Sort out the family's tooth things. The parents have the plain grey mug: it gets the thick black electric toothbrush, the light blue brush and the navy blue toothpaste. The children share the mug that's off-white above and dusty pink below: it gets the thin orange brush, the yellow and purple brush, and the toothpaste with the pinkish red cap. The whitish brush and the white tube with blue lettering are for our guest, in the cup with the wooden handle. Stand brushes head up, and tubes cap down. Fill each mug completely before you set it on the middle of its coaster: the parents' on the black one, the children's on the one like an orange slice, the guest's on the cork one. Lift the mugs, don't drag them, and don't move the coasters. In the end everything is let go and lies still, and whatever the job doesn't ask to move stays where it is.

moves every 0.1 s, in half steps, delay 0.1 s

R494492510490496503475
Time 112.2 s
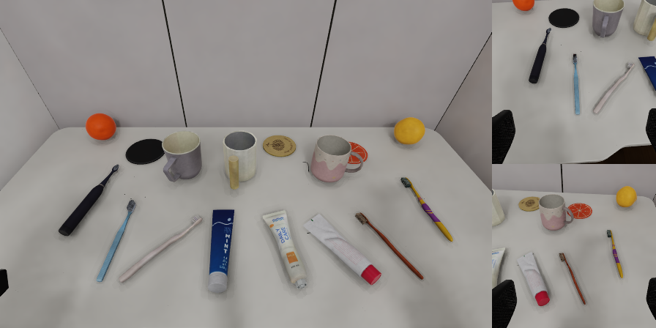C542 R578553285493546588600498509100 L430558279504555583600500495100

R489484521482494506475
R477478539470490508486
R471476552463486508500
R459488564459484506500
R450498569456484505500
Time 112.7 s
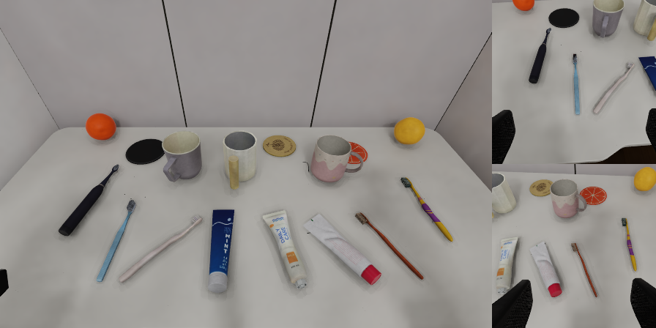C542 R573551292483563576598506517075 L430558279504555583600500495100

R448508568461484500500
R438510567463484501500
R454508548474490499500
R457514549477494497500
R453522549475492494500
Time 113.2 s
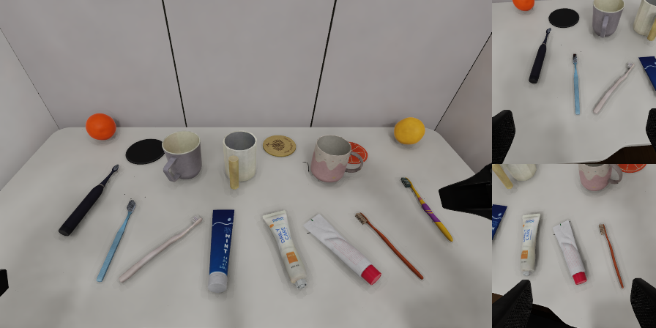C542 R563554302476580554596512525075 L430558279504555583600500495100

R450526549475492494500
R448532550477494493500
R445536549476494491500
R440540552476494491500
R458526539484496493500
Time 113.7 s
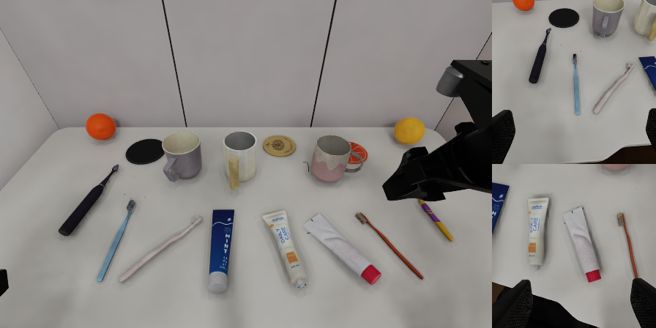C542 R551562311478591535595512527075 L430558279504555583600500495100

R459532536484496493500
R455534541484498493500
R444544547479498489500
R458532535486498492500
R458534532488498491500
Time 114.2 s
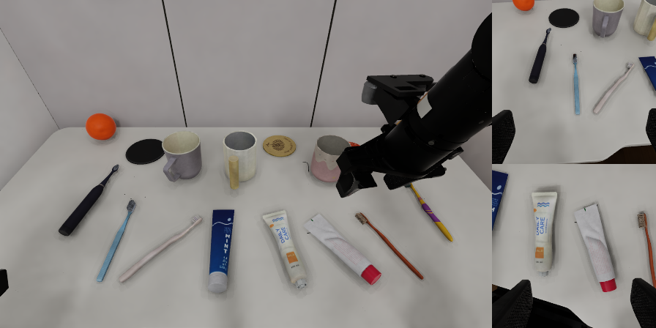C542 R541570318482596522595511528075 L430558279504555583600500495100

R457540533487498489500
R447550541484500489500
R465538530488500491500
R464540529489500490500
R459544529489500490500
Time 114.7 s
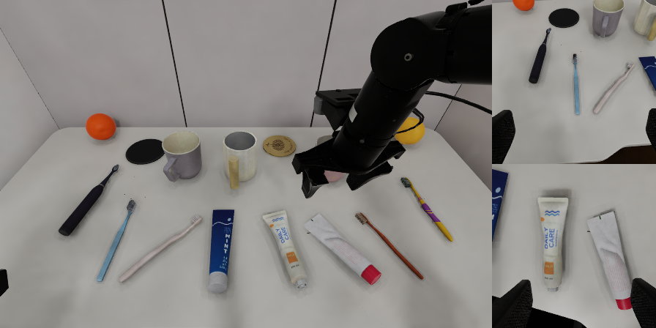C542 R533578324487598514596509528075 L430558279504555583600500495100

R451554534487500489500
R466542525489500490500
R468546524492500491500
R467550522492500491500
R463556524492500491500
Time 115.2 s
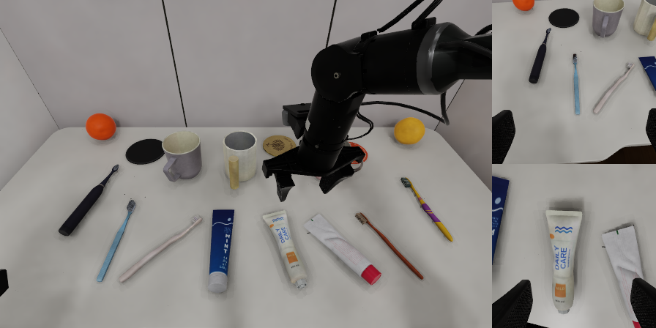C542 R524589330492599507596506527075 L430558279504555583600500495100

R469548518492500491500
R478542513493500492500
R486536511496500493500
R489534509497500495500
R491528508
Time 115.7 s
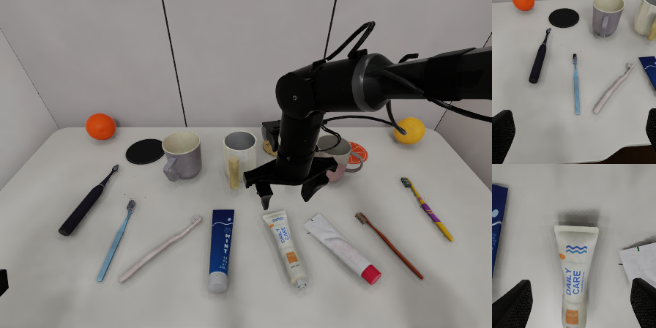C542 R518598332496600502596503527075 L430558279504555583600500495100

R492524510
R492518510501500497500
R490516511
R490516511501500497500
R491516512
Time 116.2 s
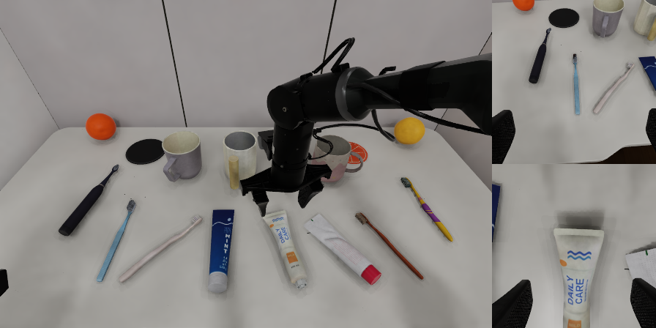C542 R517602332498600500596502526075 L430558279504555583600500495100

R493514511
R496508509
R498504508
R498500508
R498500508
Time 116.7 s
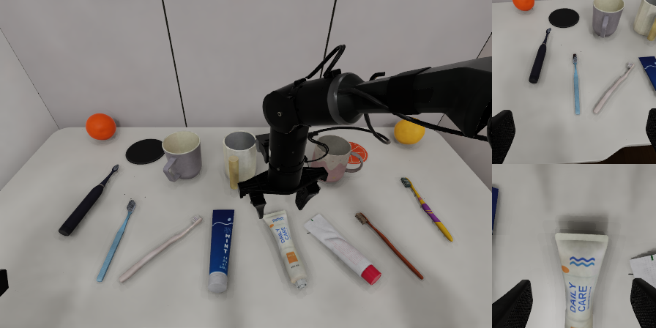C542 R517604333499600500597501526075 L430558279504555583600500495100

R498500508
R498500508
R497500507
R498502504
hold
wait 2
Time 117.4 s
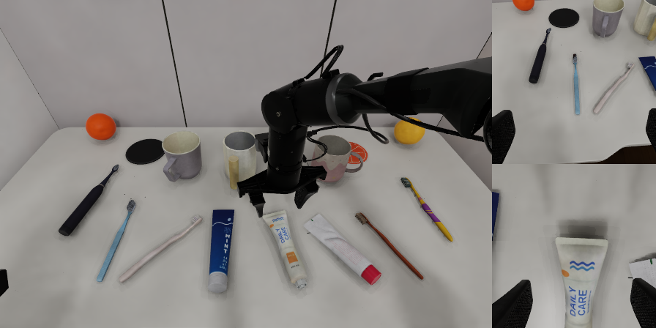C542 R517604334499600501596501526075 L430558279504555583600500495100

hold
R498524504501502502500
R496550505505504504500
R501562502502504503500
R508566493499504498500
R511552491
R511542491
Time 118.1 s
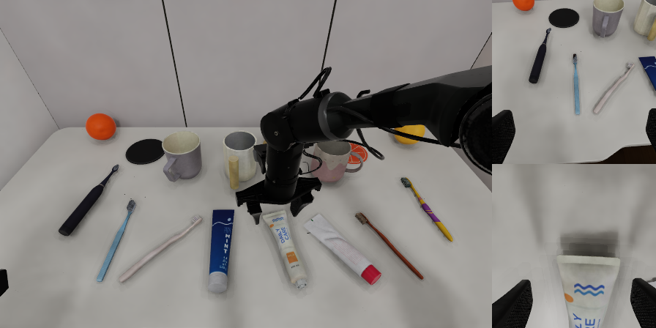C542 R516614334497600503597502525075 L430558279504555583600500495100

R509530492496500498500
R509526492
R509520492
R510516494
R510514494496502498460
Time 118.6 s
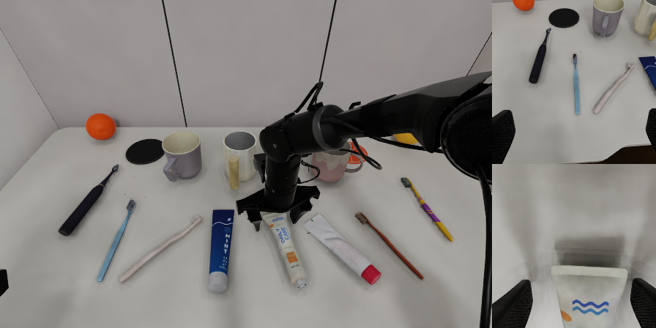C542 R516618334498600503597502525075 L430558279504555583600500495100

R510512494496502498460
R510510494496500498470
R510510494496500498482
R510508494496500498483
R509506495497502499483
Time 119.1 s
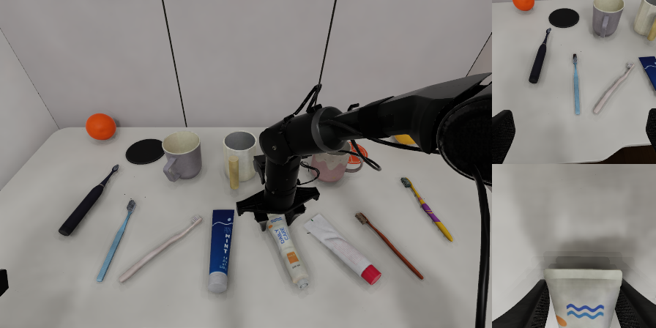C542 R516618334498600502597502525048 L430558279504555583600500495100

R510484497500500500490
R508462498
R504430514511498507490
R501404532524496513490
R498400548535494519490
R495410554540490520490
R494422560541490522490
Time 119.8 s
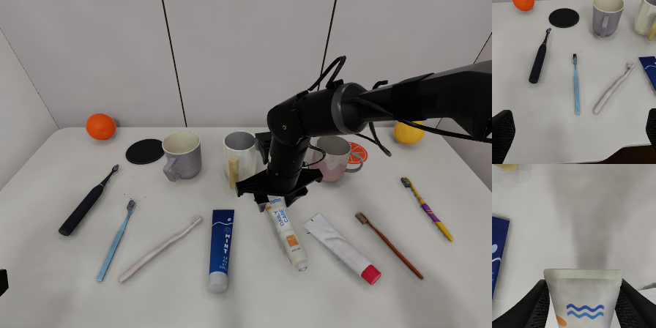C542 R514603340488598518596506528048 L430558279504555583600500495100

R492426561544490523490
R490426562544490523490
R487422561544490523490
R484418559546488522490
R483414557547488523490
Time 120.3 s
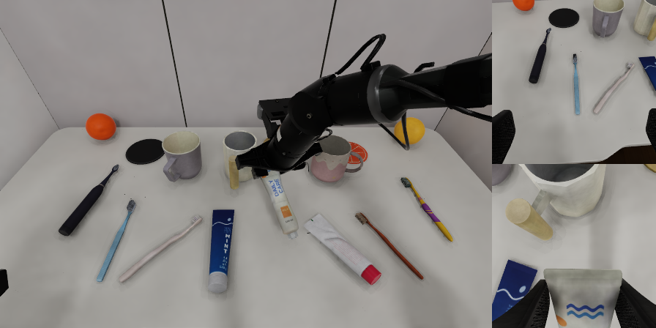C542 R510591352472586543592512537048 L430558279504555583600500495100

R482410555547488523490
R481404553547488523490
R479398550547488523490
R479394547548488522490
R478392546548488522490
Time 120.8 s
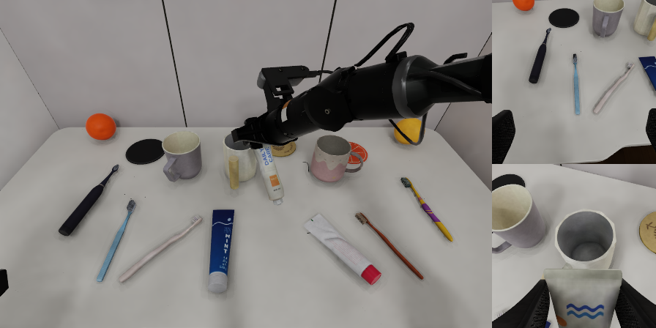C542 R504575362455565562586514548048 L430558279504555583600500495100

R477390544548488522490
R476390542548488525490
R476388542548488525490
R477390544549488524490
R478398546549488524490
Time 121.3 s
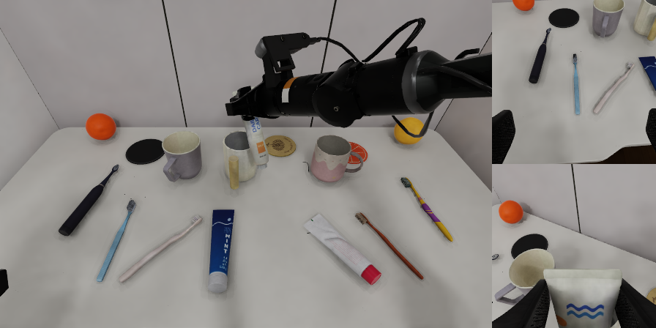C542 R497558370441538572579510560048 L430558279504555583600500495100

R480426545548486522490
R485452541544486518490
R490466534537488515490
R497476525529490510490
R500480519524492509490
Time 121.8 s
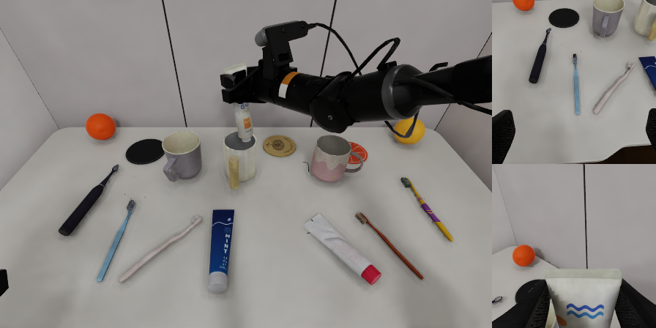C542 R493553377432514572573504568048 L430558279504555583600500495100

R503482517522494510490
R505484516521494508490
R506484515521494508490
R505482513519494508490
R506478510516498507490
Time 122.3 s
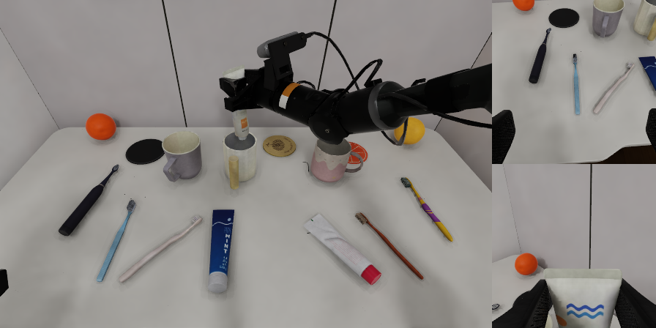C542 R492556379428506569569501572048 L430558279504555583600500495100

R507474508512500504490
R509472507509500504490
R509470507509502504490
R509470507508502505490
R509472507508502505490
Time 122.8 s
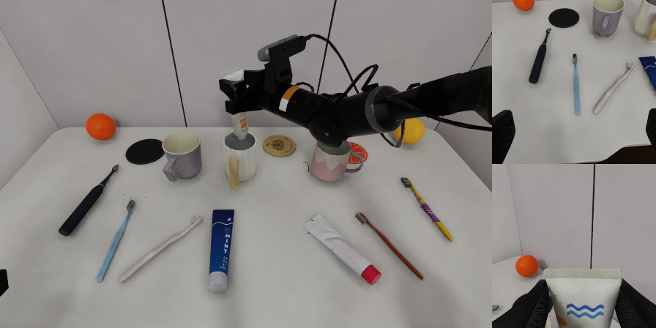C542 R491556379427504568568500573048 L430558279504555583600500495100

R509474507507502503490
R508480505505502501490
R505486501
R502490499
R502492499
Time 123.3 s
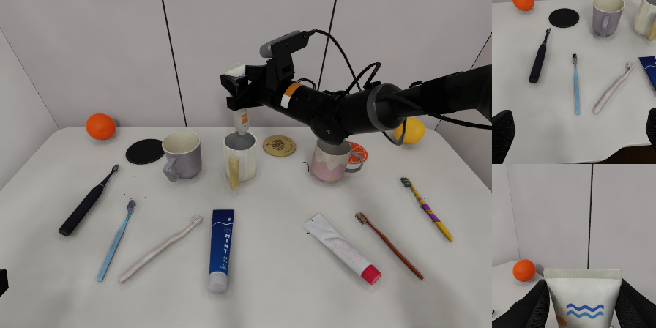C542 R492553380427501569568498573048 L430558279504555583600500495100

R502496499
hold
hold
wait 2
R500516500505500504490
R498530501509500507490
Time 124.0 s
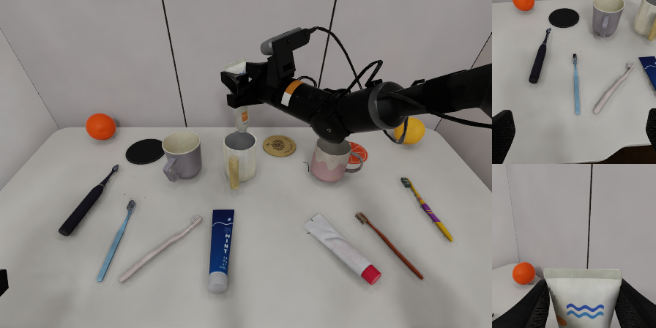C542 R493552380427499569569498573048 L430558279504555583600500495100

R497562502508500505490
R498596504
R498588501
R498588501493500497490
R498588501493500497490
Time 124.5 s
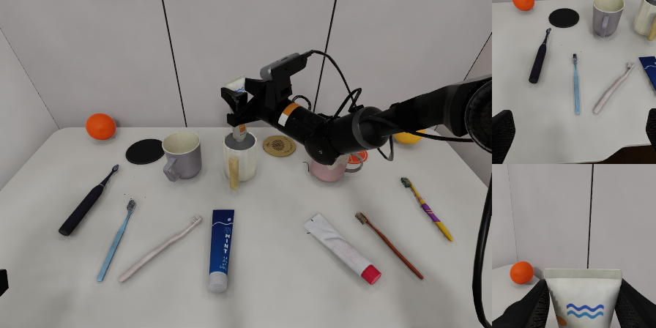C542 R492563380427495568569497573048 L430558279504555583600500495100

R499576503493500497490
R501578502493500497490
R501578502493500497490
R500570500495500496490
R500564500495500496490
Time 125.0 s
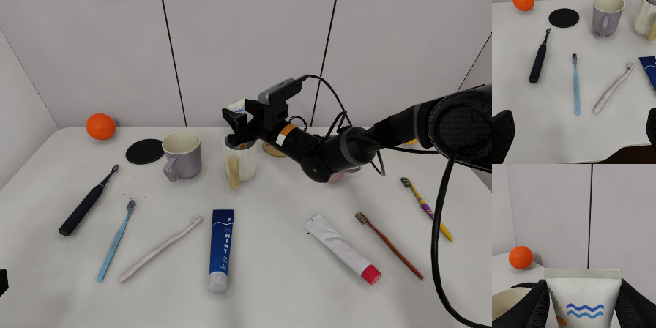C542 R492576381427498569569498573048 L430558279504555583600500495100

R500552500 L503494512492506502460
R500542500496500498490 L506488522483510503460
R500532500496500498525 L514486543474520506460
R498522501497500499525 L520486560470526508467
R498518501497500499518 L529496571468530512480
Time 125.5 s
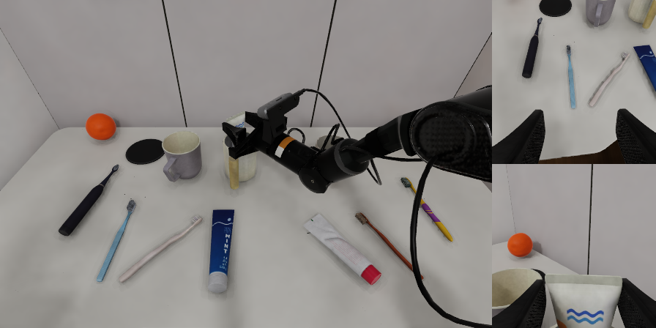C542 R492581380427499569569498573069 L433557284511567574599500486041

R500524500 L534504577469530514493
R501528497 L541514576470528513500
R504530495495500496500 L545520576471530515500
R502530496495500496500 L533514555483522510500
R512526486494500494500 L533518555483520510500
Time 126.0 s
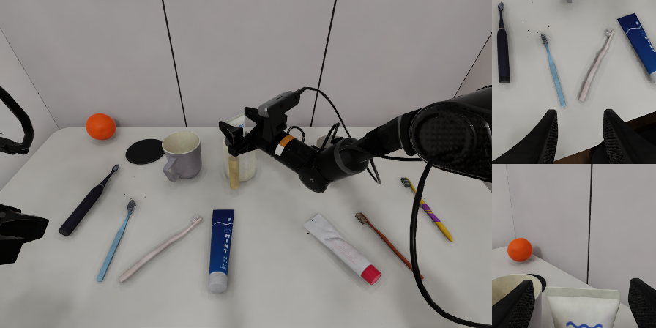C542 R492579381427497569569498573072 L440560297516583554594503467034

R522524475491500493500 L538526556479520512500
R524522474491500493500 L538524552481518511500
R534512459487502489500 L539530554481518511500
R545508443482502485500 L539536558479518512500
R544510441481502483500 L536534553481516511500
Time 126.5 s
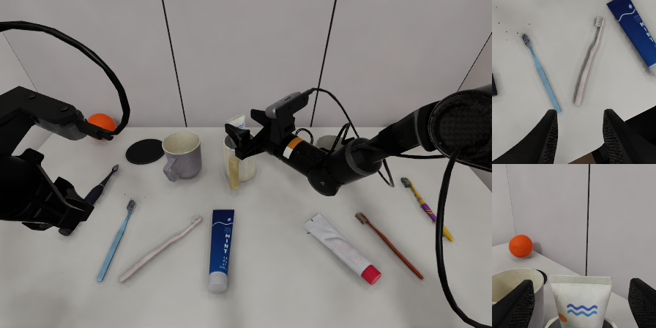C542 R497577375428501569569499572072 L447566307516591538589503455034

R545522438472504477500 L539538554482516513500
R543534435466506471500 L540544555480516514500
R535540442467504473500 L535538547484514512500
R534544436466504474500 L537544546481514511500
R534546424462506471500 L539548546481516511500
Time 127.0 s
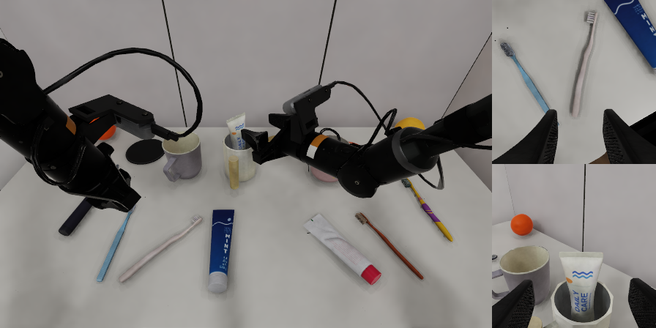C542 R506575364432519571572499569072 L454575317511597523585503447034

R527546432467504476500 L531540537486512511500
R526544426464504475500 L529542529484512512500
R525544417463502473500 L528544528484512512500
R523542421465502477500 L525540522483512510500
R524544416464502475500 L523542519485512509500
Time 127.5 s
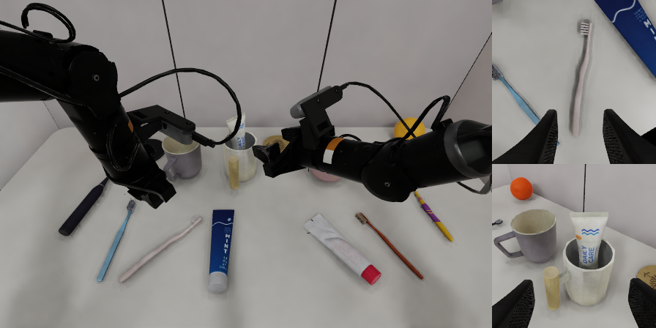C542 R512577351438540568574500568072 L461584325506599512580502440034

R527544412463502473500 L524544516486512511500
R526542415466502474500 L522540513487510510500
R532544413465502472500 L521540511487510510500
R536544409465502472500 L519542512487508510500
R537544413465502472500 L518540510487508510500
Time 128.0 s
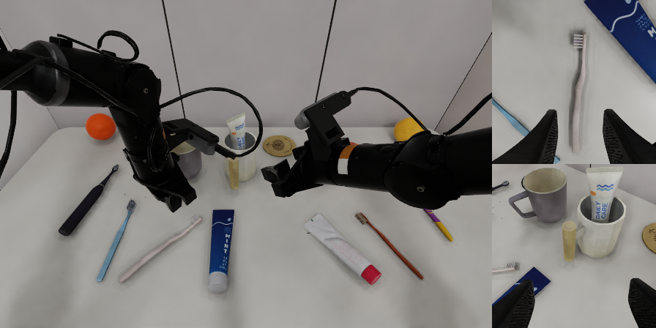C542 R516578337446559560575502566072 L466593329501600504577502436034

R543544412466502471500 L516538507488508507500
R548544413467502473500 L512534504490508506500
R549544415469502475500 L511530503491508505500
R541540429473500479500 L507524500492506507500
R536538439479500480500 L506520499494504506500
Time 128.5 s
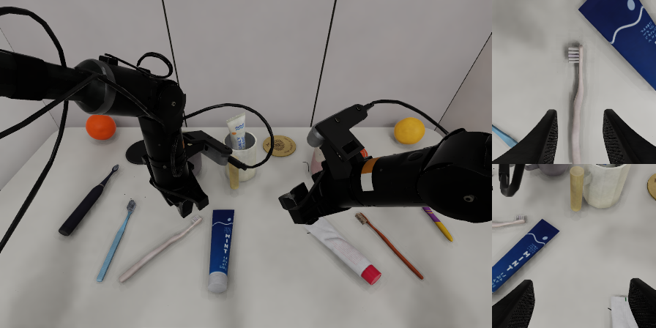C542 R523580323455573551577503564072 L469600331498600498574501433034

R534536447482500481500 L503516498496504505500
R532536453483500482500 L502512496
R531534458484500484500 L501510497
R527532463486500485500 L502510499
R525532464486498485500 L502510499
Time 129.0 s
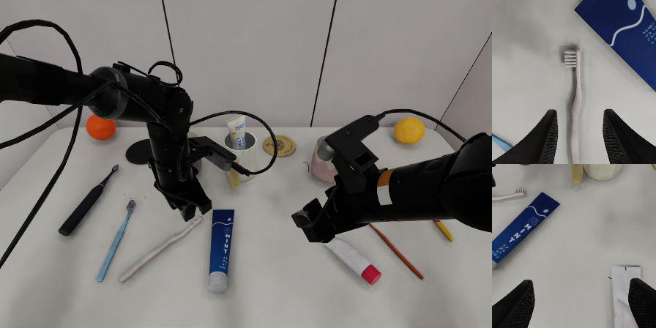C542 R527582317459578547577503563072 L469602331496600497574500432034

R523530465487500487500 L502510499
R524530467487500487500 L502508499497502502500
R523530468487500487500 L502510499
R521530473487500487500 L503508501
R519528477490500487500 L503504501
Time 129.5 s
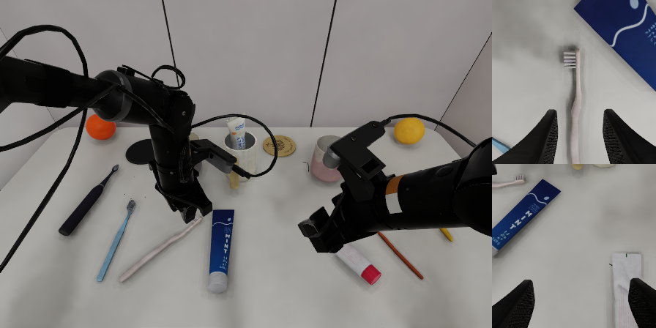C542 R529583314461580545577502563072 L469604331496600495573500432034

R517526481491498489500
R515526482492498491500
R515526482492498491500
R513526483492500491500
R511520487493500492500
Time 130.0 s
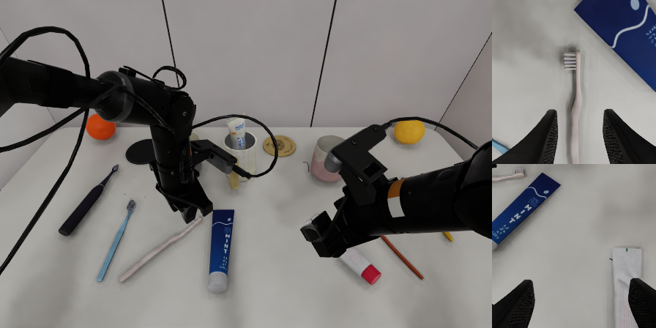C542 R530584312462582543577502564072 L469604331496600496573500432034

R507514491494500494500
R504510495
R501506497
R499504498
hold
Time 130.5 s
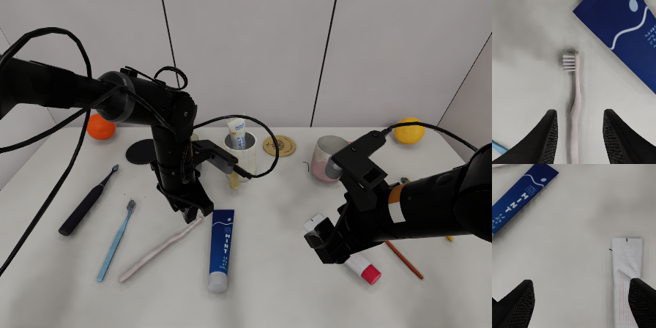C542 R531585311464584542577501564072 L470604331496600496573500432034

hold
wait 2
L502526503502502499500
L503554510505502497500
L503566505
L500568500500500500500
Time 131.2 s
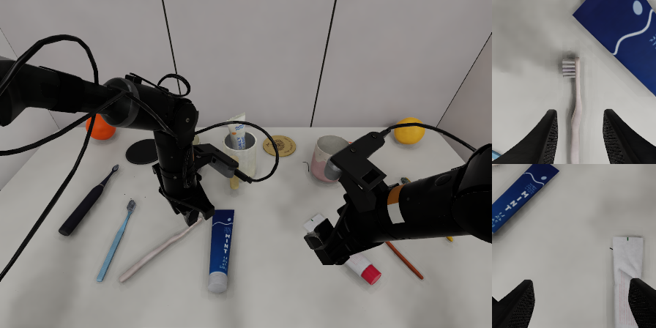C542 R531586311464584541577501564072 L470610332496600497573500431034

L495552496
L495542496
L494530494
L494524494498500501500
L495518496
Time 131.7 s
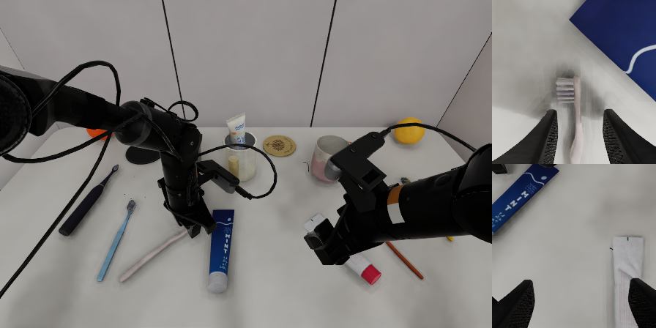C542 R531586311464584541577501564072 L470618331496600496572500431034

L495514496
L496510498500498500466
L497508499500498500466
L496510498500498500480
L496510498
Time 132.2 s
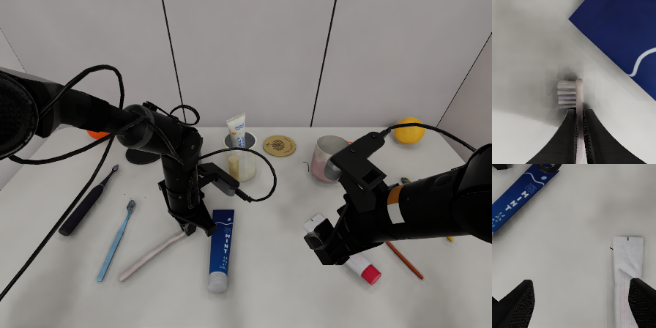C542 R531586311464584541577501564072 L470619331495600495572500430005

L496510498
L495508496
L499484498
L500462500503498498496
L516426511513500490496
L533394524524500481496
L548386534531502474496
L559390540535502470496
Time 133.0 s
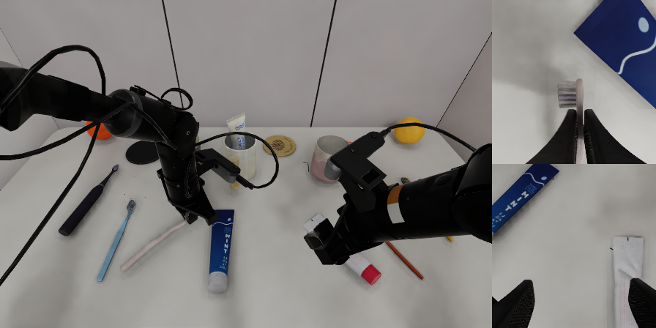C542 R531586311464584541577501564072 L473607334501600506571503430005

L564400545538502466496
L567404551541502464496
L566404552541502464496
L564404548541502464496
L560402546541500464496
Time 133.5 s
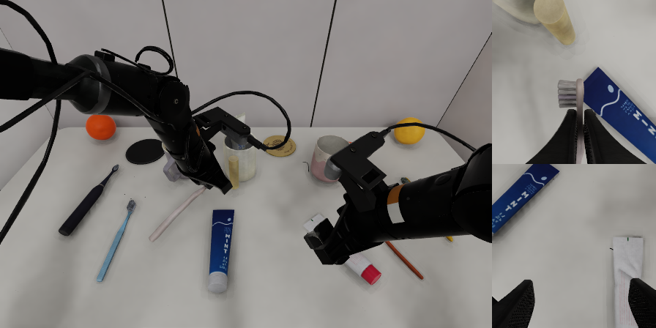C542 R531586311464584541577501564072 L484590344522593530571506429005

L556400543541500464496
L552396544542498465496
L548392541542498465496
L544386539542498465496
L540382539541496464496
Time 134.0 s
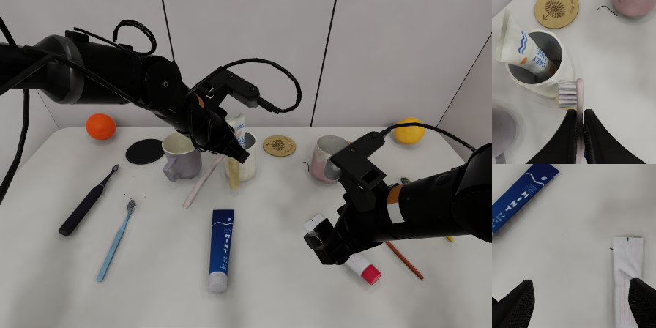C542 R531586311464584541577501564072 L494573353540574553572511431005

L534380538543496463496
L529378536544494464496
L523380535544492464496
L519380535542492465496
L515390537542490465496
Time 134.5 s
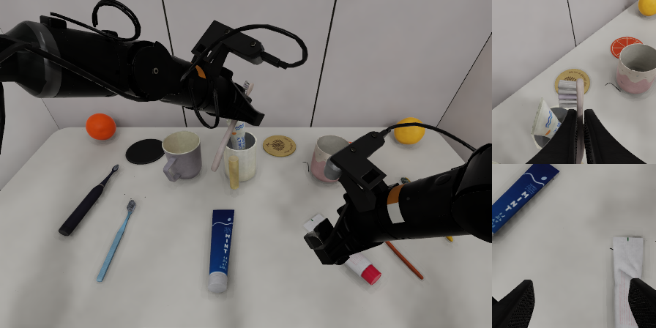C542 R531586311464584541577501564072 L501554361551547572576513437005

L513398537544490464496
L516432542543488467496
L517470541538486470496
L513496534527488479496
L508510521517490485496
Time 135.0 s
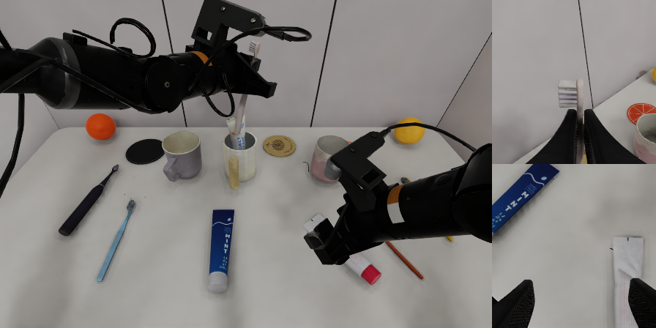C542 R531586311464584541577501564072 L505544369552517584583515446005

L504510514513492490496
L502508511511492491496
L500508507509494492496
L499506505509494492496
L499504505508494493496
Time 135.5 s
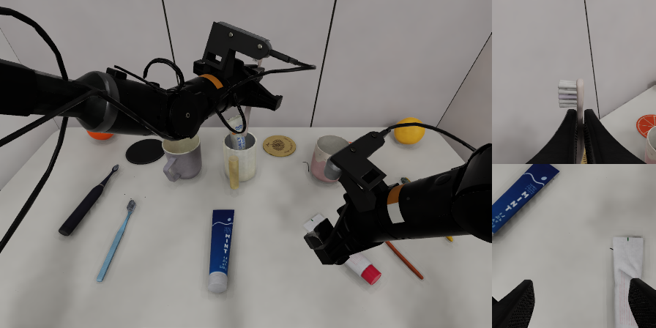C542 R531586311464584541577501564072 L506549371550510586585516449005

L501504506507494491496
L500504507507494491496
L498500504506496494496
L497494502504496495496
L496490500501498495496
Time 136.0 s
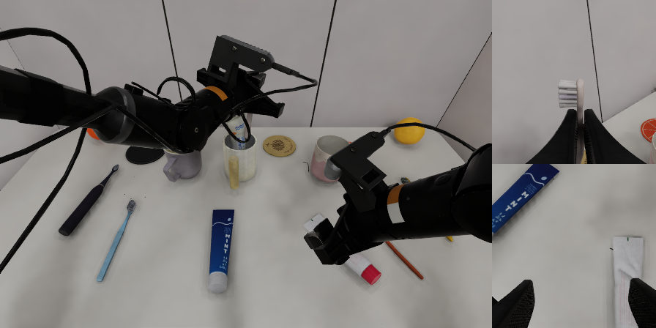C542 R531586311464584541577501564072 L507551372548507587586516451005

L496488500
L496488500
L496488500
L496488500
L496490500
L496492500
L496494500
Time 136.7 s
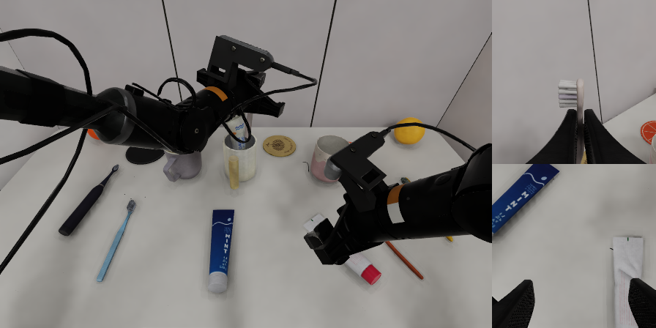C542 R531586311464584541577501564072 L507551372548506587586514451005

L497494499
L497494499
L498494501
hold
hold
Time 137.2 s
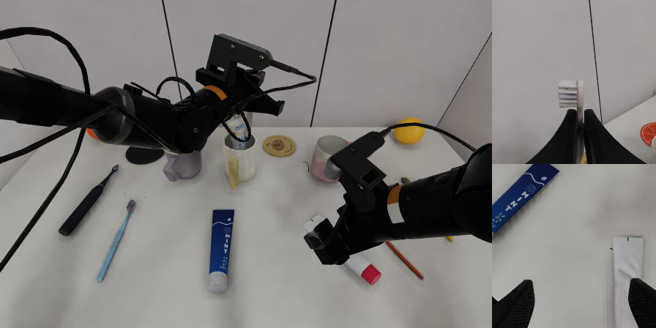C542 R531586311464584541577501564072 L506550372548506588586514452005

hold
L499512503505498497496
L499522503512498493496
L500554504510500494496
L504586502
L505578501
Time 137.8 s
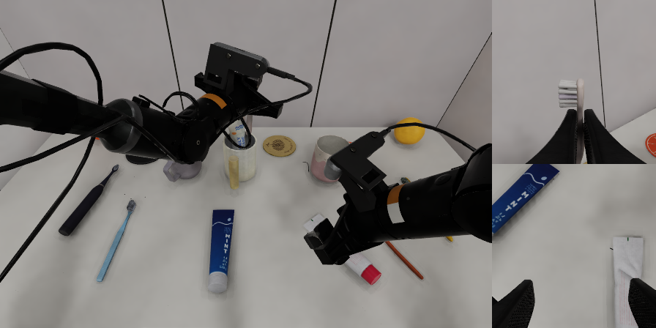C542 R531586311464584541577501564072 L506554373546499589588512454005

L504580500496502505496
L503584501496502505496
L501576502496502505496
L503578501496502505496
L503574501496502505496
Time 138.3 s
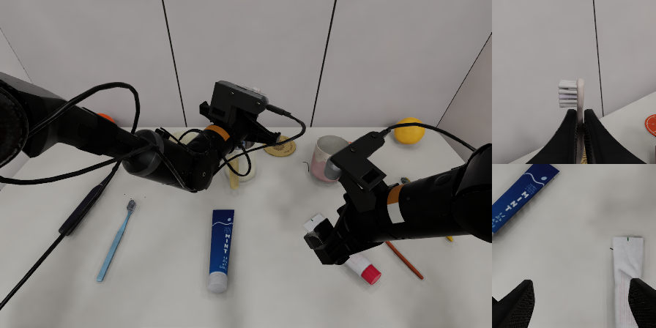C542 R531586311464584541577501564072 L506568373546501589588513454005

L502568499496502505496
L502564499497504507496
L501556497495502508496
L501548497494502506496
L501536497496502505518
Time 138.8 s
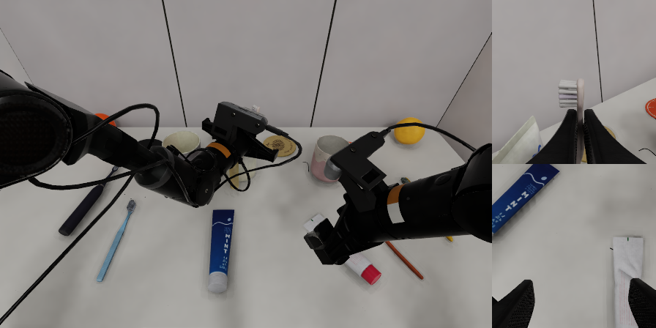C542 R531586311464584541577501564072 L506577373547504588587513453005

L502530499498502504518
L502524499498502504513
L502522499
L494514482
L485508467
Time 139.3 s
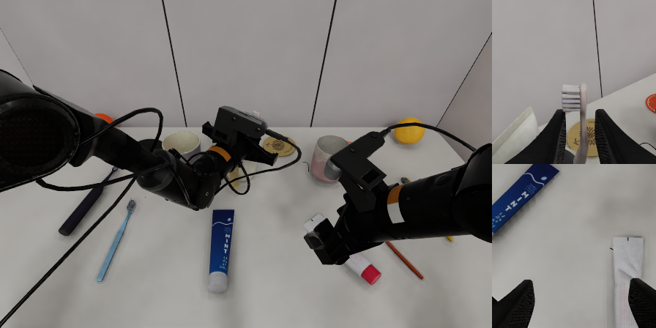C542 R531586311464584541577501564072 L505579372547504588587514453021

L473502444492500502500
L468492431489498502500
L473490428489498502500
L475506427482496501529
L471522424474494504529
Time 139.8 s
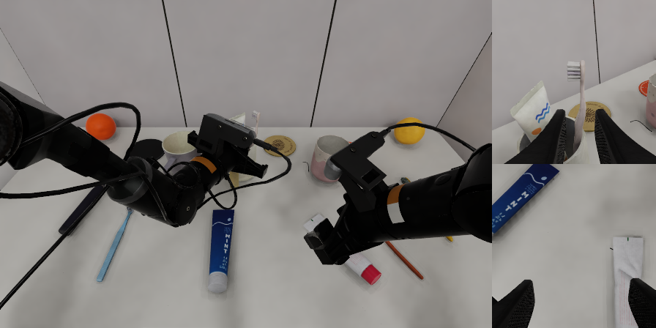C542 R531586311464584541577501564072 L499577360545511589588512454034

L471530429473492505516
L470552434466488506500
L469568440465486507500
L476564452469488507500
L480566470473482505500
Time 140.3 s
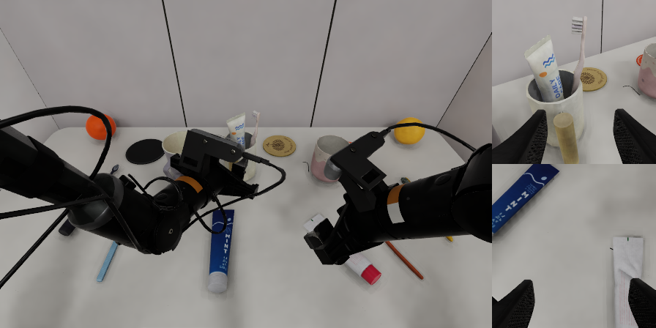C542 R531586311464584541577501564072 L492584348537528589592505461050

L487564487478480502500
L491564493480478502500
L499560503485482502500
L505548509489486502500
L507538512492492502500
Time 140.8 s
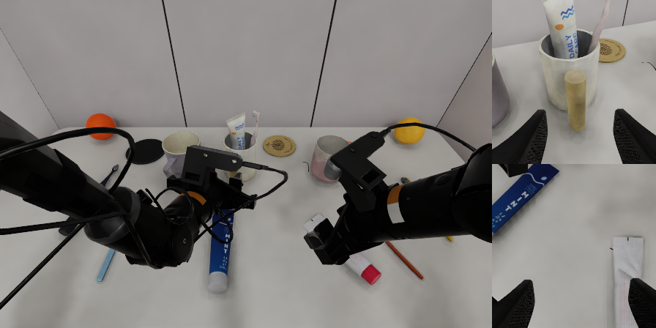C542 R531586311464584541577501564072 L490593347524537590597500475050

L509532511494494501500
L509530511495496503500
L508530509495496503500
L510530508495496503500
L509530507495496503500
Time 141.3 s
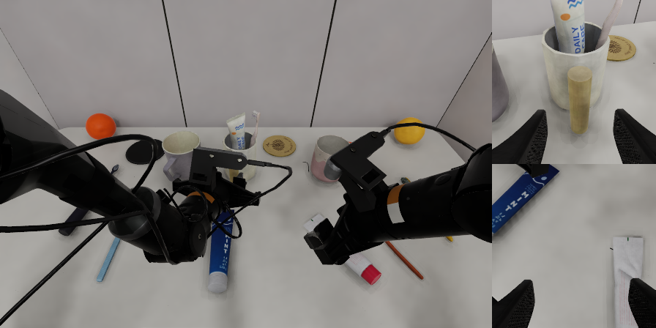C542 R531586311464584541577501564072 L491596351519538591598499480050

L508526502495498503500
L506522499496500505500
L505518497496502505500
L507518496496504505500
L507518496496504505500
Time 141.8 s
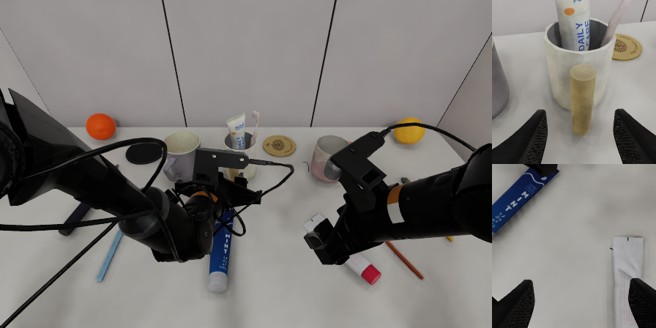C542 R531586311464584541577501564072 L491597351517538591598498482050

L507518496496504505500
L507514496
L505510497
L503504498
hold
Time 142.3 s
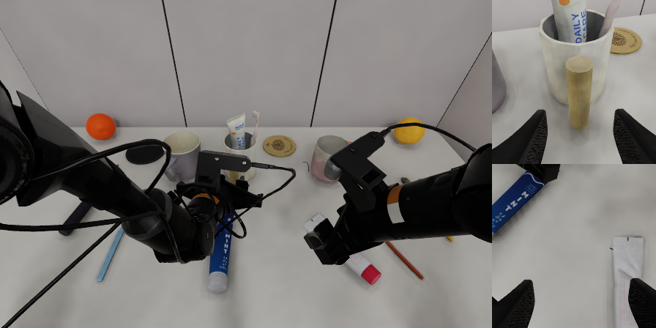C542 R531586311464584541577501564072 L491599351517540590598500481050

hold
hold
L507510519
L515520540
L514524550500498500500
L506520550
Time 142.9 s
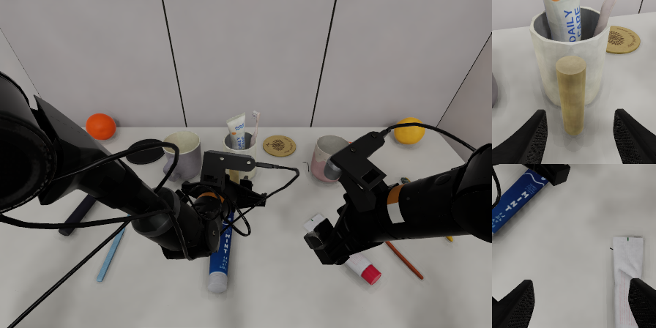C542 R531586311464584541577501564072 L494602355518540590598500481050

L501514541
L499510533
L499508526
L499506522502498499500
L498502515502498499460
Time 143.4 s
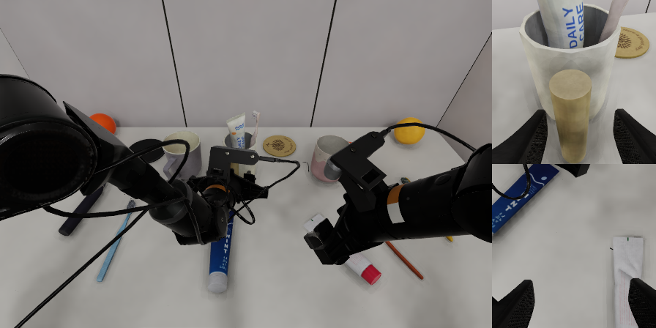C542 R531586311464584541577501564072 L495604361517540590598499482050

L496500512502498499460
L494498510500500500471
L496498509500500500487
L495498508500500500487
L496498505500500500487
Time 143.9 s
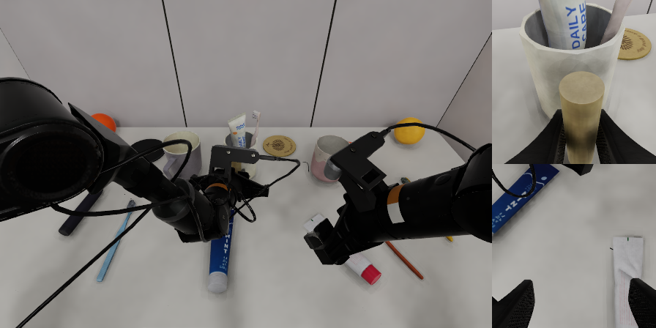C542 R531586311464584541577501564072 L495605362517540590598499482021

L496496505
L496494505
L497480507
L499468505
L510448513502502499490
L519430521502504496490
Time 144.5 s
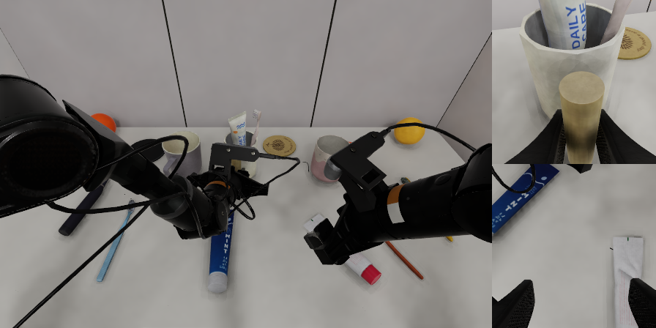C542 R531586311464584541577502564072 L495604362517543589598500481021

L537420539504506495490
L550412552506508494490
L541420550510506494490
L543432556509508495490
L544444567507510496490
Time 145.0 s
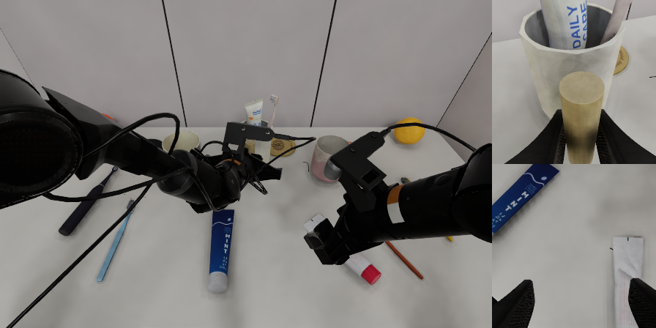C542 R531586311464584541577502564072 L504597369525545586596499473021

L537456562505508497490
L534468561506508499490
L531476560506506499490
L530478559508504498490
L520474546508502498490
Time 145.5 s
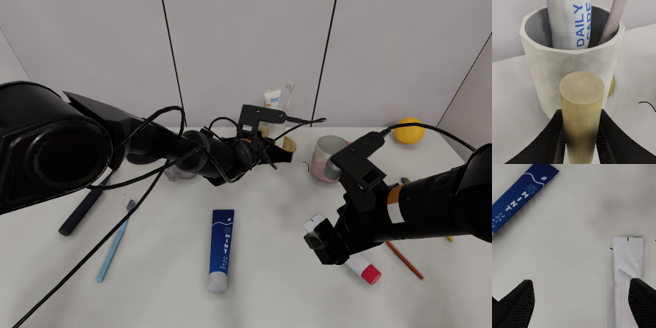C542 R531586311464584541577502564072 L512597380531547583594499465021

L517468541510502497490
L515462537511500496490
L514460536511500496490
L512458532511500496490
L511458531510500494490
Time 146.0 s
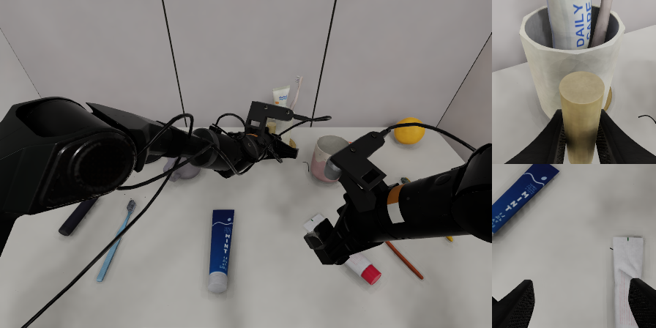C542 R531586311464584541577502564072 L516598385534546582592501462021

L510458529510498494490
L507458528510498494490
L507458528510498494490
L505458525509498495490
L502458520509498495490
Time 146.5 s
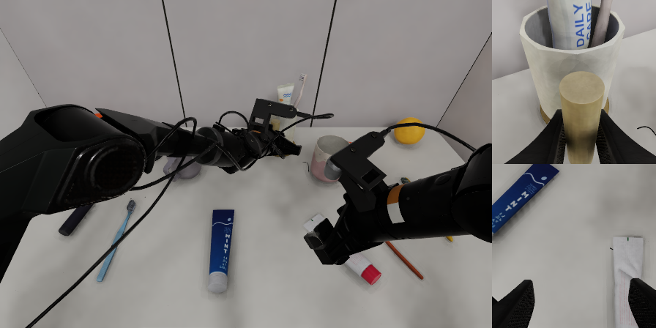C542 R531586311464584541577502564072 L518598388536544582592500460021

L499458514509496495490
L498458513508496493490
L498458513508496493490
L498458513508496493490
L498462513509496495490
L499466510507496496490
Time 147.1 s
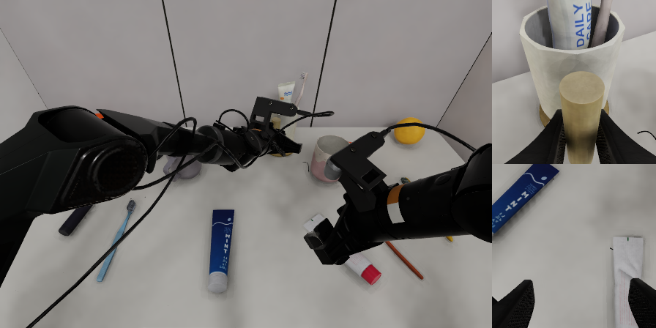C542 R531586311464584541577502564072 L519597389536544582592500460021

L497472507505496497490
L498480504
L499490503
hold
hold
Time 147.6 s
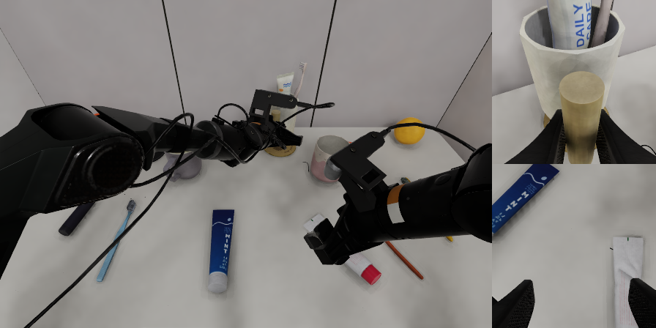C542 R531586311464584541577502564072 L518592390535541584592499462021

L501504497
L501504497
L501504497
L501504497
L501504497
L501504497
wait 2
L508498498503508498490
L514494496509514495490
L508502498509514495490
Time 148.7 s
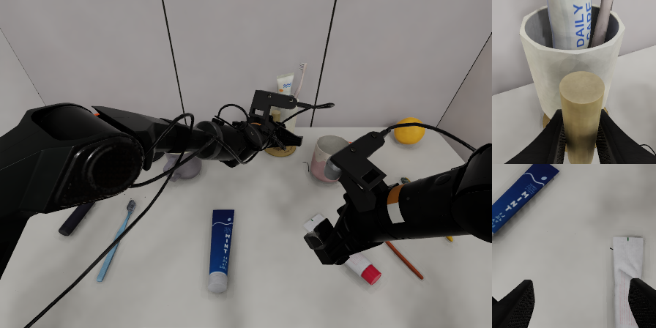C542 R531586311464584541577502564072 L519593390538539584591499459021

L496512500505512497490
L486530504
L482544509
L485550509500498500490
L488556507
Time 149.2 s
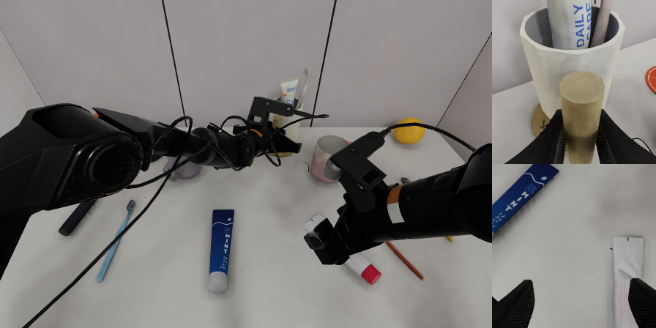C542 R531586311464584541577502564072 L519597389544537582589498454021

L489550504498498504490
L490540503
L491526505
L492516507
L492510507
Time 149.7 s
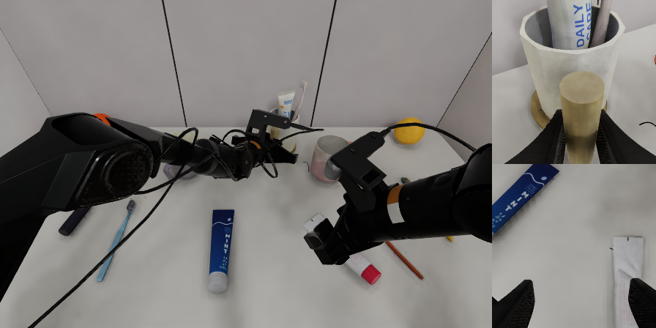C542 R531586311464584541577502564072 L519603389543539581589498454021

L492512507
L492512507500498500524
L494514506500498500524
L493516504498498501517
L492528498
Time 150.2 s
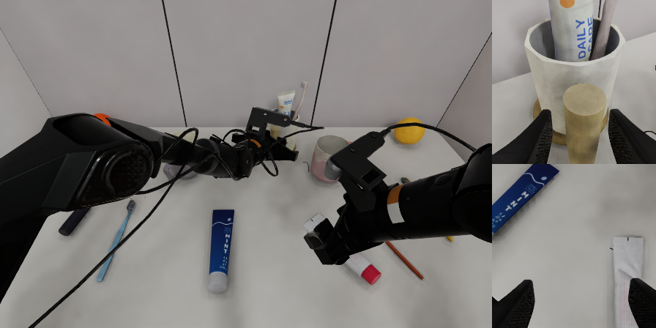C542 R531586311464584541577502564072 L519601390543536583589498455044

L485528483493500504500
L480520470493500504500
R502504511497502495500 L472506449487504505500
R506508522491504489500 L472494433481508507500
R507508524490504487500 L476496437480508505500
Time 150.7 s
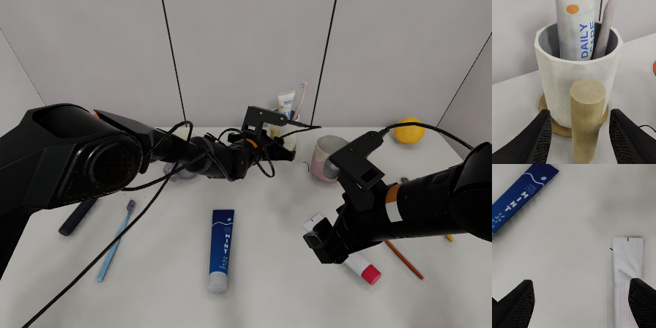C542 R531586312466585540577501563072 L516597385543537582589498454044

R513510530484506481500 L472492438470510508500
R515512537478506476500 L467492436462512514500
R517510532481506476500 L468504447464512514500
R517512529477506477500 L451502457464508517500
R520516530474506476500 L434506463461504521500
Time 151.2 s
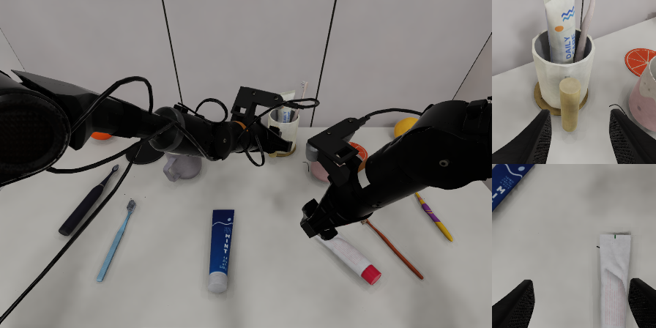C542 R532587319480593531580498560072 L512585375548548573585494448044

R519514524476504479500 L437514468463502520500
R519520521475504482500 L430510472464498522500
R521526523473504481500 L426506477462496523500
R521526523475504482500 L428504480467496522500
R524532521474504483500 L422498479468494524500
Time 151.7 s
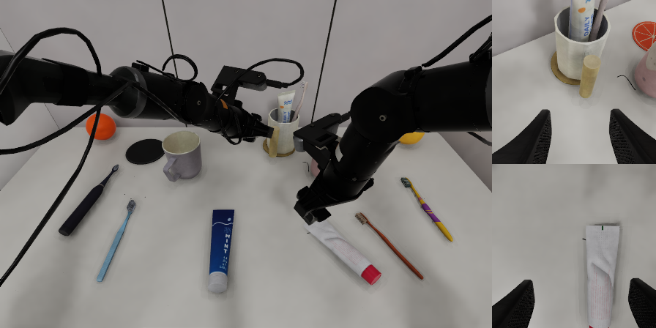C542 R534591325493599515582497558072 L500579372541566563586494449044

R525534518472504484500 L421500477469492523500
R525534518473504486500 L425502475469490523500
R521526511479504489500 L441510479474492518500
R519526505483502491500 L450514479477494516500
R516526504485502495500 L454518478480494514500
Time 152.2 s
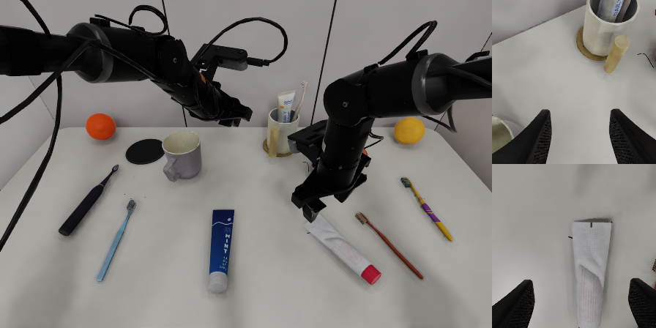C542 R537598329501600501583498556072 L489573370532576556589497454044

R516526504488502496500 L459518478482494513500
R514522503489502497500 L463518480483494510500
R513518502491502496500 L466518483485494509500
R511514503492502498500 L469520483485494509500
R510514501492502498500 L470520485485496509500
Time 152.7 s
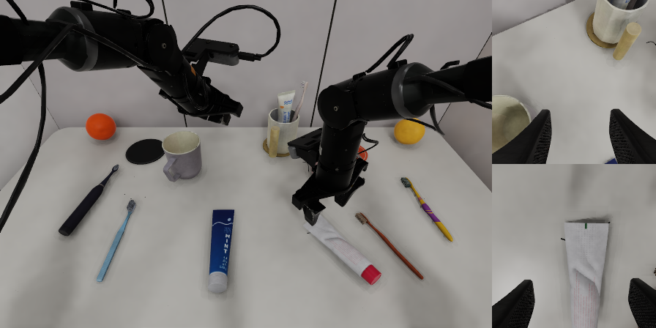C542 R539602330504600495584500555072 L484571368527580554590498457044

R512514500492500498500 L470520485485496509500
R512514500492500498500 L472520484486496508500
R511508498493500497500 L477524486486496508500
R509504499 L481526488488498507500
R508500498 L485528490488498507500
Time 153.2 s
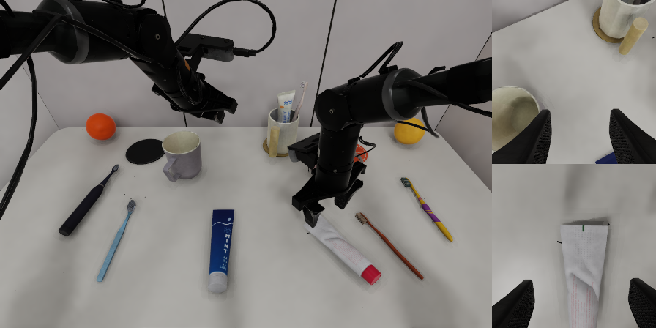C542 R539605331505600492584501554072 L482569367525582552591499458044

R508500498 L485528490490498506500
R507500496 L487528489490498506500
R507500496 L488530491489498504500
R505500497 L489528490489498504500
R504500500 L491524493493500504500
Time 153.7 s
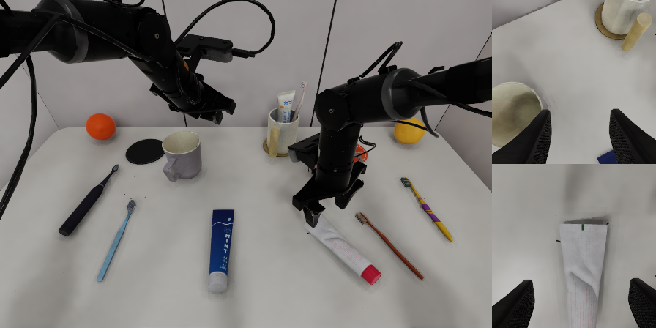C542 R540605331505599491584501554072 L480570366523583551591500459044

L497520495495500503500
L499514498
L500510500
L500504500
hold
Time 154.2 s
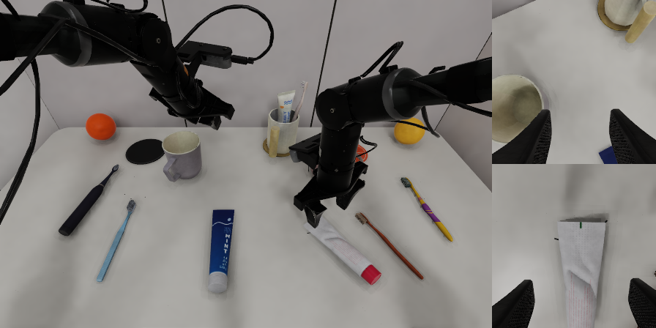C542 R540604331505599491584501554072 L480572366522584549591500459044

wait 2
R497526507504502502500
R493554511507502503500
R495568508
R499568503503502501500
R503554498
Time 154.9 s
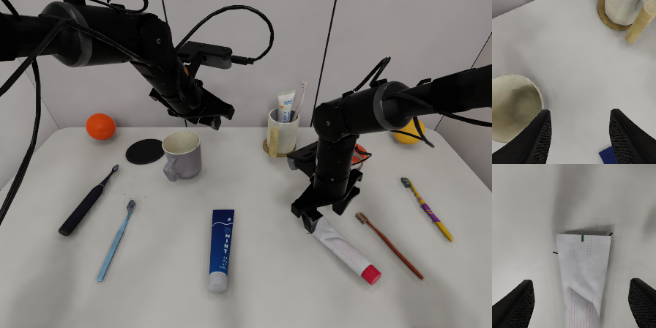C542 R540613331505599491584501555072 L480572366522584549591500459044

R503542498500502500500
R503532498
R503526498500502500500
R502520496
R502516496
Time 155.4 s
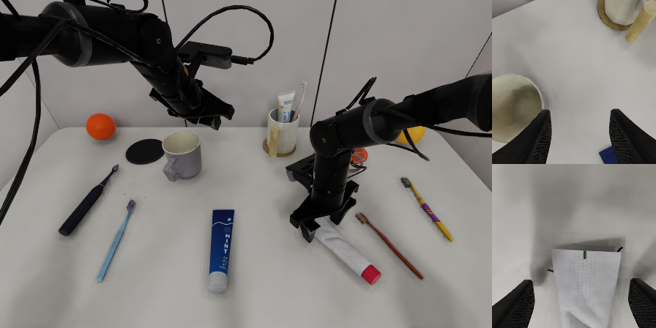C542 R540619331505599490584501554072 L480572366522584549591500459044

R501512497500500500460
R502510499502500499460
R502510499502500499468
R500508500503502501483
R500506500503500501483
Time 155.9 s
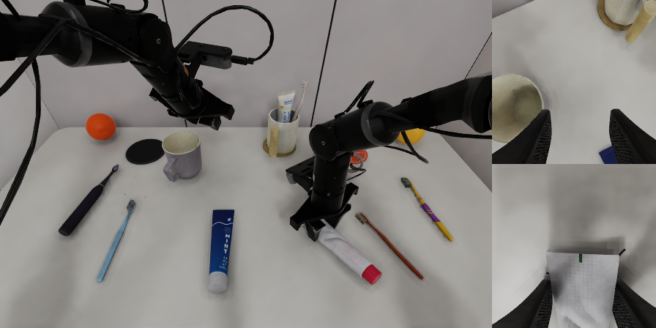C542 R540619330505599489584501554044 L480572366522584549591500459044

R500506500503500501483
R501482502
R501456502
R504430511510502501490
R505408520517502501490
R508400525520502502490
R509426518514502501490
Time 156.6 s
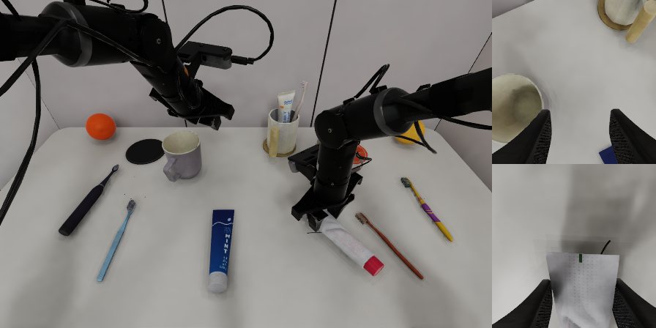C542 R540609333503600497584499554044 L480572366522584549591500459044

R508430530520502502490
R512428544527504502490
R513422553533506504490
R512420567541506506490
R510420575546506507490
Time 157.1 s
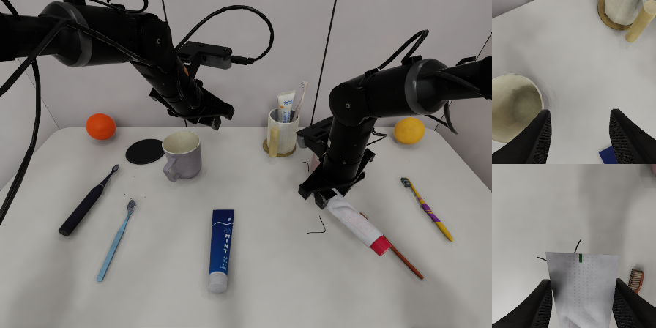C542 R543598339502599511585492551044 L480572366522584549591500459044

R507432566539504507490
R507434566542504508490
R507432570543502509490
R505440560537502508490
R505434562540500509490
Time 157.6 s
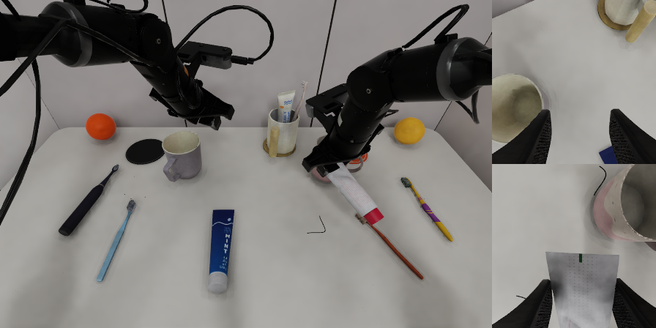C542 R544588353498593537587484546044 L480572366522584549591500459044

R503430563544500511490
R502438555537500511490
R500430558539498511490 L506516487492496498529
R498422559543496514490 L512532474483492499529
R498432548537496511490 L511530475485492498516
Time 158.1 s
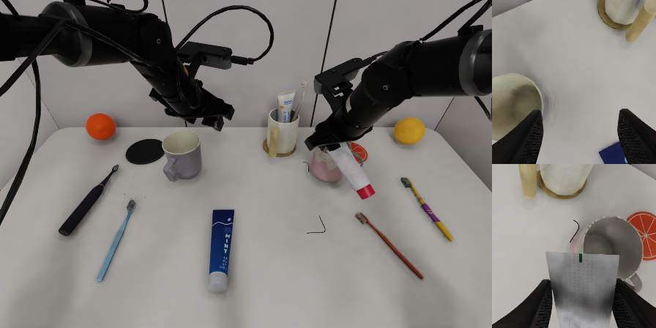C542 R544580363492582556588479543044 L480573365522585547592499460071

R495424550540494513490 L518544459476486498500
R493416551544492516490 L526552445468480498500
R494428541536492513490 L522546452473484498500
R493422539540490516490 L521550446469480500500
R491414540542486517490 L519552438466478502500
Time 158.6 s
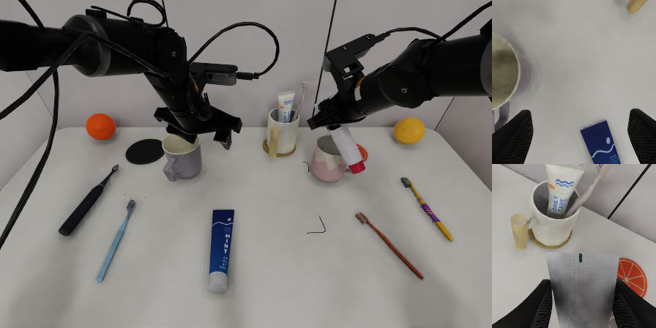C542 R543570372483567572588477541044 L482581357517592535595493471072

R490408541548482522490 L520558428462472502500
R489406539549476524490 L518562424461472505500
R490416534544472527490 L517560427465474507500
R491428528541468529490 L516558430467476508500
R493448523533462532490 L517554434470480508500
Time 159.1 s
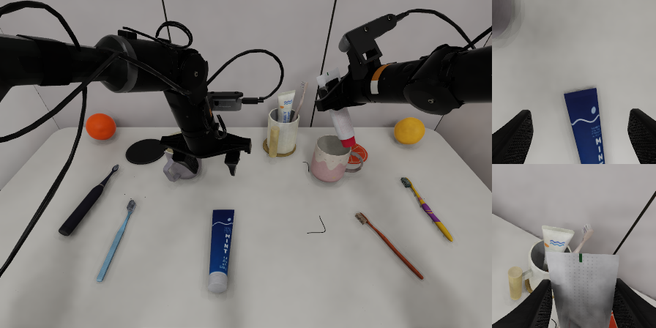C542 R543558380464541584586479547044 L485591345508598516599493489072

R494472517524460528490 L515548440475482508500
R494482510515470521490 L512536453481488507500
R497486502511472519490 L510532459484490505500
R498480501510474520490 L511530463486492504500
R501478502510476520490 L509528464486492504500
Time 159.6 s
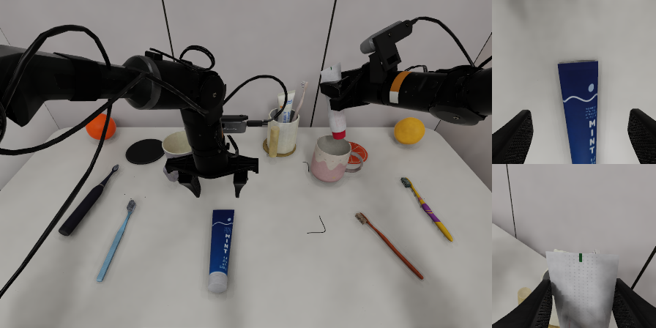C542 R544559382442528577577488562044 L486598338503600506600497498072

R502480499508478516490 L509526469487494505500
R498476501509486511490 L508518474490494503500
R498474497508486509490 L506518478492496502500
R500474493506484510490 L508518481494496501500
R503474489505482513490 L507522480494496501500
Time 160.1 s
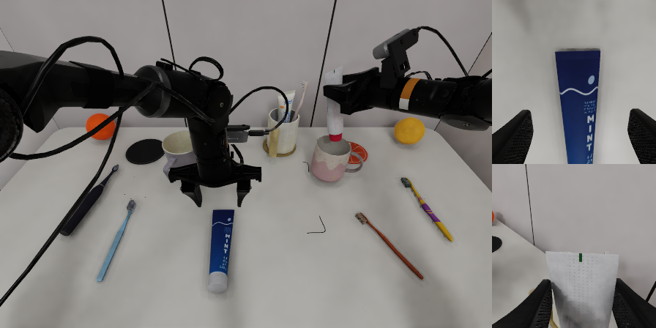C542 R544560381433523570571493570044 L487600336501600502600499501072

R503476486504480514490 L507524477492496502500
R501476490504484511490 L507520480494498501500
R497474495506490506490 L507514484
R497474499507494503490 L506510487
R497474502507498503490 L507508489
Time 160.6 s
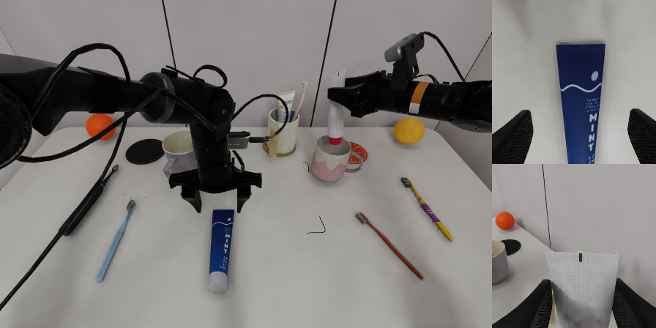C542 R545561379426520564565498576044 L487603334499600500600501502072

R497474502507498503490 L507508489
R498474504507498503490 L507508489
R499476503507498503490 L507508491
R499482503 L504504495
R500490500
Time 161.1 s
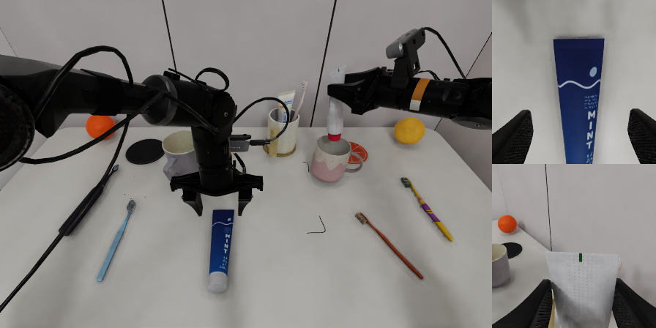C542 R545558380425518564564497577044 L487604332499600499600501502072

R500494500
R501496502
R500496500
R500496500
hold
R501512502506502499490 L501522497486502499500
R501528506513502499490 L502544492474502499500
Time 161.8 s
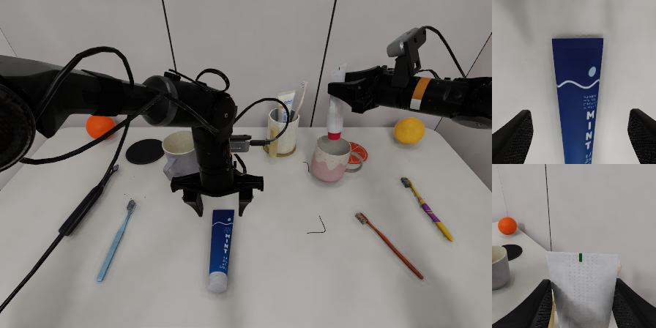C542 R545558380425517564565496576044 L488604332500600498600500503072

R499560505511500498490 L501558497474502499500
R498592504 L493560504478500502500
R497580499 L493536509488500500500
R495582496495500499490 L492526507493500500500
R495584496493500500490 L493520504
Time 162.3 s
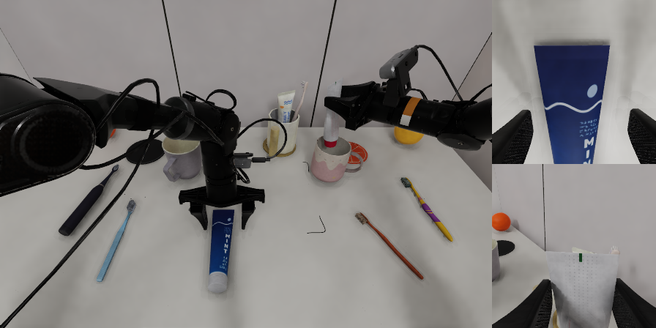C542 R545568381426513566565492575044 L488616332500599485600500503072

R494586494493498500490 L494520506496502500500
R493586492492498498490 L496518505
R490570492495498499490 L496512505
R492558491 L498506508
R490546492496496500490 L497508507500500500460
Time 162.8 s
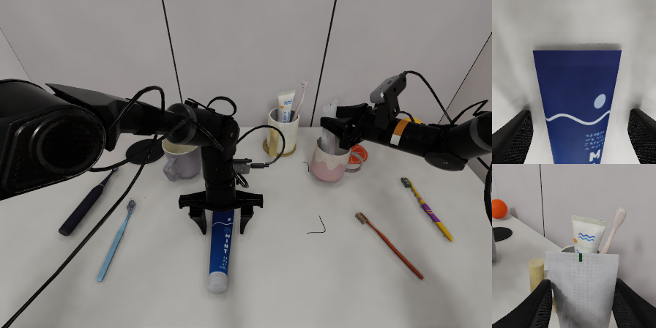C542 R546581382426515566566495575044 L488618331499598483600501502072

R491542489493496500490 L497508507500500500460
R489532490495496499525 L496510505500500500470
R490524492497496499525 L497508507500500500485
R490522492497496499519 L496508505500502500485
R492526491 L496506505500500500485
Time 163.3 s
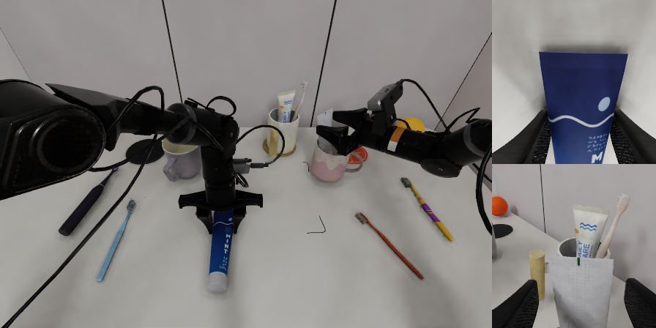C542 R545583381426515565566496575068 L488618331499598483600501503045

R495526491 L499484514503500498490
R497524490 L502464522509500495490
R506520483494500494500 L501440537516500492490
R513516476493502492500 L500418551526498489490
R519514470492504491500 L500406558531498489490
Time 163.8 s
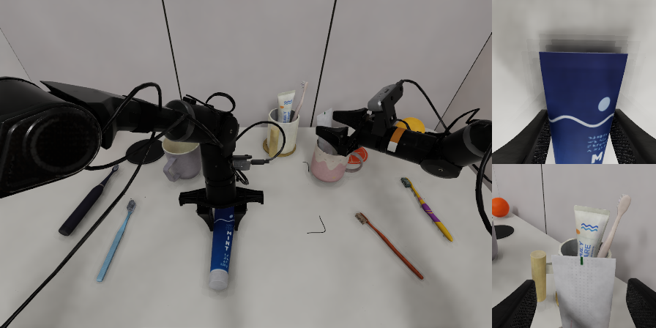C542 R546583381426515566566497575068 L489614334502599487600498503045

R527516467491510485500 L491408566535498488490
R531524465487516478500 L482412571539500491490
R532528467486518476500 L478420569537500492490
R535534470482522474500 L473424568540500493490
R539540468481524472500 L469424570540500493490
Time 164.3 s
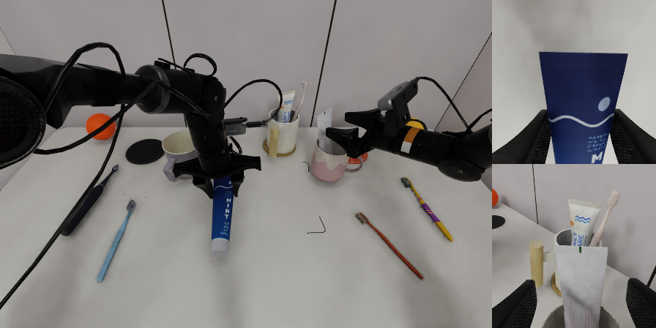C542 R551581376434524571572493569068 L488599345510599509599490503045

R533542469482520474500 L470434562536500495490
R533546466479520473465 L467430566539502495490
R533548462477522469465 L466426567544502495490
R528546465477518474478 L470434560537504496490
R533550462476518472500 L470428562542504496490
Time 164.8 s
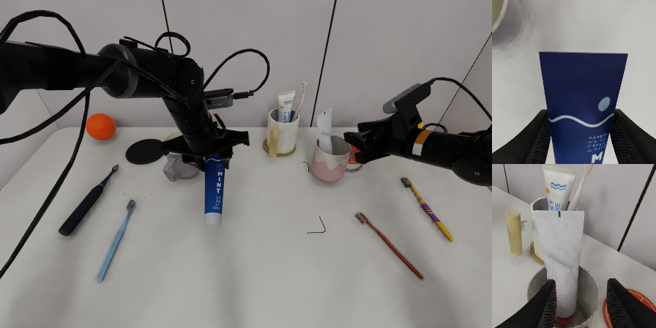C542 R560584371452540578581486557034 L483590356514594531599485501045

R538554459475520473500 L466422564545504497490
R532550460476516475500 L471428557538504498490
R535552461473516474500 L470420560540504497490
R541552459470518474500 L470414560545506497490
R534548463474514476500 L474422550540506497490
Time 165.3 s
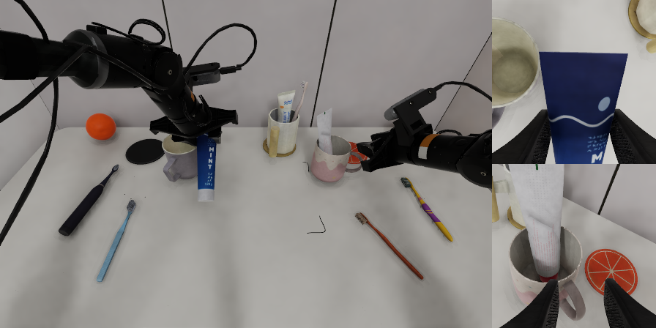C542 R567589367469555578586480548034 L478580365517585550598483496045

R540550465472516477500 L475414552543506498490
R545552466469518475500 L473406553546506498490
R540546469472514480500 L478416546539506500490
R546542475469518479500 L478408546543506498490
R551536484468520477500 L478400546546508498490
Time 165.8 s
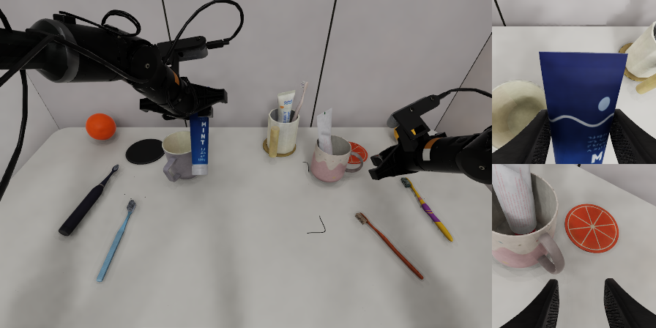C542 R576594363486569572589476540034 L475569373521571567598482489045

R540530485474516480500 L482414536539506500490
R546534487469518483500 L480406537542506500490
R551540488465520484500 L479400536546508498490
R561542489457524486500 L478394537552510497490
R563544485452526489500 L476388538555510498490
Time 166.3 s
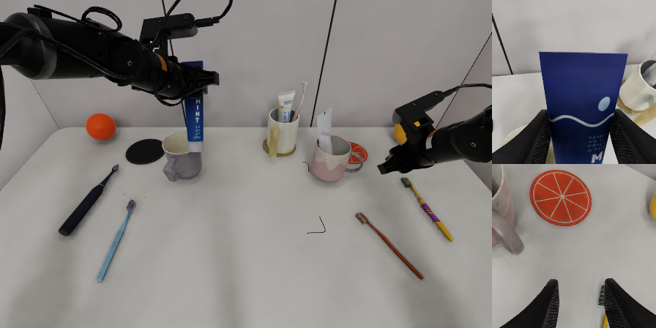C542 R586596364504579561592473530034 L472558380525553581597485480045

R560544480449526496500 L477398532553512499490
R562542475448526498500 L478408525554512500490
R555540467448524503500 L475434517550516503490
R546536463447522508500 L472456512549518504490
R535532461450518514500 L473482502540518501490
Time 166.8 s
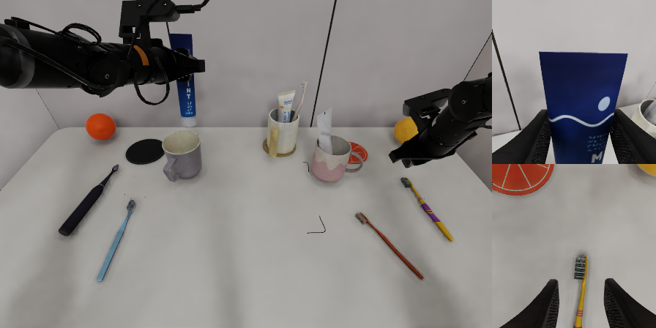C542 R598599364512593536597481517034 L467549385532528590595493468045

R524530462455514515500 L478498494533518501490
R515528463462510514500 L483508491526516501490
R508526467470504508500 L490502494520512502490
R505526469475502508500 L491494493517510501490
R504526472477500509500 L493490492514508501490
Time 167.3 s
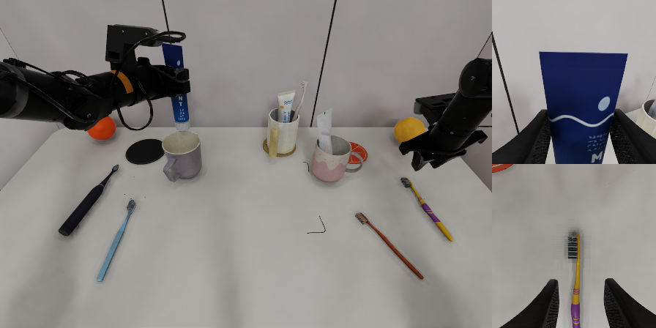C542 R601600362506598519599492511034 L464554383540518590592496460045

R505526474477500509500 L493490492514506501490
R502526473479500508500 L493492492513506502490
R502526473478500506500 L492492495513506502490
R502526473480500505500 L492490495512506500490
R502524473481500507500 L492490495512506500490
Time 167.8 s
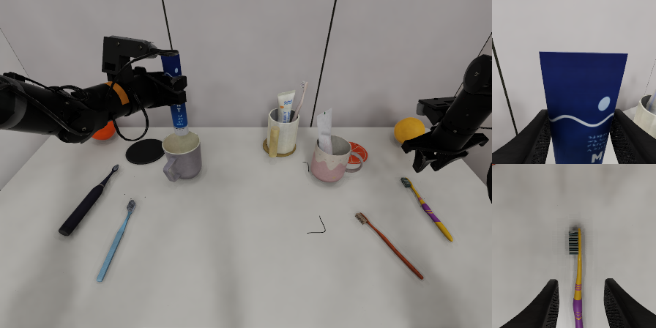C542 R602602361501599513600498509034 L462557381543515589590497457045

R501522474482498506500 L495488496510504501490
R500520477483498503500 L497482499510504501490
R500520477487496501500 L498480501510502501490
R500520477487496501500 L499478503510502501490
R500520477488496500500 L498478504507502500490
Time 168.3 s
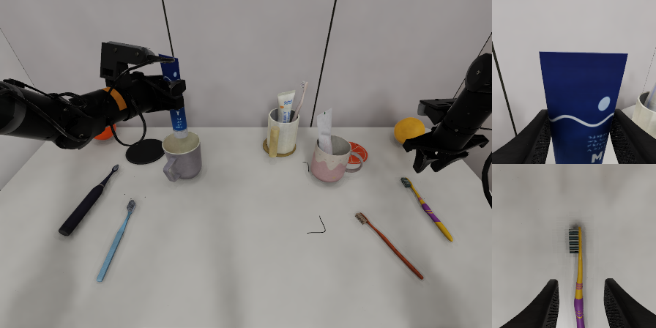C542 R602602361499599511600500509034 L462558380544514589590498456045

R501518478488498500500 L498478504507502500490
R500512484493498500500 L497480502507502500490
R500510488 L499480503506500499490
R500506493 L501484502
R502502496 L501488502
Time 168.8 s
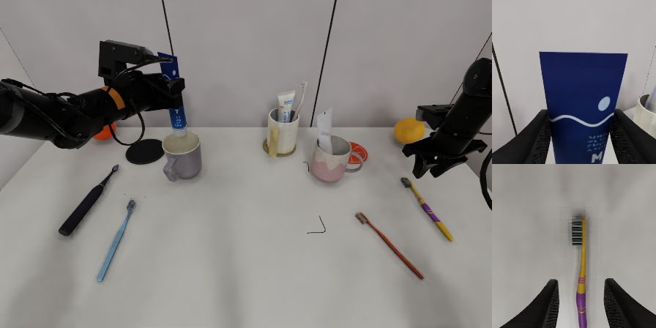C542 R601604358498600506600501509034 L462556381545512589589499455045

L500492500
L498494501
L498494501
L498494501
L500496500
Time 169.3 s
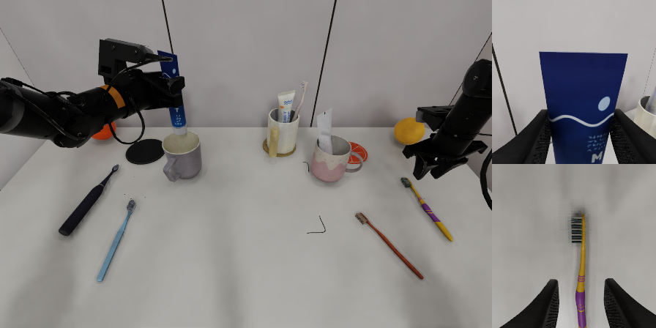C542 R602604358499600506600501510034 L462556381545511589589499455044

hold
hold
hold
hold
R502526499490500499500 L501514502507502500490
R502552496483502499500 L502524503513502499490
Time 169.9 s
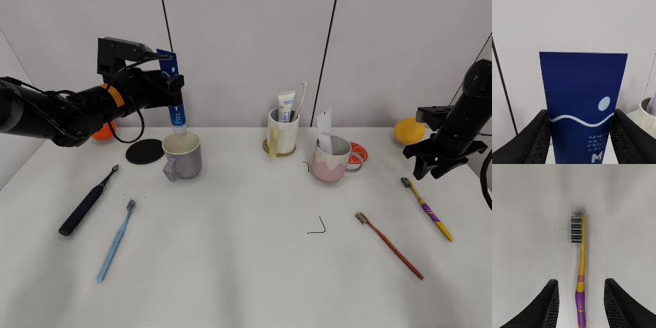C542 R602605358499600505600501510034 L462555381545510589589499455044

R503562501483502499500 L500556504512500500490
R499560505487502498500 L500590504
R496536509 L498582501
R494522510 L498586501493500500490
R494518510 L500588500493500500490
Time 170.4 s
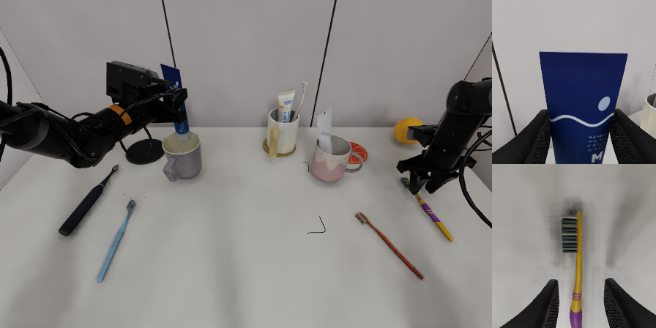C542 R603616356499600495600501510034 L462565382545504589589502455044

R494514513 L500578500493502500490
R492514510500500500500 L499578498491500501490
R493516509 L500576496491500501490
R493514511 L500572496493500500490
R494508513 L500568496494500501490
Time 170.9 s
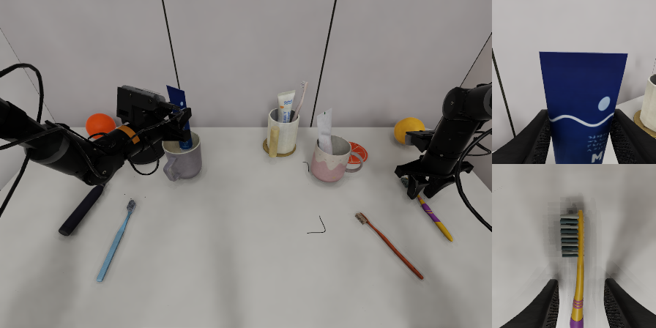C542 R603619355499600492600502509034 L462577382545507589589500455044

R495506515504500500466 L500556496492500502490
R493504516506500499466 L499548494492500502490
R493504516504500500480 L499538494493500500527
R494506513504500500495 L499530494495500499527
R494504513504500500495 L500526496496500500519
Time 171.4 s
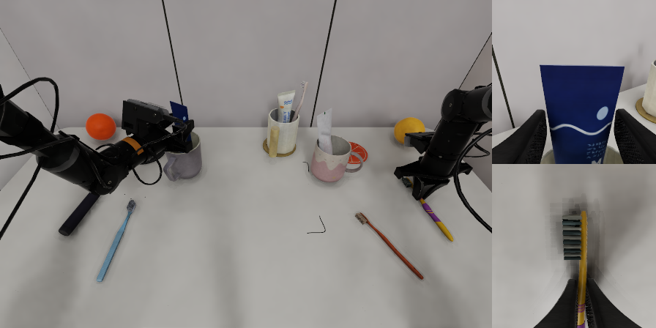C542 R603620355499600493600502509005 L462582382545507589589500455068

R494502513504500500495 L499534494494500501500
R492480519506500499495 L498536492492502502500
R493456523511500498495 L497536490491502501500
R487430533518500499495 L491530477489500502500
R483410545528500500495 L487526466489500504500
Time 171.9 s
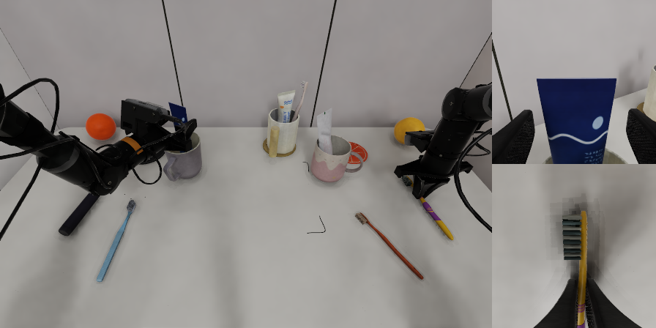C542 R603617357500600496600501510005 L461581382544506589590500456070

R480404549531502500495 L483522456489500504500
R473408556534502503495 L468518447485498509500
R468414559538502505495 L455522436479494515500
R468424559538502505495 L453528437476492519500
R465424565543504505495 L449548446469490523480
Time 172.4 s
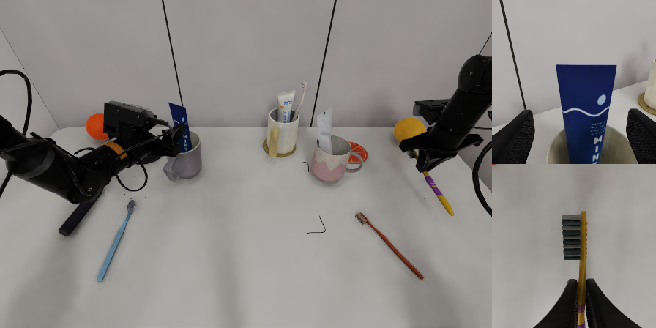C542 R601600365500599515600499509005 L454580373540513591591502460070

R462426565545504506495 L446562453463488527480
R466440555538504505495 L453562465465488523490
R467436557541504506495 L450568467463488524500
R464430561545504506495 L444572468460486526500
R470438551539504507495 L453564472466488520500
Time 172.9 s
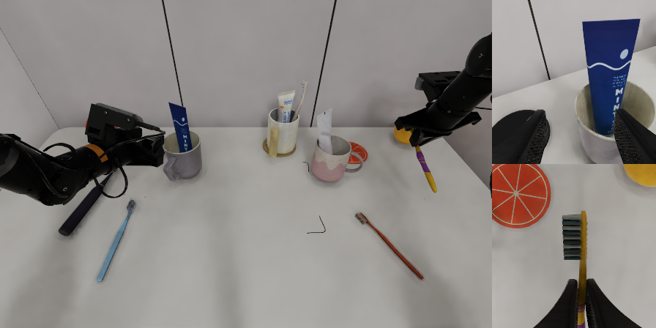C542 R596590375498593538600499508005 L445585368529534590593510466051

R466430553542506508495 L449566470461486521500
R466424555545506508495 L444568468457484521500
R471436545537506508495 L454558474464486517500
R471426545542506508495 L450556474462486518500
R469418546547508509495 L444556473458486520500
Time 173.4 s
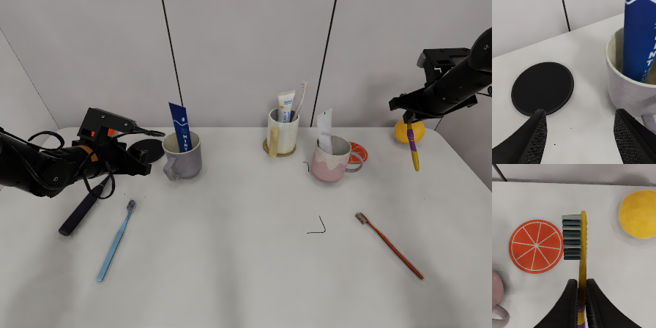C542 R592580383497581558600500505005 L436593365516554583595515472051

R474432539537508508495 L453548477465488516500
R474422539542508508495 L451548476460488515500
R476414538546510510495 L446548476455486515500
R474400534553510510495 L436550475448482515500
R473392533557512513495 L435552473444482515500
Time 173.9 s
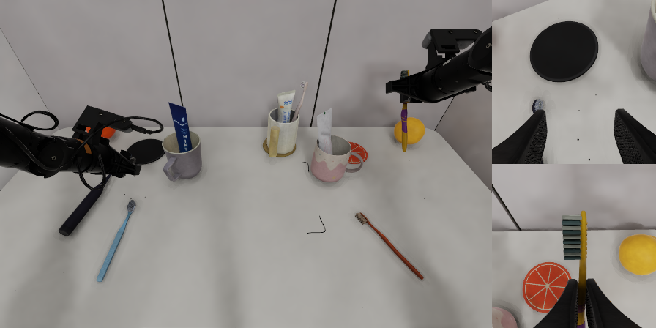C542 R588568389498564577600503501005 L426597364502572570595520477051

R472392524558512512495 L437552472439484511500
R471396517557512510495 L442552469437486507500
R456412505557512510495 L450546462436486501500
R441424495557510510495 L454542458435486497500
R428456485547506512495 L464534456440490494500
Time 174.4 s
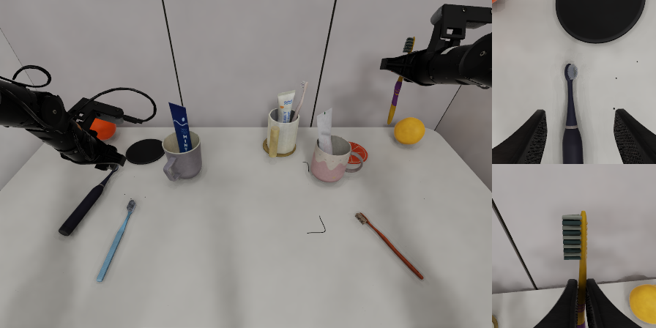C542 R581554391501534594600509496005 L415599364492590543597517481051

R425478480536502509495 L475532454447492492500
R429492479527498507495 L482530455454494493500
R443490483522498506495 L487528459461496493500
R453490484519498505495 L490530460465498493500
R460494487515500505495 L494530462470498492500
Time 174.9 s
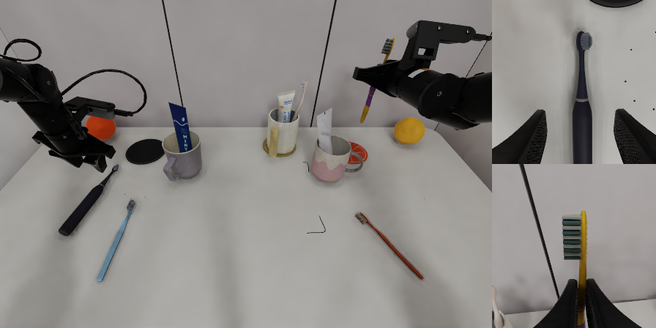C542 R568554387499520598599512499005 L411600361495597522598509483051

R465498488512500504495 L496532463473500493500
R471498490509500504495 L498530466474500495500
R477498493508500502495 L498528469476500495500
R480498493508500502495 L498528469478498494500
R481498495508500502495 L498528469479498496500
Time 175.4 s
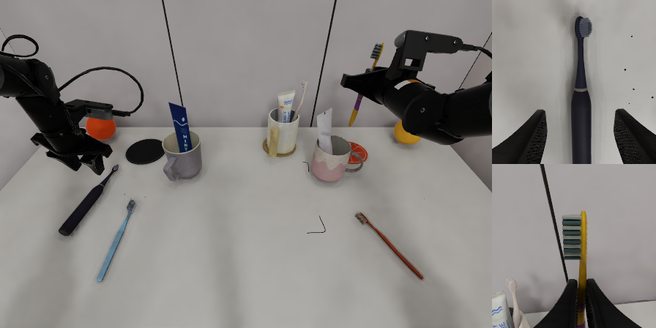C542 R563556385497516599599512501005 L410600359498599514598505482051

R481498495507500503495 L498528469479500496500
R481498495507500503495 L499526470479500496500
R485496495507500503495 L499526470479500496500
R489494497507500503495 L499526470482500497500
R495492499507502503495 L500526472485500498500
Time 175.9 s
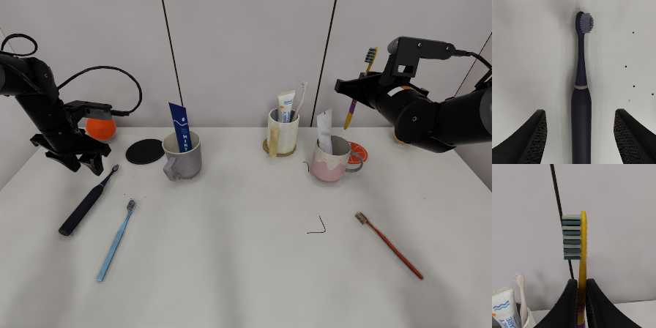C542 R561557383497515599599512502005 L410601359499599511598503483051

R494490501505502504495 L498524473485500498500
R494490501 L501524474485500498500
R495490503 L500520477487500498500
R497490502 L501512486493500500500
R499492503 L499506494
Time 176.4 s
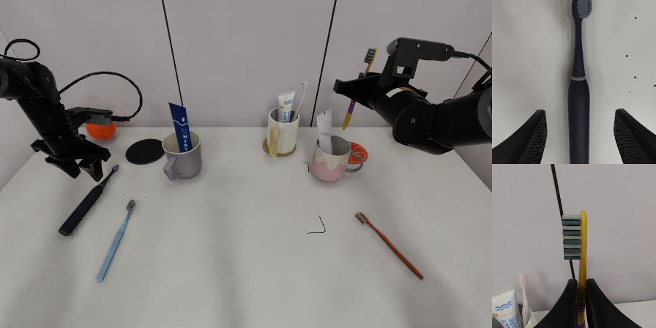C542 R560557383497514599599513501005 L410603356500600505598501483051

R499494503 L500504496
R499496503 L500504496
R499496503 L500502496
R499496503
hold
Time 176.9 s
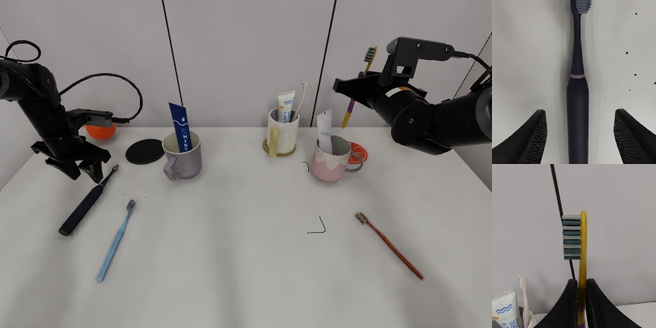C542 R560556384497513599599513501005 L410604355500600504598500483051

hold
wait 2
R500510500507500500495 L497522495488500503500
R498520501514500503495 L496544489475498505500
R496548498513498502495 L497558495475498505500
R494574494507496500495 L499560503480500505500
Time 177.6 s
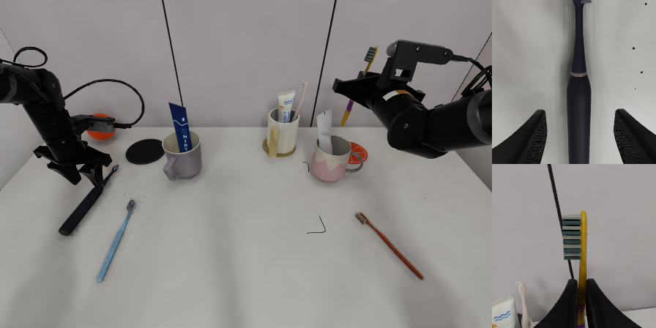C542 R560558385498507600599516501005 L409610354499600494599500484051

R494564494 L503538510490502503500
R496566493496498498495 L506526510
R497572495495498496495 L505520509498500501500
R499566494495498496495 L504516507
R498566492493498497495 L502516508
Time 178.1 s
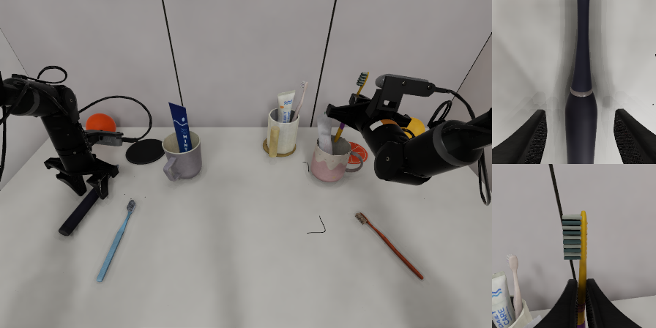C542 R559572384498508600599515501006 L409617354499599488599499484051

R498564492493498497495 L502514508501500502500
R498562492493498497495 L503512510
R497560490492498498495 L503510510
R497554490492496498495 L503508510502502503460
R497546490492496498495 L503508510501502502460
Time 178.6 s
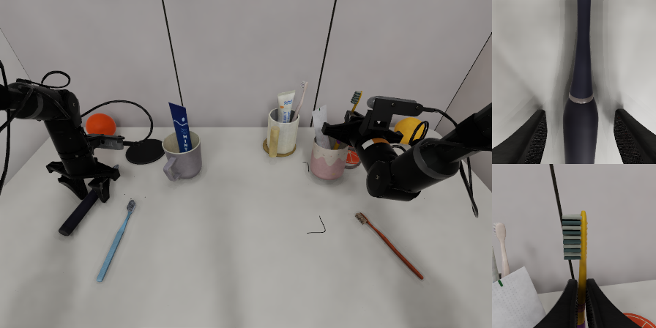C542 R560581384498509600599513501006 L409618353498599487599499484037

R497538490492496498517 L503508510501502502472
R497532490490498499517 L505510509503502501486
R497532490490498499512 L505508509503502501485
R498524492493498500500 L507506508503502501485
R499516475490496499500 L506484518507502500490
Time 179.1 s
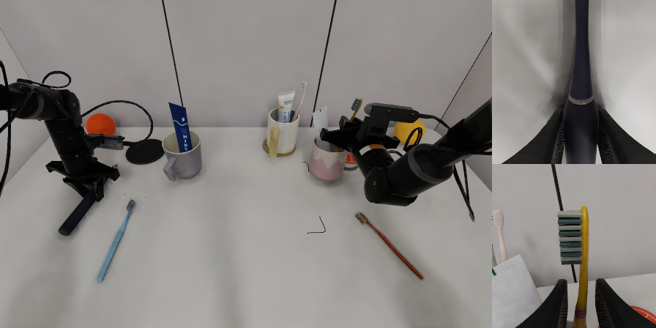C542 R559584384498510599599514501020 L409618353498599487599500484024

R499508456487496498500 L504462526513502502490
R497508441479494496500 L505436536523502503490
R495506438475490497500 L505412548534502503490
R496510439471490494500 L507404551539502502490
R497522437464488494500 L513406548544502504490
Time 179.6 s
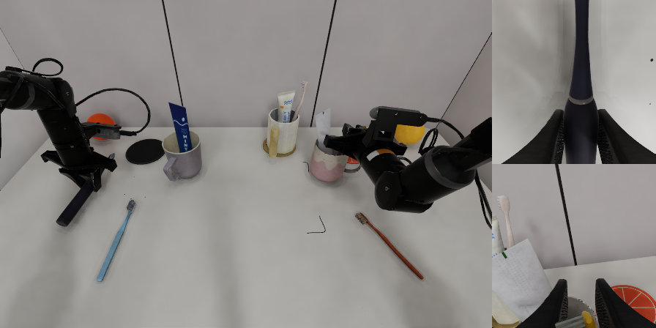C542 R559584375495521598599514502020 L408608358496600499599504484024

R498532434457484491500 L518408545548500502490
R496530446464486491500 L519430535538500501490
R499534444463486489511 L520430534542498500490
R504538440461484489511 L522428533547498500490
R506542431454482485506 L527422533556498499490
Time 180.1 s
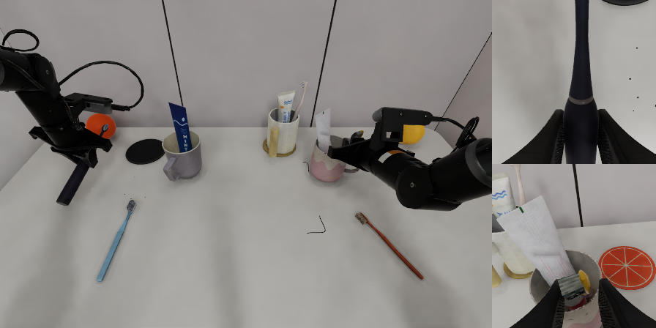C542 R557588365487542590599512508030 L410596362494597523598510485024

R505544430451482485500 L530418535560498499490
R506542431450480483500 L535418531561498496490
R508540435450480483500 L536418525561498496490
R509534445452480482500 L537418520560500495490
R510528454452482482500 L540416516561500494490
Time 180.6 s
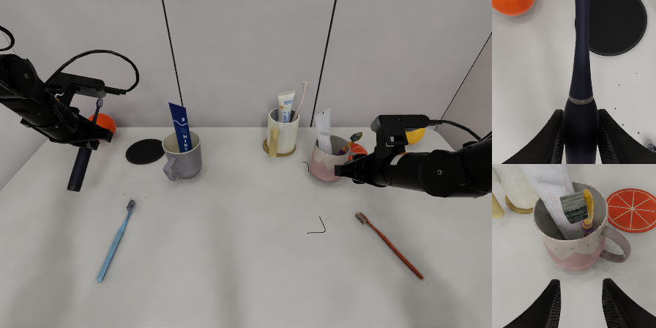C542 R557595353482569570598508517031 L415584365494583555598514489024

R513524460454482481500 L541414510561500494490
R516522460454482481500 L545410508561502494490
R519522461454482481500 L550408505563504493490
R520524460454484481500 L555406502562504491490
R524528458450484479500 L564406502563508488490
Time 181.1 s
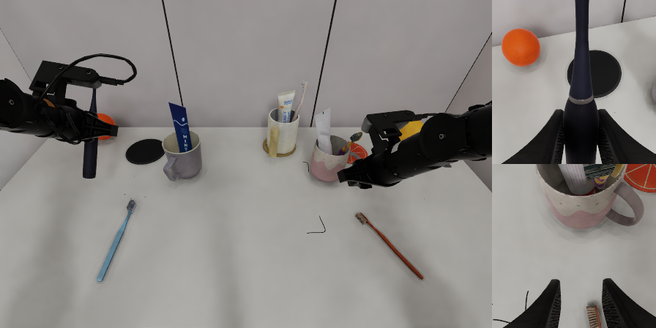C542 R558598347484588545596504526031 L424572363498559581599514493024

R527528456450482479500 L570406505561510485490
R525520464465488484500 L553426508545508489490
R525516464467488484500 L560436515539510491490
R525514464467490484500 L572442522537512487490
R525512464467490484500 L575446525537514487490
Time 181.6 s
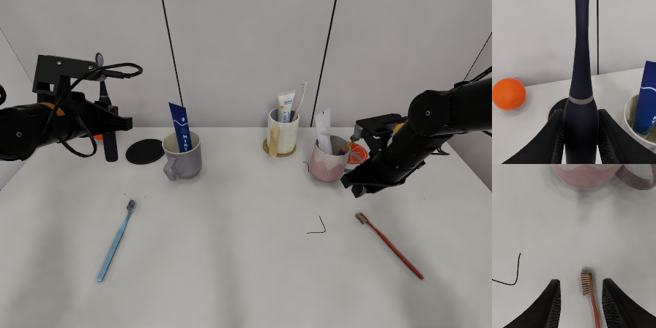C542 R561601343490597522594502533031 L436562364507535593599509489024

R527512463466490486500 L579462532531514486490
R527510463466490486500 L581478533526514485490
R527508463467490484500 L580484536523514484490
R526506466471492487500 L567478534521510485490
R525508469475494489500 L557474529521508488490
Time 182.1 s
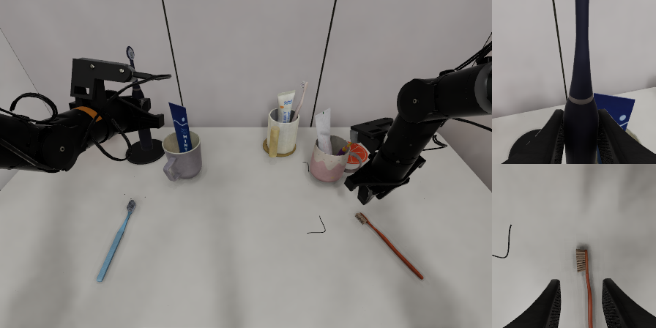C542 R564602339497600505593501538031 L450563369518523596598504480024

R522508471478494490500 L549474524517506490490
R521508473480494491500 L542476519515506491490
R521506476483496491500 L535476519514504489490
R518506480484496493500 L529476518513504490490
R517506481487496494500 L527474514514502492490
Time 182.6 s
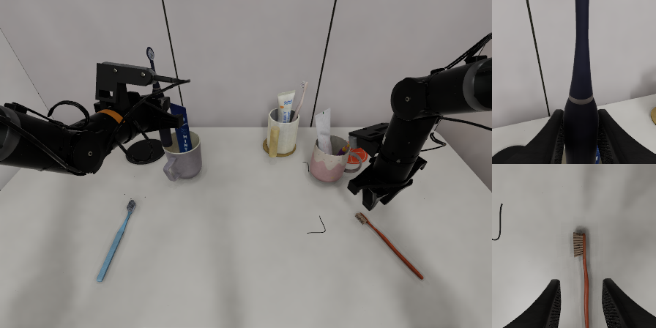C542 R565603336501600496592501540031 L458563372523519596597502476024

R517504481487496494500 L524474513514502492490
R518504480487496494500 L524474513514502492490
R517504481487496494500 L524476513512502493490
R517504481487498494500 L521474511512502493490
R516502484490498494500 L515474510510502494490
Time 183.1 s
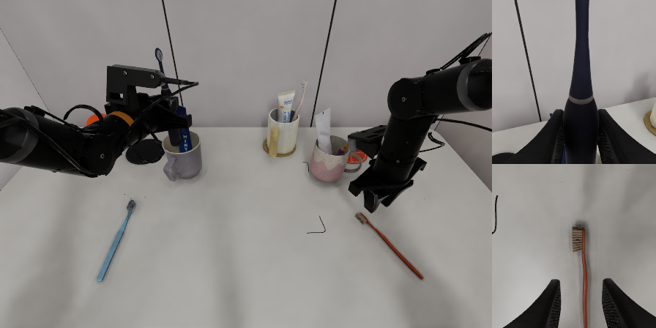C542 R566604335502600492591501541031 L461564373525517595597501475024

R514502485491498496500 L510472508510500494490
R512500486492498495500 L507472508510500494490
R512500486493498497500 L507472508510500494490
R512502488493498497500 L507472508509500495490
R508502490 L508476505507500496490
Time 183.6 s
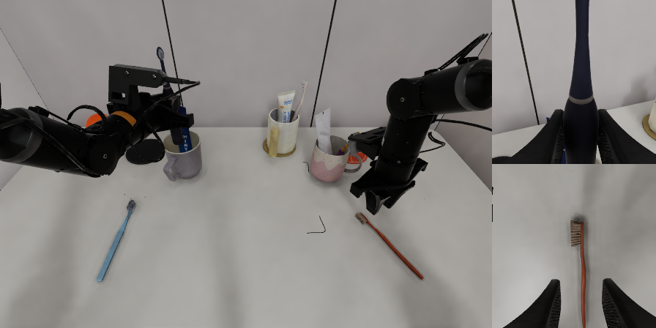C542 R567604334504599490591501541031 L462563374525514596597500475024

R506502494 L505486504
L501492502
L498496501
hold
hold
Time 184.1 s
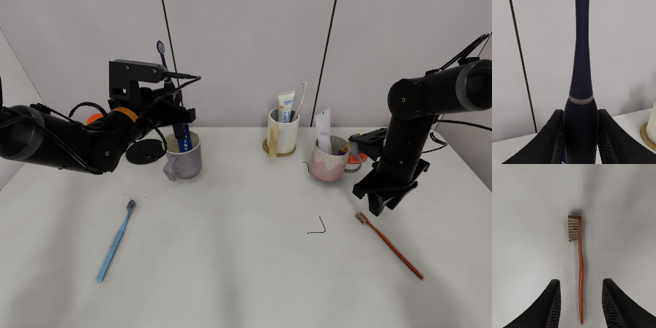C542 R568604334504599489591501542031 L463561374525512596597500475024

R506526487496502498500 L499508503508500498490
R512552477491502496500 L499518503516500495490
R508564481483502491500 L498548504512500497490
R501564497480502491500 L498576501
R495542508487502494500 L499568498
R490526518492502495500 L498572497497502502490
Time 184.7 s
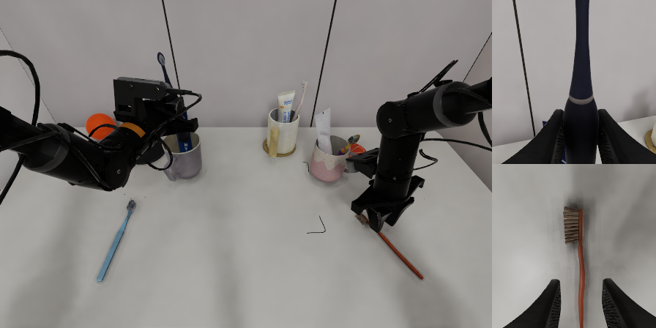C542 R570615330509597477591501542031 L462569376524505597597499476024

R486518520 L499578498495502503490
R486514520 L501572497495502503490
R488514514499500498500 L498572497493502504490
R488512512 L498568497493502504490
R491510508 L498562497493502504490
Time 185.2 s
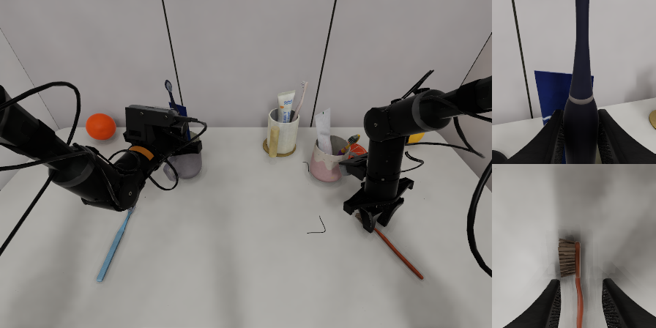C542 R569619333510596474591501541031 L463581376524507597597499476024

R491506505 L498554497495502503490
R491504505502500499469 L498542497495502503490
R491506505502500499469 L498534497
R490506503502500499482 L499522498497502502517
R489508502 L499514498498502501517
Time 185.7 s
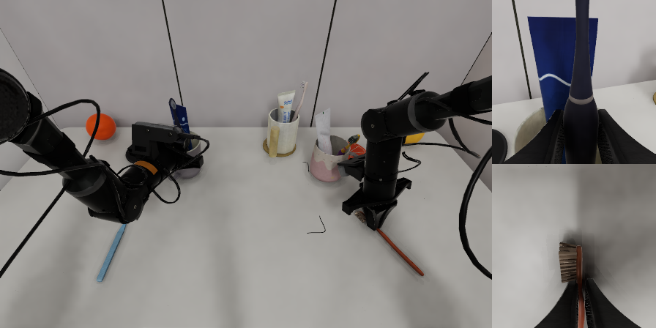C542 R569619334511596474591501542004 L462590375524512596597499476026

R489506502 L500508500500502500513
R489504502 L499512498
R492484491 L494512478495502503500
R497464479502500503496 L487508459490502503500
R487446463509502511496 L477506434482502506500
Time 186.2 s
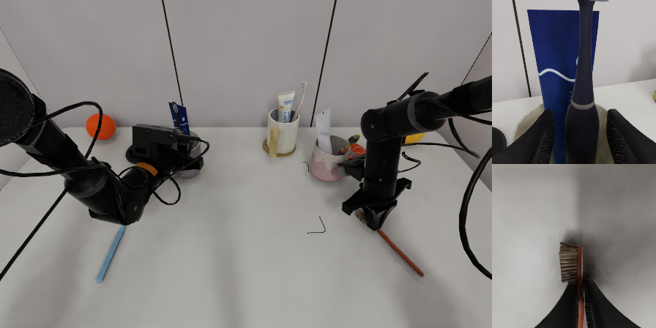C542 R569618333511596474591501542005 L462591373524513596597499476039

R479432457517502518496 L471500420478502506500
R470436457519502521496 L468504419474500506500
R458444469530502526496 L461518419463498508494
R446450476537502531496 L455528420452496510494
R441456486544504534496 L449538430446494511500
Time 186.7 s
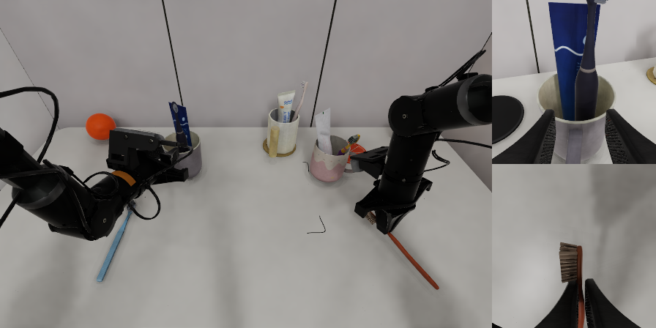C542 R566606323499599486591507541005 L455588359522528593597498478034

R440458496548506534496 L450544439443494510500
R441460510549508531496 L453548449443494510500
R445458517551508530496 L457548451443494510500
R451452527551510528496 L461546458443494510500
R455448534552510525496 L463542461445494509500
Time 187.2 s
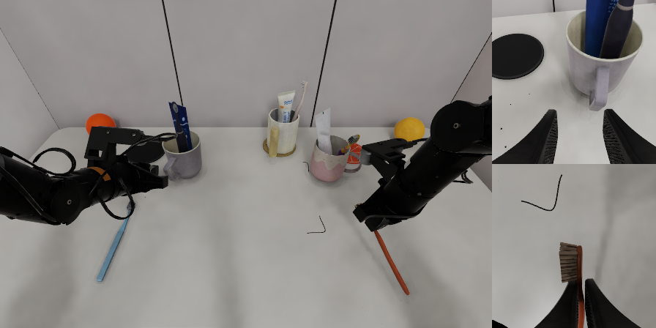C542 R556599322479597516591513540005 L446594351515559579599496484034

R460442542551512523496 L464542463445494509500
R464436549553512522496 L467540464445496509500
R471430557553514519496 L471536466447496508500
R474424562553516519496 L472532468449498507500
R477420567552516518496 L473530467451498508500
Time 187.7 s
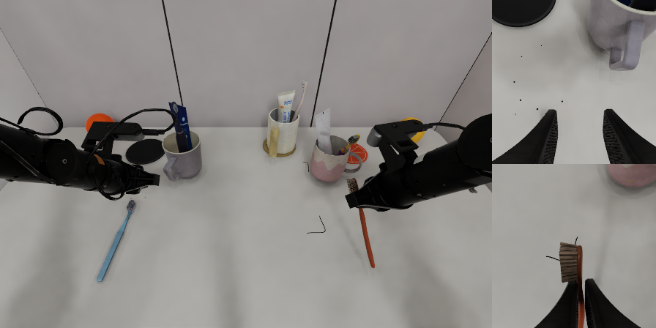C542 R550589331470583547592512537005 L441598347509582557599496490034

R481416570551518516496 L475532466451498508500
R487434552539514511496 L482528469464498505500
R490434553537516511496 L483526471466498506500
R490430557538518512496 L481522472465500507500
R491436552535516512496 L482520474469500507500
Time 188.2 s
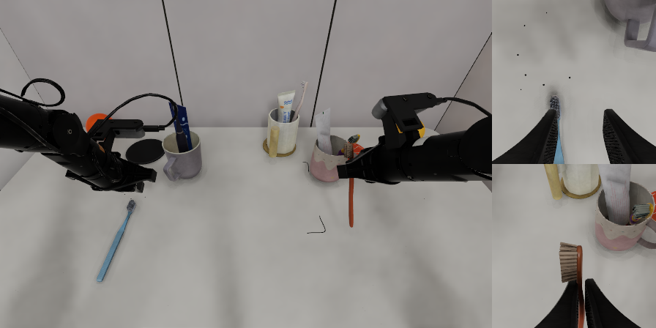C542 R547578342470566569594510532005 L439600345507592539600496493034

R492430561537520511496 L481518472467500508500
R493426570540522509496 L480518470466500506500
R496436563534520506496 L481516472469500507500
R498436567535524505496 L480514470469500507500
R496440568536526502496 L483512471469500507500
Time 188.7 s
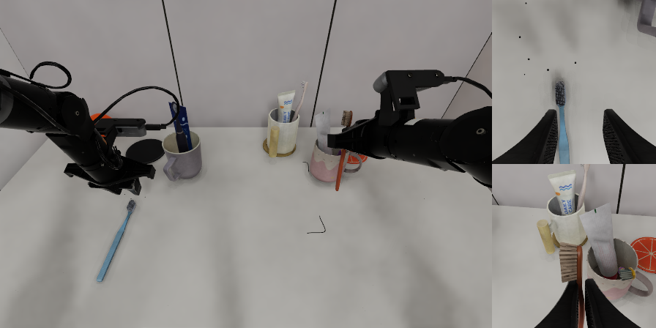C542 R546568353476549584597509523005 L438601344505597524600497494034

R497448558532524502496 L481512472471500506500
R501454553531526500496 L481512472471500506500
R501460548527526498496 L481512472474500506500
R501464544525526499496 L483512471474500506500
R502468534521520499496 L484510473478500506500
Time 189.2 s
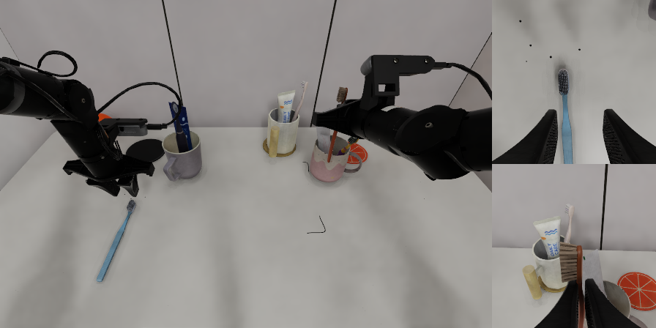C542 R545562364490535593599505509005 L437601343503599512600498495034

R505472527520522498496 L484510473478500506500
R503476524519522496496 L482510474478500506500
R502478522518524494496 L482510474477500504500
R503480521518524494496 L481510472477500504500
R508480514518530491496 L484516473477500504500
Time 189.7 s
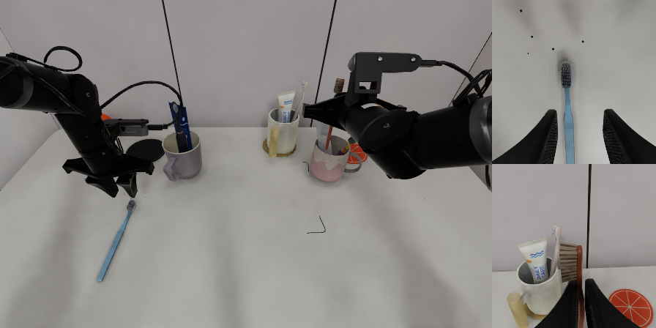C542 R545561369503526596600501497005 L436601342502600505600498497034

R511482507520534490496 L484520473475500505500
R511482503516528492496 L485520474480500505500
R510482501511518496496 L486514476484500505500
R506482499508510498496 L486510476486500504500
R503482498507504500496 L485508479489502504500
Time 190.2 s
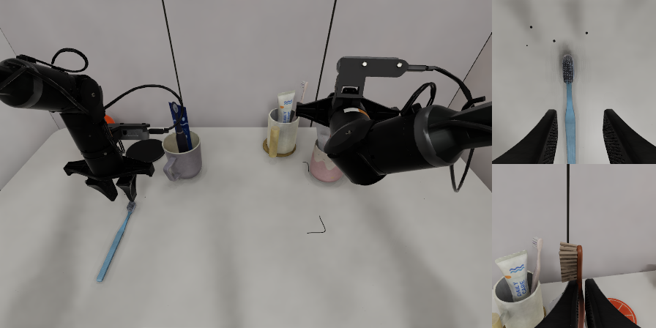C542 R546561370517520596598496483005 L436603341501600499600499497034

R502484499507504500496 L485508479489502504500
R502486499505504501496 L488508479489502504500
R499488498 L490506483490502503500
R499492498 L493504488494502501500
R500496500 L497502495
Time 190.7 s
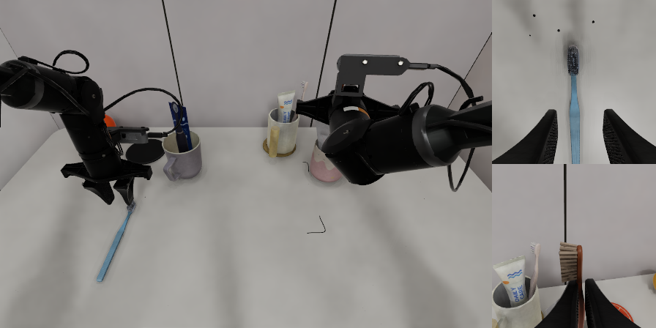C542 R546559370519517597598496482005 L434604339500600494600500497034

hold
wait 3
R496514505504500502496 L501528502498500501500
R490528511509500504496 L501554506496500500500
R490554511508498505496 L501568506496500500500
R490572511505498501496 L500566507496500500500
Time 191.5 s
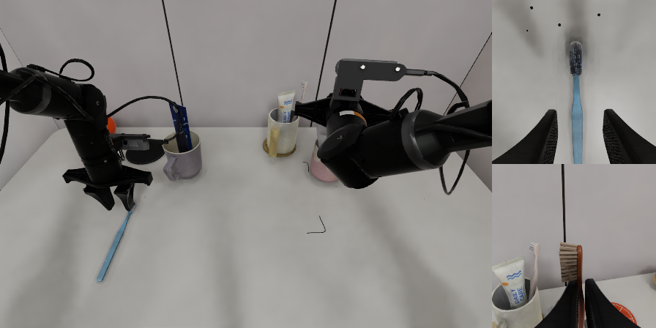C542 R546563371520515597598499480005 L434610338499599489600500496034

R496584505501498497496 L501550506
R500592500496498493496 L500538504
R503564498495498496496 L501522506
R505552497495498496496 L499516503502498499500
R506548499 L500516500
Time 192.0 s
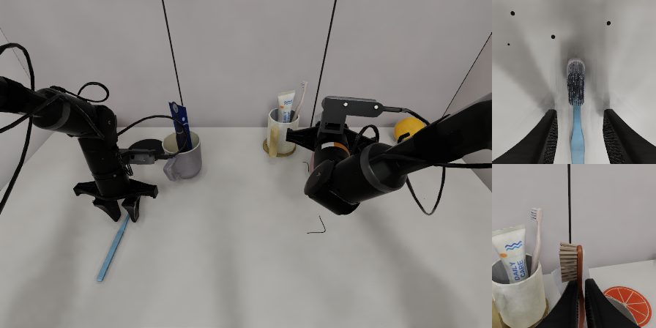C542 R544577372519516597598499481005 L434617338499599488600500496034

R508550498497498495496 L500514500
R508550498495498496496 L501512502
R507542496494498494496 L501510502502500499466
R507536496494500494496 L499510503502500499466
R507526496495500496517 L502512503502500499481
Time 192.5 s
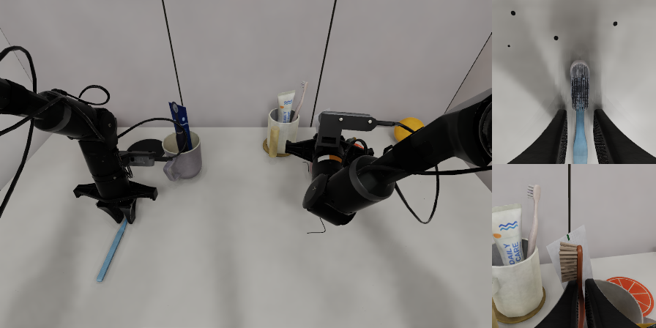C542 R544584372519517597598496481005 L433618338499599487600501497006

R507520496496500498517 L505512501502500499495
R505514497498500497513 L505510501502500499495
R505512497 L505510501502500499495
R501502478496498498500 L503486501504498500495
R497494460495496499500 L503462501508498498495
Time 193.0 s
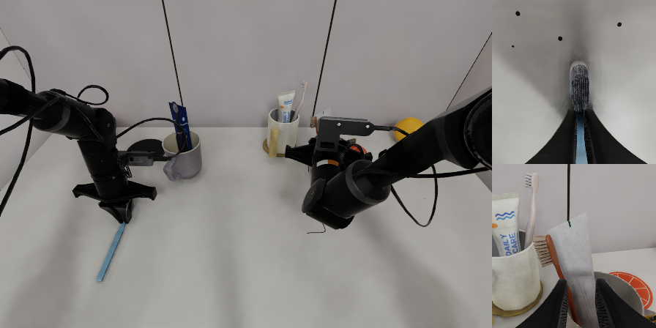C542 R545586371519518597598495481021 L433618338499599487600501497006

R498488434490496499500 L500440500517496497495
R496482419486494499500 L498422504526494494495
R499482412481494500500 L495416508533492492495
R504496409470488497520 L493418511540488490495
R509512406459482494520 L491420512548486490495
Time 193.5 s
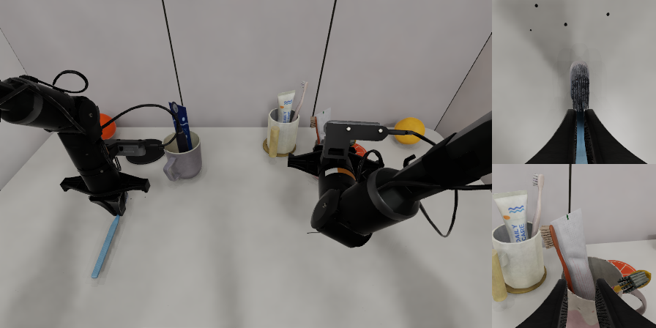C542 R544582357516525596599495485030 L432607337502600502600498499006

R512528423454476493510 L489422516552486490495
R510536438453472491500 L488424519554486493495
R508540458454468490500 L486424523554486493495
R510542471454466490500 L484424524555486495495
R517542478457464491500 L481420530557486494495
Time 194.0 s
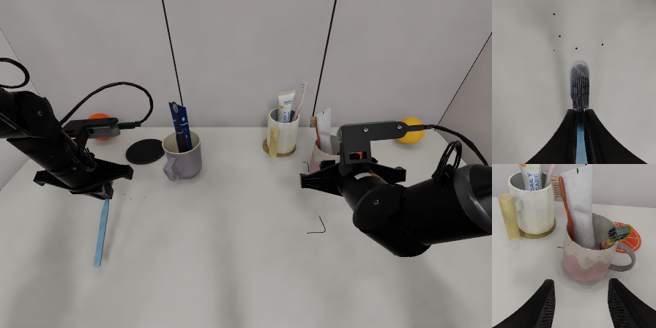C542 R545586346502551586599489504040 L430595339504594535600493506006

R519538482457460491500 L480416533556486497495
R529538483459458490500 L480410540557486498495
R537538485460456491500 L481404542557486498495
R545530494465458495500 L483398545557488498495
R550522503467458499500 L484396547556488499495
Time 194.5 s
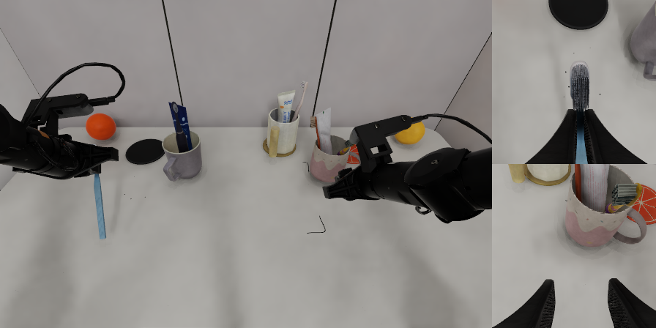C542 R553593344486573567595490530040 L426581345502576565599490510006

R538514501477466500500 L488416538541492499495
R533508508480464502500 L489416537539492500495
R533510516482462506500 L493410539541494499495
R529508518484466508500 L495412538539494500495
R522504522486464508500 L501406544541496499495
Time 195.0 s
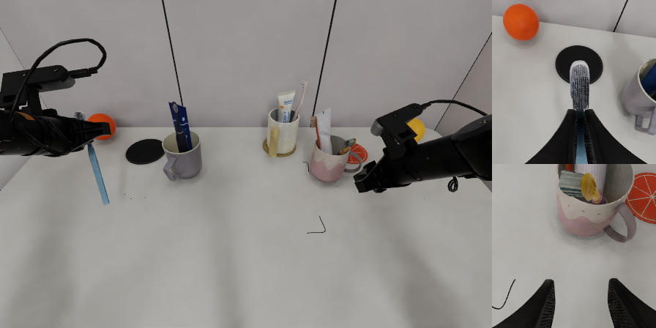C542 R563594349473580554586495551040 L424569353497558582599489511006

R517500525491460508500 L508400549543496498495
R516498523492460507500 L511400549543498498495
R515498521495460508500 L524408556544500499495
R513496522497460507500 L536420560543502498495
R515496521497460507500 L544428562541504499495
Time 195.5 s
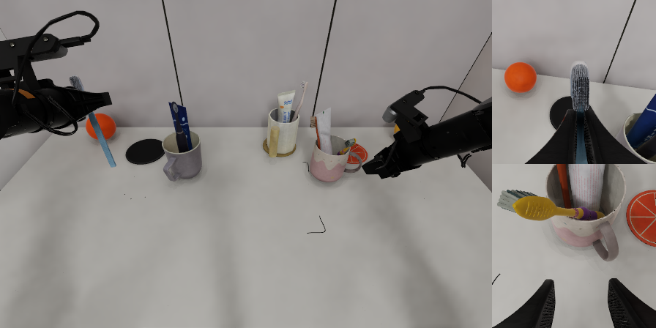C542 R567593357458580544573500569040 L427556363497536593599487508006

R514498520499462505500 L554446559536506497495
R514500515500462507500 L563464555531506498495
R513502511501466506500 L565476550526506496495
R510500506499470505500 L554480540521504497495
R507504503500474504500 L545480529518504499495
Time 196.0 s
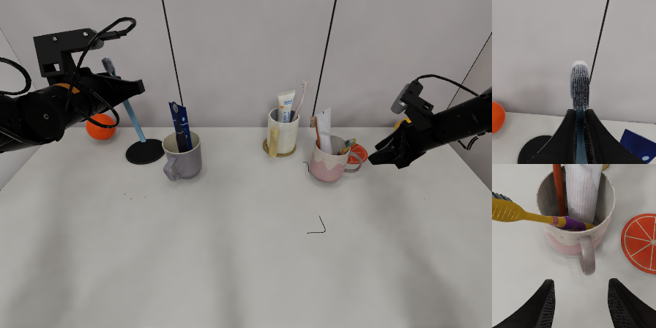C542 R571593364448578536557500582040 L440554373503521598599486500006

R502506499498478504500 L537482520515504498495
R501508497498480504500 L533484516515502498495
R500506496498484504500 L527484514512502497495
R501506495498486504500 L523482512512502497495
R500504493498488504500 L518480510510500497495
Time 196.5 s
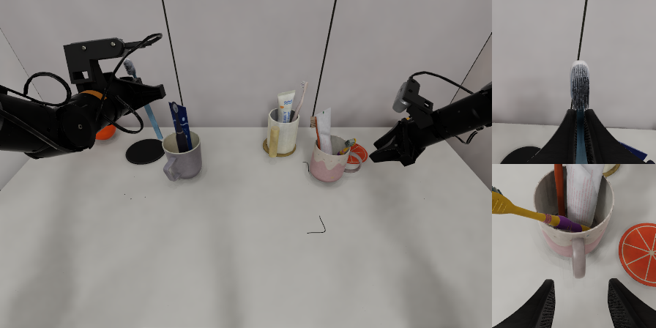C542 R572594366444577531548499588040 L446556376505517598599487497006

R500504493498488504500 L518478510510500497495
R500504493498488504500 L518478510510500497495
R500504493498488504500 L517480509510500497495
R499504491498490504500 L513480506510500497495
R500502488498492504500 L508476505510500497495
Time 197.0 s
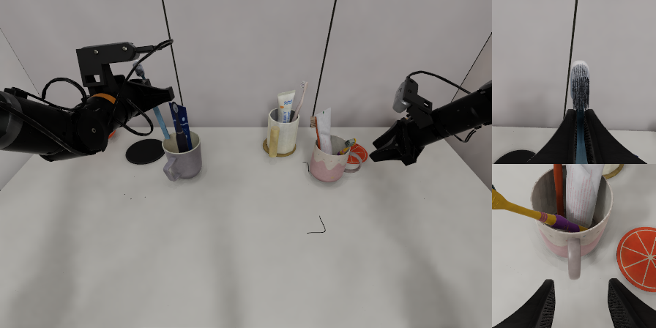C542 R572594368443576529544499590040 L449557377506515599599487495006

R499502487498494504500 L503474505508500498495
R499500487498494504500 L502474503508500498495
R497500488498494504500 L502476503508500498495
R497500488498496504500 L502476503507500496495
R498500492 L502478503505500497495
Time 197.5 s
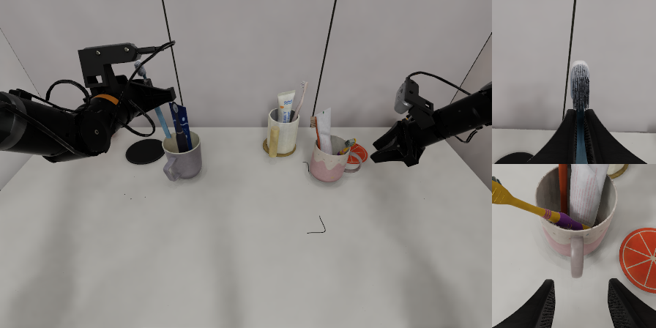C542 R572594367441576527542500591040 L449556377506513599599487496005

R500500496 L501484502
L502488499
L502492499
L502492499
L500494500
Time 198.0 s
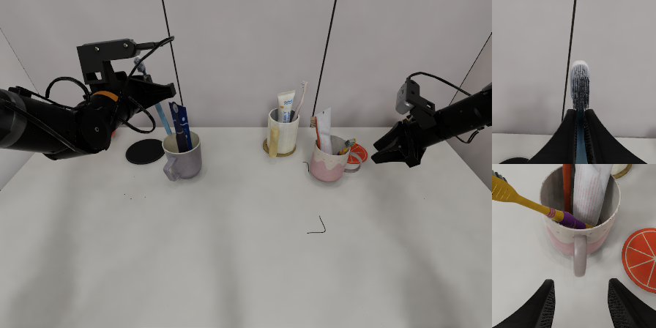C542 R572594366441576527541500591040 L450555378506512599599486495005

hold
hold
hold
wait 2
R488518512502502499500 L500512500506500499495
R477536523502506499500 L501520502514498496495
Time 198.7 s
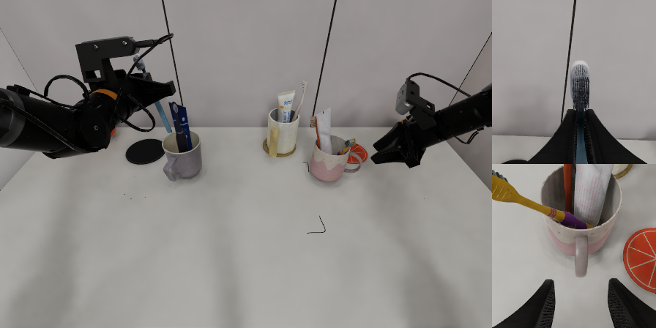C542 R572595366440576527542501591040 L450554378506511599599485495005

R468546524 L502550503512498497495
R466548520501502497500 L504582502506500499495
R475532513 L504574500
R481522511 L505576497497502502495
R484518512 L503582498
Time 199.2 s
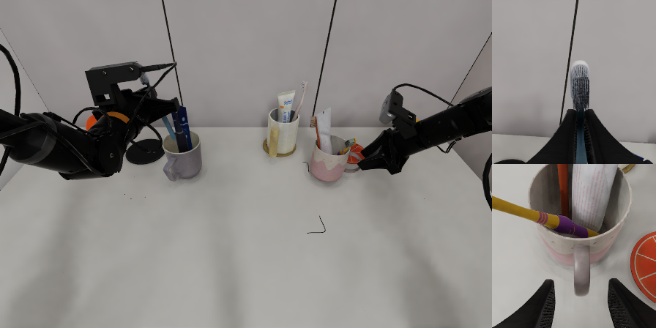C542 R567602368441576527543501590040 L450563379506506600599484495005

R487516510 L502574496495500503495
R486516508502500499500 L502576496493500504495
R488516507 L504572495493502504495
R490512506499500498460 L504566495
R491510505501500497460 L503562493
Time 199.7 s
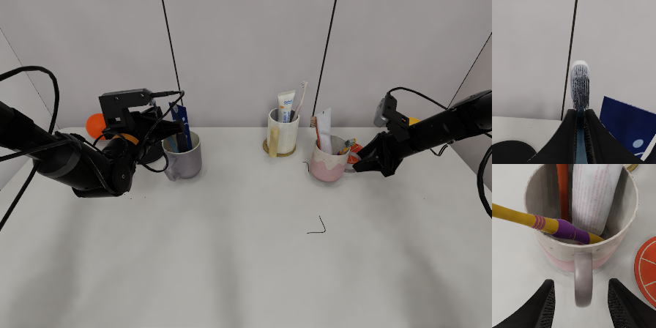C542 R565604369440575527543502590026 L450576379506509599599485496005

R492506507501500497474 L500552493495500503495
R495506508501500497489 L500546493494500501495
R495504508501500497489 L500534493495500503517
R495504508501500497489 L500526493497500502517
R495502508 L500520493498500501512
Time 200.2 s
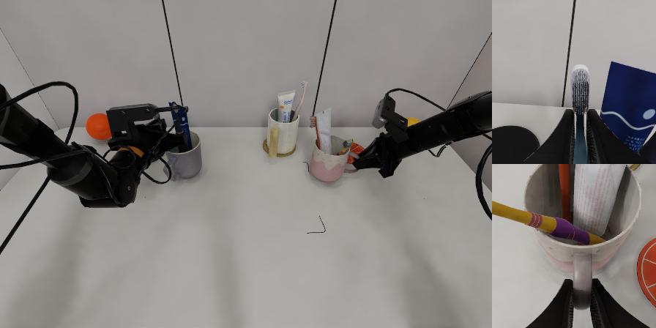C542 R565605369440575527543502590012 L450582379506511599599486496020

R495502508 L500520493
R495488508 L498514478
R496476505 L498508462
R499460505 L494504436493504504500
R500444507500498500490 L494496420490506506500
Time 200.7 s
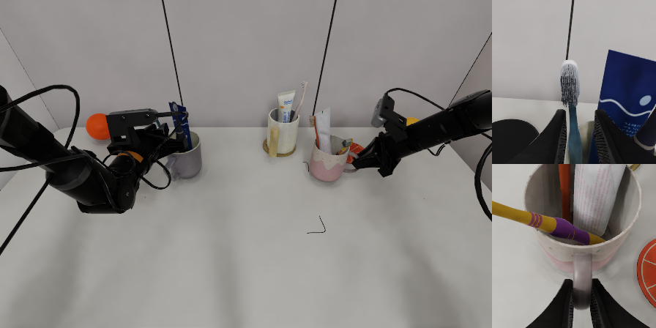C542 R565604369441576526544503590012 L450583374507513599599486495021

R500440507 L494496427491506505500
R506430518498496508490 L500514426484510508520
R515426526496496512490 L502534422475516513520
R517438525494498510490 L503536435477514512510
R533460536496506505490 L504542449476518514500
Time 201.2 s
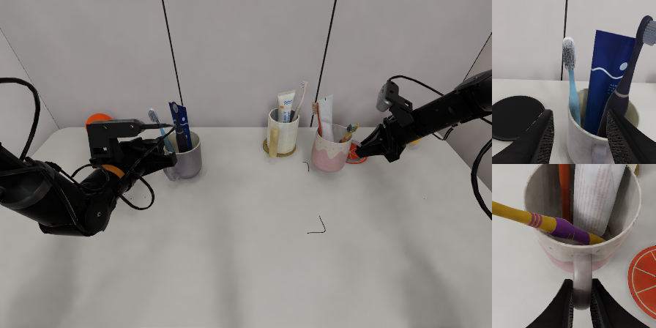C542 R566595372437575522541508591012 L450583359513523596599489489040

R546476550500512500490 L502544457478518518500
R540482544502510499490 L499536468483514515500
R546484545507516496490 L502536473487514513500
R544486543509516495490 L504534479488514512500
R546486545510518494490 L505532481488514512500
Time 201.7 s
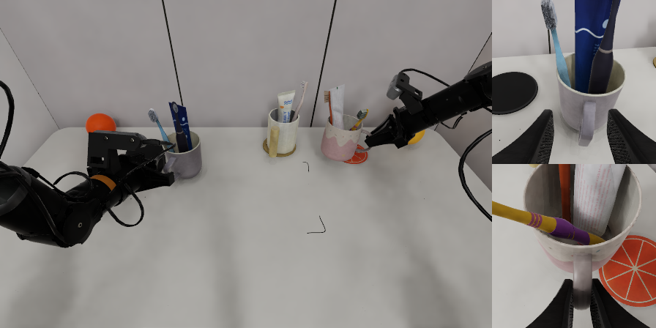C542 R573595379439575525547509588012 L452588354520533592598495480040

R538484540511516496490 L504530484490510511500
R538482536511514496490 L503528486491508508500
R534478533510512497490 L501524490494506506500
R531476533510512497490 L501524490494506506500
R529476529509512495490 L499526491494504506500
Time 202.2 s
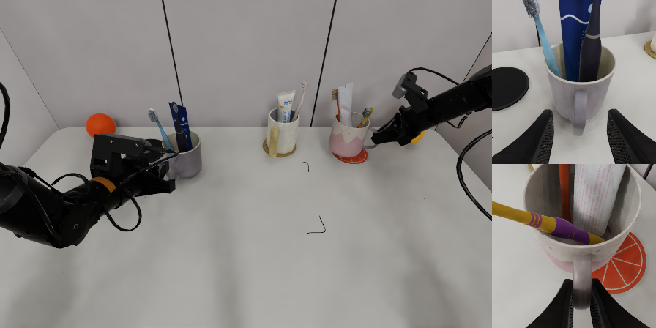C542 R579596383443576531553506584012 L453590353525536590597497474040

R528476528509510495490 L499526491494504506500
R525476527510510497490 L498526492494504506500
R526476529510510497490 L499524494494504506500
R528476528510510497490 L499524494493504504500
R522474524510508497490 L497522495493502504500
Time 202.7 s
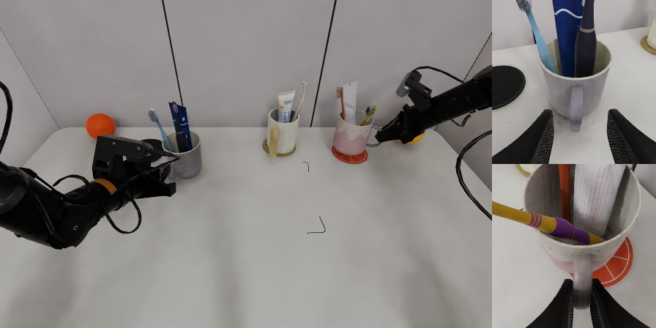C542 R582597385445577533556505583012 L454591353526537589596499472040

R517474520508508498490 L497520495495500503500
R513474518508506498490 L495520496
R510474517508506498490 L495518496
R510476517508504498490 L495516496
R510476517508504498490 L496512498
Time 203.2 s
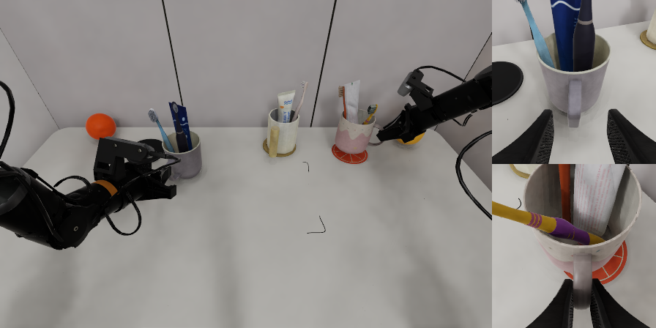C542 R583596386446577534557504582012 L454593352527539588596499472040

R509478515508504498490 L496508498
R508484509506504499490 L497504499
R505488504
R501490502
R497494499
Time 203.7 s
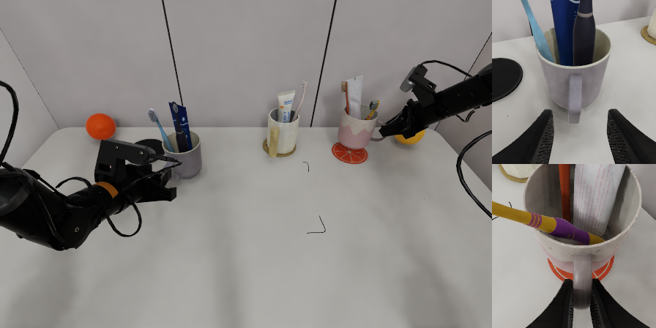C542 R585594388448576538559501581012 L454594352527540588596499471040

R496498498
R496500498
hold
hold
hold
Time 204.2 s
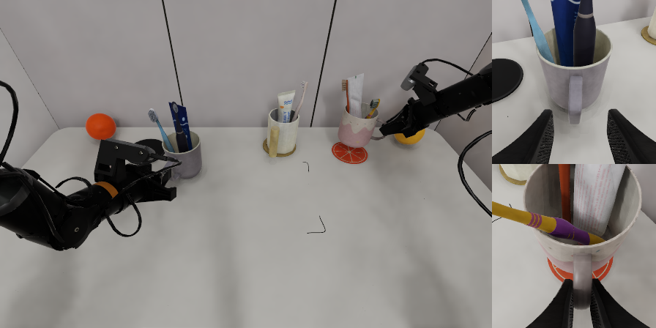C542 R584594388447576538559501580012 L454594352527540588596499471040

L505510520
L512520539
L515522552
L515518552
R497504507507498508490 L513512541
R496506512515496514490 L512510532
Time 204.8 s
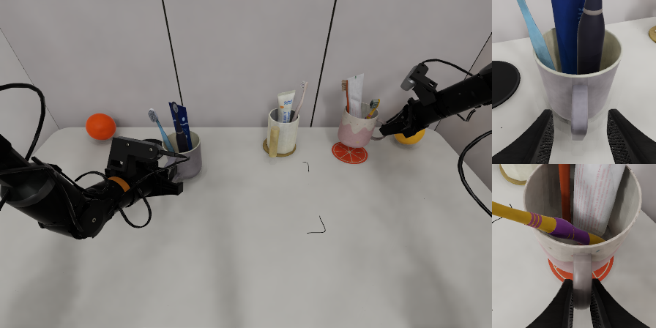C542 R584593388447575538559501580012 L455598360526539588596499472040

R498530508513496513490 L512510523
R503556501505498509490 L511508519
R504566495 L510506513498502501460
R502564492494498501490 L510504508498502501460
R500548493 L510504506498502501474
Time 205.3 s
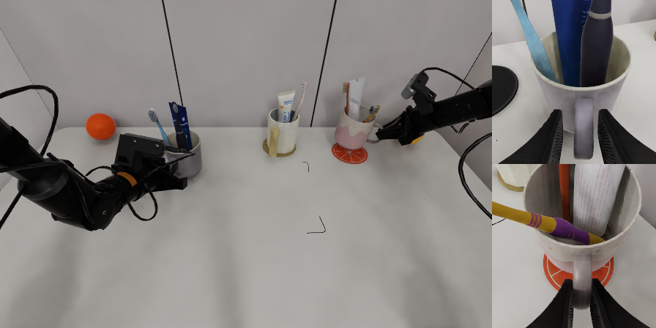C542 R584600389442570542559500581012 L456599364526539588596499473012

R499538494495498503490 L509504507498502501489
R499528494 L508502505498502501489
R500522496 L507502503498502501489
R500518496 L508500502
R501518495 L507500503
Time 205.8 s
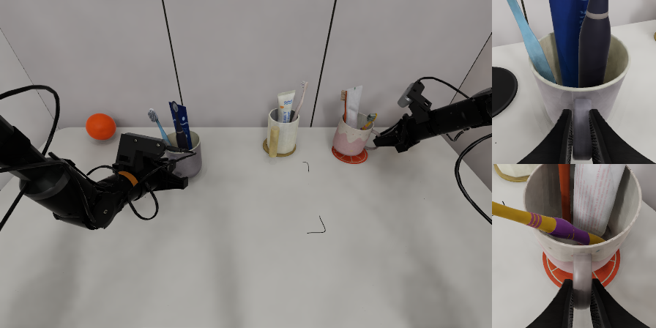C542 R584603389442570541559502581012 L456599364526539588596500472012

R501518495497498499524 L505486501
R501518495497498499524 L503472501
R501520495497498499517 L494452506500498500490
R501522495 L484432512
R509514488 L464424529507492496490
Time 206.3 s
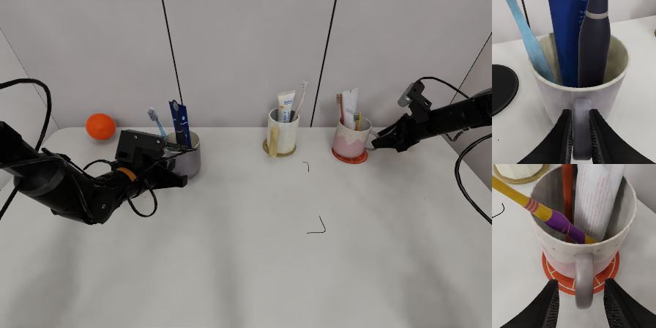C542 R584603389441569542560502580034 L455598363524544586596500473012

R518506483 L446418546513488495490
R517504481 L455420550518490494490
R525492471 L453426558518490494490
R529484459495494499500 L449434567518490494490
R527486459495494499500 L458438562519492496490
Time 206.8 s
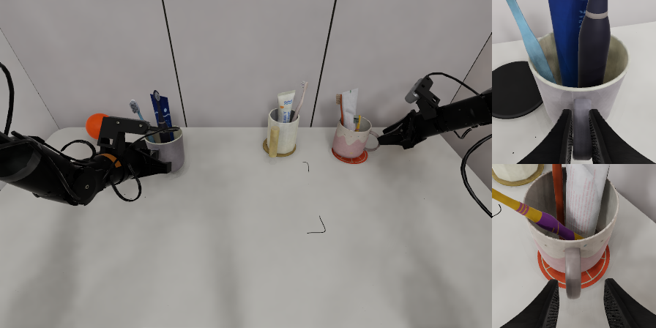C542 R588598388442569544561501579034 L444594369517547587598499481012

R528490460495492499500 L452448564517492497490
R522494463493492500500 L453456558515492498490
R519498465492492498500 L457458556515492498490
R513504471492492498500 L469456546515494498490
R508508474492494498500 L473450541517496497490
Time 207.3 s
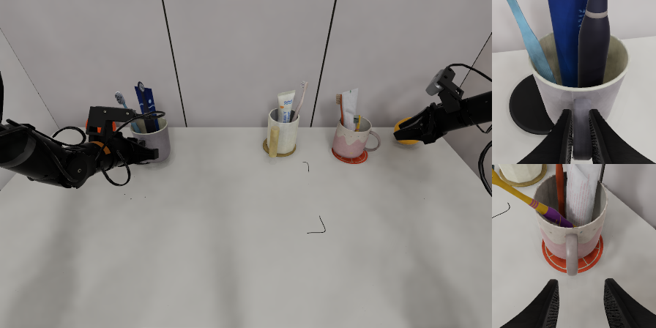C542 R593592384442569544561500579034 L434595377511547587599499488012

R506512478493494500500 L478444537517496497490
R506512478493494500500 L478442537518498499490
R504514479493494500500 L481442535518498499490
R504516479493494500500 L484442533518498499490
R502516480493494500500 L485444530518498499490
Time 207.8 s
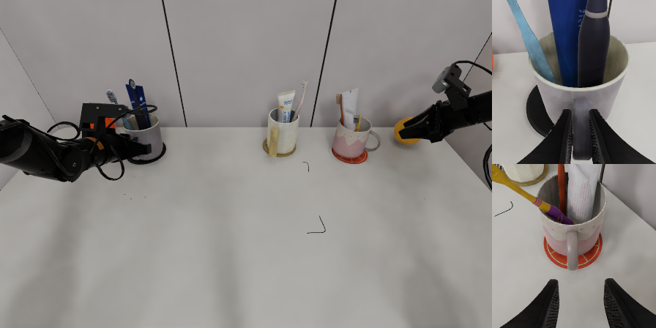C542 R594591383442568544561500580034 L429595379508547588600499491012

R502516480493496500500 L487444529518498499490
R502516480492496498500 L486442532518498499490
R502518480492494498500 L490442529518500499490
R502520480491494501500 L493442527518500499490
R500522481491494501500 L498444524518502499490
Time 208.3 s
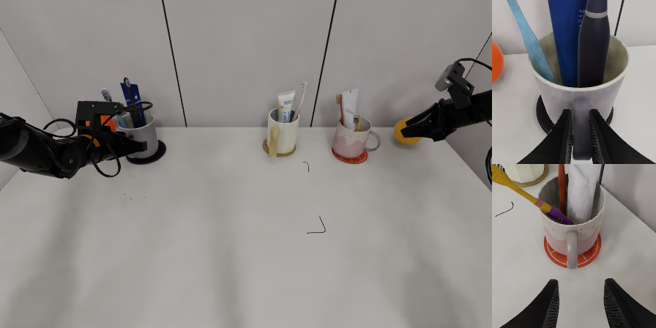C542 R595589383442569544560499580034 L426595381506548588600499493012

R500522484493496500500 L503446524518502499490
R501522486493496500500 L503444524518502499490
R501522486493496500500 L503444524518500499490
R499520487493496500500 L503444524518500499490
R498518489493496500500 L502448520516502500490
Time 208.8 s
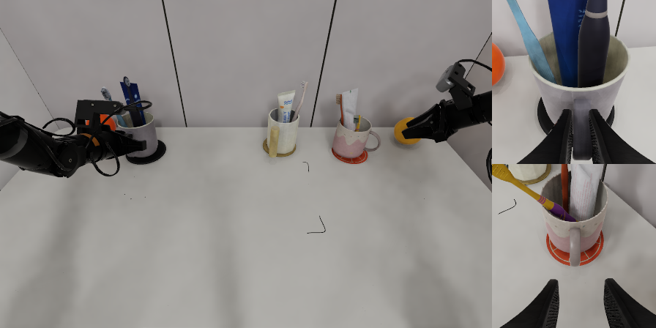C542 R595590382442569543559500580034 L426594382507547588600500493012

R499516494 L502456515513500499490
R499510498 L503468510511500498490
L502482503506500499490
R499498503 L500494500
R499496503
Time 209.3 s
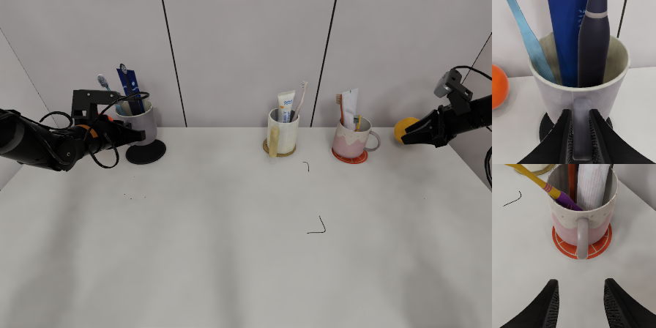C542 R595593380441570540558503581034 L427588384507541591600500492012

R501496502 L499504498
R499496503 L499504498
L499504498
L499504498
L499504498
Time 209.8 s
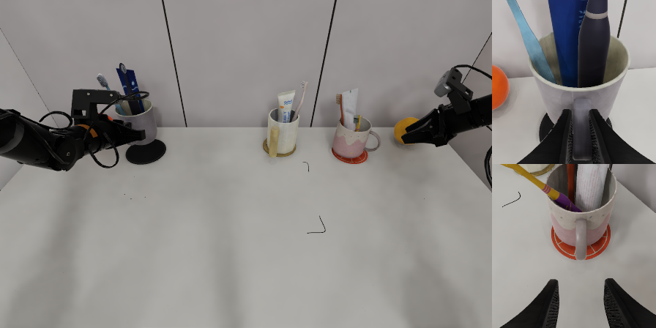C542 R595592381441570540558502581034 L427588384507541591600499492012

L499504498
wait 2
L497500499508494502490
L494498501517490506490
L495522499513492506490
L503550498505496504490
L507564496
L509564495495502503490
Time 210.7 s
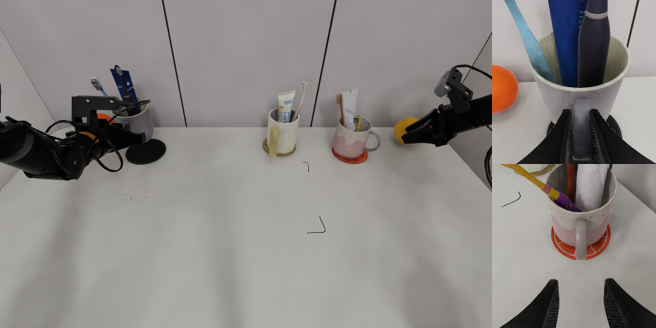C542 R595592381441570540558502581034 L425592384502535594600501498012

L507550496495502503490
L507538496
R496496498497510499500 L506524499
R491494493495518499500 L506518499
R487490487492530495500 L506514499
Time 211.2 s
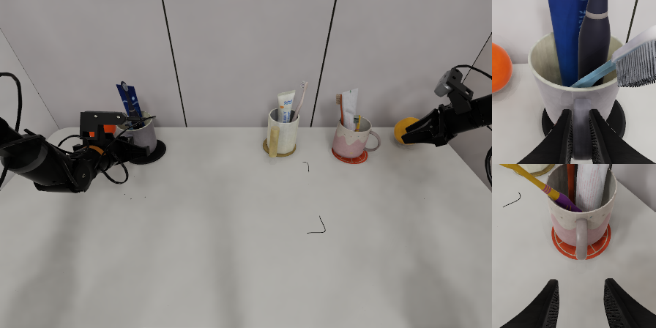C542 R594592380442571541561504579034 L425598383502537593600501498012

R484488484491538493500 L506512499
R486488476490544492500 L506514499497502502524
R490490471490548492500 L506514499497502502524
R495492464493546492500 L505518497497502502518
R498494462495546491500 L503532489489502502500
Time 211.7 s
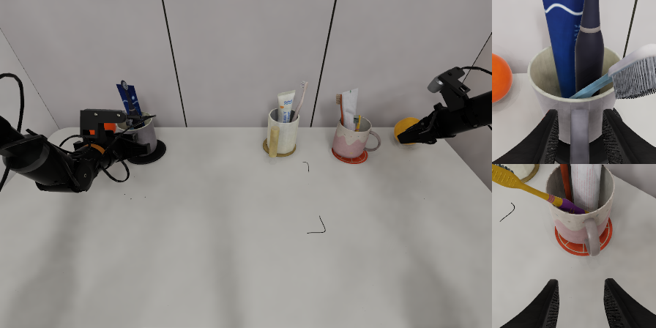C542 R590589374457576549580507559034 L426595385502532595600502497034

R501494460498542492500 L501528471488500500500
R503496459499538491500 L500522453487500501500
R505498462500532493500 L500510430487500501500
R507498468501526495500 L499496417488500500500
R508498474501522495500 L498494419490500499500
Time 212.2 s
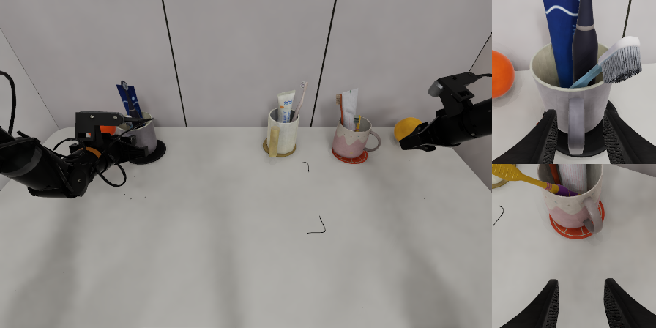C542 R589587366473578556592504539034 L426593377502533594600502497034

R509498476501518495500 L503476442493498500500
R507500477501516495500 L506466464495498499500
R508502479501514495500 L507464477495498499500
R507502484502510496500 L507490480490498499500
R507502489502508496500 L506518494486498499500
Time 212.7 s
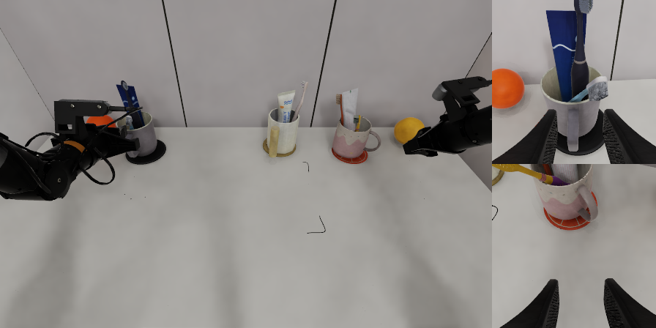C542 R589587361479578559595503530034 L427579372502526596600501498034

R507500491502508496500 L504536507483498499500
R506500494502508496500 L504538514483500499500
R506500494501506497500 L503540517485500498500
R506500494501506497500 L503544512483500499500
R506500494501504497500 L503546510483500499500
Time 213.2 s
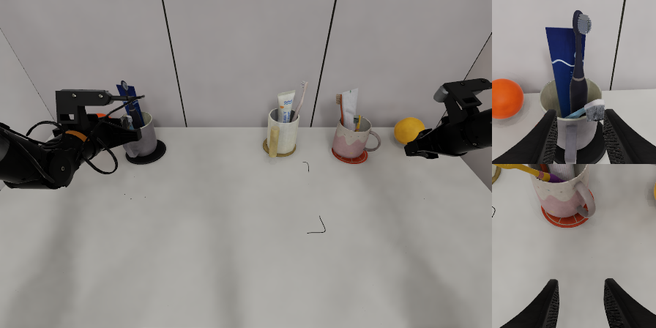C542 R589586361481578560596503527034 L428578376501526597600501499034

R508502493502504496500 L502546508483500499500
R508502493502504496500 L502546508483498499500
R508502493502504496500 L501546506483498499500
R507500496 L502544499483500499500
R506500499 L501546495483500499500
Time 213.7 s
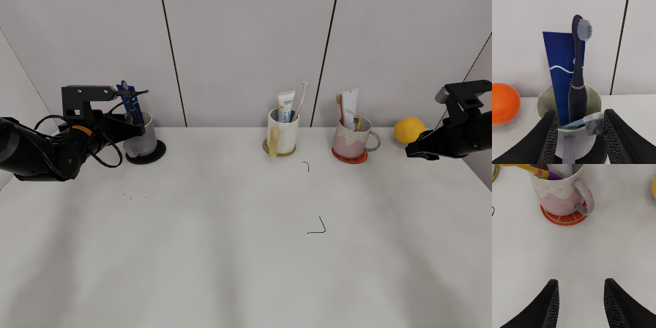C542 R589587359482578560597502526034 L428578379501526597600500499034

R506500499 L499548491481500500500
R506502499 L499548491481500500500
R506502499 L501548490481500500500
R504502500 L500548488481500500500
L498546489484500500500
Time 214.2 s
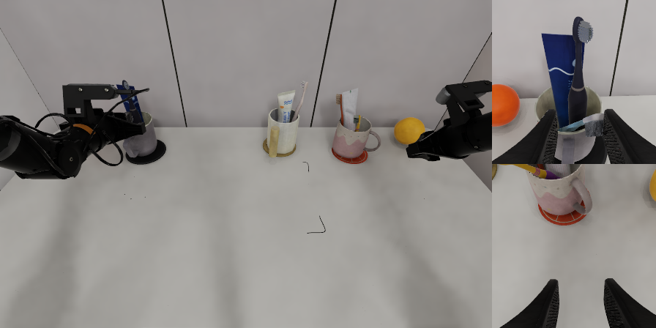C542 R590587359483578561597501525034 L429578380501527596600500499034

L497542490486500499500
L495538491488498500500
L493534492488498500500
L493530492489500502500
L493530492489500502500
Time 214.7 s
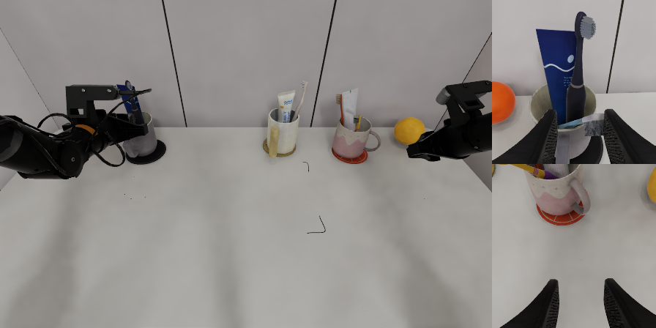C542 R590587359484578561597501525034 L430579380502528596600499498035

L493530492491498501500
L492530491491498501500
L493528492491498501500
L493528492491498501500
L492528491491498501500
L493528492491498501500
L492528491491498501500
L492528491491498501500
L493528469491498501500
L494528448491498501500
L497528432491498501500
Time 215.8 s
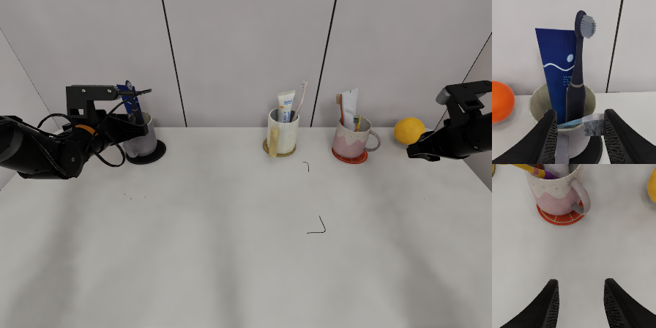C542 R590587359484578561597501525034 L430579378502528596600499498035

L497522432493498500500
L498510443
L500464477513500502500
L501442490520500502500
L501438495522500501500
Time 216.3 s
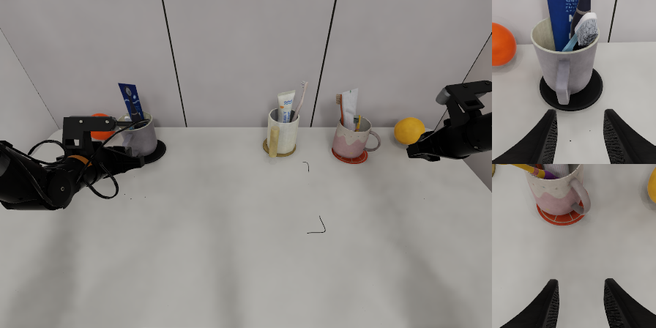C542 R590587359484578561597501525034 L429591365501543590600500499035

L503440493523500500500
L504442495522500501500
L504440495522502501500
L504440495522502501500
L504442495522502498500
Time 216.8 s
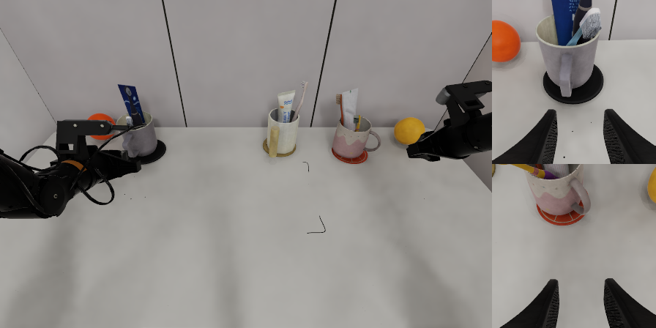C542 R590587359484578561597501525034 L428591360500543591600500500035

L507442500522502498500
L507442508522502498500
L507442512522502501500
L508442514522502501500
L508444514522502501500
L505444513521502499500
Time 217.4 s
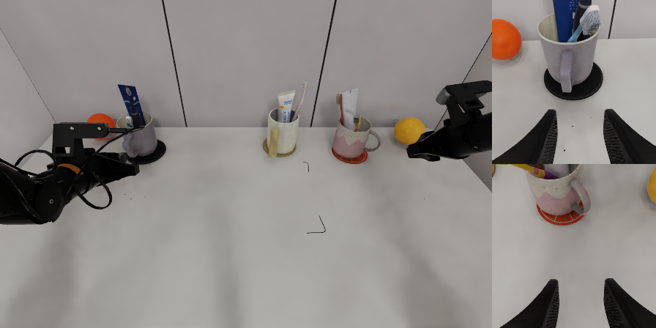C542 R590587359484578561597501525034 L428589359500541591600500500035

L504454511518502499500
L504470507512502500500
L505486504
L504494502
hold
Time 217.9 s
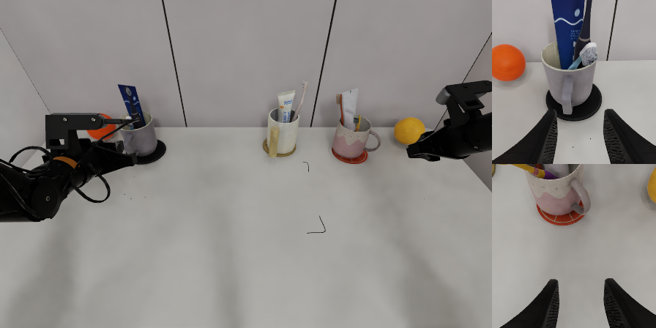C542 R590587359484578561597501525034 L429583361500533594600500500035

hold
hold
hold
hold
hold
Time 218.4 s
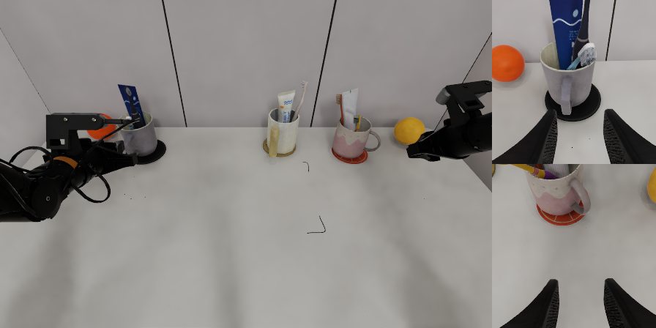C542 R590587359484578561597501525034 L429583361501533594600500499035

hold
hold
hold
hold
hold
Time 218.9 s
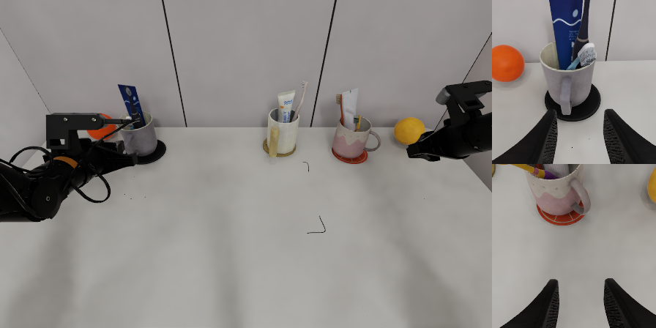C542 R590587359484578561597501525034 L429583361501533594600500499035

hold
hold
hold
hold
hold
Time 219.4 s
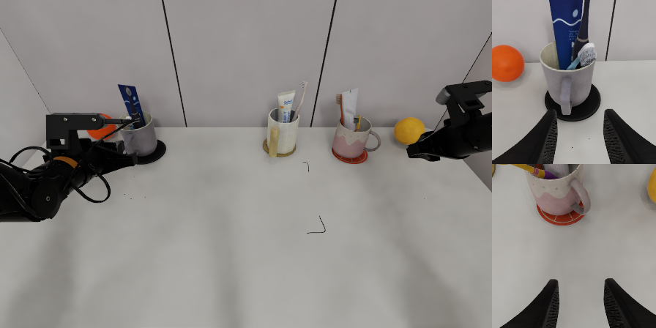C542 R590587359484578561597501525034 L429583361501533594600500499035

done
